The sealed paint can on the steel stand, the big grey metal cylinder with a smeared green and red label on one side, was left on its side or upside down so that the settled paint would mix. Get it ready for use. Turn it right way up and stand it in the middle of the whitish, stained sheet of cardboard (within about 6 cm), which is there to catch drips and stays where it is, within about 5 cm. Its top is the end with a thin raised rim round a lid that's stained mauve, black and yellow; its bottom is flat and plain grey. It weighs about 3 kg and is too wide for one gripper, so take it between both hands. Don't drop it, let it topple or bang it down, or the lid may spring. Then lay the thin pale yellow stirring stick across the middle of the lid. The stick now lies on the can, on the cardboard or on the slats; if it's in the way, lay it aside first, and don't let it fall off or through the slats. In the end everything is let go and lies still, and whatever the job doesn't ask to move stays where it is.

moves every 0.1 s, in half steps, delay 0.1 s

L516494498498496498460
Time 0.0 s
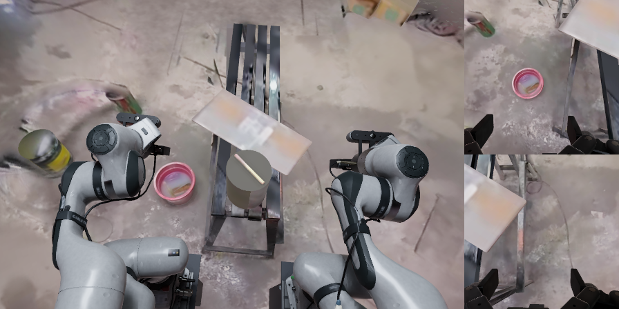C561 R601711359502590543600500494089e578657212 L435710371503590544600502490089e445657222

L533490493496490499460
L561480490492482497460
L585472484487478494469
L585466484487478494480
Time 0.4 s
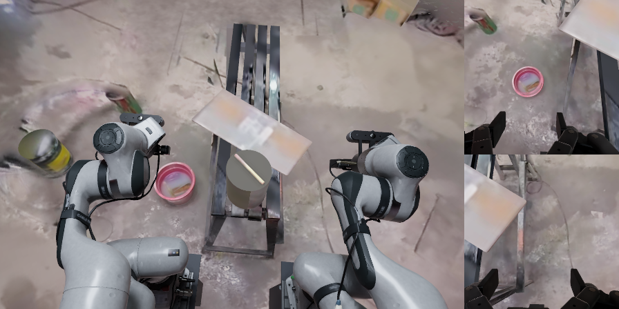C561 R601711359502590543600500494089e578657212 L440710370500591542600502496054e446657222

L591462484485476492491
L595462483485474492500
L601462484483472490500
L605464486481472491500
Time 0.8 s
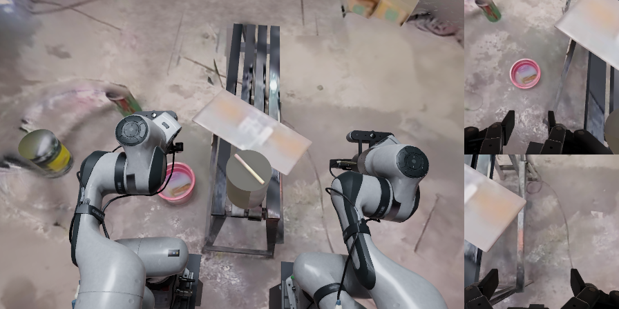C561 R601711359502590543600500494089e578657212 L452705367497593538600500508045e448656223

L607464485481472491500
L607464487479472491500
L580472493483480492500
L580472493483480492500
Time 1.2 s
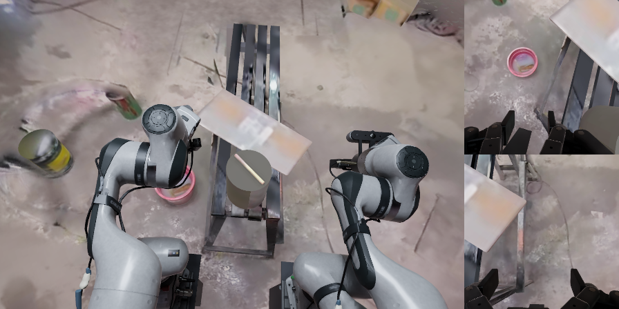C561 R601711359502590543600500494089e578657212 L465701365496595531598498520045e451654226

L583470491483476492500
L595466487481472491500
L576470492485478494500
L578468493485478494500
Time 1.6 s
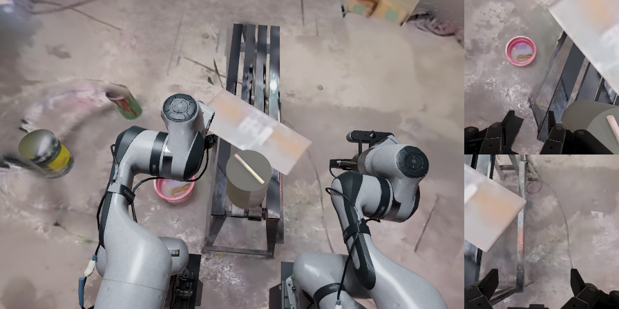C561 R601711359502590543600500494089e578657212 L476698362496597525595496530045e453650230

L580468493483476494500
L593464489481472493500
L574470494485478494500
L578468495485478494500
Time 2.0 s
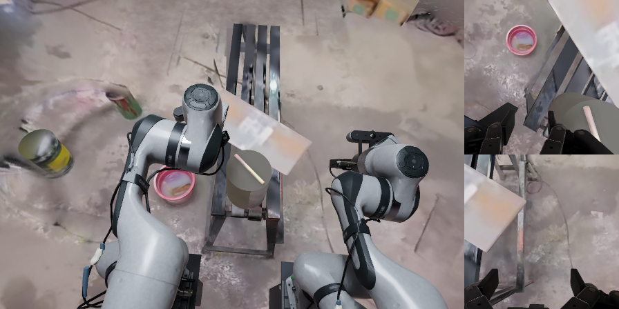C561 R601711359502590543600500494089e578657212 L487695361496598519591496540045e455647234

L582468493483476492500
L593464489481472493500
L603464488481470493500
L607466487481470493500
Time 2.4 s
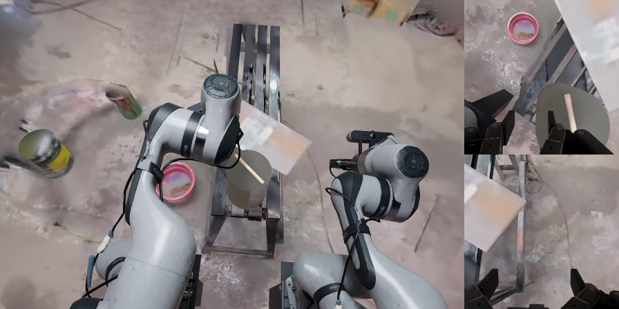C561 R601711359502590543600500494089e578657212 L498691358497599512586497551045e458644240

L604470490481472493500
L576476494483478494500
L564492495485482496500
L554506497487484496500
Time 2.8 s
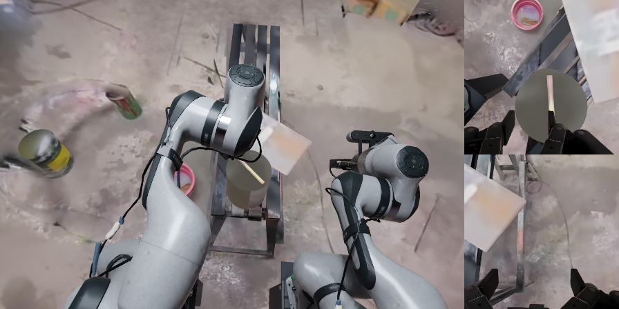C561 R601711359502590543600500494089e578657212 L509690357498600506580498560045e460641246

L550514495489486495500
L546514494489486495500
L540510497492488497500
L530502500495492497500
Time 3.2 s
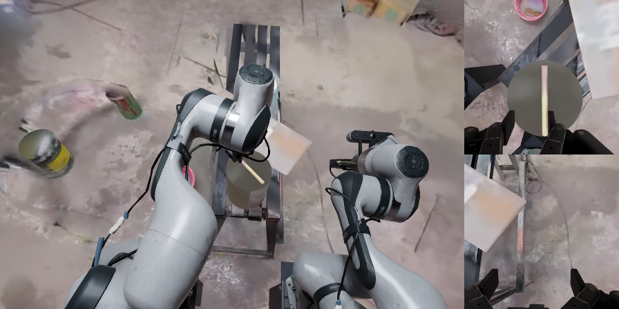C561 R601711359502590543600500494089e578657212 L514693356499600501577500564045e461639249

L523502503497494496500
L519502503
L517508504
L515512506
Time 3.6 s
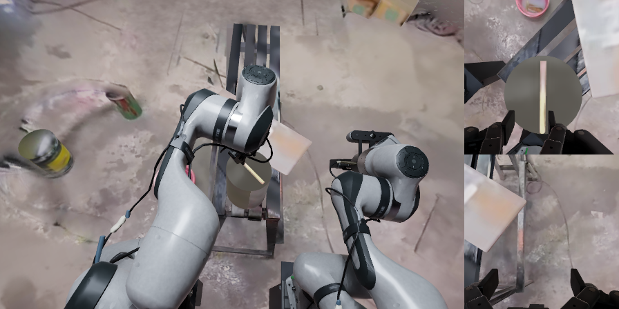C561 R601711359502590543600500494089e578657212 L516694355499600500576501565045e462639250

L513518506
L513516506
L511512507
L511506507
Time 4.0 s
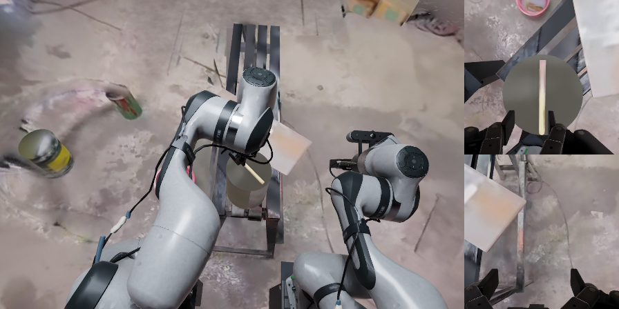C561 R601711359502590543600500494089e578657212 L516696355499600500576501565045e462639250

L511502507
L511500507
L511500505
L509502505
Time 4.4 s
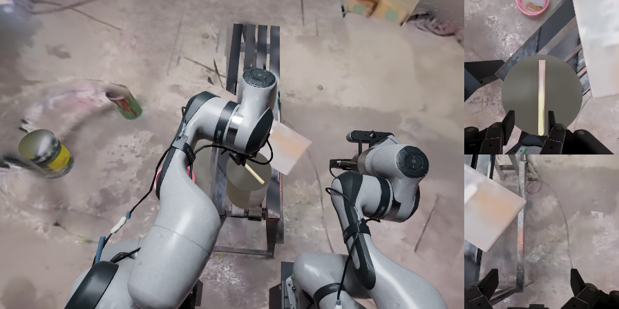C561 R601711359502590543600500494089e578657212 L517696355500600500575500566045e462639250

L506500503
L504500501
hold
hold
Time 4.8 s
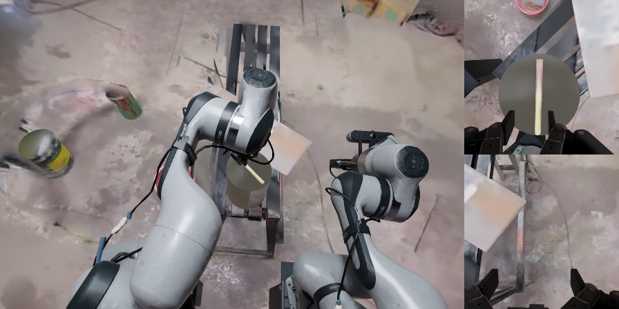C561 R601711359502590543600500494089e578657212 L517697356500600500575500566045e462639250

hold
L500512502
L501528506
L501556510498502500500
L502582512498504500500
L499568508
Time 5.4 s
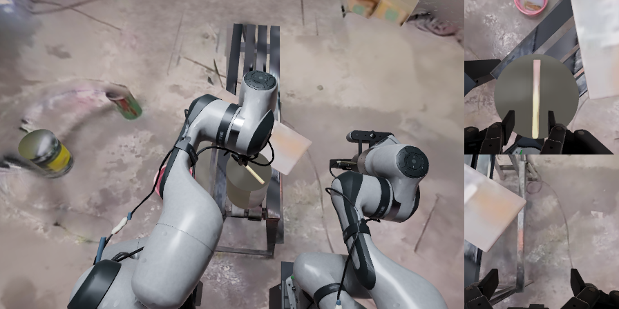C561 R601711359502590543600500494089e578657212 L518702357500600501575499566045e463639251

L497570506
L497566505
L496560503
L494554501
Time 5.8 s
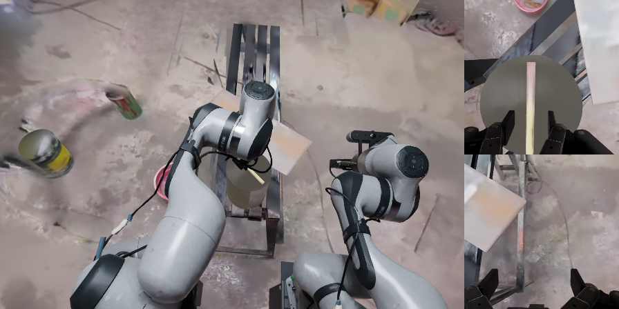C561 R601711359502590543600500494089e578657212 L519712358500600500575500567045e463639252

L494536499
L494520499500506502500
L494510499500506502460
L494504501502506500460
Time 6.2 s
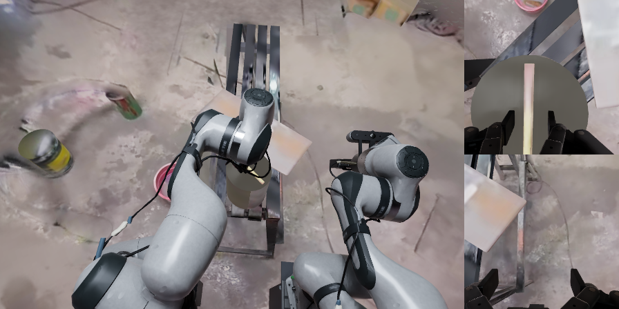C561 R601711359502590543600500494089e578657212 L519716358500600499574500567042e463639252

L494504501502506500460
L494504501500506500469
L494504499500504500479
L494502499500504500489
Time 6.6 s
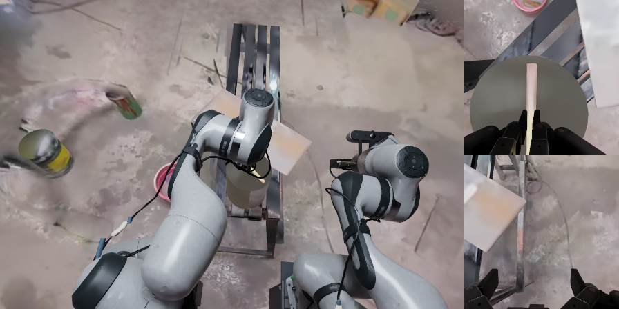C561 R601711359502590543600500494089e578657212 L519716358500600500576500566011e463639252

L494502499500502500489
L494502499500500500489
L494502499
L494502499
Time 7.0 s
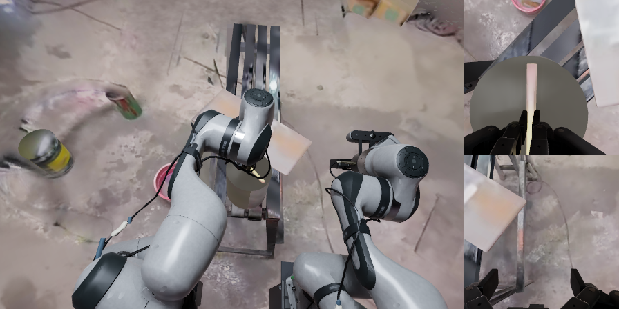C561 R601711359502590543600500494089e578657212 L518716359500600500576500565011e463639252

L495502497
L495502497
L498484498
L498464500500502502490
L491452525500510502490
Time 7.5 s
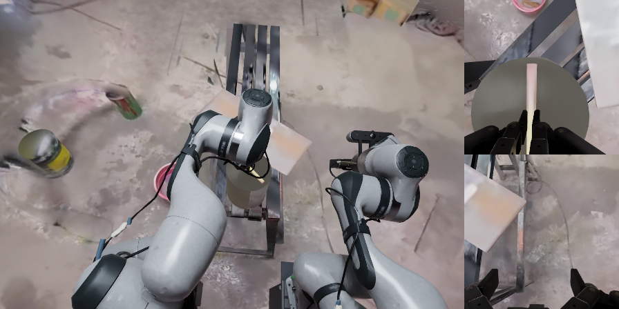C561 R601711359502590543600500494089e578657212 L518716359500600500576499565011e463639252

L485440551500518502490
L482440559498520502490
L480454575496524503490
L481468585494528503490
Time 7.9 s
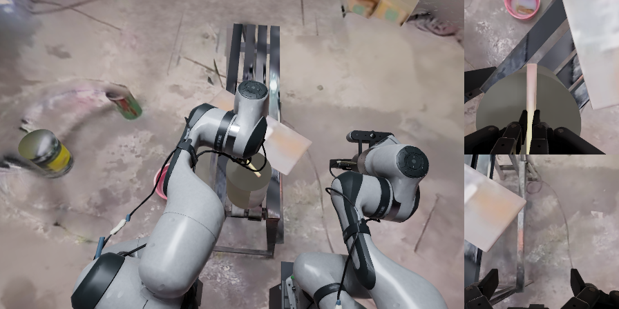C561 R601711359502590543600500494089e578657212 L514710365501600503581498559011e463637255

L481478595492532503490
L491482578494526501490
L493484584496526499490
L492484592496528499490
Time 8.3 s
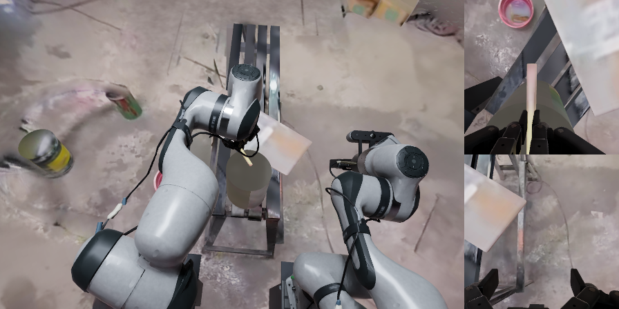C561 R601711359502590543600500494089e578657212 L510710376500600501588500547011e462634265

L488482603498532500490
L493482584498524500490
L494488590498526498490
L493494594498528498490
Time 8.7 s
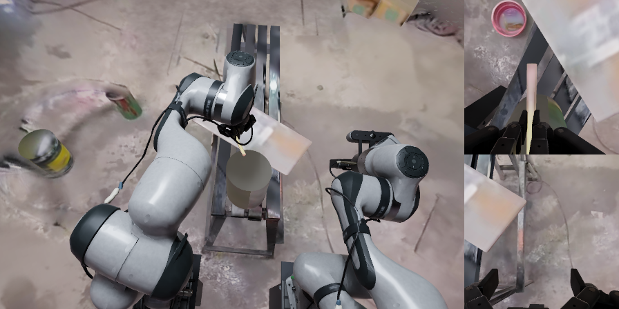C561 R601711359502590543600500494089e578657212 L507710386500600500593500536011e459632276

L488498605498532500490
L496496585498524500490
L496502589498526498490
L497508593500530498490
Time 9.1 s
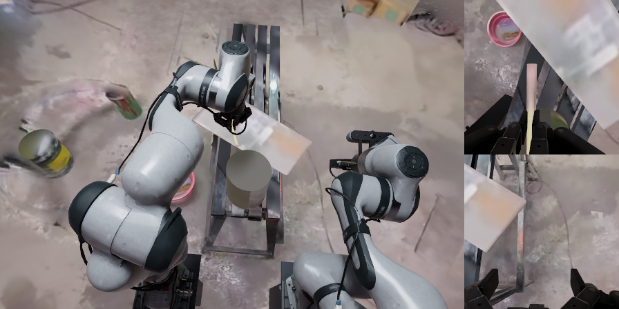C561 R601711359502590543600500494089e578657212 L503711397499600500597501523011e455631288

L492512604500534498490
L496508585500526498490
L496516587498526498490
L494522592498528498490
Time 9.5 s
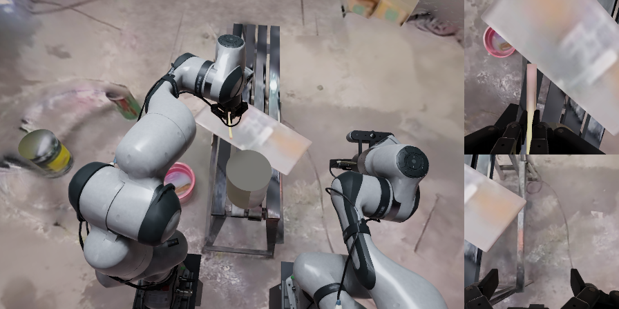C561 R601711359502590543600500494089e578657212 L500715407499600500600501509011e451632299

L492530600500532498490
L497522583499524496490
L498528585499524496490
L492534588500528498490
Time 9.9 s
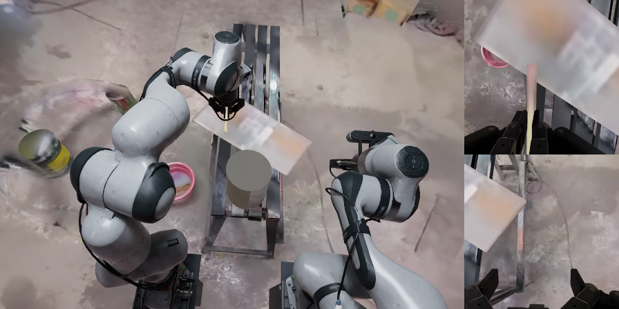C561 R601711359502590543600500494089e578657212 L498720416499600500600501495011e447634309

L487540597500532498490
L493532582500524498490
L495536583500524498490
L496542589500526498490
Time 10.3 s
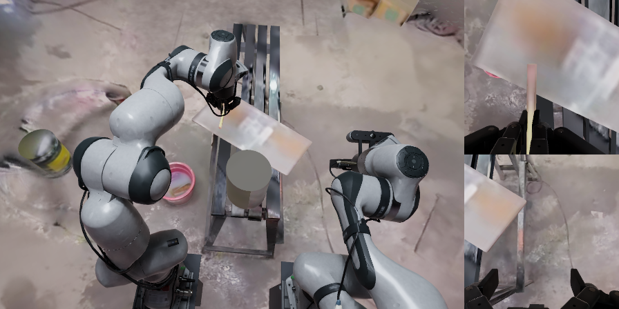C561 R601711359502590543600500494089e578657212 L494727425500600499598500481011e444638319

L493546596502530500490
L497536581500524498490
L496542585500524498490
L492544590500526500490
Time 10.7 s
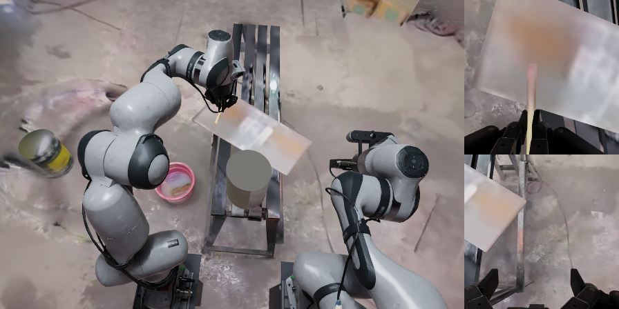C561 R601711359502590543600500494089e578657212 L492733434500600499595500468011e441643328

L490550600502530500490
L495540583502524500490
L494546586500524500490
L492550588500526500490
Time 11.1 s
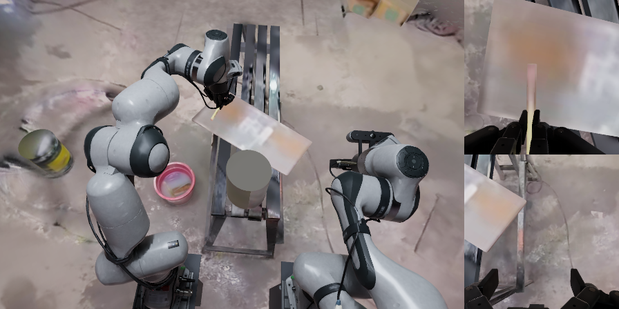C561 R601711359502590543600500494089e578657212 L489740442501600499589499455011e439649336

L487554595502528502490
L491544580500520502490
L495550567500514502490
L497550555500510502490
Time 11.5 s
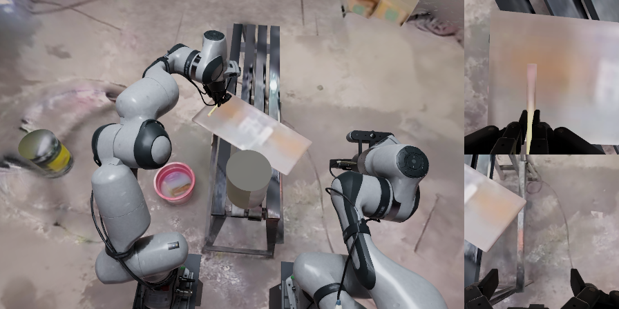C561 R601711359502590543600500494089e578657212 L487747451501600500583499444011e439656343

L497548549500508502490
L496544545502508502490
L498538543502506502490
L497526537
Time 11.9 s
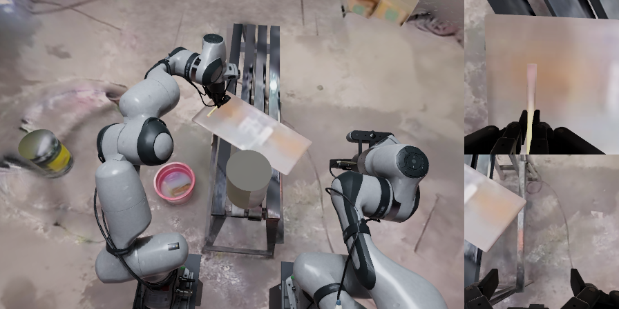C561 R601711359502590543600500494089e578657212 L487753454502600499580498440011e439660347

L498522533
L500520530
L500522528
L500524528
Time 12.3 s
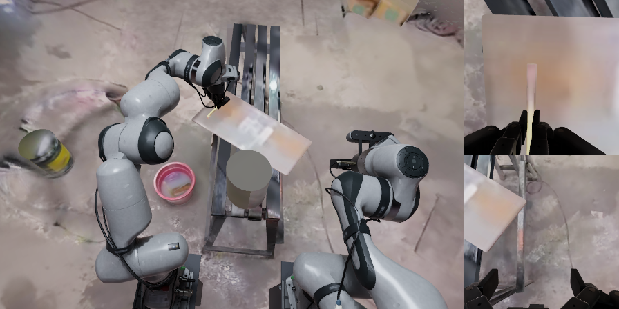C561 R601711359502590543600500494089e578657212 L487756455502600499580497440011e439662348

L500526526
L500524526
L498518527
L497512525
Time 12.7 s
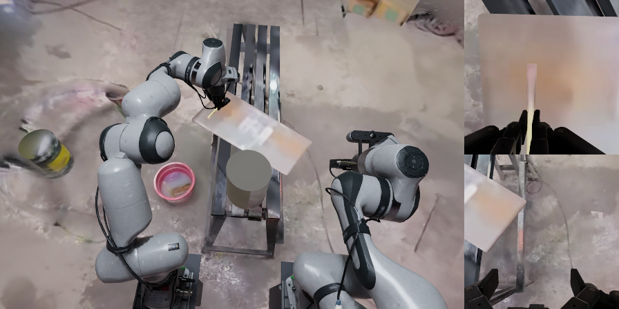C561 R601711359502590543600500494089e578657212 L487758455502600498580497439011e439663349

L497508525
L497506525503498506490
L499506524503498506490
L501506520
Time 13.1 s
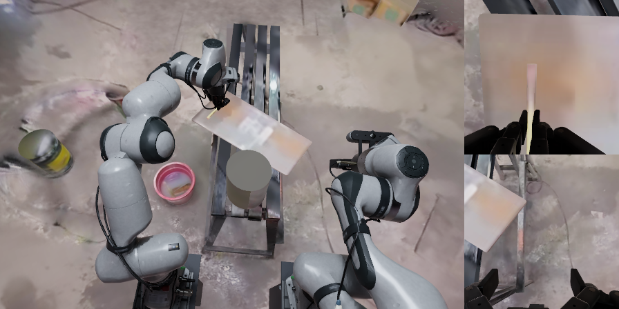C561 R601711359502590543600500494089e578657212 L487759456501600499579499439011e439663349

L502506514
L499502506
L496500503
L495496497
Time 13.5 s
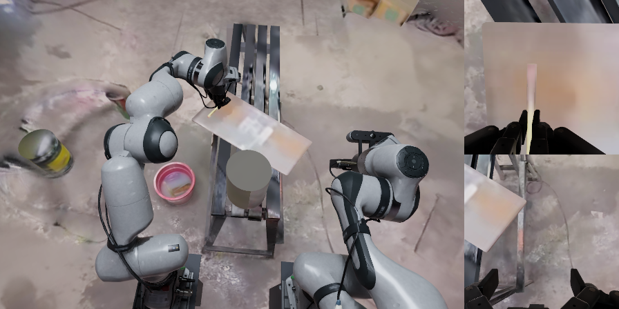C561 R601711359502590543600500494089e578657212 L487760459500600500580500439011e440665351

L497496496
L499496494
L501498494
L501498496
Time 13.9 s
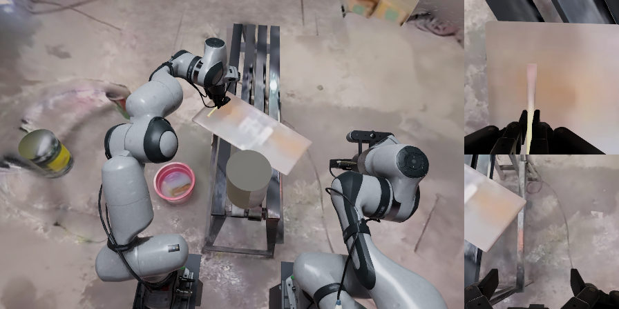C561 R601711359502590543600500494089e578657213 L487759459500600500580500440011e440666351

L499498496
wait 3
R491504511496498501500 L499506496
R483506523490496503500 L499514496
R466512547483490506500 L499522496
R453514569475486509500 L500528498
R443516587469484510500 L498526500
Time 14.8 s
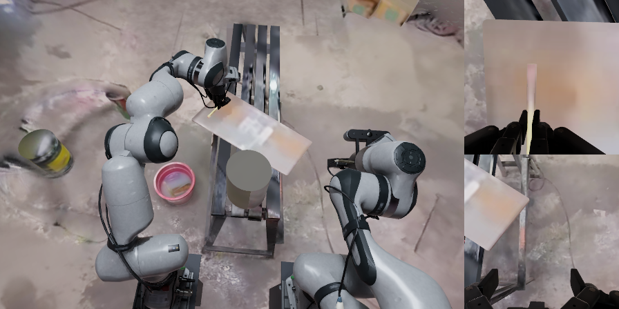C561 R598713362500592540600502497089e581652218 L487760458499600499580500440011e440666351

R442520595465484511500 L500522502
R444520594463484511500 L503516504
R446522594463482511500 L503512506504500497529
R446520592463482511500 L503510506504500497529
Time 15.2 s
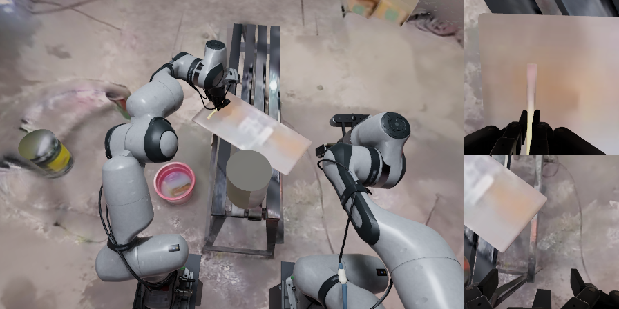C561 R589716373493596526600507504089e586639236 L486762457499600498580499440011e440666351

R446518592463480511500 L503510506504500497528
R463510570473486508500 L503510504502500500518
R461510572476480513500 L500508502502500500514
R457512572476476519500 L500504502502500500505
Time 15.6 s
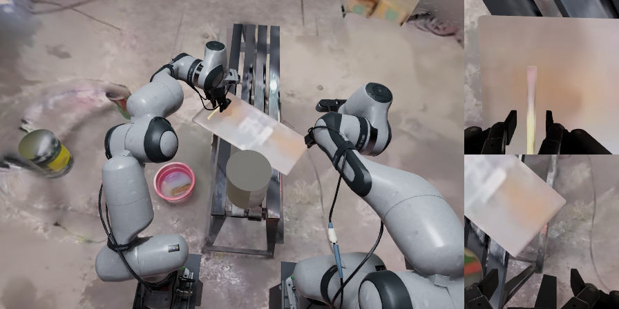C561 R582720384487598512599511511089e587631257 L487763458500600499580500440040e440666351

R460508562480476519500
R467506553487472524500 L500480500
R471506542494468529500 L498462500
R479502525503466534500 L499432494502502498540
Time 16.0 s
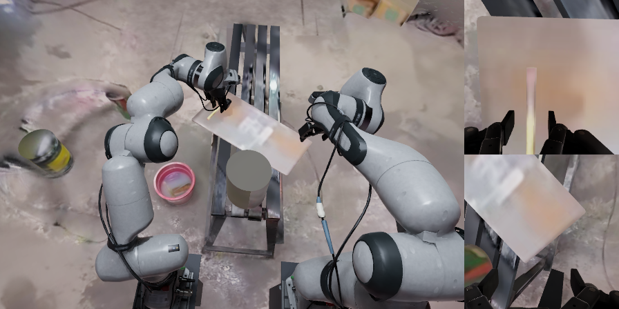C561 R576722391476597504595523522089e587630271 L487763458500600500580500440045e440665351

R490498514509468533500 L498406486501504496540
R495494505510474529500 L499404480499504494540
R492490497512474529500 L497410450502508484531
R489490493514472530500 L496422424505514475521
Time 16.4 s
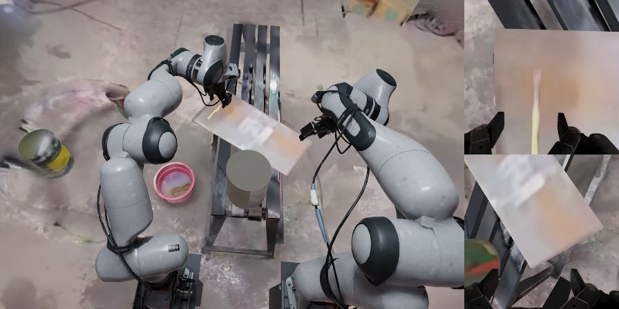C561 R576723393461592504587535536089e588630275 L487752459502600504580501440078e439661347

R489494493512476527500 L491442417505516475511
R491498491514474528500 L482452399508518473500
R488502489514472530500 L483460389512520470500
R489502491512476527500 L488470399511518476500
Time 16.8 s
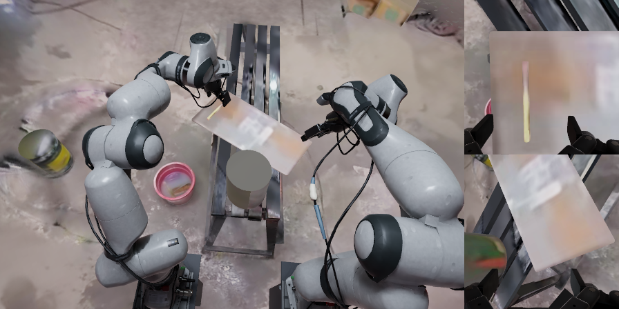C561 R575722392449586505576542549089e589630276 L488744451519598508575491435089e433650337

R491502491514476528500 L483472391513518476500
R489500491515474532500 L485470389517518475500
R489498493514478528500 L489472403515516478500
R491498493514476528500 L480474398515516480500
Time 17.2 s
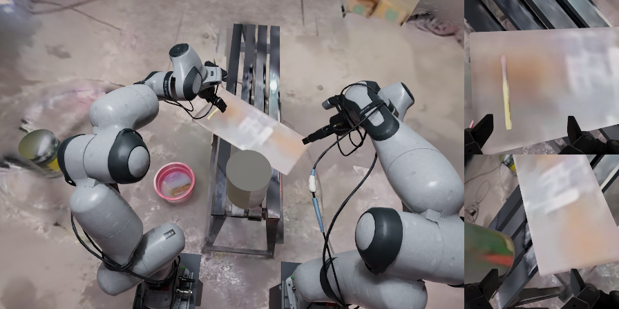C561 R574723391437578504564548560089e590630278 L488739439535593513568484428089e431641322

R491498495516474530500 L480474396517516479500
R492496497514478526500 L484478411516514484500
R494496501514476528500 L477480408518514485500
R496494503516474530500 L480480402518516483500
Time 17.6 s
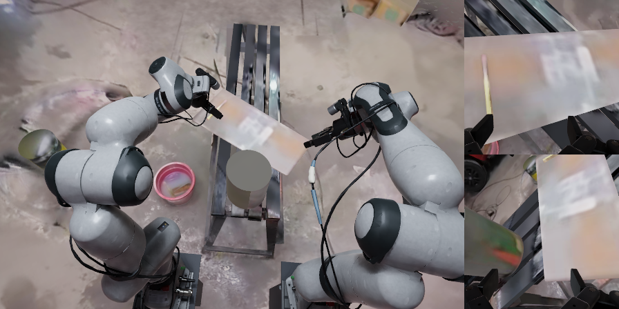C561 R573724388428569502550551570089e590630282 L486734428550585517560480423089e439634308

R497492506514478526500 L486480413516514486500
R499496506516476526500 L486472411518514485500
R499496506516474530500 L487464407521516479500
R499494506514478526500 L495466420517516479500
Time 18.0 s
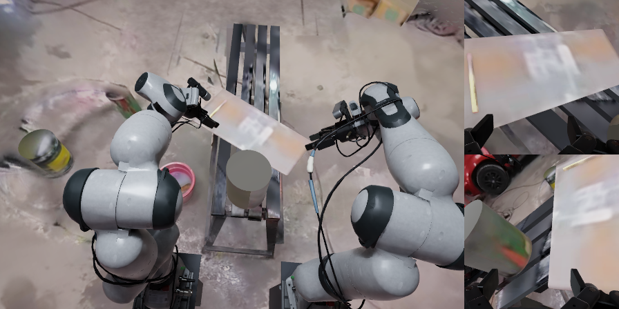C561 R572724387419559497535552578089e590631289 L485732417561577519553479418089e454631296

R498496502516478528500 L497464416521516475500
R496496499520478530500 L504462411520518471500
R495494497518482526500 L507468422519516475500
R486492486522486527500 L509470418520516471500
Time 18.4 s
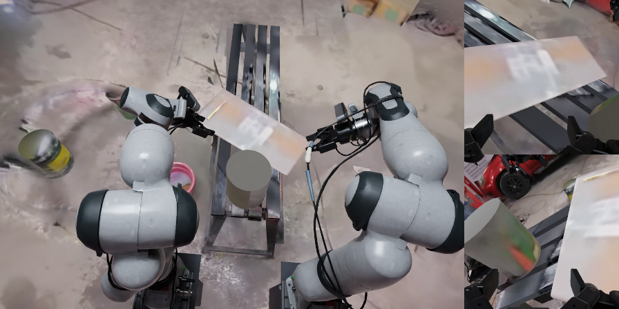C561 R570725386413548492520549585089e589633296 L482728405571567520544479413089e461632287

R476490475526490531500 L512468412522518467500
R479488477524492525500 L514472427518514471500
R464490460526498527500 L514476423520516469500
R452488448530502530500 L517476417523518464500
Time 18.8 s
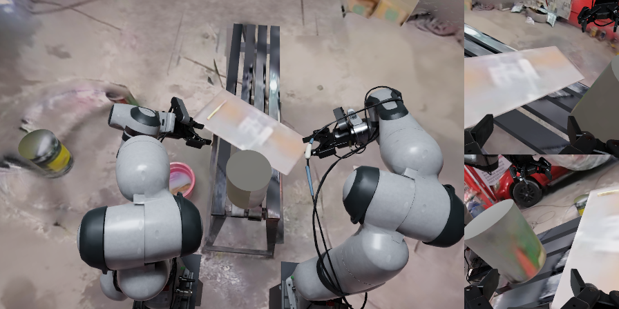C561 R567726383409540492510541590089e589633297 L482725395581556519535480408089e462632282

R438484434535508532500 L521478406527520460500
R431480423537512533500 L521482404526520456500
R447478441530512524500 L518484429522514467500
R445478439531514522500 L521486433521514465500
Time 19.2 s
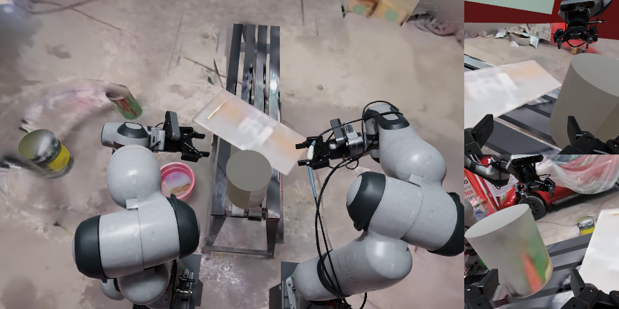C561 R559727374404526498506530595089e590632292 L483724381591539515522484404089e461632280

R441478439533516522500 L525486432523516463500
R453480452527514519500 L523486448520512467500
R446484445529514520500 L523492444519512465500
R446484447531514520500 L522490442521514463500
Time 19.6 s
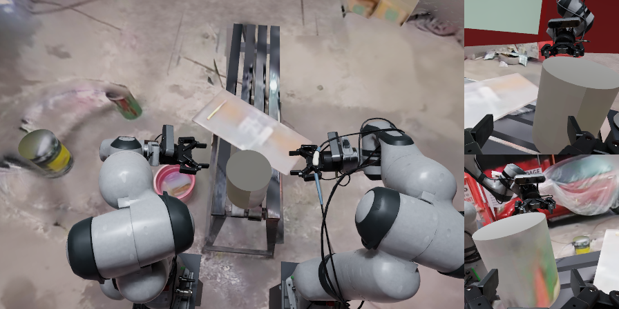C561 R552725366401517504507519598089e592631283 L485725372596525511514489402089e458631281

R456486456526514517500 L521490451517512465500
R460488459522512513500 L526490452516512470500
R467486466520512511500 L529490458515512474500
R472486474519510509500 L531490459513512476500
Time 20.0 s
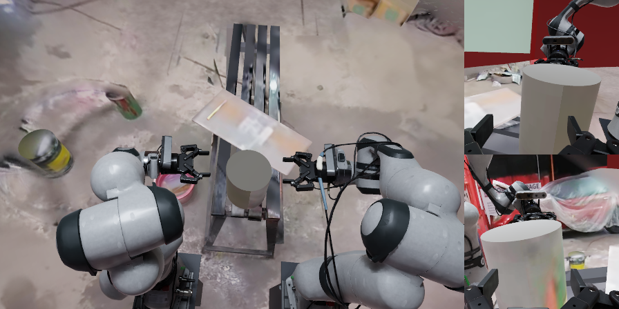C561 R545725360401508509510510599089e593630278 L488725365599511508508494401089e453630285

R477488477517510508500 L529488464511510480500
R482488484513510506500 L522488473510508483500
R486490488511508507500 L522486481508506487500
R489490491511508505500 L520486487509504489500
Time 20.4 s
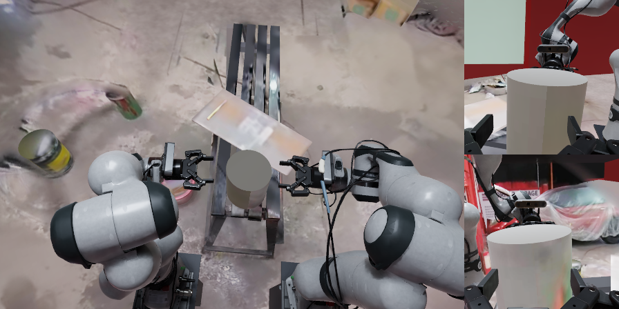C561 R542725357401504512512505599089e593630275 L491726360600505504504496400089e451630287

R489490491511508505500 L523484489507504491500
R491488491511506505500 L523484491507504491500
R491488491509506505500 L525484493507502491500
R491488495508506503500 L522484497507500491500
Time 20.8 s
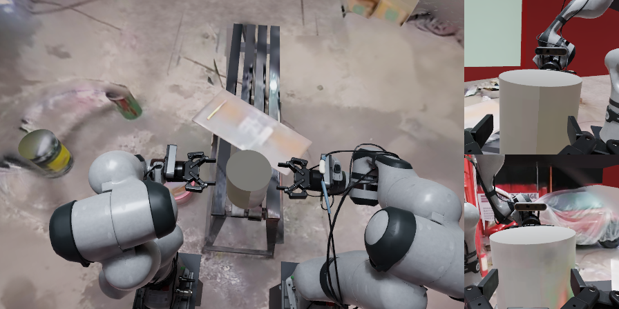C561 R541725355401502513513503599089e593630274 L493726358600504502502497400089e450630287

R494488497506506503500 L518484500507500491500
R496486499506506503500 L514484502507500491500
R498488500506506501500 L510484503505498491500
R498488500506504501500 L511484505505498491500
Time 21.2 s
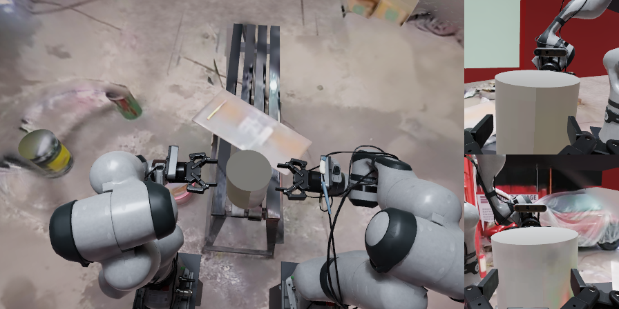C561 R540725355401501513513502599089e593630274 L494726357600503502502498400089e450630287

R498488502504504501500 L511484505505498491500
R500490502 L508488503505500493500
R500494500 L506492501
L504496501
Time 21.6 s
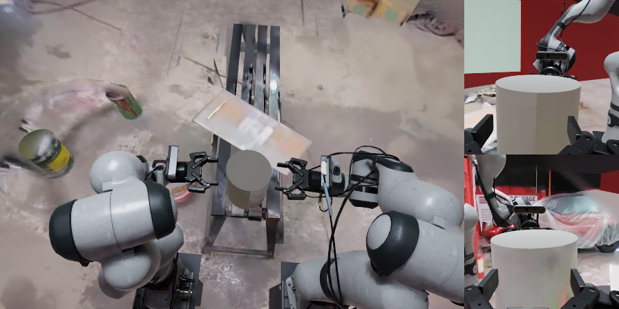C561 R540724355401500514514500599089e594630272 L495724358600500502502500400089e450630287

hold
hold
hold
hold
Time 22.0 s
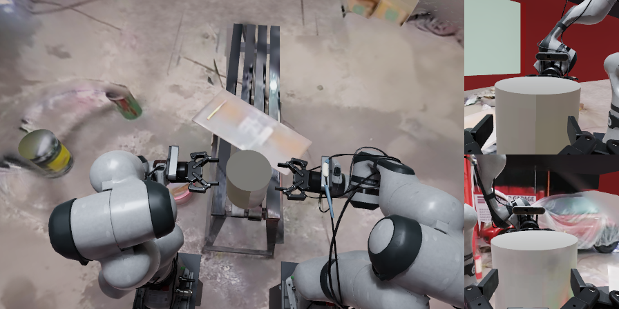C561 R540723355401500515515500599089e594630270 L496724358600499502502500400089e450630288

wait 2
R490498497 L510496497
R479494495 L521490491
R465494497 L537492491
R453494498 L547496490
R452494501 L547500490
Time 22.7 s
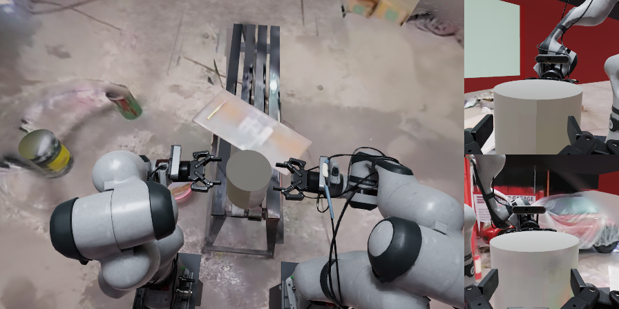C561 R537723355401500516516500599089e593630270 L500722358600497502502501400089e451630287

R454494500 L539504489497498506500
R461496497 L529506490497498508500
R469496496 L521510491495498509500
R473496492500496500500 L516510488495500509500
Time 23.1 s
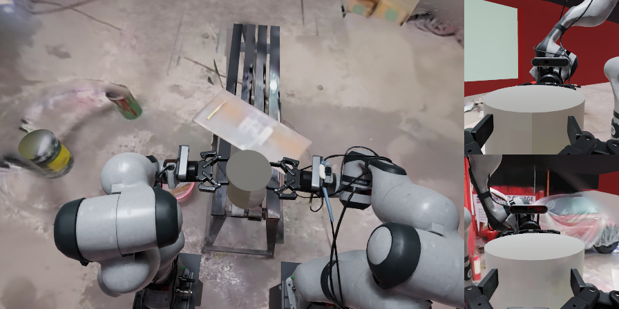C561 R532723355401500515515500599089e593630269 L505721357600496501501502400089e453630285

R470494488 L518510481495502509500
R461488483498492502500 L525506476495504507500
R455482480499490504500 L533502473495506505500
R451476479499490506500 L535496473494508503500
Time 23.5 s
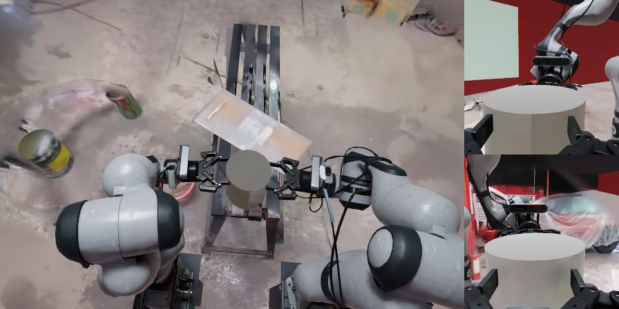C561 R532723355401500516516499599089e593630268 L505721357600497501501502400089e454630284

R449468479497488508500 L539490472494508499500
R449464485495488509500 L539486478492508499500
R448460491491488509500 L538480485488508500500
R450456501485488508500 L540478495482508500500
R451454511481488509500 L541476504478508501500
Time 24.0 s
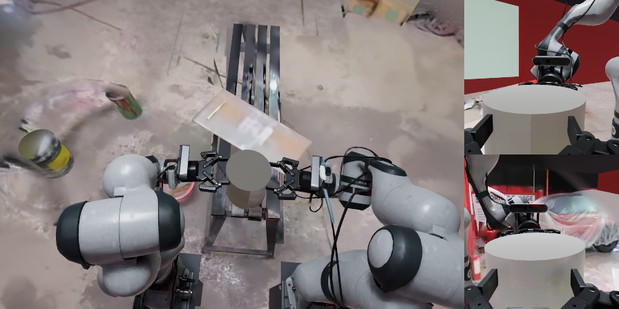C561 R532723355401500516516502599089e593630268 L505721358600497502502499400089e454630284

R451452525477490507500 L543472516472508502500
R453450537473490508500 L544470528468510502500
R454454547469490508500 L546472538464510503500
R453458555465488507500 L548474544462510503500
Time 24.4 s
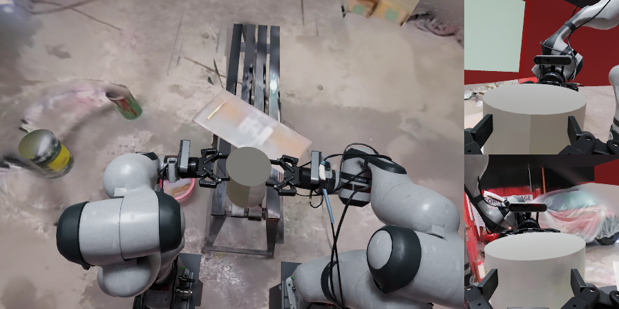C561 R532722359401502517517513598089e593630269 L505719362600500502502487401089e454630284

R454464559463488507500 L549480546462508503500
R452472563462488505500 L549486550460508503500
R450476563463488507500 L549490548460508503500
R448480564461488507500 L551494548458508502500
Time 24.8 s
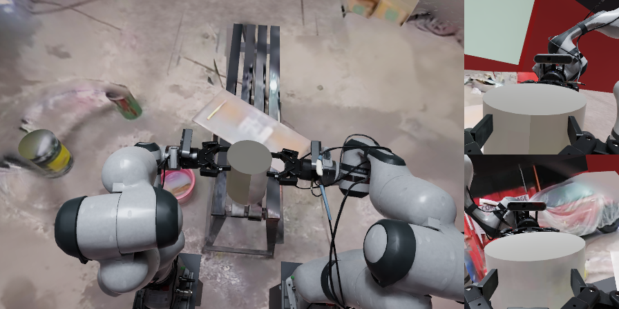C561 R533719367402504517517530594089e592630273 L506718370600502502503471404089e452630287

R448484562461486507500 L551498546458510502500
R446488560461486507500 L552500543458510502500
R443492558461484507500 L554504539458512502500
R441494557461484507500 L554508537458512504500
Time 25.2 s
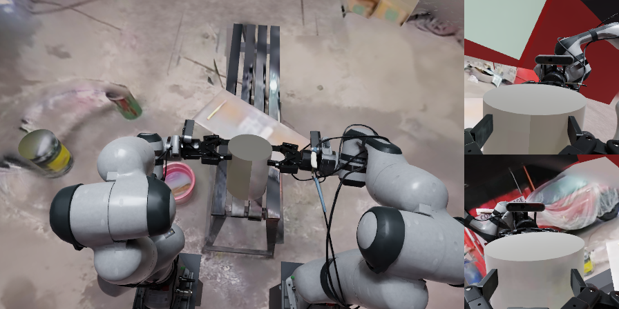C561 R534719375402506517518546587089e590630280 L507717379600503503504454411089e448630293

R439498557461484507500 L555510535458514504500
R439500555461482509500 L555514533458516504500
R437504553461482509500 L556516529458516504500
R436508551459482510500 L556520527456516504500
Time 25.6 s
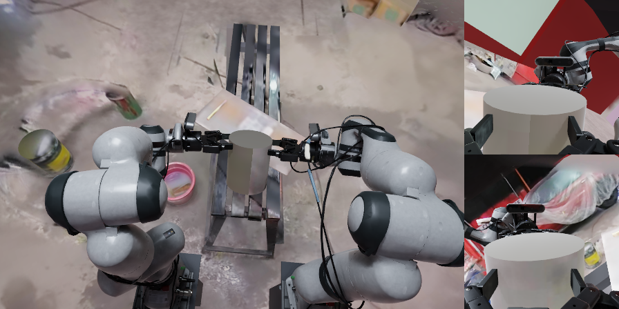C561 R534719383401506516517561577089e587631288 L507718388600503502504440420089e442631301

R436510551459482508500 L558522524456516504500
R436514549461482507500 L560524522456518504500
R438518549461482507500 L559526518456518504500
R436520545461482507500 L559528516458520504500
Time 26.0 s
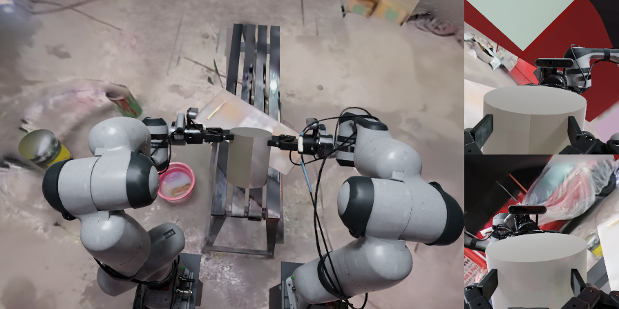C561 R534721391401507515515575565089e584633297 L508720396600505502505426433089e437634309

R436520545461482509500 L558528514458520502500
R435522543461480509500 L560528512458520502500
R435522541463480509500 L560528510458520500500
R433522541463480511500 L560528510458518500500
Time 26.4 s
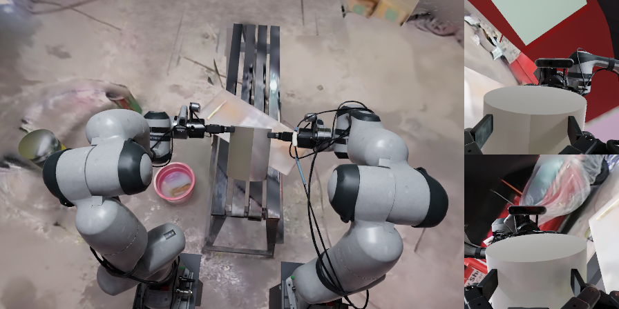C561 R535724399401508514514585550089e582636306 L509724404600506501506415447089e432637317

R433522540463482511500 L560526508458518500500
R432522538463482513500 L559526506459520498500
R434522533465482513500 L561524504459520498500
R434520531466480515500 L561522500461520497500
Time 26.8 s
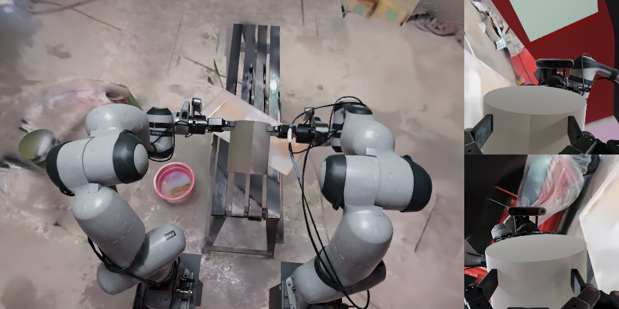C561 R535729406401509513513593535089e580640314 L509730411600507500507407463089e428642325

R433516527468480515500 L560518496463520495500
R433514523470480514500 L562516494465518495500
R432508519474482516500 L561510490469518494500
R431504515478482515500 L561504486471518496500
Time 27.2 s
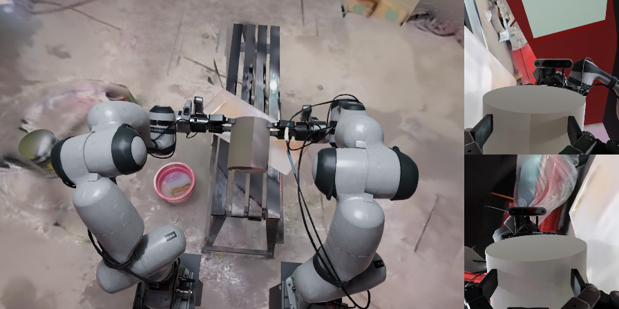C561 R535735411401510511512597520089e578645321 L509735416600507499507403477089e425647331

R431498510480482517500 L560498482475518495500
R430492508482482517500 L560492480477518495500
R430488504486482516500 L562488477481518495500
R430482502488482516500 L561484475483518494500
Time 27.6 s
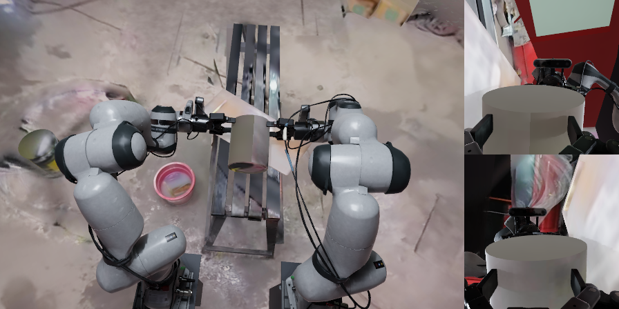C561 R536738414401510511511599511089e578648325 L509739418600507498507401486089e424650335

R431484497492482513500 L559484472487518494500
R431488495496484513500 L558484470489516495500
R433490495497484510500 L556486468492516497500
R432494493497484510500 L556490468492516497500
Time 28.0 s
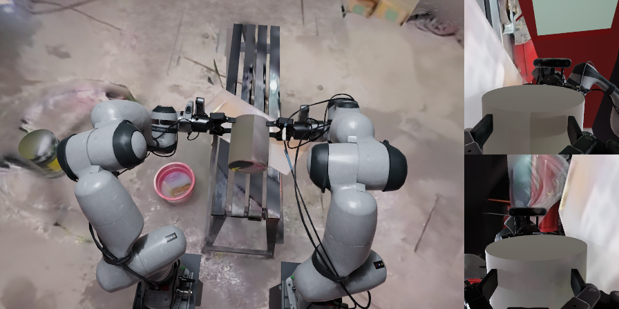C561 R536740415401511510511599508089e578649327 L510741419600508498507401489089e423652337

R441498496499486508500 L547490471494514499500
R451502499499488506500 L537494477494512499500
R462502503499490506500 L526494482494510501500
R473504508499490506500 L516496488494508501500
R481504509499492504500 L509498493494508501500
R489506512499494504500 L500498498494506503500
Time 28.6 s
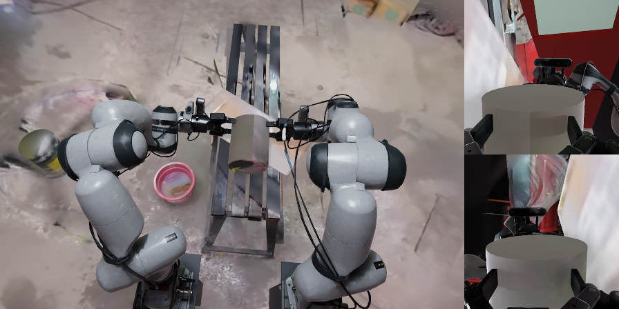C561 R536741415401510510511599508089e578650328 L510742419600508497508401490089e423652337

R503504510499494504500 L488496498494506503500
R516502510499494504500 L475494497496506501500
R522504495497492505500 L466496489494506501500
R525508478495492505500 L457502478492506503500
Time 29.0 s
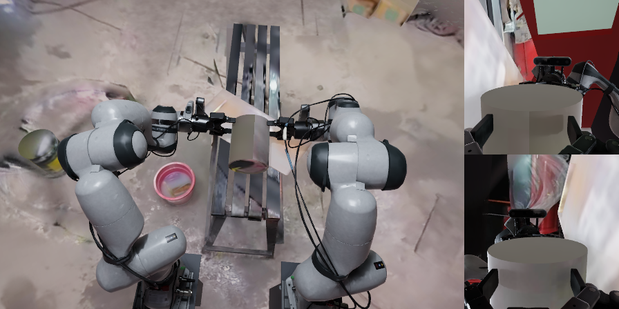C561 R538740417401510511511599508089e579650328 L509741419600507497506401490089e423652337

R516514451490492503500 L460510455491504505500
R505518431488490504500 L465510436489504506500
R495518420488490502500 L472512425489504508500
R491510420490490503500 L474510425489504510500
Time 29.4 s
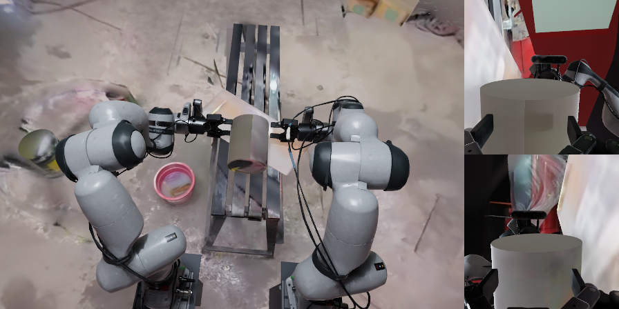C561 R540742412401509511510599505089e580650328 L507742414600505495504400494089e422652336

R492500426492492503500 L475506433491502509500
R491496435494492501500 L476504441493502509500
R492494441494492501500 L475502449495502509500
R493496447496492501500 L476502455495500509500
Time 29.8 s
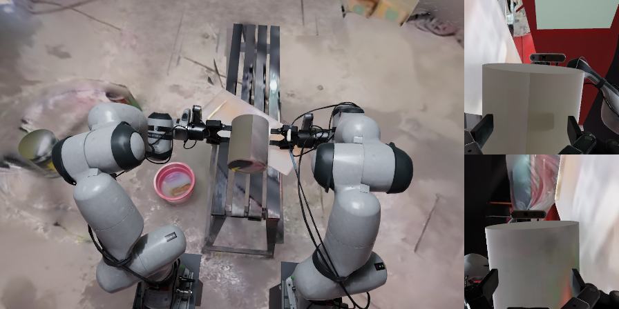C561 R540743406401508510509600501089e580648326 L506742408600505494505400497089e423649333

R493498452496492501500 L476500459497500506500
R496500454496492499500 L476500461497500506500
R496502454498492498500 L477500463497500506500
R496502458498492498500 L478500469497500506500
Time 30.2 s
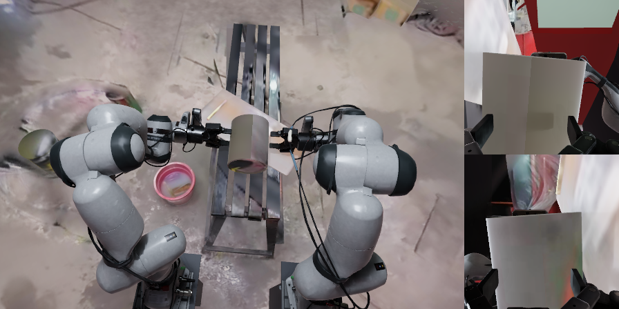C561 R539742403401508509508600500089e581647324 L506742404600506493506400499089e424648331

R495502464498494498500 L478500475499500506500
R496502470498494498500 L479500479499498506500
R496502474500492498500 L479500483499498506500
R497502476500492498500 L480500485
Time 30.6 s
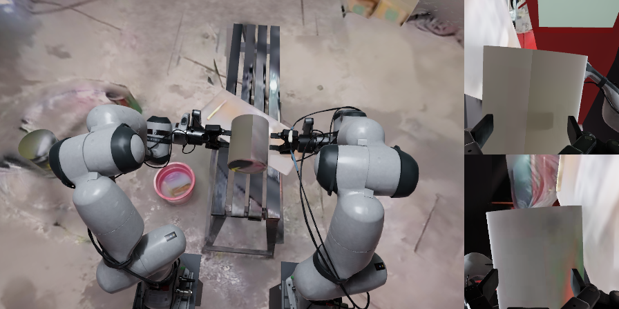C561 R539742401401508510507600499089e581646323 L506742403600506493506400499089e424647330

R497504478500492498500 L480500487
R496502482500494498500 L482498488
R496500486 L488498489
R497498490 L495498493
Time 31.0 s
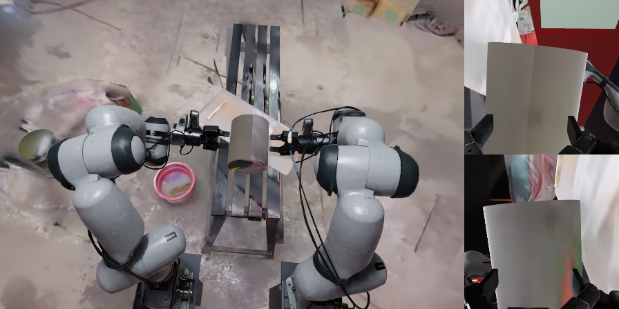C561 R539743399401509507509600499089e581646323 L503742401599508494508400500089e425645329

R499498494
R500498498
L502502502
L503502504
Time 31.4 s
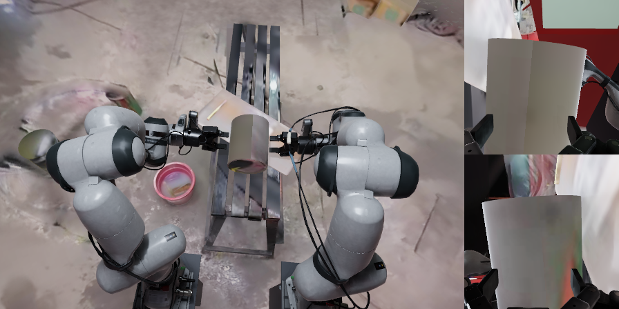C561 R539742398401509506509600499089e580645322 L503742400599509494509400499089e425644327

L503502504
L503502504
L503502504
L503502504
L503502504
L503502504
R489504508510502501500 L509506509510502499500
R478506513518502500500 L514508516518504498500
R468508515516502500500 L522510515518504498500
R462508515510504499500 L526510513514502498500
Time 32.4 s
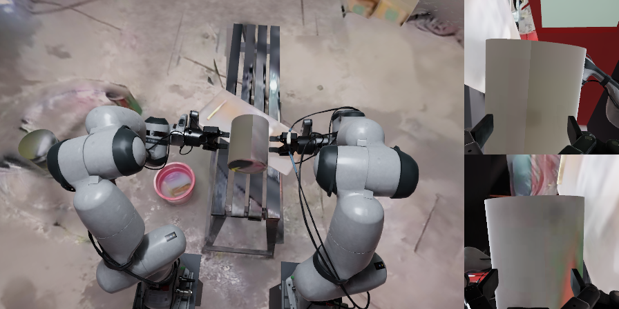C561 R537742398401508506509599506089e580645322 L504742401599509493508400496089e426645328

R461510513506504499500 L527510508510502499500
R465512513 L527510506508500501500
R467510511 L529506504508500499500
R463508507500502500500 L531504502508500499500
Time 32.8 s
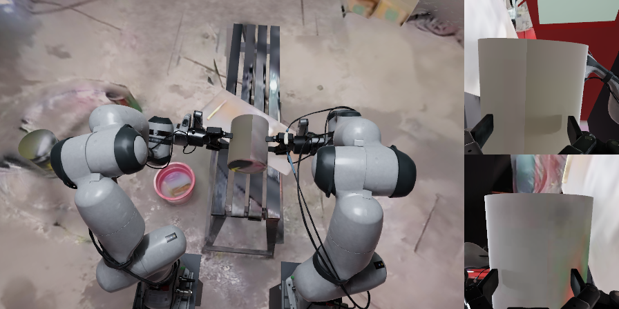C561 R534742398400508505508599508089e579645322 L507743400599508491507400494089e426646330

R450498503500500502500 L540494497508502497500
R439486500501498504500 L551486491507504495500
R433470499501498508500 L557472490507504491500
R427454500504496512500 L565460489507506489500
R425436500504496514500 L565446491506506487500
R426418502504496518500 L568430493508506483500
R426402502504496518500 L568414493508506483500
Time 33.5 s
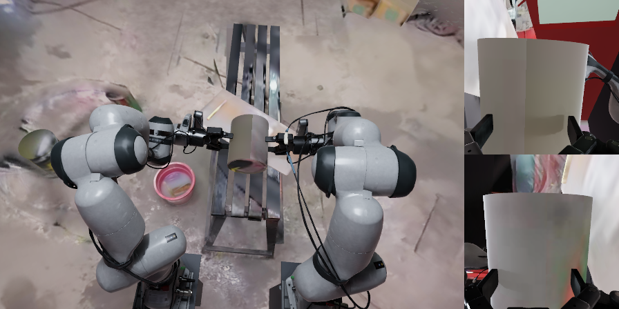C561 R534742398400508506508599508089e579645322 L507743400599508491507400494089e426646330

R426384502505496520500 L568398493508506483500
R427384498505496520500 L569396488508506483500
R428384492503496520500 L568398483506506483500
R428390478501494520500 L570402468504506483500
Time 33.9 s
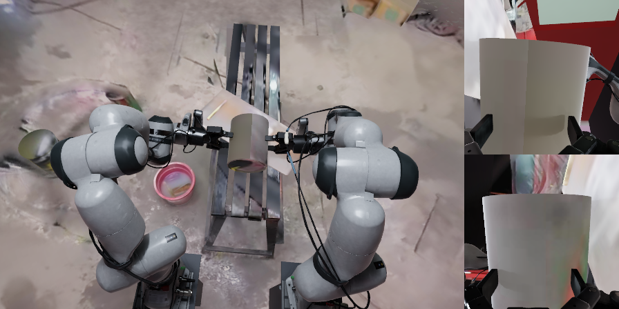C561 R534740399401509507510599510089e579644320 L507741401599509492508401492089e427645329

R430396463499492522500 L568408454502506482500
R431402451497492523500 L568412440500506482500
R434404442497490523500 L571416432499506480500
R434406442497490521500 L571418432499506480500
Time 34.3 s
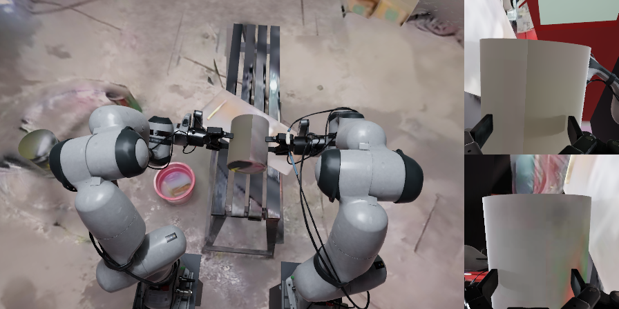C561 R534740395401508508509599508089e580642318 L507741397599509492509401494090e428643326

R436408446499490520500 L572420436501506480500
R433412457501490520500 L571424446503506479500
R433416465503490520500 L570426454503506479500
R432418475505490522500 L570428464505508479500
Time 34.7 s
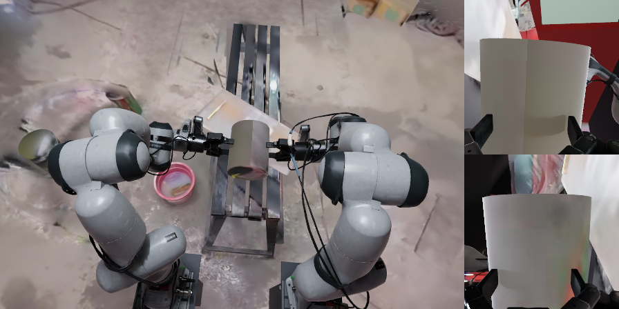C561 R534741389401509507509599505089e581641316 L508742392599509492509400496090e429641324

R433420483505490522500 L569430472505508479500
R432420487505490522500 L569432476505508479500
R432422491505490522500 L570434478505508479500
R434438491504490518500 L568446479505506481500
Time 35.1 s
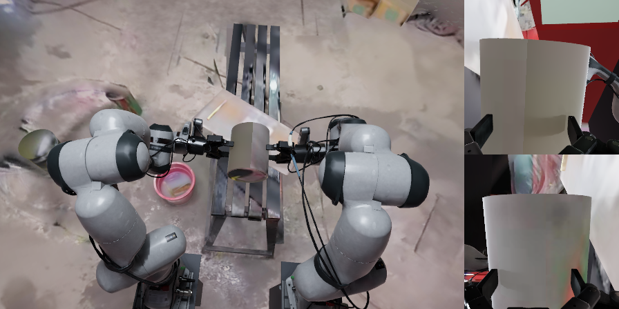C561 R534742388401508507509599505089e581641315 L508743391599509492509400496090e429641324

R434454491504490516500 L567458477504506483500
R436466491502490512500 L565468477504506487500
R438480490501490510500 L563478477505506489500
R446492491501492506500 L556488480503506492500
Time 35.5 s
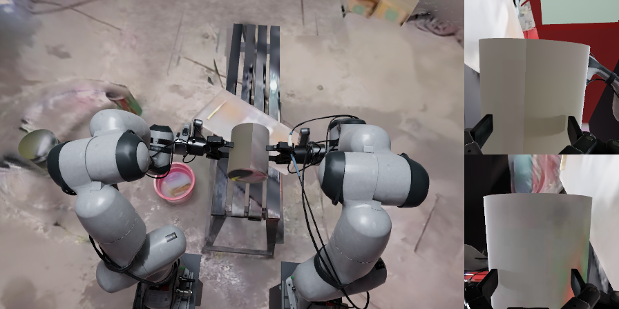C561 R534743388401509507509599505089e581641316 L508743390599509493509400496089e429641324

R457506494498492502500 L546500484503504495500
R467508498498494502500 L535502489503502495500
R478508503498496500500 L526502496504500497500
R487510506498498500500 L518504500
R495510511 L511506505504496497500
R507508509 L499502506
R517504508 L487500506
R522504495 L479500493
R524504485 L473500481
R517506461 L475500453
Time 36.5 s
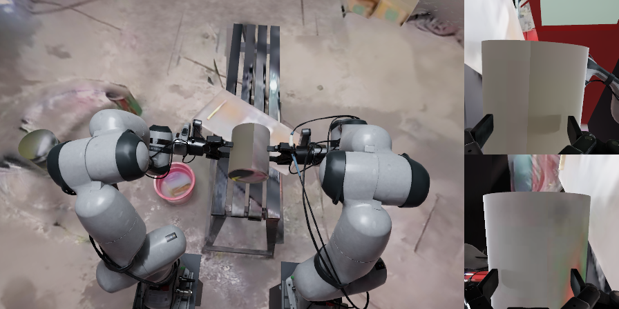C561 R536743387401509507509599505089e582641316 L507743391599508494508400497089e429641324

R509506444 L479502432506500501500
R503504435 L483502422506500501500
R501498437 L484500426506500503500
R501494447 L485498433507500505500
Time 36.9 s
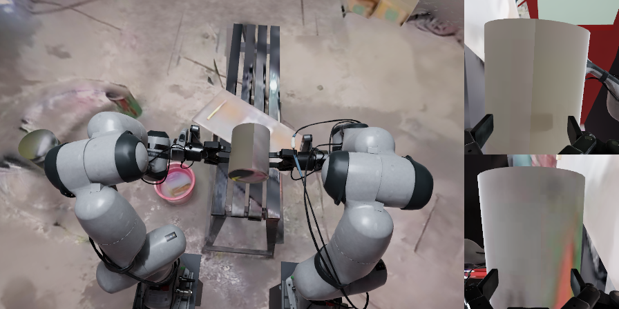C561 R537745379400508505508600504089e583640314 L505744383600506493506400497089e429640322

R502492459 L486496443507500505500
R504494467 L488496453507498505500
R505498475 L488496459506498503500
R505500479501504496500 L487498465506498503500
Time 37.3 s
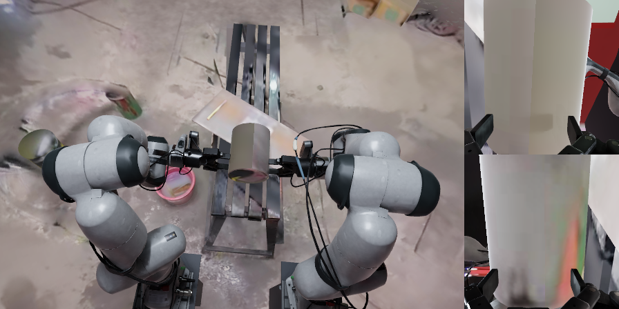C561 R536744373400506505507600504089e583638311 L505745377599507493507400497089e430638318

R507504481501504496500 L487498467506498503500
R508504483501504494500 L488498469506498503500
R508506485501504494500 L490496471506498503500
R507506491501504494500 L491496477506498503500
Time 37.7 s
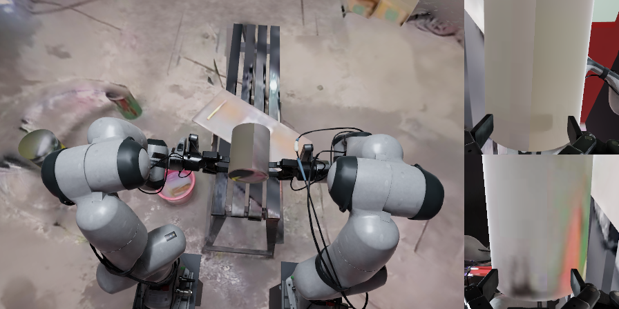C561 R536744369400506506506600504089e584637309 L504745374599507493507400497089e431637317

R508504497501502494500 L490496483506498503500
R508506501501502494500 L490496487508498501500
R508506503501502494500 L490496489508498501500
R509506505501502494500 L490496489506498501500
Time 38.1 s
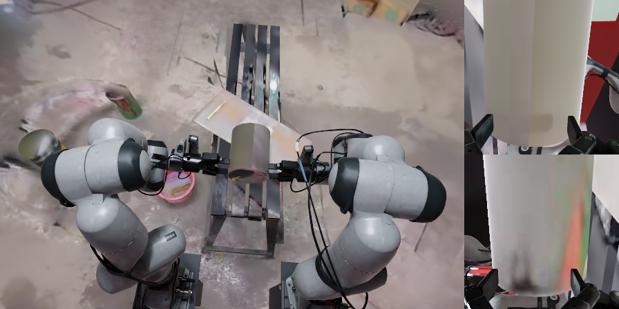C561 R536743369400506506506600504089e584637308 L504745373599508493507400497089e432637316

R509506505501502494500 L491498491506498501500
R506504503501502494500 L493498491
R504502501 L495498493
L499498496
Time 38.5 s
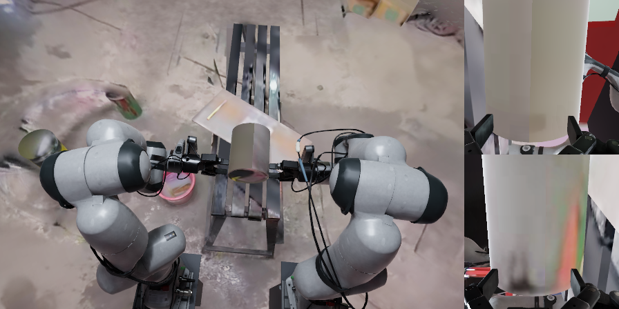C561 R537744369401508507509599505089e585636307 L503744372599508494508400495089e432636314

hold
hold
hold
hold
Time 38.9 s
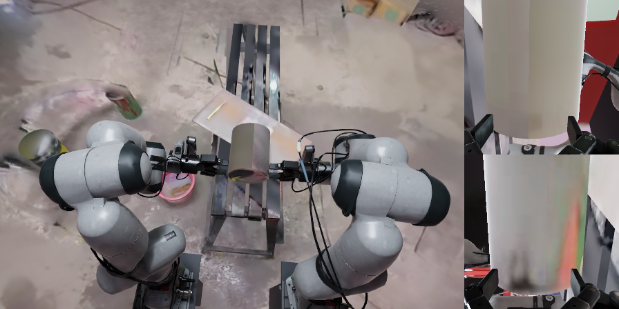C561 R537744369401509507509599506089e585636306 L503744371599509494508401494089e433636313

hold
hold
hold
hold
hold
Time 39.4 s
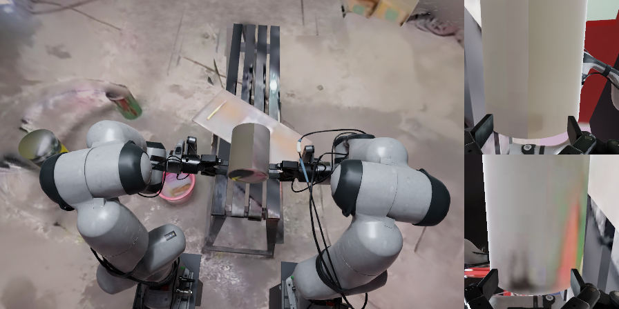C561 R537744369401509507509599505089e585636306 L503744371599509493508401494089e433636313

hold
hold
R495500507 L505502507
R490500514502500500500 L510502513502498500500
R482500515 L518502512
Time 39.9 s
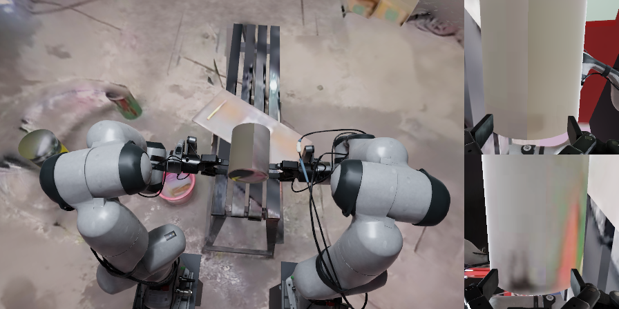C561 R537744369401509507509599505089e585636306 L504744371599508494508400494089e433636313

R474502516 L523506509
R472500516 L527508504
R472500514 L526510500500502502500
R471498510502500502500 L525510494
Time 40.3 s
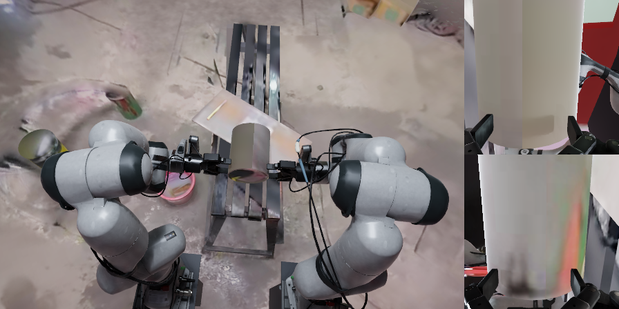C561 R534744369401509505509599505089e584636306 L506743372600507495507400494089e433636313

R468498504 L529508490500506502500
R460490501503498504500 L539502487500506500500
R451482499503496506500 L548494483499508496500
R449474499503496508500 L552486483501510494500
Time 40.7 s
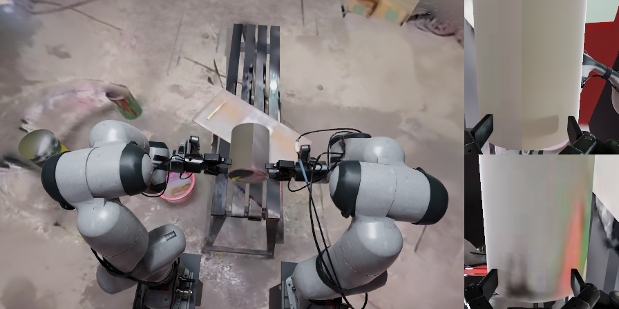C561 R533744369401509505509599505089e584636306 L506743372600508495507400494089e433636313

R443466500503496510500 L558478482501510492500
R444456504498496512500 L559468488495510491500
R445444510492496513500 L560460494489510491500
R445436514486496514500 L561450500483510492500
R446428518482494513500 L559442504479510493500
R444420522478494513500 L558432508473510494500
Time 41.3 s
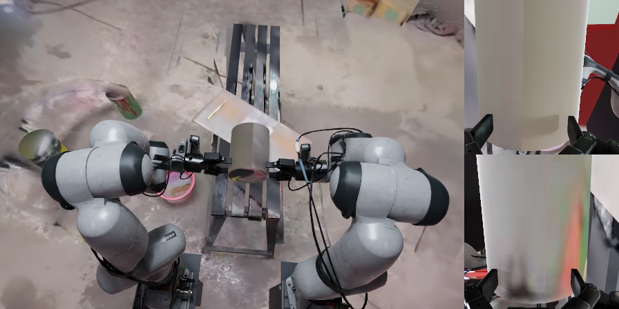C561 R534743370401509506509600499089e584636305 L506742373600508495508400499089e434635313

R445414526474494514500 L558426512469510494500
R446410530472492514500 L559420518467512494500
R446404534469492512500 L558414522465512495500
R447404538467492513500 L558412526463512493500
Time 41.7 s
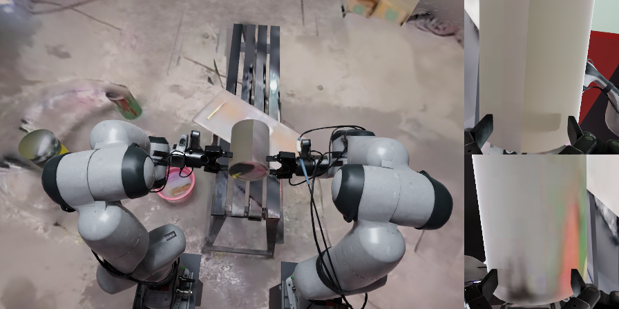C561 R534738374401510506509598483089e584635303 L507738377599509494510402515089e435635311

R447406538467490513500 L558414526463512495500
R447412540467490513500 L556418529463512495500
R445416542467490513500 L557420531463512495500
R445420544465490513500 L557424533463512495500
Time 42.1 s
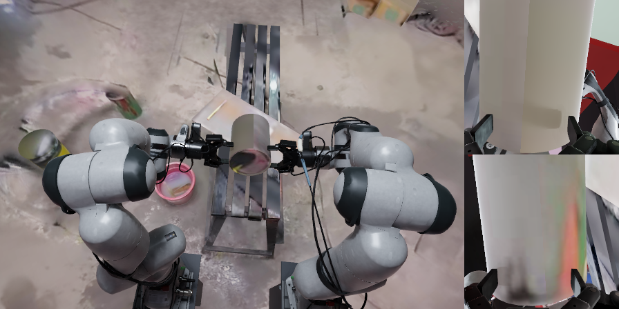C561 R535732380401511505508594466089e585634301 L507732383599509493510406532089e436634310

R446426546465490513500 L555428535463512497500
R444432546465490513500 L555434535463512497500
R444436548465488513500 L556438537463512497500
R442442546466488515500 L556442537461512495500
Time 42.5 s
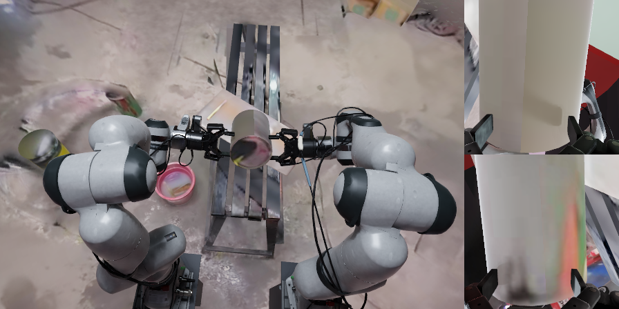C561 R535726387401512505508586450089e585634301 L508726389599509492512413548089e436634311

R440446547466488515500 L556446539459514496500
R440450547464488517500 L556452539459514496500
R438454547464488517500 L556454539459514496500
R438458549462488517500 L556458541459514496500
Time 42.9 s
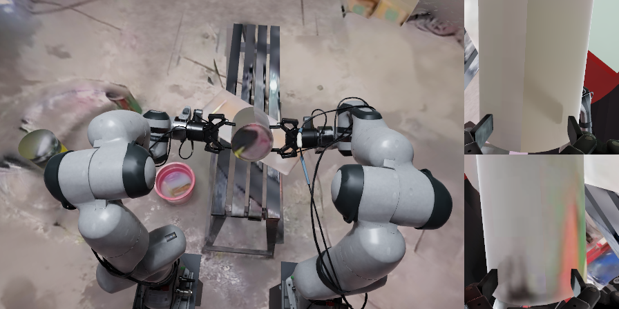C561 R536722394401512504507576436089e584635304 L509722396599509491512423563089e435636314

R436460549462488517500 L556462541459514496500
R436464551462486517500 L558466540457514496500
R436466551460486518500 L558468539457514498500
R434470551460488518500 L560472538457514498500
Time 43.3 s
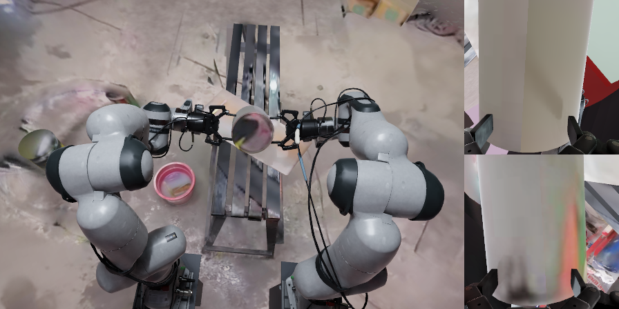C561 R536719402401512502506564423089e583638310 L509719404599507490512436576089e432638319

R434472551460488518500 L560474538459516498500
R434476549460488520500 L560478538459516498500
R432478550460488520500 L562482538459516498500
R432480550460486520500 L562484538457516498500
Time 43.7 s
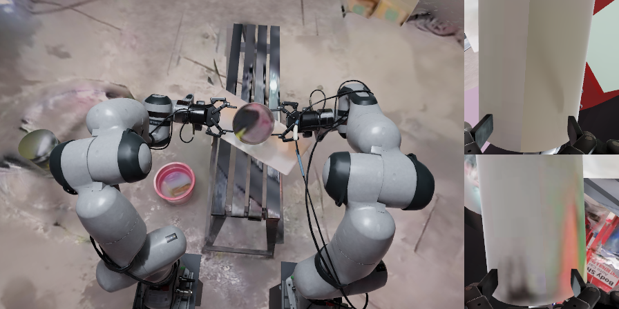C561 R537718410401510501504549413089e583641316 L510718412599505488513451586089e430642325

R430482552460486520500 L561488536458516500500
R431480554462486519500 L562486540459516498500
R431478556462488519500 L562484542461514497500
R431480556464488519500 L562484542463514497500
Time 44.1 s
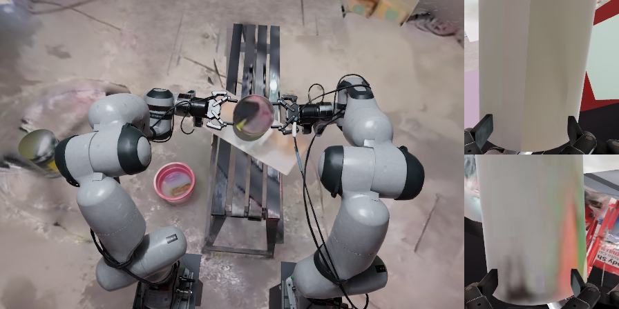C561 R538718418400508500503534406089e583645322 L510717419599503487513465593089e428646331

R500500500500500500500 L500500500500500500500
R500500500500500500500 L500500500500500500500
R502504486506498499500 L500504488506500499500
R498502482 L502504486
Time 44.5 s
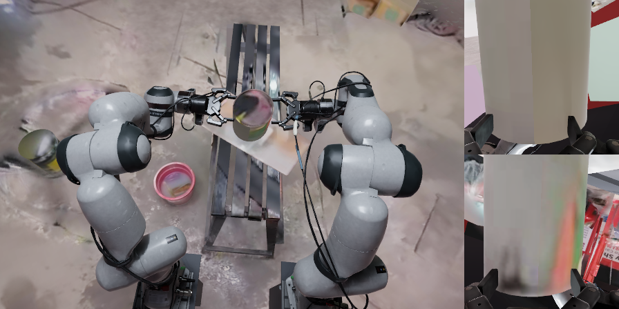C561 R539717421400508502500531405089e583646323 L510716422599502489511469594089e427647332

R491502479 L503506481
R464500473503488508500 L526506470502510502500
R439498464504480516500 L549506463503518504500
R426496460504478518500 L560506455502520502500
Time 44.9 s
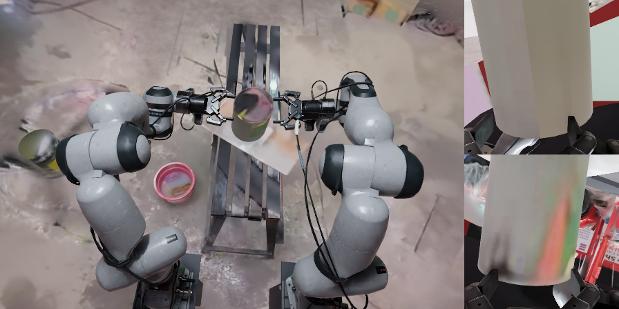C561 R540717421400509503500531405089e584646323 L509716423599502490510469594089e427647332

R415496455504476518500 L572504450502520502500
R412494462500478516500 L574504453500520502500
R409494468498478514500 L577504457496522503500
R410492478492478515500 L577502469492522501500
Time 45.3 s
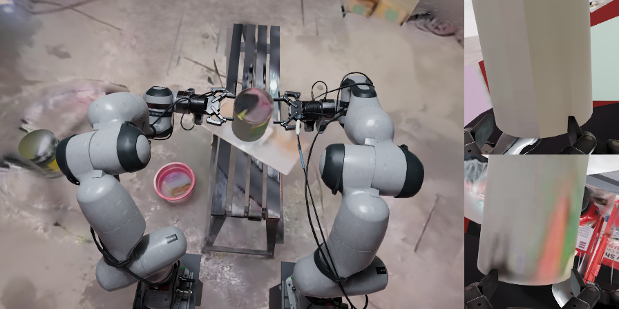C561 R540717421400507503500531405089e584646324 L510716423599502490510469594089e427648333

R410492490486478516500 L578502479486522502500
R412492504480478517500 L580502493480522501500
R413492514476478517500 L581502505474522502500
R412492520474478518500 L580502511474522502500
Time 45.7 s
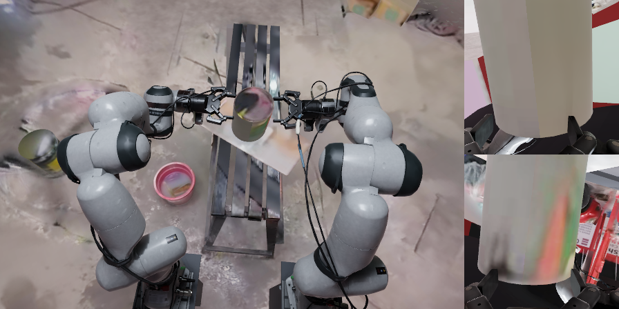C561 R540717424400506503498524403089e584648326 L510716425599500489510477597089e426650335

R414492520476478517500 L583502513474520502500
R413490516478476517500 L582500509478520501500
R415490514480478517500 L583500505480520503500
R418490509482478515500 L585498500484522502500
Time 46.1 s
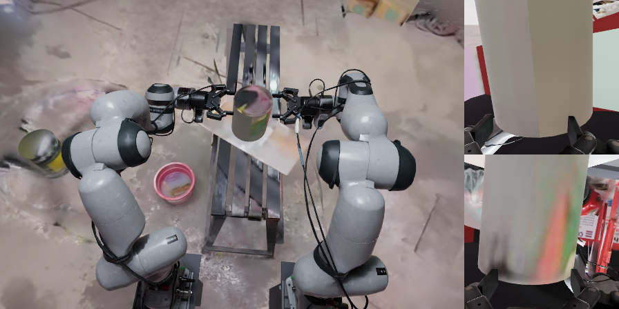C561 R540718429400503502499512401089e585652330 L509718431599498490510489599089e425654339

R420492509486480514500 L588496496486522502500
R424496508488482514500 L592494491488522502500
R500500500500500500500 L500500500500500500500
R500500500500500500500 L500500500
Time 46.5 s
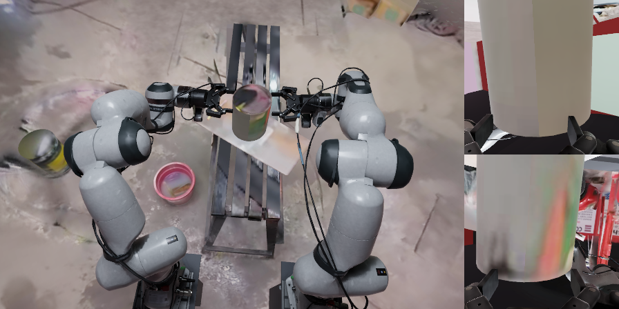C561 R539717430400502501500507400089e585653331 L509718433599498489510493599089e424655340

R496498488 L501498490
R492500487 L501498490
R492502487e495494495 L501498490
R484510490492496501500 L506496487494506503500
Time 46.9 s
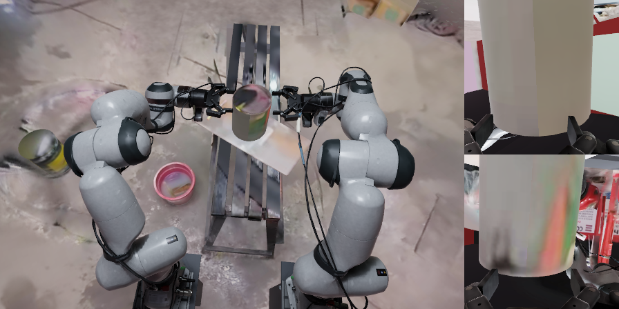C561 R540716430400502501499508400089e585653331 L509718433599498490510493599089e424655340

R477516493482492504500 L514492486485512508500
R485516492482492504500 L508492487485512508500
R493516493488492504500 L500494488489510508500
R520516495494492503500 L479496491495510505500
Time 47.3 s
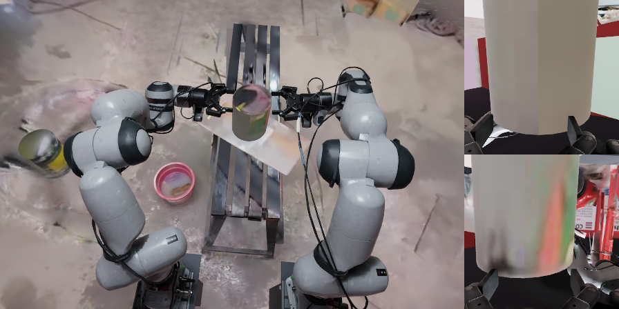C561 R539716430400502500500502400089e586653331 L509718433599498489511498599089e424655340

R540514497496492503500 L459498496497510505500
R540512497497492505500 L457498496497510505500
R546512498499492504500 L448504503497506506500
R540514497498492502500 L445510510497504506500
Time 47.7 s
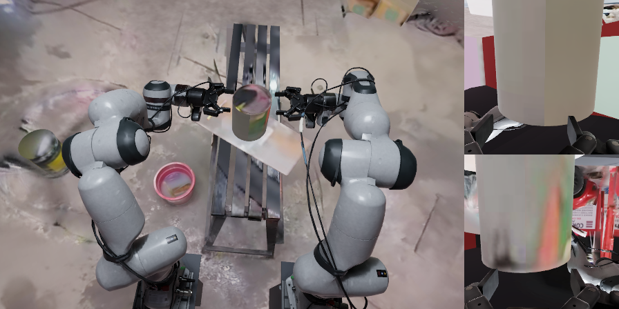C561 R545716430400501501499501400089e587654331 L505716431599498486514498599089e423655340

R536514497498492502500 L445512514497504506500
R530514496498492502500 L449512513497504506500
R520512497498490502500 L459512514497504506500
R516512496498490502500 L465514513495504505500
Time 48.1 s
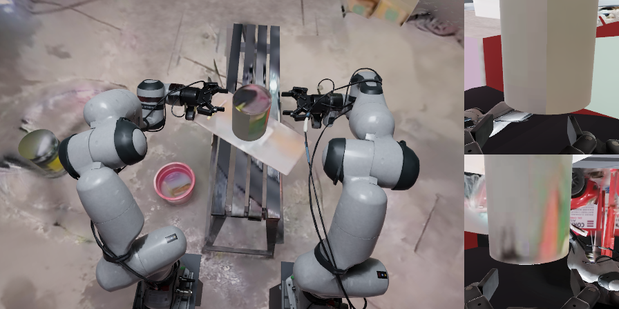C561 R551716430400501501499501400089e589655332 L500715432599498486514497599089e421655339

R512512496498490502500 L467514513495504505500
R514514496498490502500 L467516513497504505500
R516514496498492502500 L466516515497504505500
R518514496498492502500 L464518515497504505500
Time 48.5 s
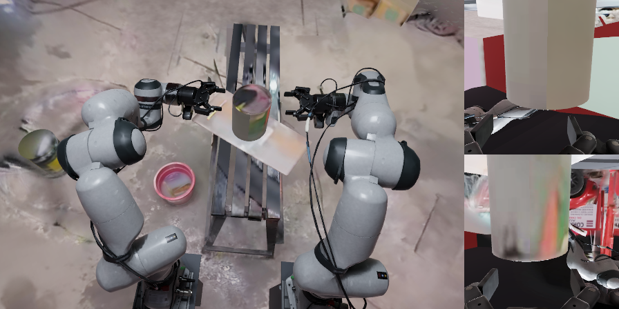C561 R553716430400501501499501400089e590655333 L497715432599498486514498599089e421656339

R511514494498492502500 L470518514497504505500
R505512495498490502500 L474518514495504505500
R499512496498490502500 L480518513495504505500
R497512494498490502500 L484518512497504505500
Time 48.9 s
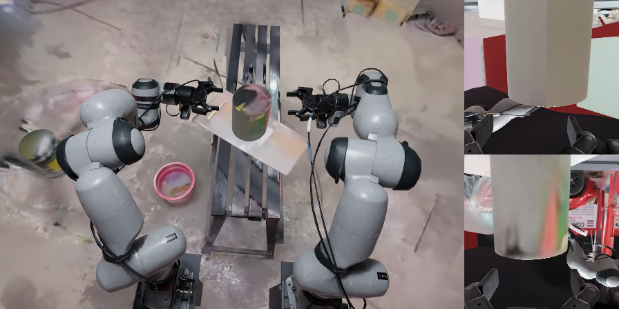C561 R555716430400501501499501400089e591656333 L496715432599498486514498599089e420656339

R497514494498490502500 L484518512497504505500
R497514494498490502500 L484518512497504505500
R497514496500492502500 L486516512
R498510500 L491512509
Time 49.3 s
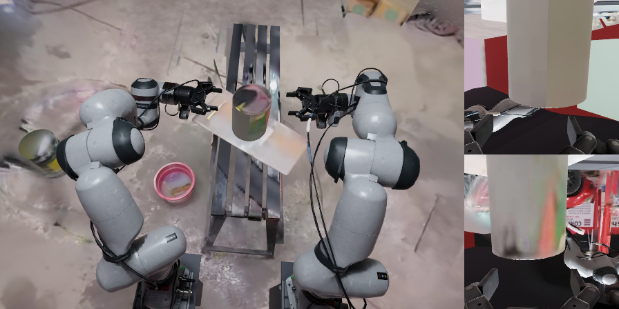C561 R555717430400500498502500400089e591657334 L494716433599499485515499599089e420657340

R498506500 L499506506
L505502503
R498496500 L506498499
R498496500 L504496497
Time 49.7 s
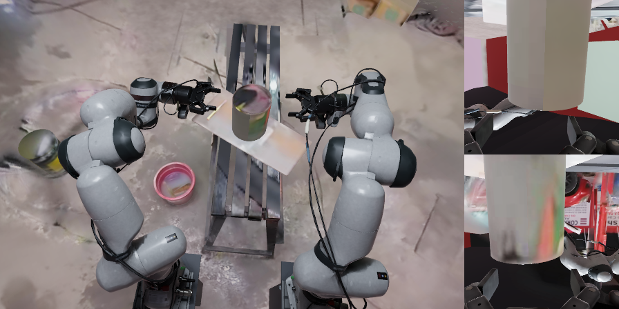C561 R555718430400500496504500400089e591659336 L493718434599499484516500599089e419659342

R498496498
hold
L498498498
L498498498
L499498496
L499498496
L499498496
L498498500505502503460
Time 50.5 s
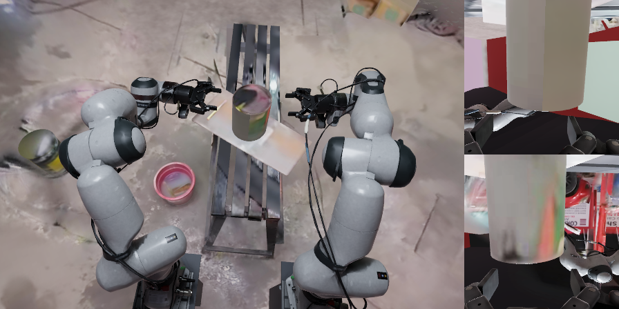C561 R554718430400500496504500400089e591659336 L494718434599500484516500599089e419659342

L496498503509506505460
L493500509519516509460
L492500517528524512469
L492504527536530513480
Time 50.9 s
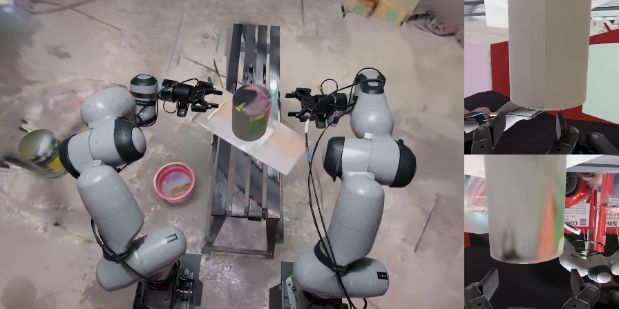C561 R554718429400500496504501400089e591659336 L492716433598505479521495598054e420660343

L491510538540534513491
L492516544542538512500
L490520546542538512500
R501502504 L489522550542538510500
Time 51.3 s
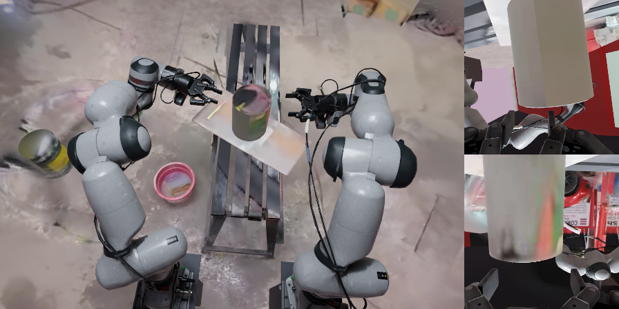C561 R554717429400500497503501400089e591659335 L491715436591520465539481590045e422666348

R501502504 L487522550542538510500
R501502504 L485522553542538510500
R501502504 L487520552540534509500
R501502504 L489520550533526506500
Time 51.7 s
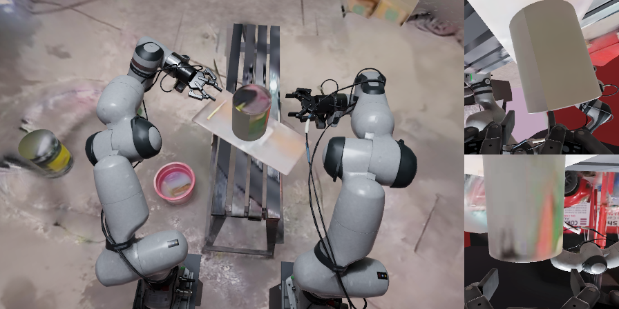C561 R554717429400500497503501400089e591659335 L490718437580533450558473576045e427679356

R501502504 L484508559545516506500
R499502504 L473482566545504502500
L460460562540498501500
L463468537528498500500
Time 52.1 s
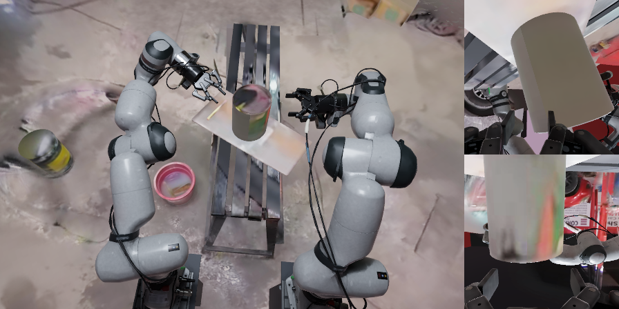C561 R555718429400500497503501400089e591659335 L491719441575542449565465567045e433692362

L479496523516498498500
L494514517507500495500
L502522514505500493500
L502520512503500494500
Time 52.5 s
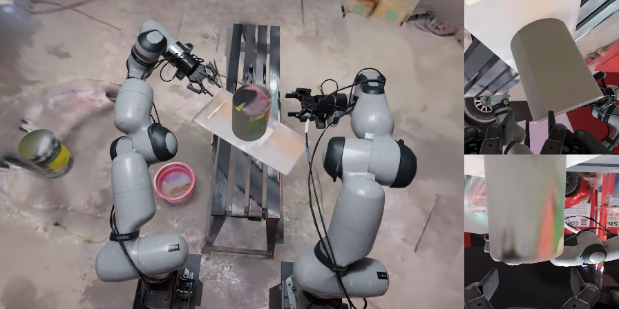C561 R554718429400500497503501400089e591659335 L488718443575546452566463566045e433695363

L499508510503500494500
L495496507
L493488505
L492486501
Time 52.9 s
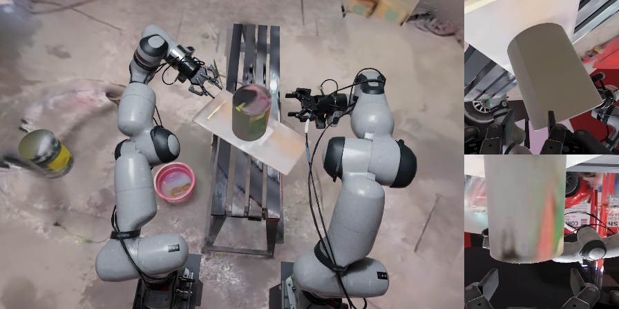C561 R554718429400500497503501400089e591659335 L489720444576544452564460565045e434699363

L496490499
L498494498
hold
hold
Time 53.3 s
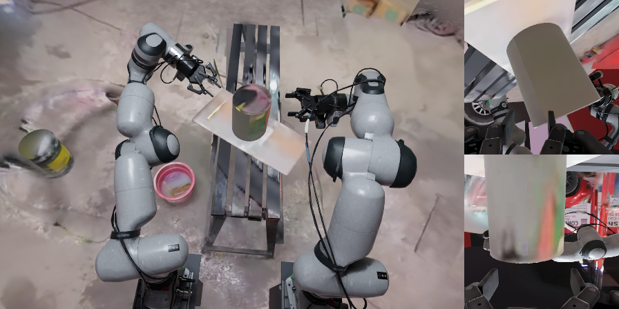C561 R554718429400500497503501400089e591659335 L488719445576545453564459565045e434699363

L504500497
hold
hold
hold
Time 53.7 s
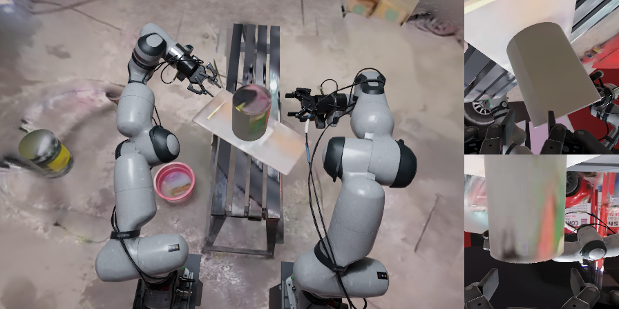C561 R554717430400500497503501400089e591659335 L488719444576544452564459565045e434699363

hold
hold
L498496502
L500496502
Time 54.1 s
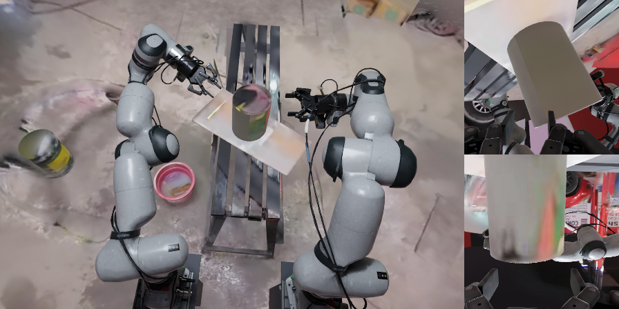C561 R554717430400500497503501400089e591659335 L488719444576544452564460565045e434699363

hold
hold
L501502504
L501502504
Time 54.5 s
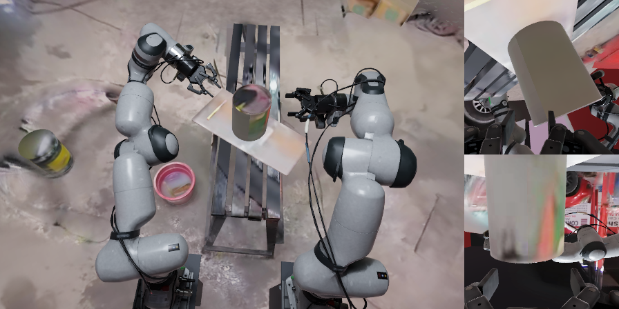C561 R554717430400500497503501400089e591659335 L488718444576544452564460565045e434698363

hold
hold
hold
L503506504502500502500e502498500
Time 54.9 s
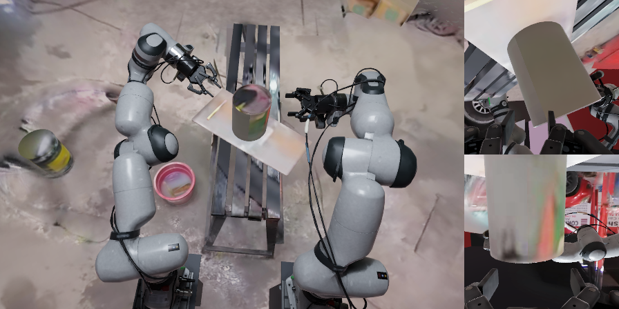C561 R554717430400500497503501400089e591659335 L488719444576545453564460565045e434697363

L505518509511502507500e504486497
L510536515522508513500e505466493
L513554518537516519500e509442489
L509566523552526525500e509420481
L501576522563538530500e510398472
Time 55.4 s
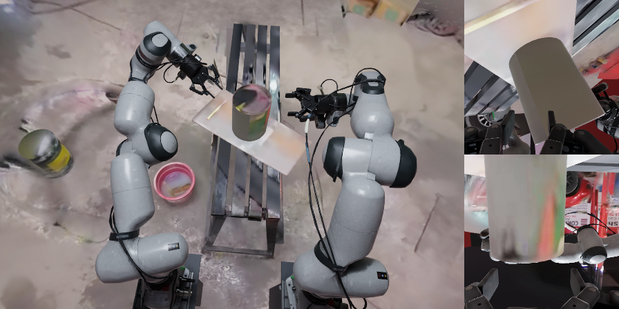C561 R554717430400500497503501400089e591659335 L490726448570557457570457557045e435693362

L487584520572552541500e513382462
L468580517579566550500e516370453
L456566514582578553500e514366444
L449550511578588554500e514368438
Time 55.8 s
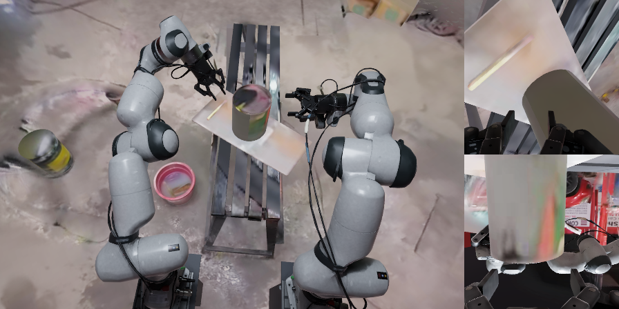C561 R554718430400500497503501400089e591659336 L490737454546584470589458519045e438680358

L447532507572594553500e511376432
L452518503561594550500e511390432
L461508497549588546500e509406436
L469502492537574537500e507424445
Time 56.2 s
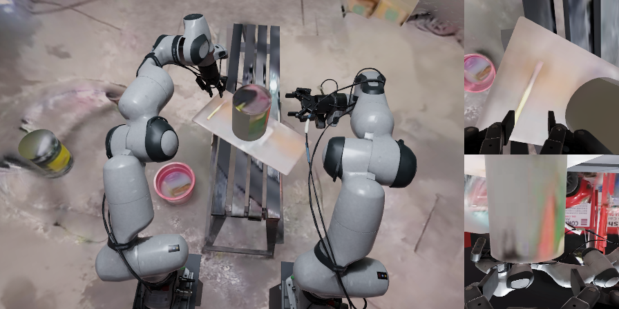C561 R554718430400500497503501400089e591659336 L485740458513599491593485466045e440666351

L475502491524552527500e504446459
L478504489512532514500e500466472
L479506491503516508500
L479508495501508504500
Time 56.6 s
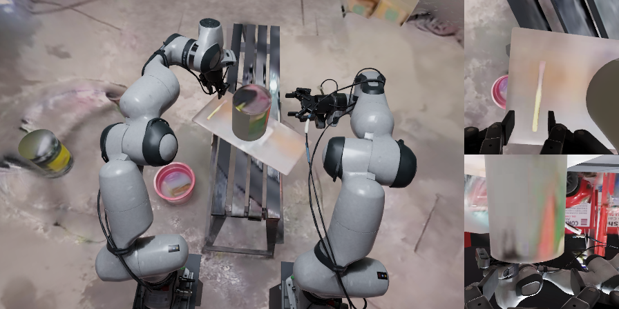C561 R554718430400500497503501400089e591659336 L485740457501600500584499446045e441659346

L480508499
L482508498
L486504500
L492502499
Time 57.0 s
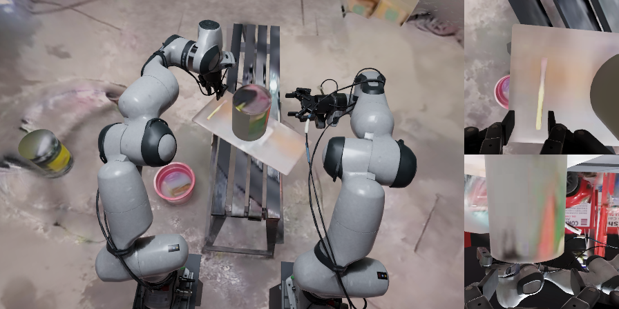C561 R554718430400500497503501400089e591659336 L482741457500600500583500445045e441658345

hold
L504498499
L506498499
L506498499
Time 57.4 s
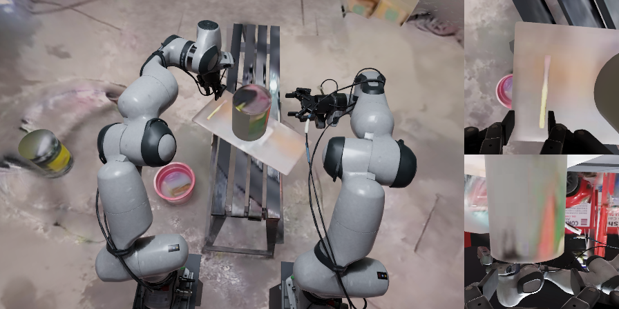C561 R554718430400500497503501400089e591659336 L481741457499600500583501445045e441658345

L506500499
L504500499
L504500499
hold
hold
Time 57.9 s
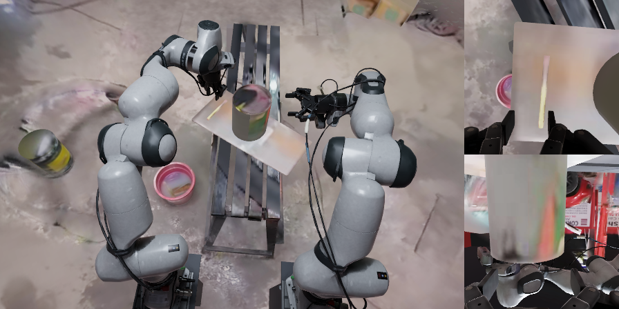C561 R554718430400500497503501400089e591659336 L482741457499600500583501445045e441658345

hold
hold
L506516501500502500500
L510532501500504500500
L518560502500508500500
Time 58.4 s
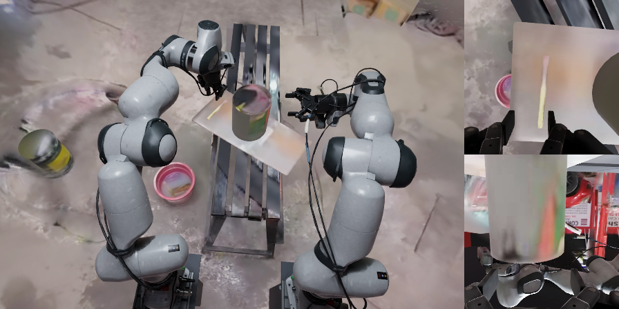C561 R554718430400500497503501400089e591659336 L482741457500600500583500445045e441658345

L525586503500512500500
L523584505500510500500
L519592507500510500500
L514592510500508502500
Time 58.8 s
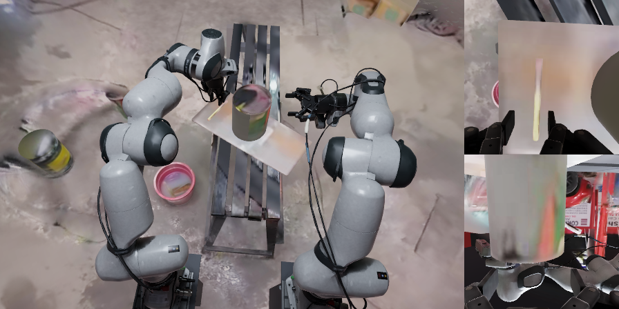C561 R554718430400500497503501400089e591659336 L486751456501600499581499441045e442660347

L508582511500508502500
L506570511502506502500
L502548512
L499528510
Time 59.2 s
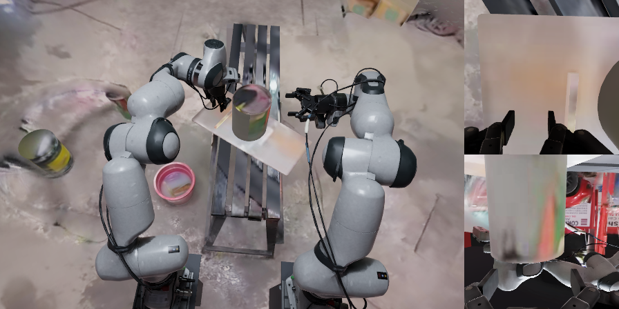C561 R554718430400500497503501400089e591659336 L487761456501600499580498440045e442663349

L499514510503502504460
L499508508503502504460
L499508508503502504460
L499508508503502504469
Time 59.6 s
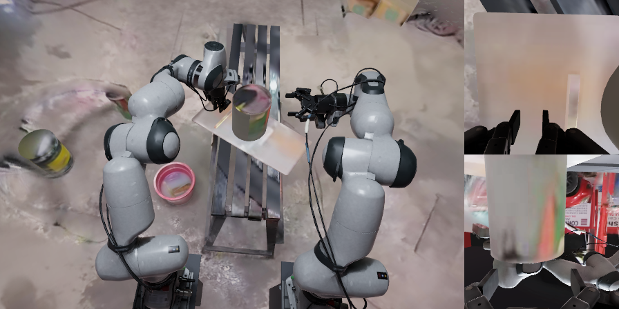C561 R554718430400500497503501400089e591659336 L487762456501600499580499439020e442664350

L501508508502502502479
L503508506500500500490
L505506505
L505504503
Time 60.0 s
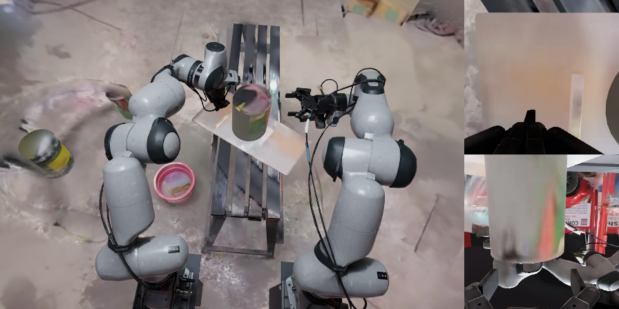C561 R554718430400500497503501400089e591659336 L486763457499600500579500438000e442664350

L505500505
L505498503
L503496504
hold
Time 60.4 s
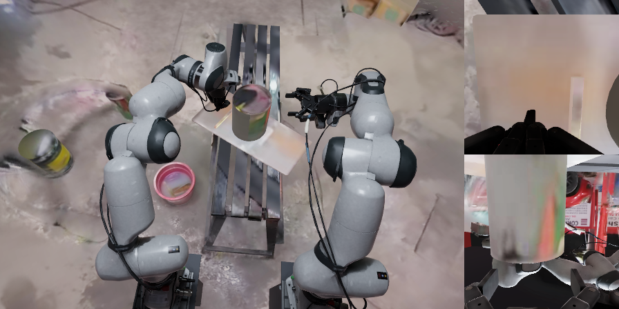C561 R554718430400500497503501400089e591659336 L487763457500600500579500438000e442665350

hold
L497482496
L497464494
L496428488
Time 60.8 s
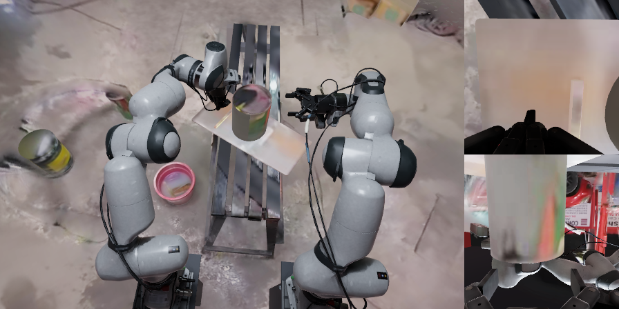C561 R554718430400500497503501400089e591659336 L488762458501600500579500439000e442665350

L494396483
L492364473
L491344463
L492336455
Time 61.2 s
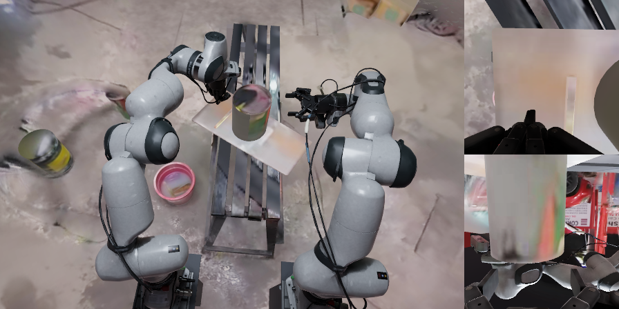C561 R554718430400500497503501400089e591659336 L487747458500600501580501440000e442661348

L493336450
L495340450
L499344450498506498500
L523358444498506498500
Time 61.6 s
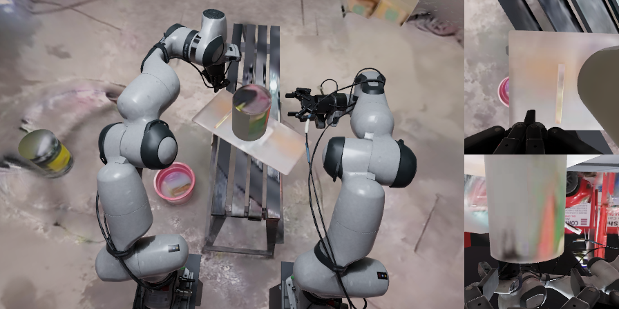C561 R554718430400500497503501400089e591659336 L486723454499600501581502441000e443654342

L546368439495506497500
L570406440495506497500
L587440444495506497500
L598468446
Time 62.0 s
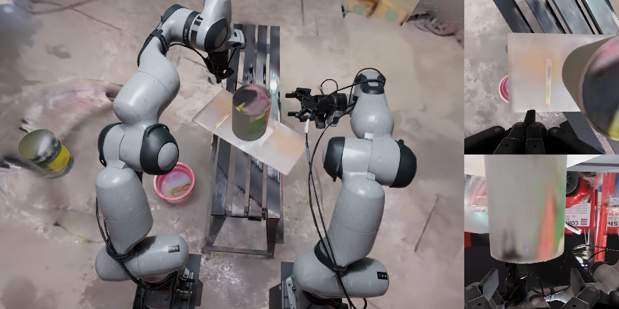C561 R554718430400500497503501400089e591659336 L493706448499600502579502439000e446651338

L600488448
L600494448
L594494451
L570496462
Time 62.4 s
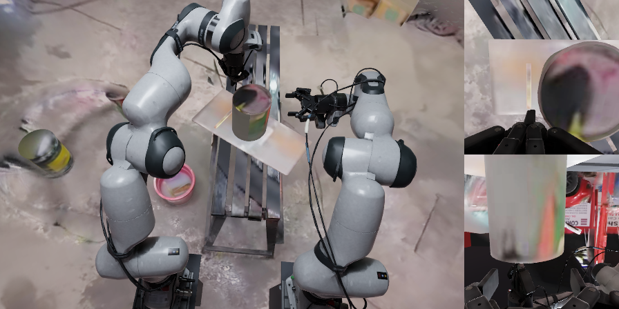C561 R554718430400500497503501400089e591659336 L507705442499600501579501439000e450651337

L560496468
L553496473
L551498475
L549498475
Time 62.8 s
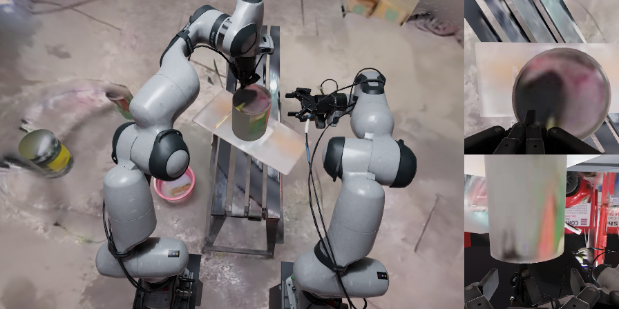C561 R554718430400500497503501400089e591659336 L515705438500600501579501439000e453651337

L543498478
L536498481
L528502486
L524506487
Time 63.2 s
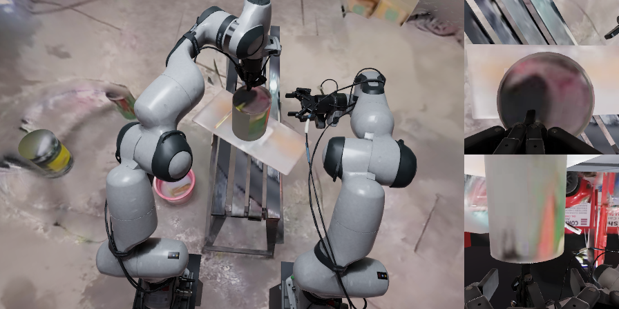C561 R554718430400500497503501400089e591659336 L520705436500600501579500439000e455651337

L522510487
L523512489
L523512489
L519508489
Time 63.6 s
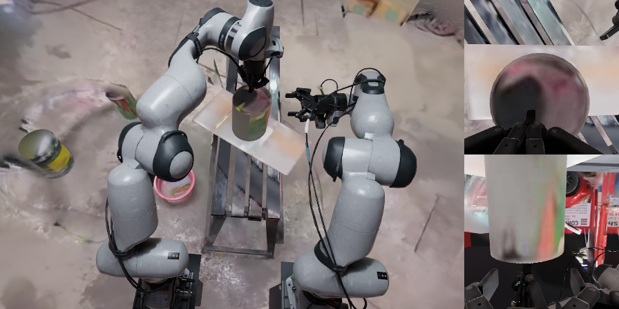C561 R554718430400500497503501400089e591659336 L522706435500600500579500439000e456652337

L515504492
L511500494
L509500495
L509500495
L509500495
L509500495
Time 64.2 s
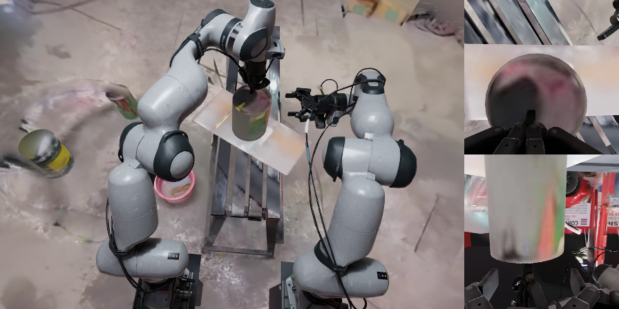C561 R554718430400500497503501400089e591659336 L523707435500600499579499439000e456652337

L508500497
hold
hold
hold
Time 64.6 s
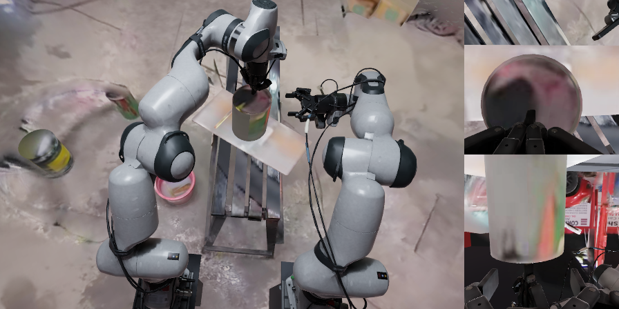C561 R554718430400500497503501400089e591659336 L524707434500600499579500438000e456652337

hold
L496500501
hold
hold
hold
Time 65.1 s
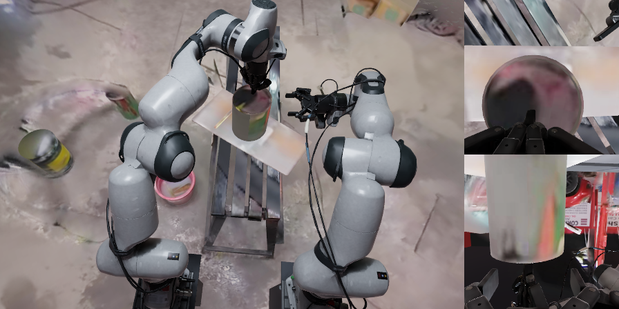C561 R554718430400500497503501400089e591659336 L524707435500600500579500439000e456652337

hold
hold
L485500496504500497536
L473500496509498493536
L440502492516498486533
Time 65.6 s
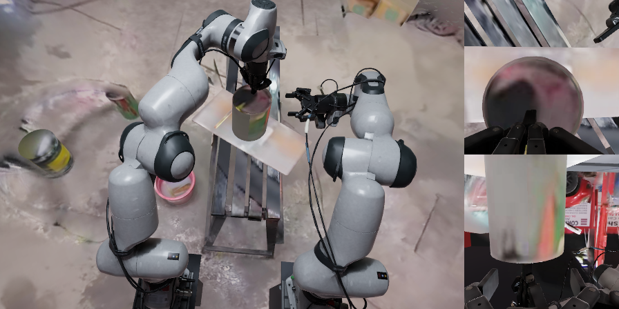C561 R554718430400500497503501400089e591659336 L524707436502600502579499439013e454650335

L409502486522498481523
L414502479518502487513
L403506469521502489500
L406512464524502487500
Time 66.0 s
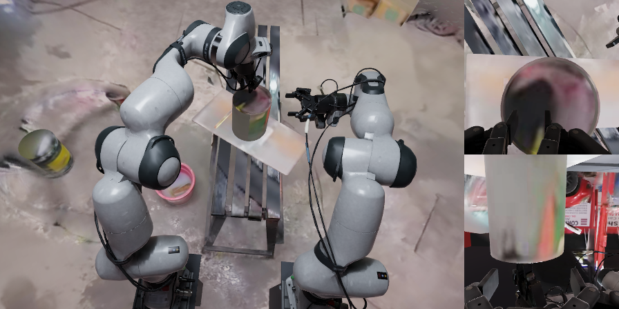C561 R554718430400500497503501400089e591659336 L514706438514598511581496441036e448641324

L422514462522502487500
L408518462524502487500
L404518465526500486500
L417516467525502489500
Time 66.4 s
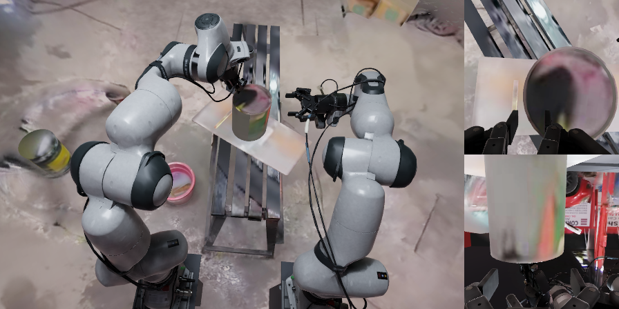C561 R554718430400500497503501400089e591659336 L503706437526594523580492441036e446634309

L411526468527500488500
L409534468528500486500
L427534472523502489500
L439556470521502491500
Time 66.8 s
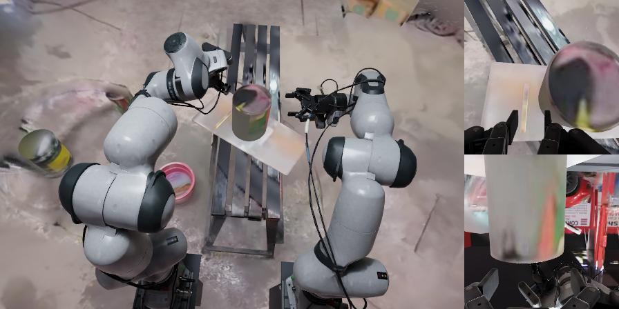C561 R554718430400500497503501400089e591659336 L491709436536586536580491441036e449631297

L456574474521502491500
L473576478517504492500
L487590478513504494500
L499594480511506494500
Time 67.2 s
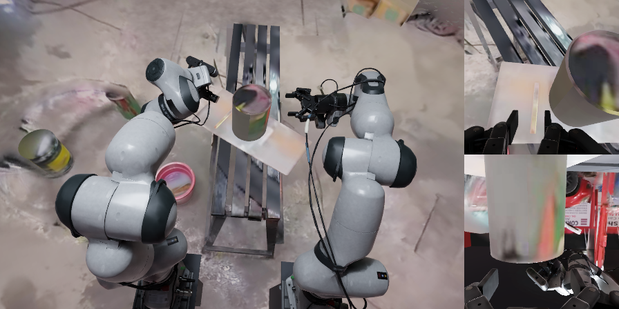C561 R554718430400500497503501400089e591659336 L483718434540580545581491442036e450630293

L510584484510506497500
L516592488507506495500
L519596493507506495500
L520588497507508495500
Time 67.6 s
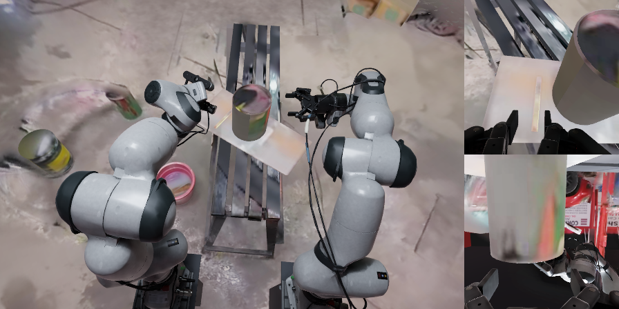C561 R554718430400500497503501400089e591659336 L482729432543576549581492443036e449631296

L520584497505508495500
L520574499506508497500
L520564501506508497500
L522556501506508497500
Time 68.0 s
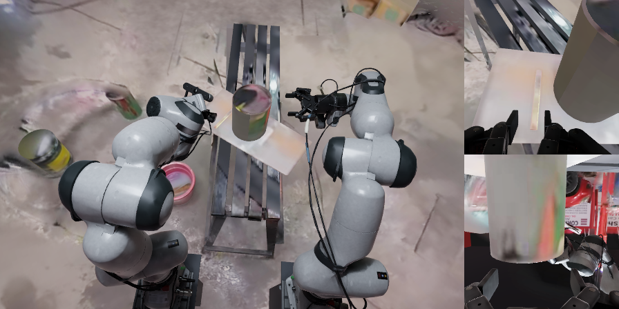C561 R554718430400500497503501400089e591659336 L482739432545573552581491442036e447632301

L523546503504506497500
L523534503502506500500
L523526505502506500500
L525524507504508499500
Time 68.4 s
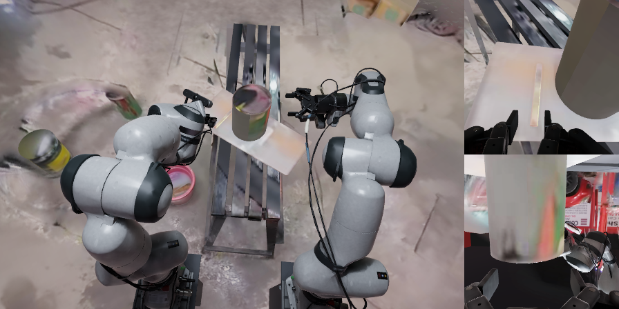C561 R554718430400500497503501400089e591659336 L482745431545572552581491442036e446632305

L525524507504506497500
L525526509504506497500
L525526509504506497500
L526520511504506499500
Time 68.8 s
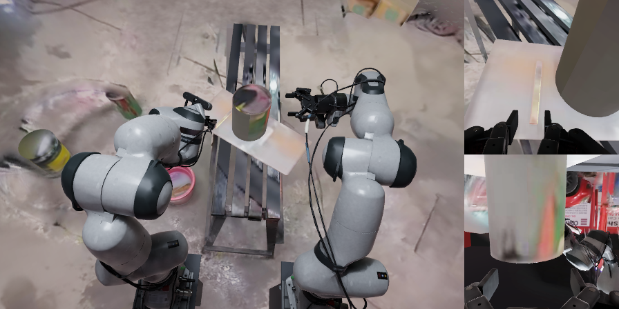C561 R554718430400500497503501400089e591659336 L482747430546571553581491442036e446633306

L526514511502506500500
L526508513502506500500
L526506511502506500500
L526506511502506500500
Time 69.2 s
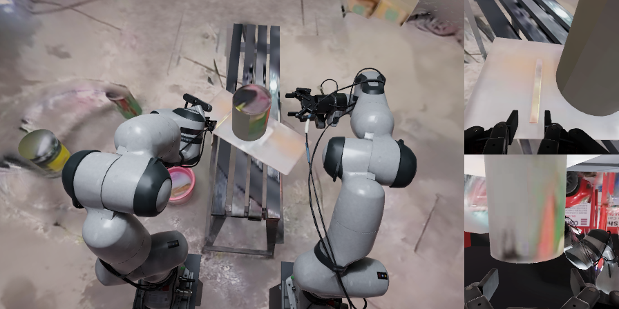C561 R554718430400500497503501400089e591659336 L482748431546571553581491442036e445633308

L526506511502506500500
L523506509502506500500
L517504508
L509502505
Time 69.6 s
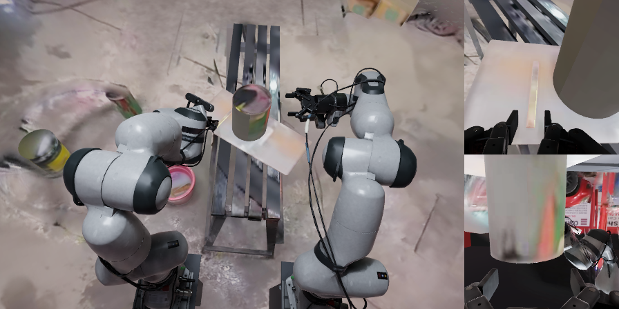C561 R554718430400500497503501400089e591659336 L485749432548571553579491440036e445634309

hold
hold
L498498498
L497498496
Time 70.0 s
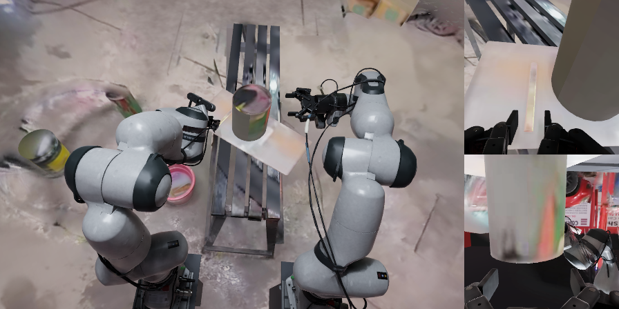C561 R554718430400500497503501400089e591659336 L485749432548570553579491440036e445634310

L497498496
L497498496
L495498497
L495498497
L497498496
L499498496
L499498496
L499498496
L505508505
L512520513
L522538529500502500500
L530556544498504500500
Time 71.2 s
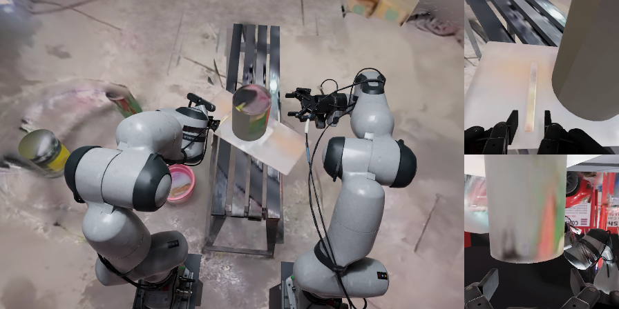C561 R554718430400500497503501400089e591659336 L486750432548570553579492439036e444635312

L536564554
L536566558
L534560554
L531550548
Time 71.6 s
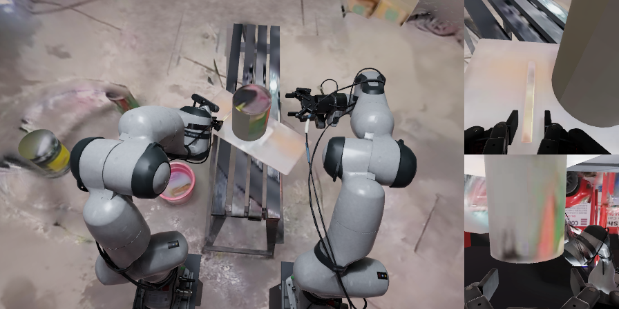C561 R554718430400500497503501400089e591659336 L490757437549571551578491438036e443638320

L523536537
L516524528
L511516521500498500464
L506512515500498500464
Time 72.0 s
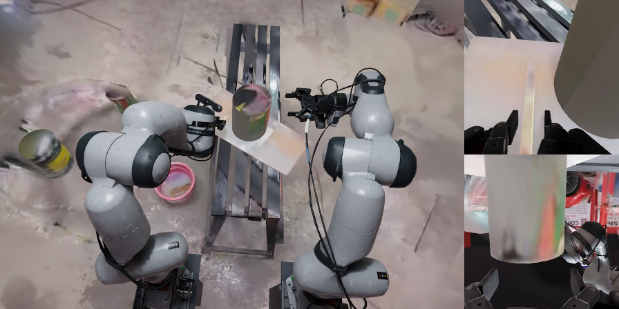C561 R554718430400500497503501400089e591659336 L492760440549571551578491438033e442641326

L506510513500500500467
L506510511500500500478
L503510508500500500488
L500514502
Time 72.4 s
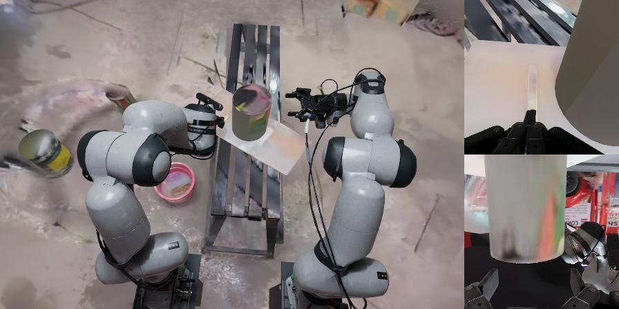C561 R554718430400500497503501400089e591659336 L493760442549570552578491438000e442642327

L498514498
L497514496
L497514494
L497512494
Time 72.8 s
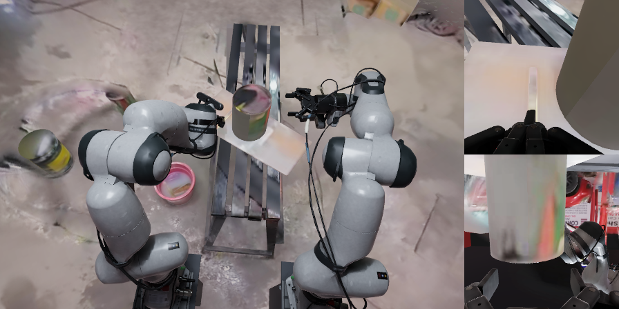C561 R554718430400500497503501400089e591659336 L493760442549570552578491438000e442642327

L497512494
L497512494
L497512494
L495494493
L491474491
L489434491
L484394490
L484352486
L485326476
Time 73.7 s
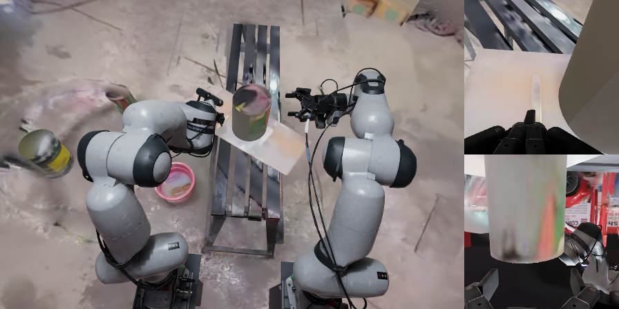C561 R554718430400500497503501400089e591659336 L493751446549570552578492438000e443640323

L483318464
L480322456
L479330450492500501500
L481338450492500503500
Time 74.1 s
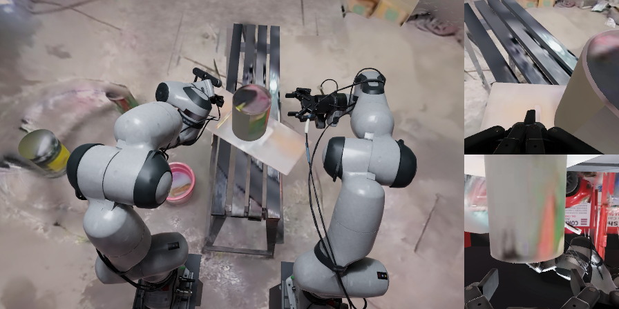C561 R554718430400500497503501400089e591659336 L492724447550568554578493437000e446634309

L512362440490498503500
L545382433490498503500
L573426429490498503500
L586464432492498503500
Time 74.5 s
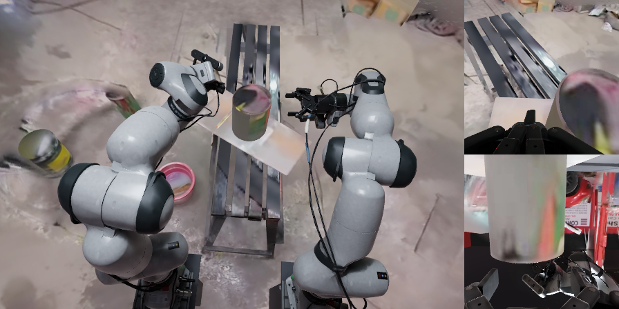C561 R554718430400500497503501400089e591659336 L497704443550568554578493437000e449631297

L586492434490498503500
L555508446493498505500
L542514452493496507500
L532514457495496507500
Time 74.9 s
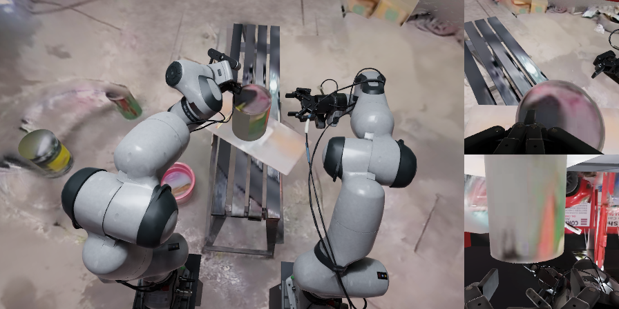C561 R554718430400500497503501400089e591659336 L511702437552568552576490436000e451630294

L531512459495494507500
L529510460495494507500
L521510463495494507500
L511510466495496507500
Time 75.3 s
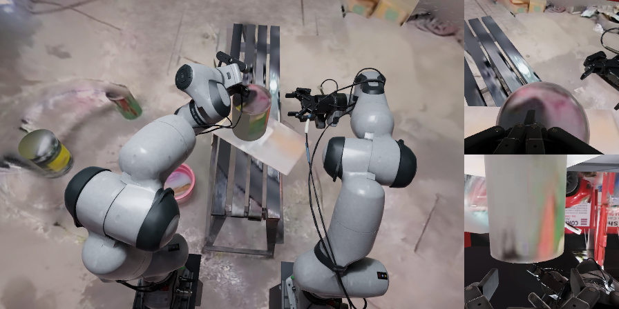C561 R554718430400500497503501400089e591659336 L518702435552568552576490436000e452631293

L504514471495496507500
L498520472497496506500
L498524474497494506500
L498526474497494506500
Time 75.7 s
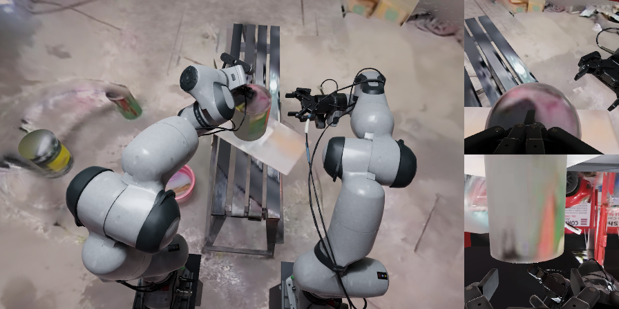C561 R554718430400500497503501400089e591659336 L520703433552568552576490436000e452631293

L503526475495496507500
L499522478495496505500
L495518480495496505500
L492516483497496505500
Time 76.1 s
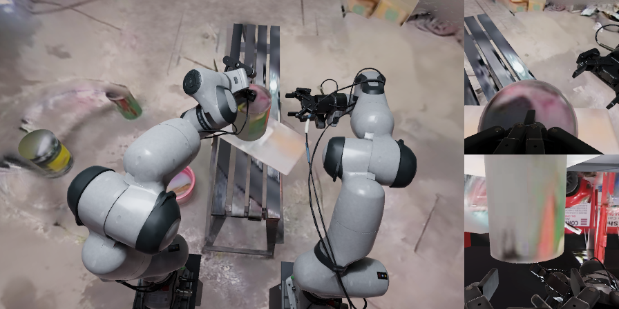C561 R554718430400500497503501400089e591659336 L522704432551569552577490436000e452631293

L490514483497496505500
L492514483497496505500
L492514483497496505500
L492510485497496505500
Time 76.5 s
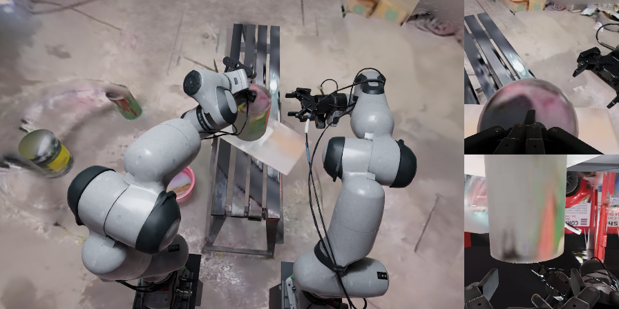C561 R554718430400500497503501400089e591659336 L522706432551569551577490437000e452631293

L490504487
L491500491
L489496495
L492496497
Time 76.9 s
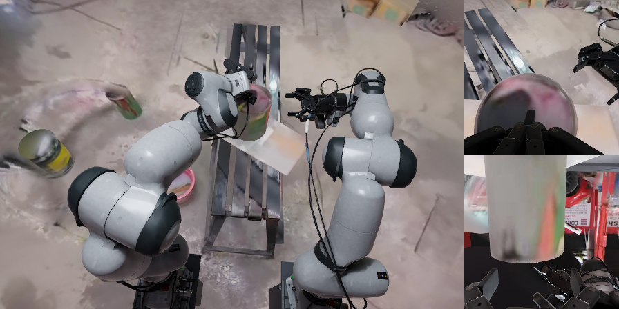C561 R554718430400500497503501400089e591659336 L521707430549570552578491438000e453631292

L496498499
hold
hold
hold
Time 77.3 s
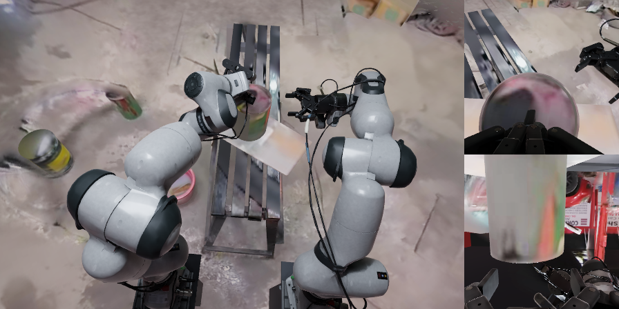C561 R554718430400500497503501400089e591659336 L520706430548570552578492439000e453630291

hold
L484502502498502500536
L466502503500502500536
L438500506500502500533
L416498507502502500523
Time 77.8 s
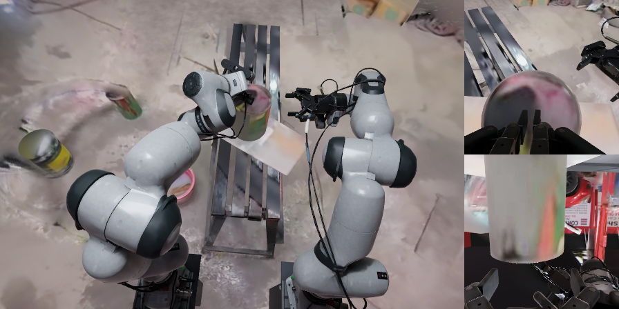C561 R554718430400500497503501400089e591659336 L517707431548571551579491439023e453630290

L418496505502502500513
L414496504
L415496502
L411498502
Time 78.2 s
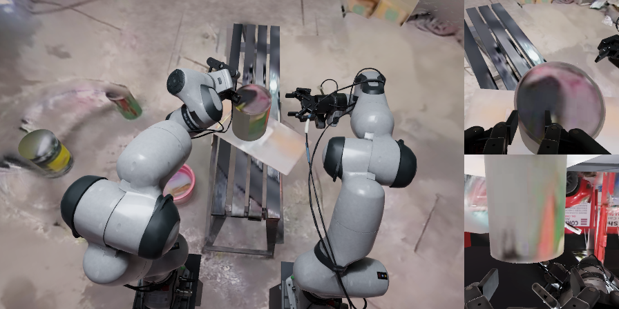C561 R554718430400500497503501400089e591659336 L504707432547572551579491439036e452630289

L411512502
L414528504504504497500
L426536502504504497500
L448556501504504497500
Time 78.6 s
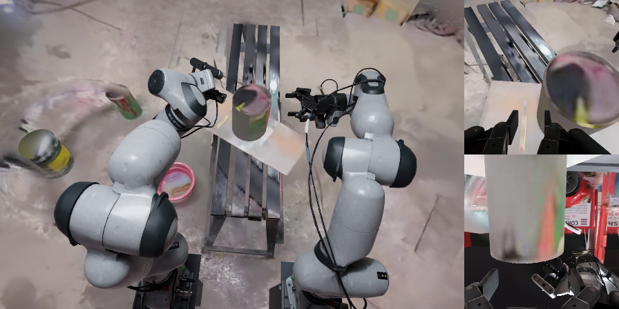C561 R554718430400500497503501400089e591659336 L490710433547572551579492440036e450630288

L466572503503504495500
L482574504503504495500
L493586509
L498594514
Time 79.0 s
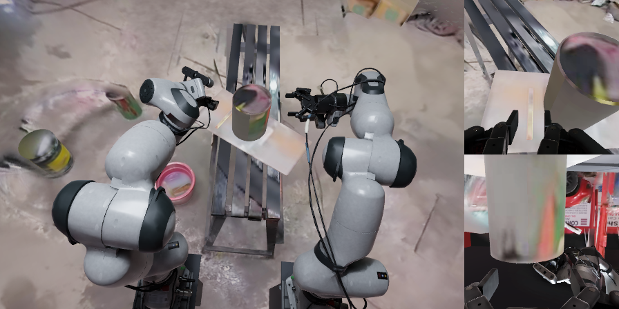C561 R554718430400500497503501400089e591659336 L485720431549572550578490439036e449630291

L504586516
L506592515
L508596515
L508588515
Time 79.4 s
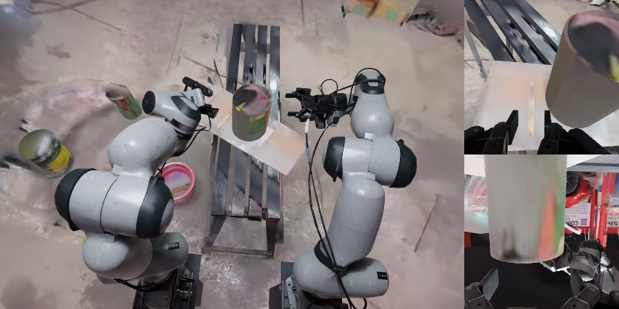C561 R554718430400500497503501400089e591659336 L485732432550571550578489438036e448631297

L506586513
L506576513
L506566515
L506556517
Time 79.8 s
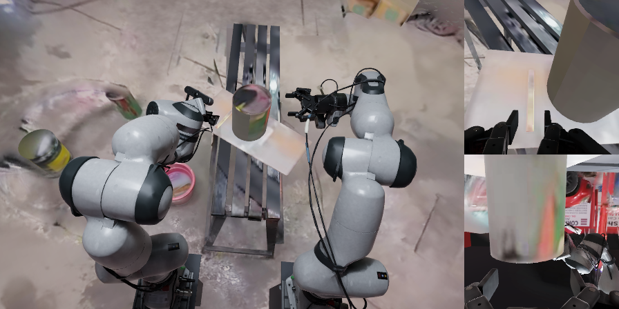C561 R554718430400500497503501400089e591659336 L485743431550571550578489438036e446632304

L507548519
L507534519
L507530519
L507528519
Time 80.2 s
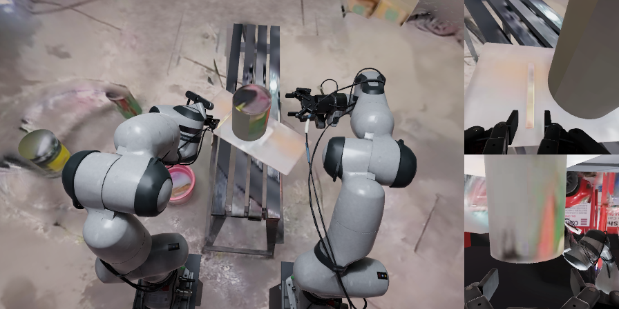C561 R554718430400500497503501400089e591659336 L485747431550570550577489438036e445633308

L506530517
L506532517
L504534516
L504530516
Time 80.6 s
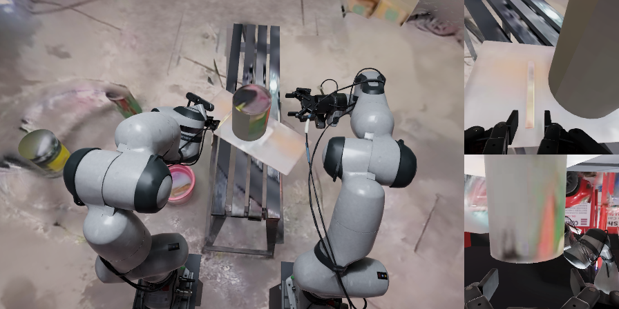C561 R554718430400500497503501400089e591659336 L486749431551570550577489438036e445634310

L504526516
L504520516
L504516516
L504514516
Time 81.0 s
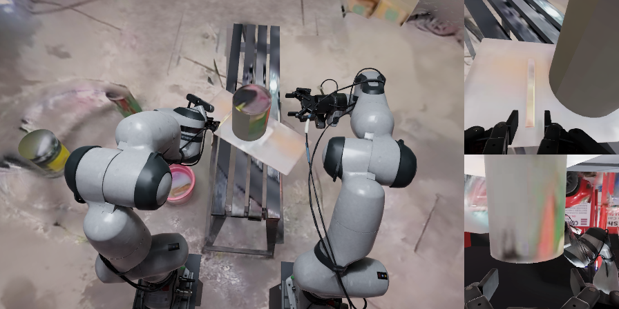C561 R554718430400500497503501400089e591659336 L486751431551570550577489438036e445634311

L504514516
L504514512
L501512510
L499506506
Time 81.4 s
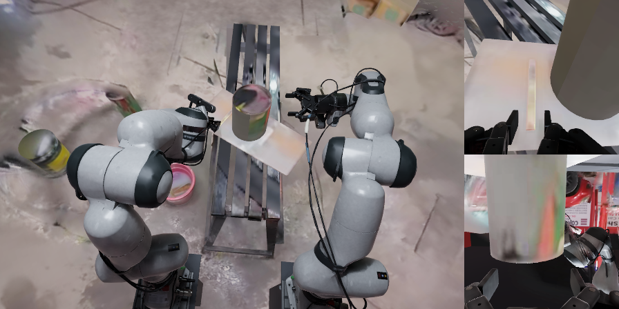C561 R554718430400500497503501400089e591659336 L487753433549570551578491438036e445635313

L497500505
L496496503
L496496499
L497496496
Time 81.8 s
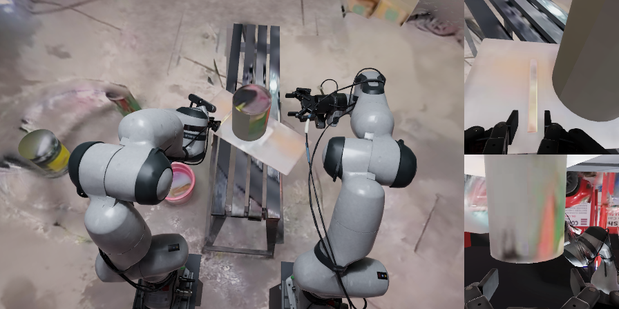C561 R554718430400500497503501400089e591659336 L486753434549570552578491438036e445636314

L499498496
L499498496
L499498496
L499498496
L499498496
L499498496
L509508505
L516520514500498500500
L526536527500496500500
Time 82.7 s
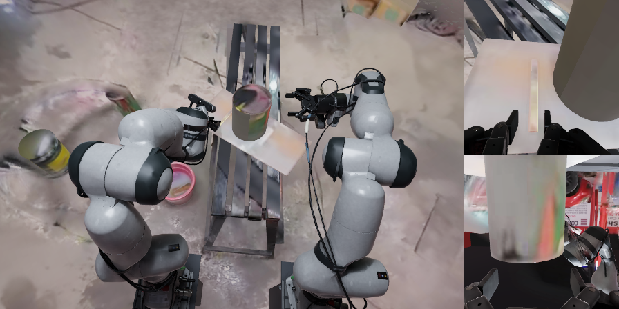C561 R554718430400500497503501400089e591659336 L487753434549570552578491438036e445636315

L534552540498494500500
L535558546
L531556548
L522548543
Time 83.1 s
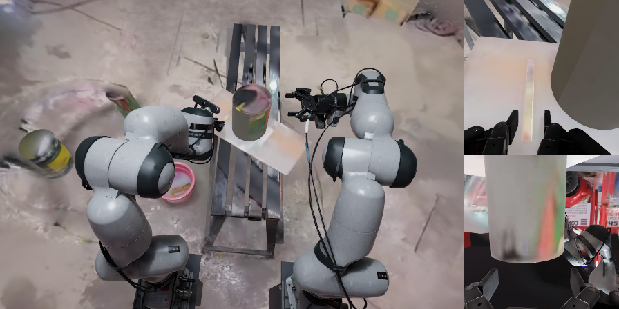C561 R554718430400500497503501400089e591659336 L491759436548570552579491440036e445639321

L516538540
L510526531
L505516524
L502510518
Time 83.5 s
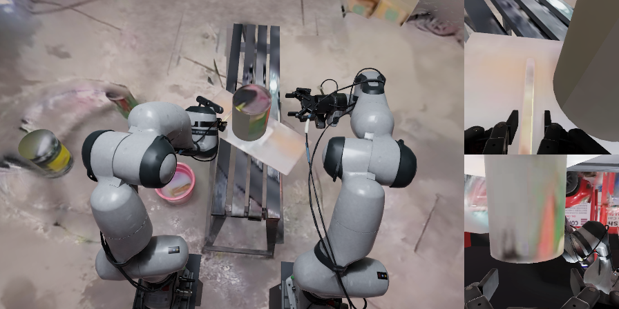C561 R554718430400500497503501400089e591659336 L493762440548570552579490440036e445642326

L502510514
L502510512500498502464
L502510512500498502464
L503510510500498502467
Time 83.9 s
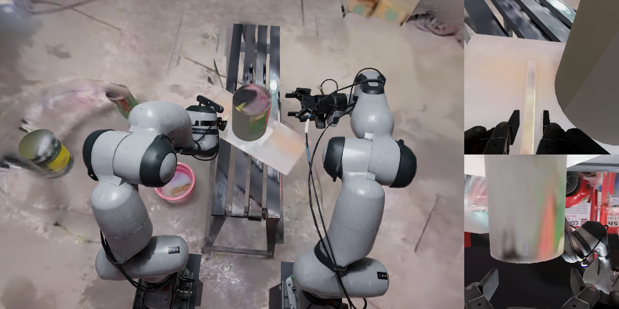C561 R554718430400500497503501400089e591659336 L493762441548570553580491440022e445642327

L505510505500498500478
L504510501500500500485
L502510498498500500485
L501510496498500500486
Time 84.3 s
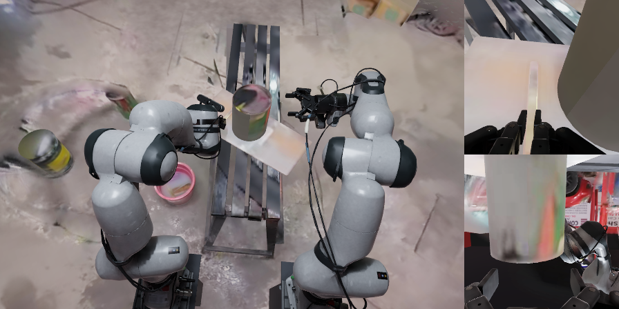C561 R554718430400500497503501400089e591659336 L493762442547570554580491441014e445643328

L499510494
L499510494
L499510494
L499510494
L499498494
L497486494
L495468493
L493450493
L491440491
L488434487
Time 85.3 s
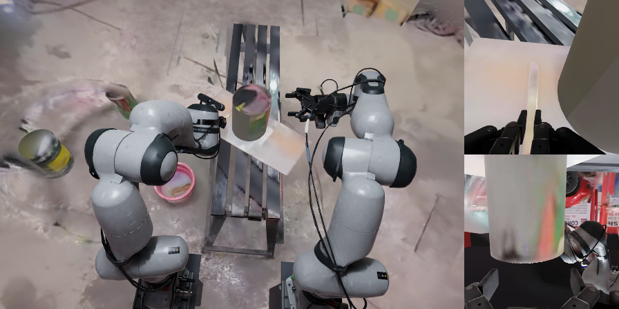C561 R554718430400500497503501400089e591659336 L494761443547571553580491440014e445643327

L488442484
L489454479
L491466477
L491472477
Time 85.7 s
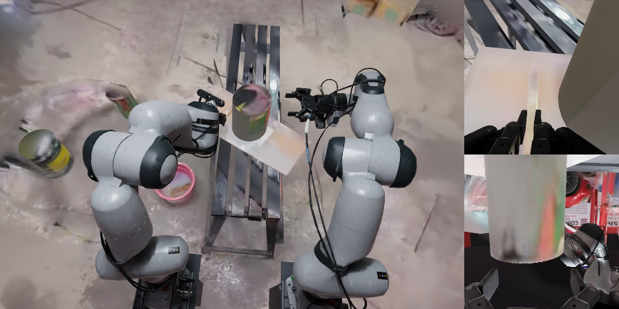C561 R554718430400500497503501400089e591659336 L493757444546570554580492441014e445641325

L493474479
L493474479
L493472481
L496476486
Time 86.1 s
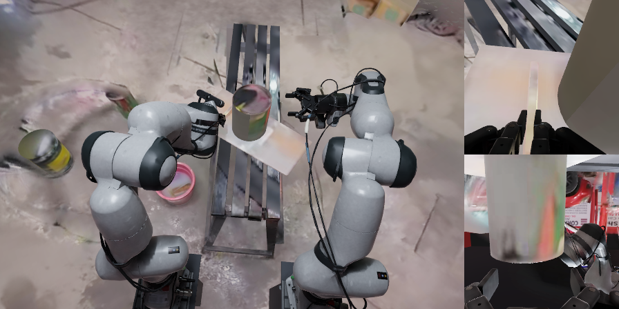C561 R554718430400500497503501400089e591659336 L492756442546571553580492441014e445640324

L499482492
L501492496
hold
L503504504
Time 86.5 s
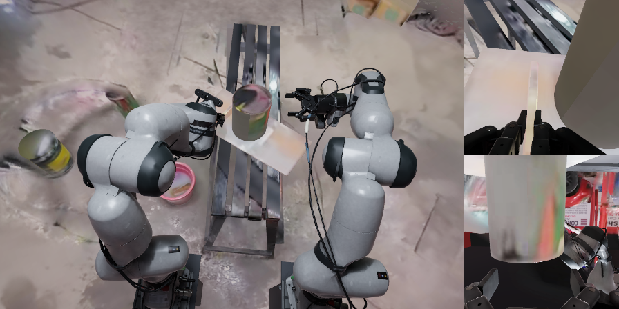C561 R554718430400500497503501400089e591659336 L492753440547571553580491441014e445638320

L501504506
L501504508
L501504508
L501504508
L501504508
L501504508
L501504508
L501502508
L501500508
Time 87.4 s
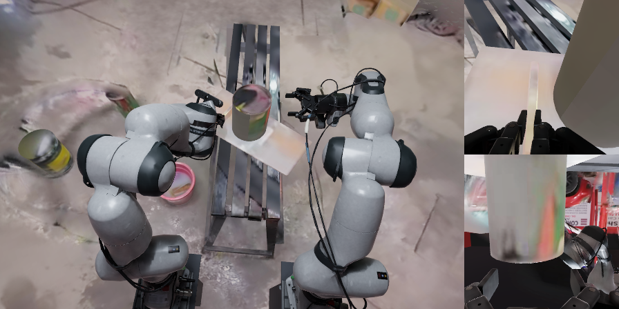C561 R554718430400500497503501400089e591659336 L492753441547571553580491441014e445639321

L501500506
hold
hold
hold
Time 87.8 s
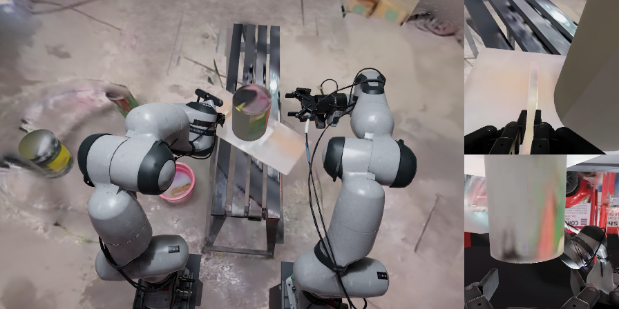C561 R554718430400500497503501400089e591659336 L493753441547570553580491441014e445639321

hold
L498482498
L496466499
L494430499
L491398495
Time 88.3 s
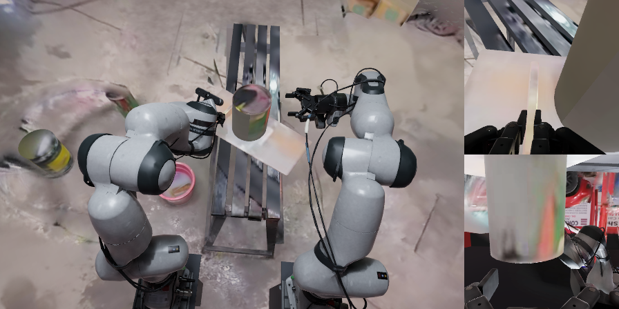C561 R554718430400500497503501400089e591659336 L492751443547571553580491440014e445638320

L490366489
L489348481
L486344472
L483346464
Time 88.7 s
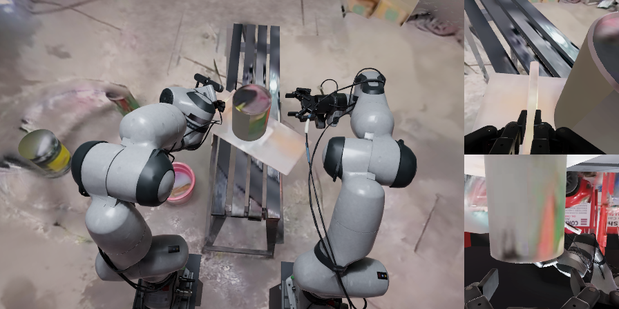C561 R554718430400500497503501400089e591659336 L493731446547569554580492440014e446635311

L494354458
L508362455
L537398448
L561430447
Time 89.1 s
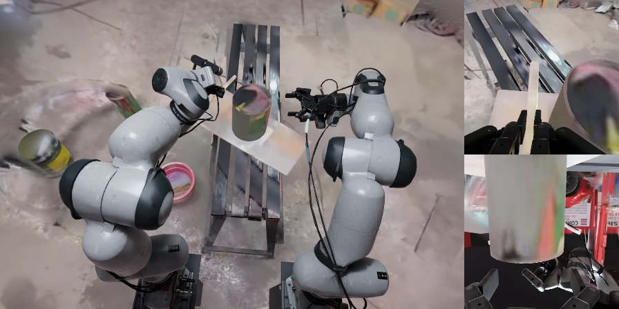C561 R554718430400500497503501400089e591659336 L494710443547570554580493441014e448631299

L576460447
L588484448
L588498450
L582502452
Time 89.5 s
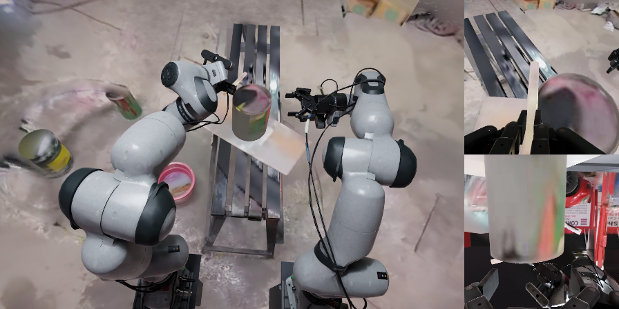C561 R554718430400500497503501400089e591659336 L507704438548570553579491440014e450630294

L555504462
L544510466
L534514471
L531518474
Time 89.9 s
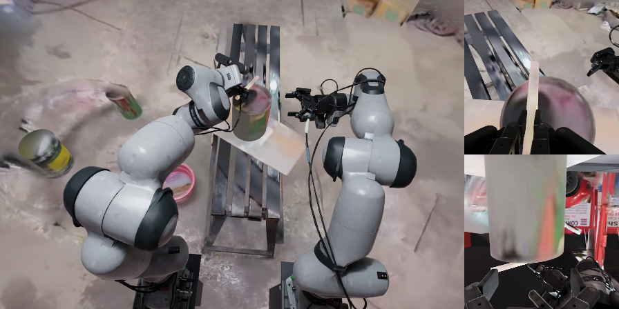C561 R554718430400500497503501400089e591659336 L516705434548570552579491440014e451630293

L531518476
L527518478
L518514483
L511518488
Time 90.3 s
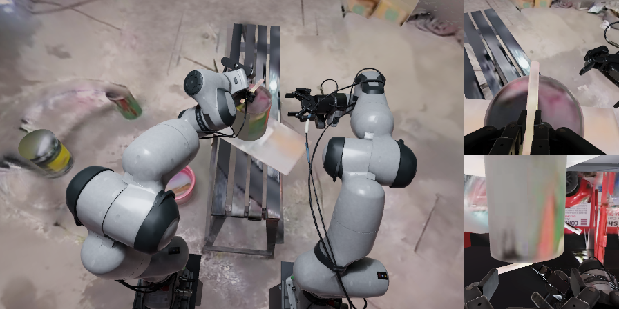C561 R554718430400500497503501400089e591659336 L520706432548570553579491440014e452631293

L505522491
L501526492
L503528492
L503528492
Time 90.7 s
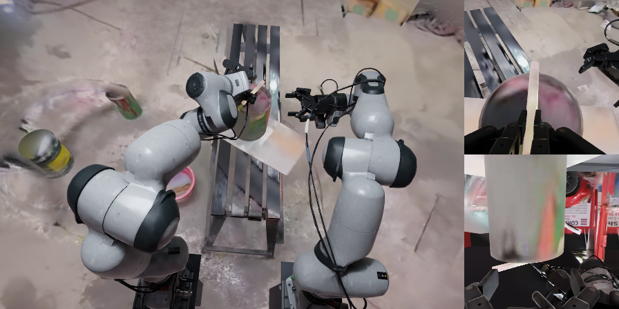C561 R554718430400500497503501400089e591659336 L520709432547571553580491440014e452631294

L505520491
L503514492
L503508492
L503506492
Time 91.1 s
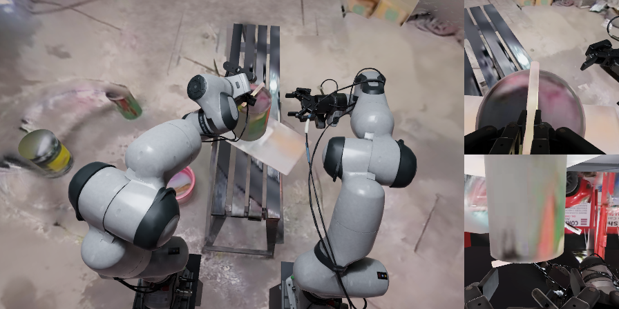C561 R554718430400500497503501400089e591659336 L521710432547571553580491441014e452631295

L503506492
L503506492
L503506492
L501504494
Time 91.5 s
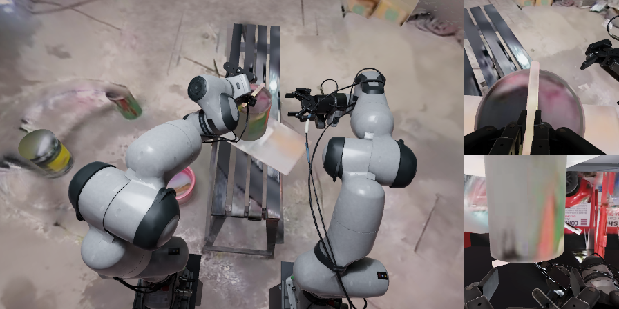C561 R554718430400500497503501400089e591659336 L521711431547571553580491441014e452631295

L499500496
hold
L498498498
L498498498
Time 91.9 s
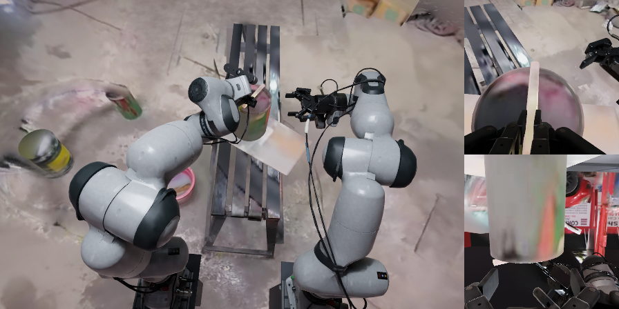C561 R554718430400500497503501400089e591659336 L521711431547571553580491441014e452631295

L498498498
L498498498
L498498498
L498498498
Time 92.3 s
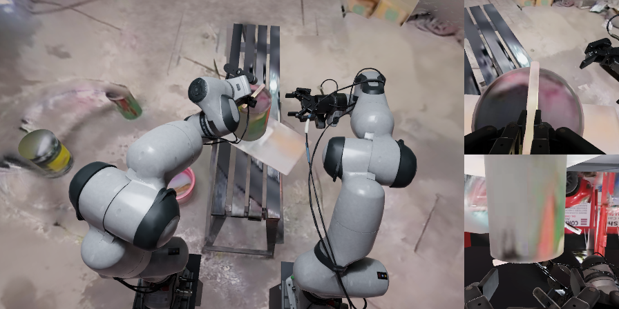C561 R554718430400500497503501400089e591659336 L521711431547570553580491441014e452631295

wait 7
L498506500
L496514499
L494520499
L494522499
L496516501
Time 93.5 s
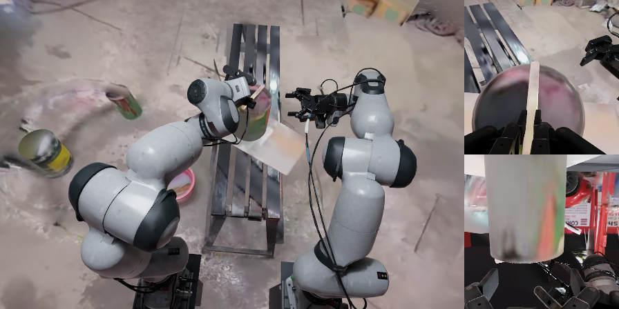C561 R554718430400500497503501400089e591659336 L520713430547571553580491441014e452631294

L501510504
L503508504500500500522
L503508504500500500522
L503508504500500500521
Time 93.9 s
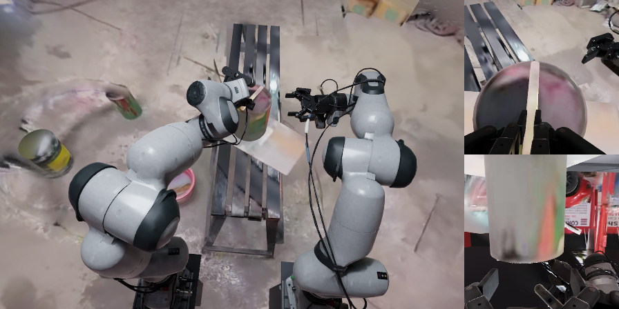C561 R554718430400500497503501400089e591659336 L520714430547570553580491441023e452631294

L503508504500500500513
L503508504
L503508504
L503508504
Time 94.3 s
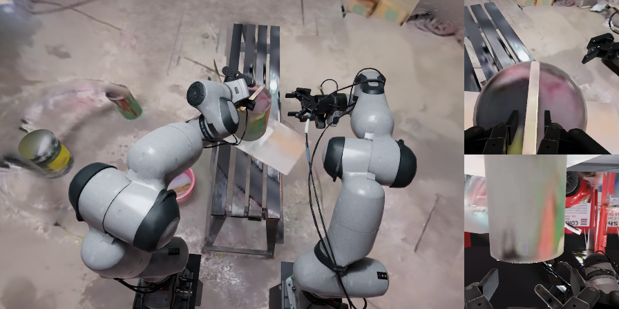C561 R554718430400500497503501400089e591659336 L520714430547570554580491441036e452631294

L503508504
L502508502
L502508502
L502508502
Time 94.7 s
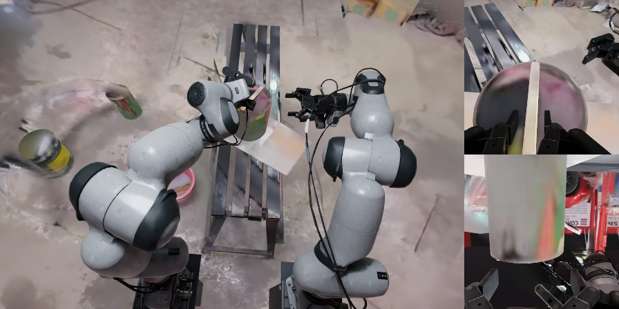C561 R554718430400500497503501400089e591659336 L520714430547570554580492441036e452631294

L502508502
L500492498
L497478494
L486450486
L475422479
L452410470
L431408465
L426422462
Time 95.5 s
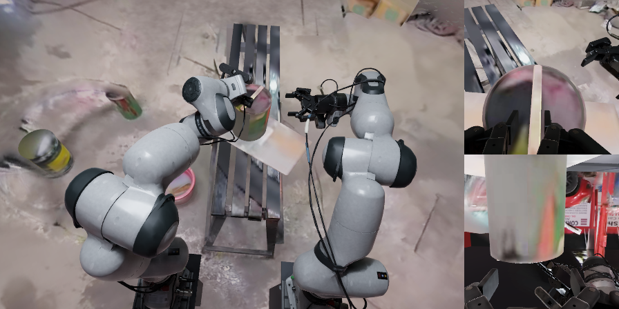C561 R554718430400500497503501400089e591659336 L516707429548570553580490441036e452630289

L415440457
L411456454
L413464455
L436470460
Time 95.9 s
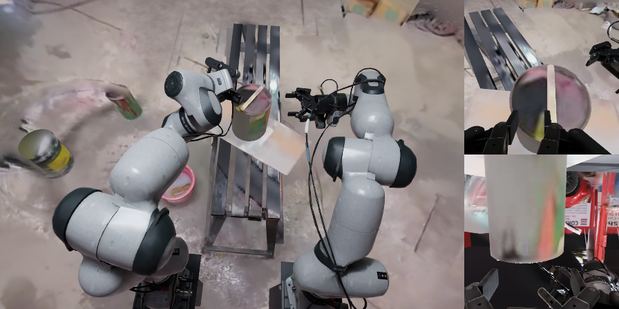C561 R554718430400500497503501400089e591659336 L504701427547570553580490441036e451630281

L446470463
L453472466
L453472468
L455474470
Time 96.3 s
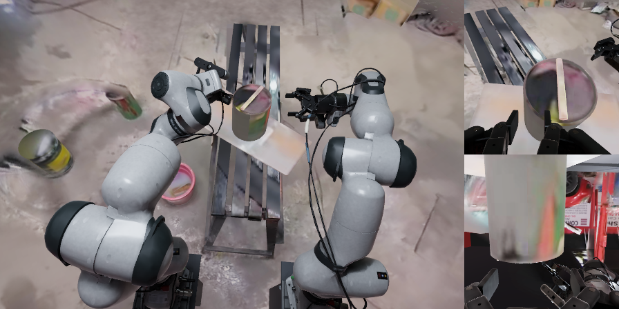C561 R554718430400500497503501400089e591659336 L497700425547570553580491441036e450630276

L462474471
L472476474
L476476473
L476476475
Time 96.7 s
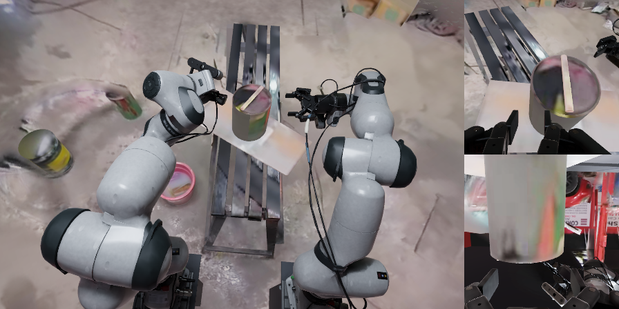C561 R554718430400500497503501400089e591659336 L493699423547570553580491441036e449630274

L474476475
L472476476
L475478477
L481478476
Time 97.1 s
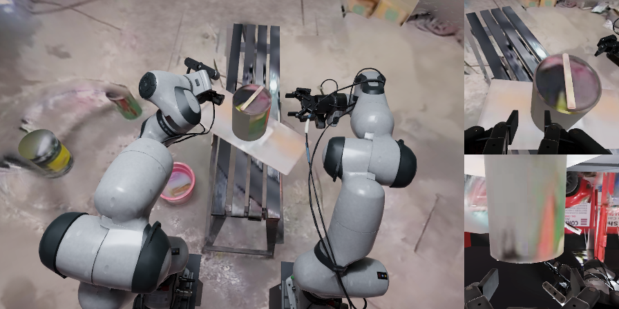C561 R554718430400500497503501400089e591659336 L491698423547570553580491441036e449630273

L487480478
L491480479
L491482481
L491482481
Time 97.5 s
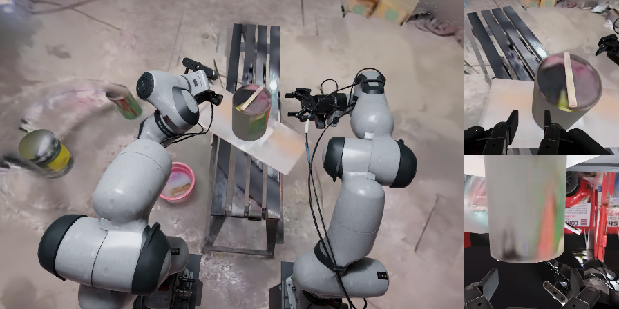C561 R554718430400500497503501400089e591659336 L490698422547570553580491441036e449630271

L492482483
L494488487
L497494492
hold
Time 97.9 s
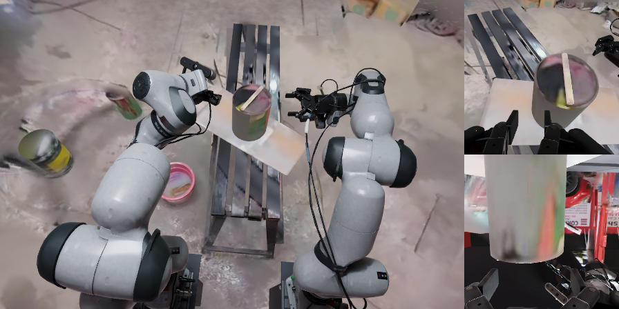C561 R554718430400500497503501400089e591659336 L488695420547570553580491441036e450631269

L502506502
L505506503
L503504506
L503502506
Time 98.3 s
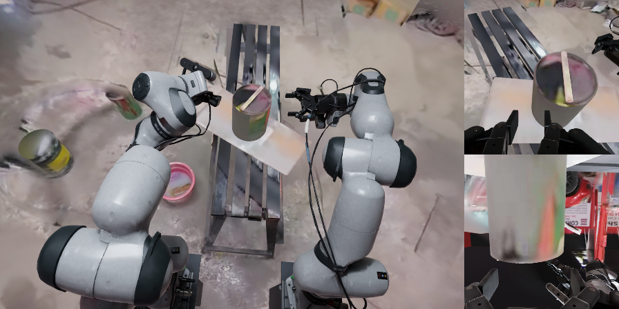C561 R554718430400500497503501400089e591659336 L489696419547571553580491441036e450631268

L501500508
L501500508
L501500508
L501500508
L503498506
L503496506
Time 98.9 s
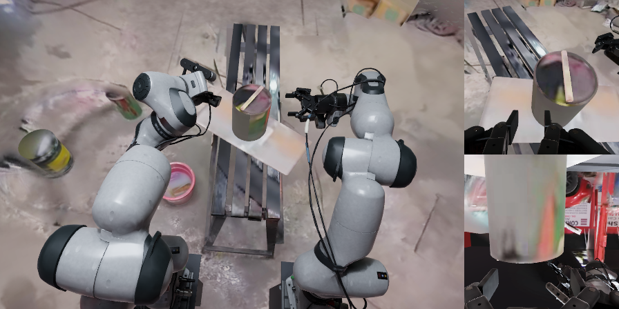C561 R554718430400500497503501400089e591659336 L489696419547571553580491441036e450631268

L503494506
L503496506
L501498504
hold
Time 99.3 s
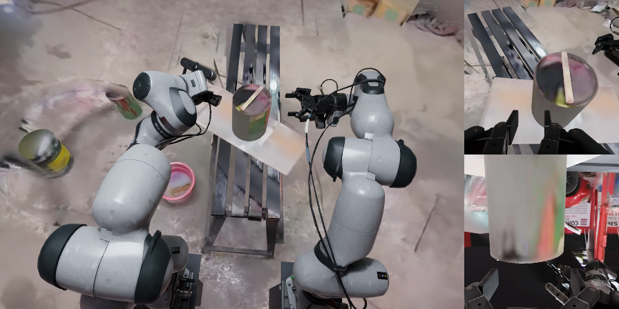C561 R554718430400500497503501400089e591659336 L489696420547571553580491441036e450631269

hold
hold
hold
hold
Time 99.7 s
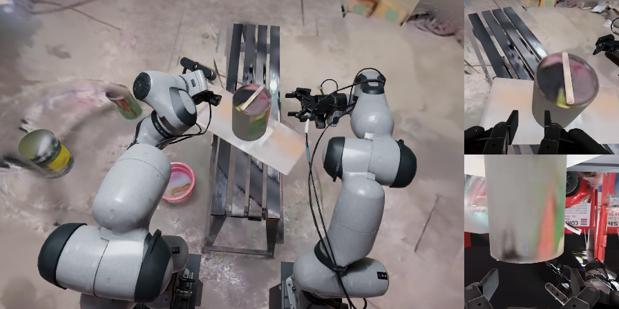C561 R554718430400500497503501400089e591659336 L489696420547570553580491441036e450631269

hold
hold
hold
hold
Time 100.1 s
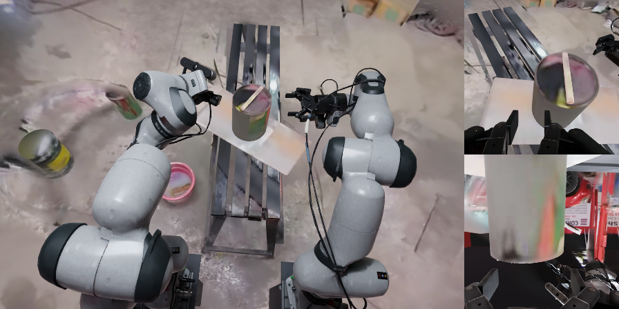C561 R554718430400500497503501400089e591659336 L489696420547570553580491441036e450631269

hold
hold
hold
hold
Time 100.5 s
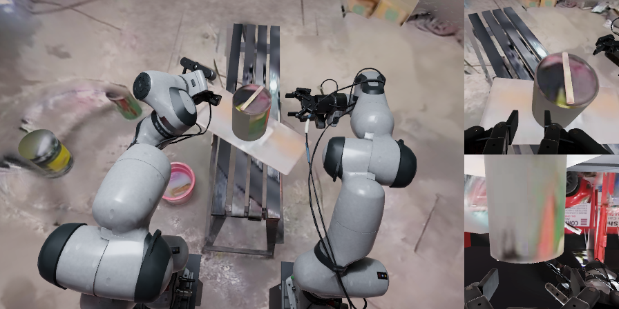C561 R554718430400500497503501400089e591659336 L489696420547570553580491441036e450631269

done
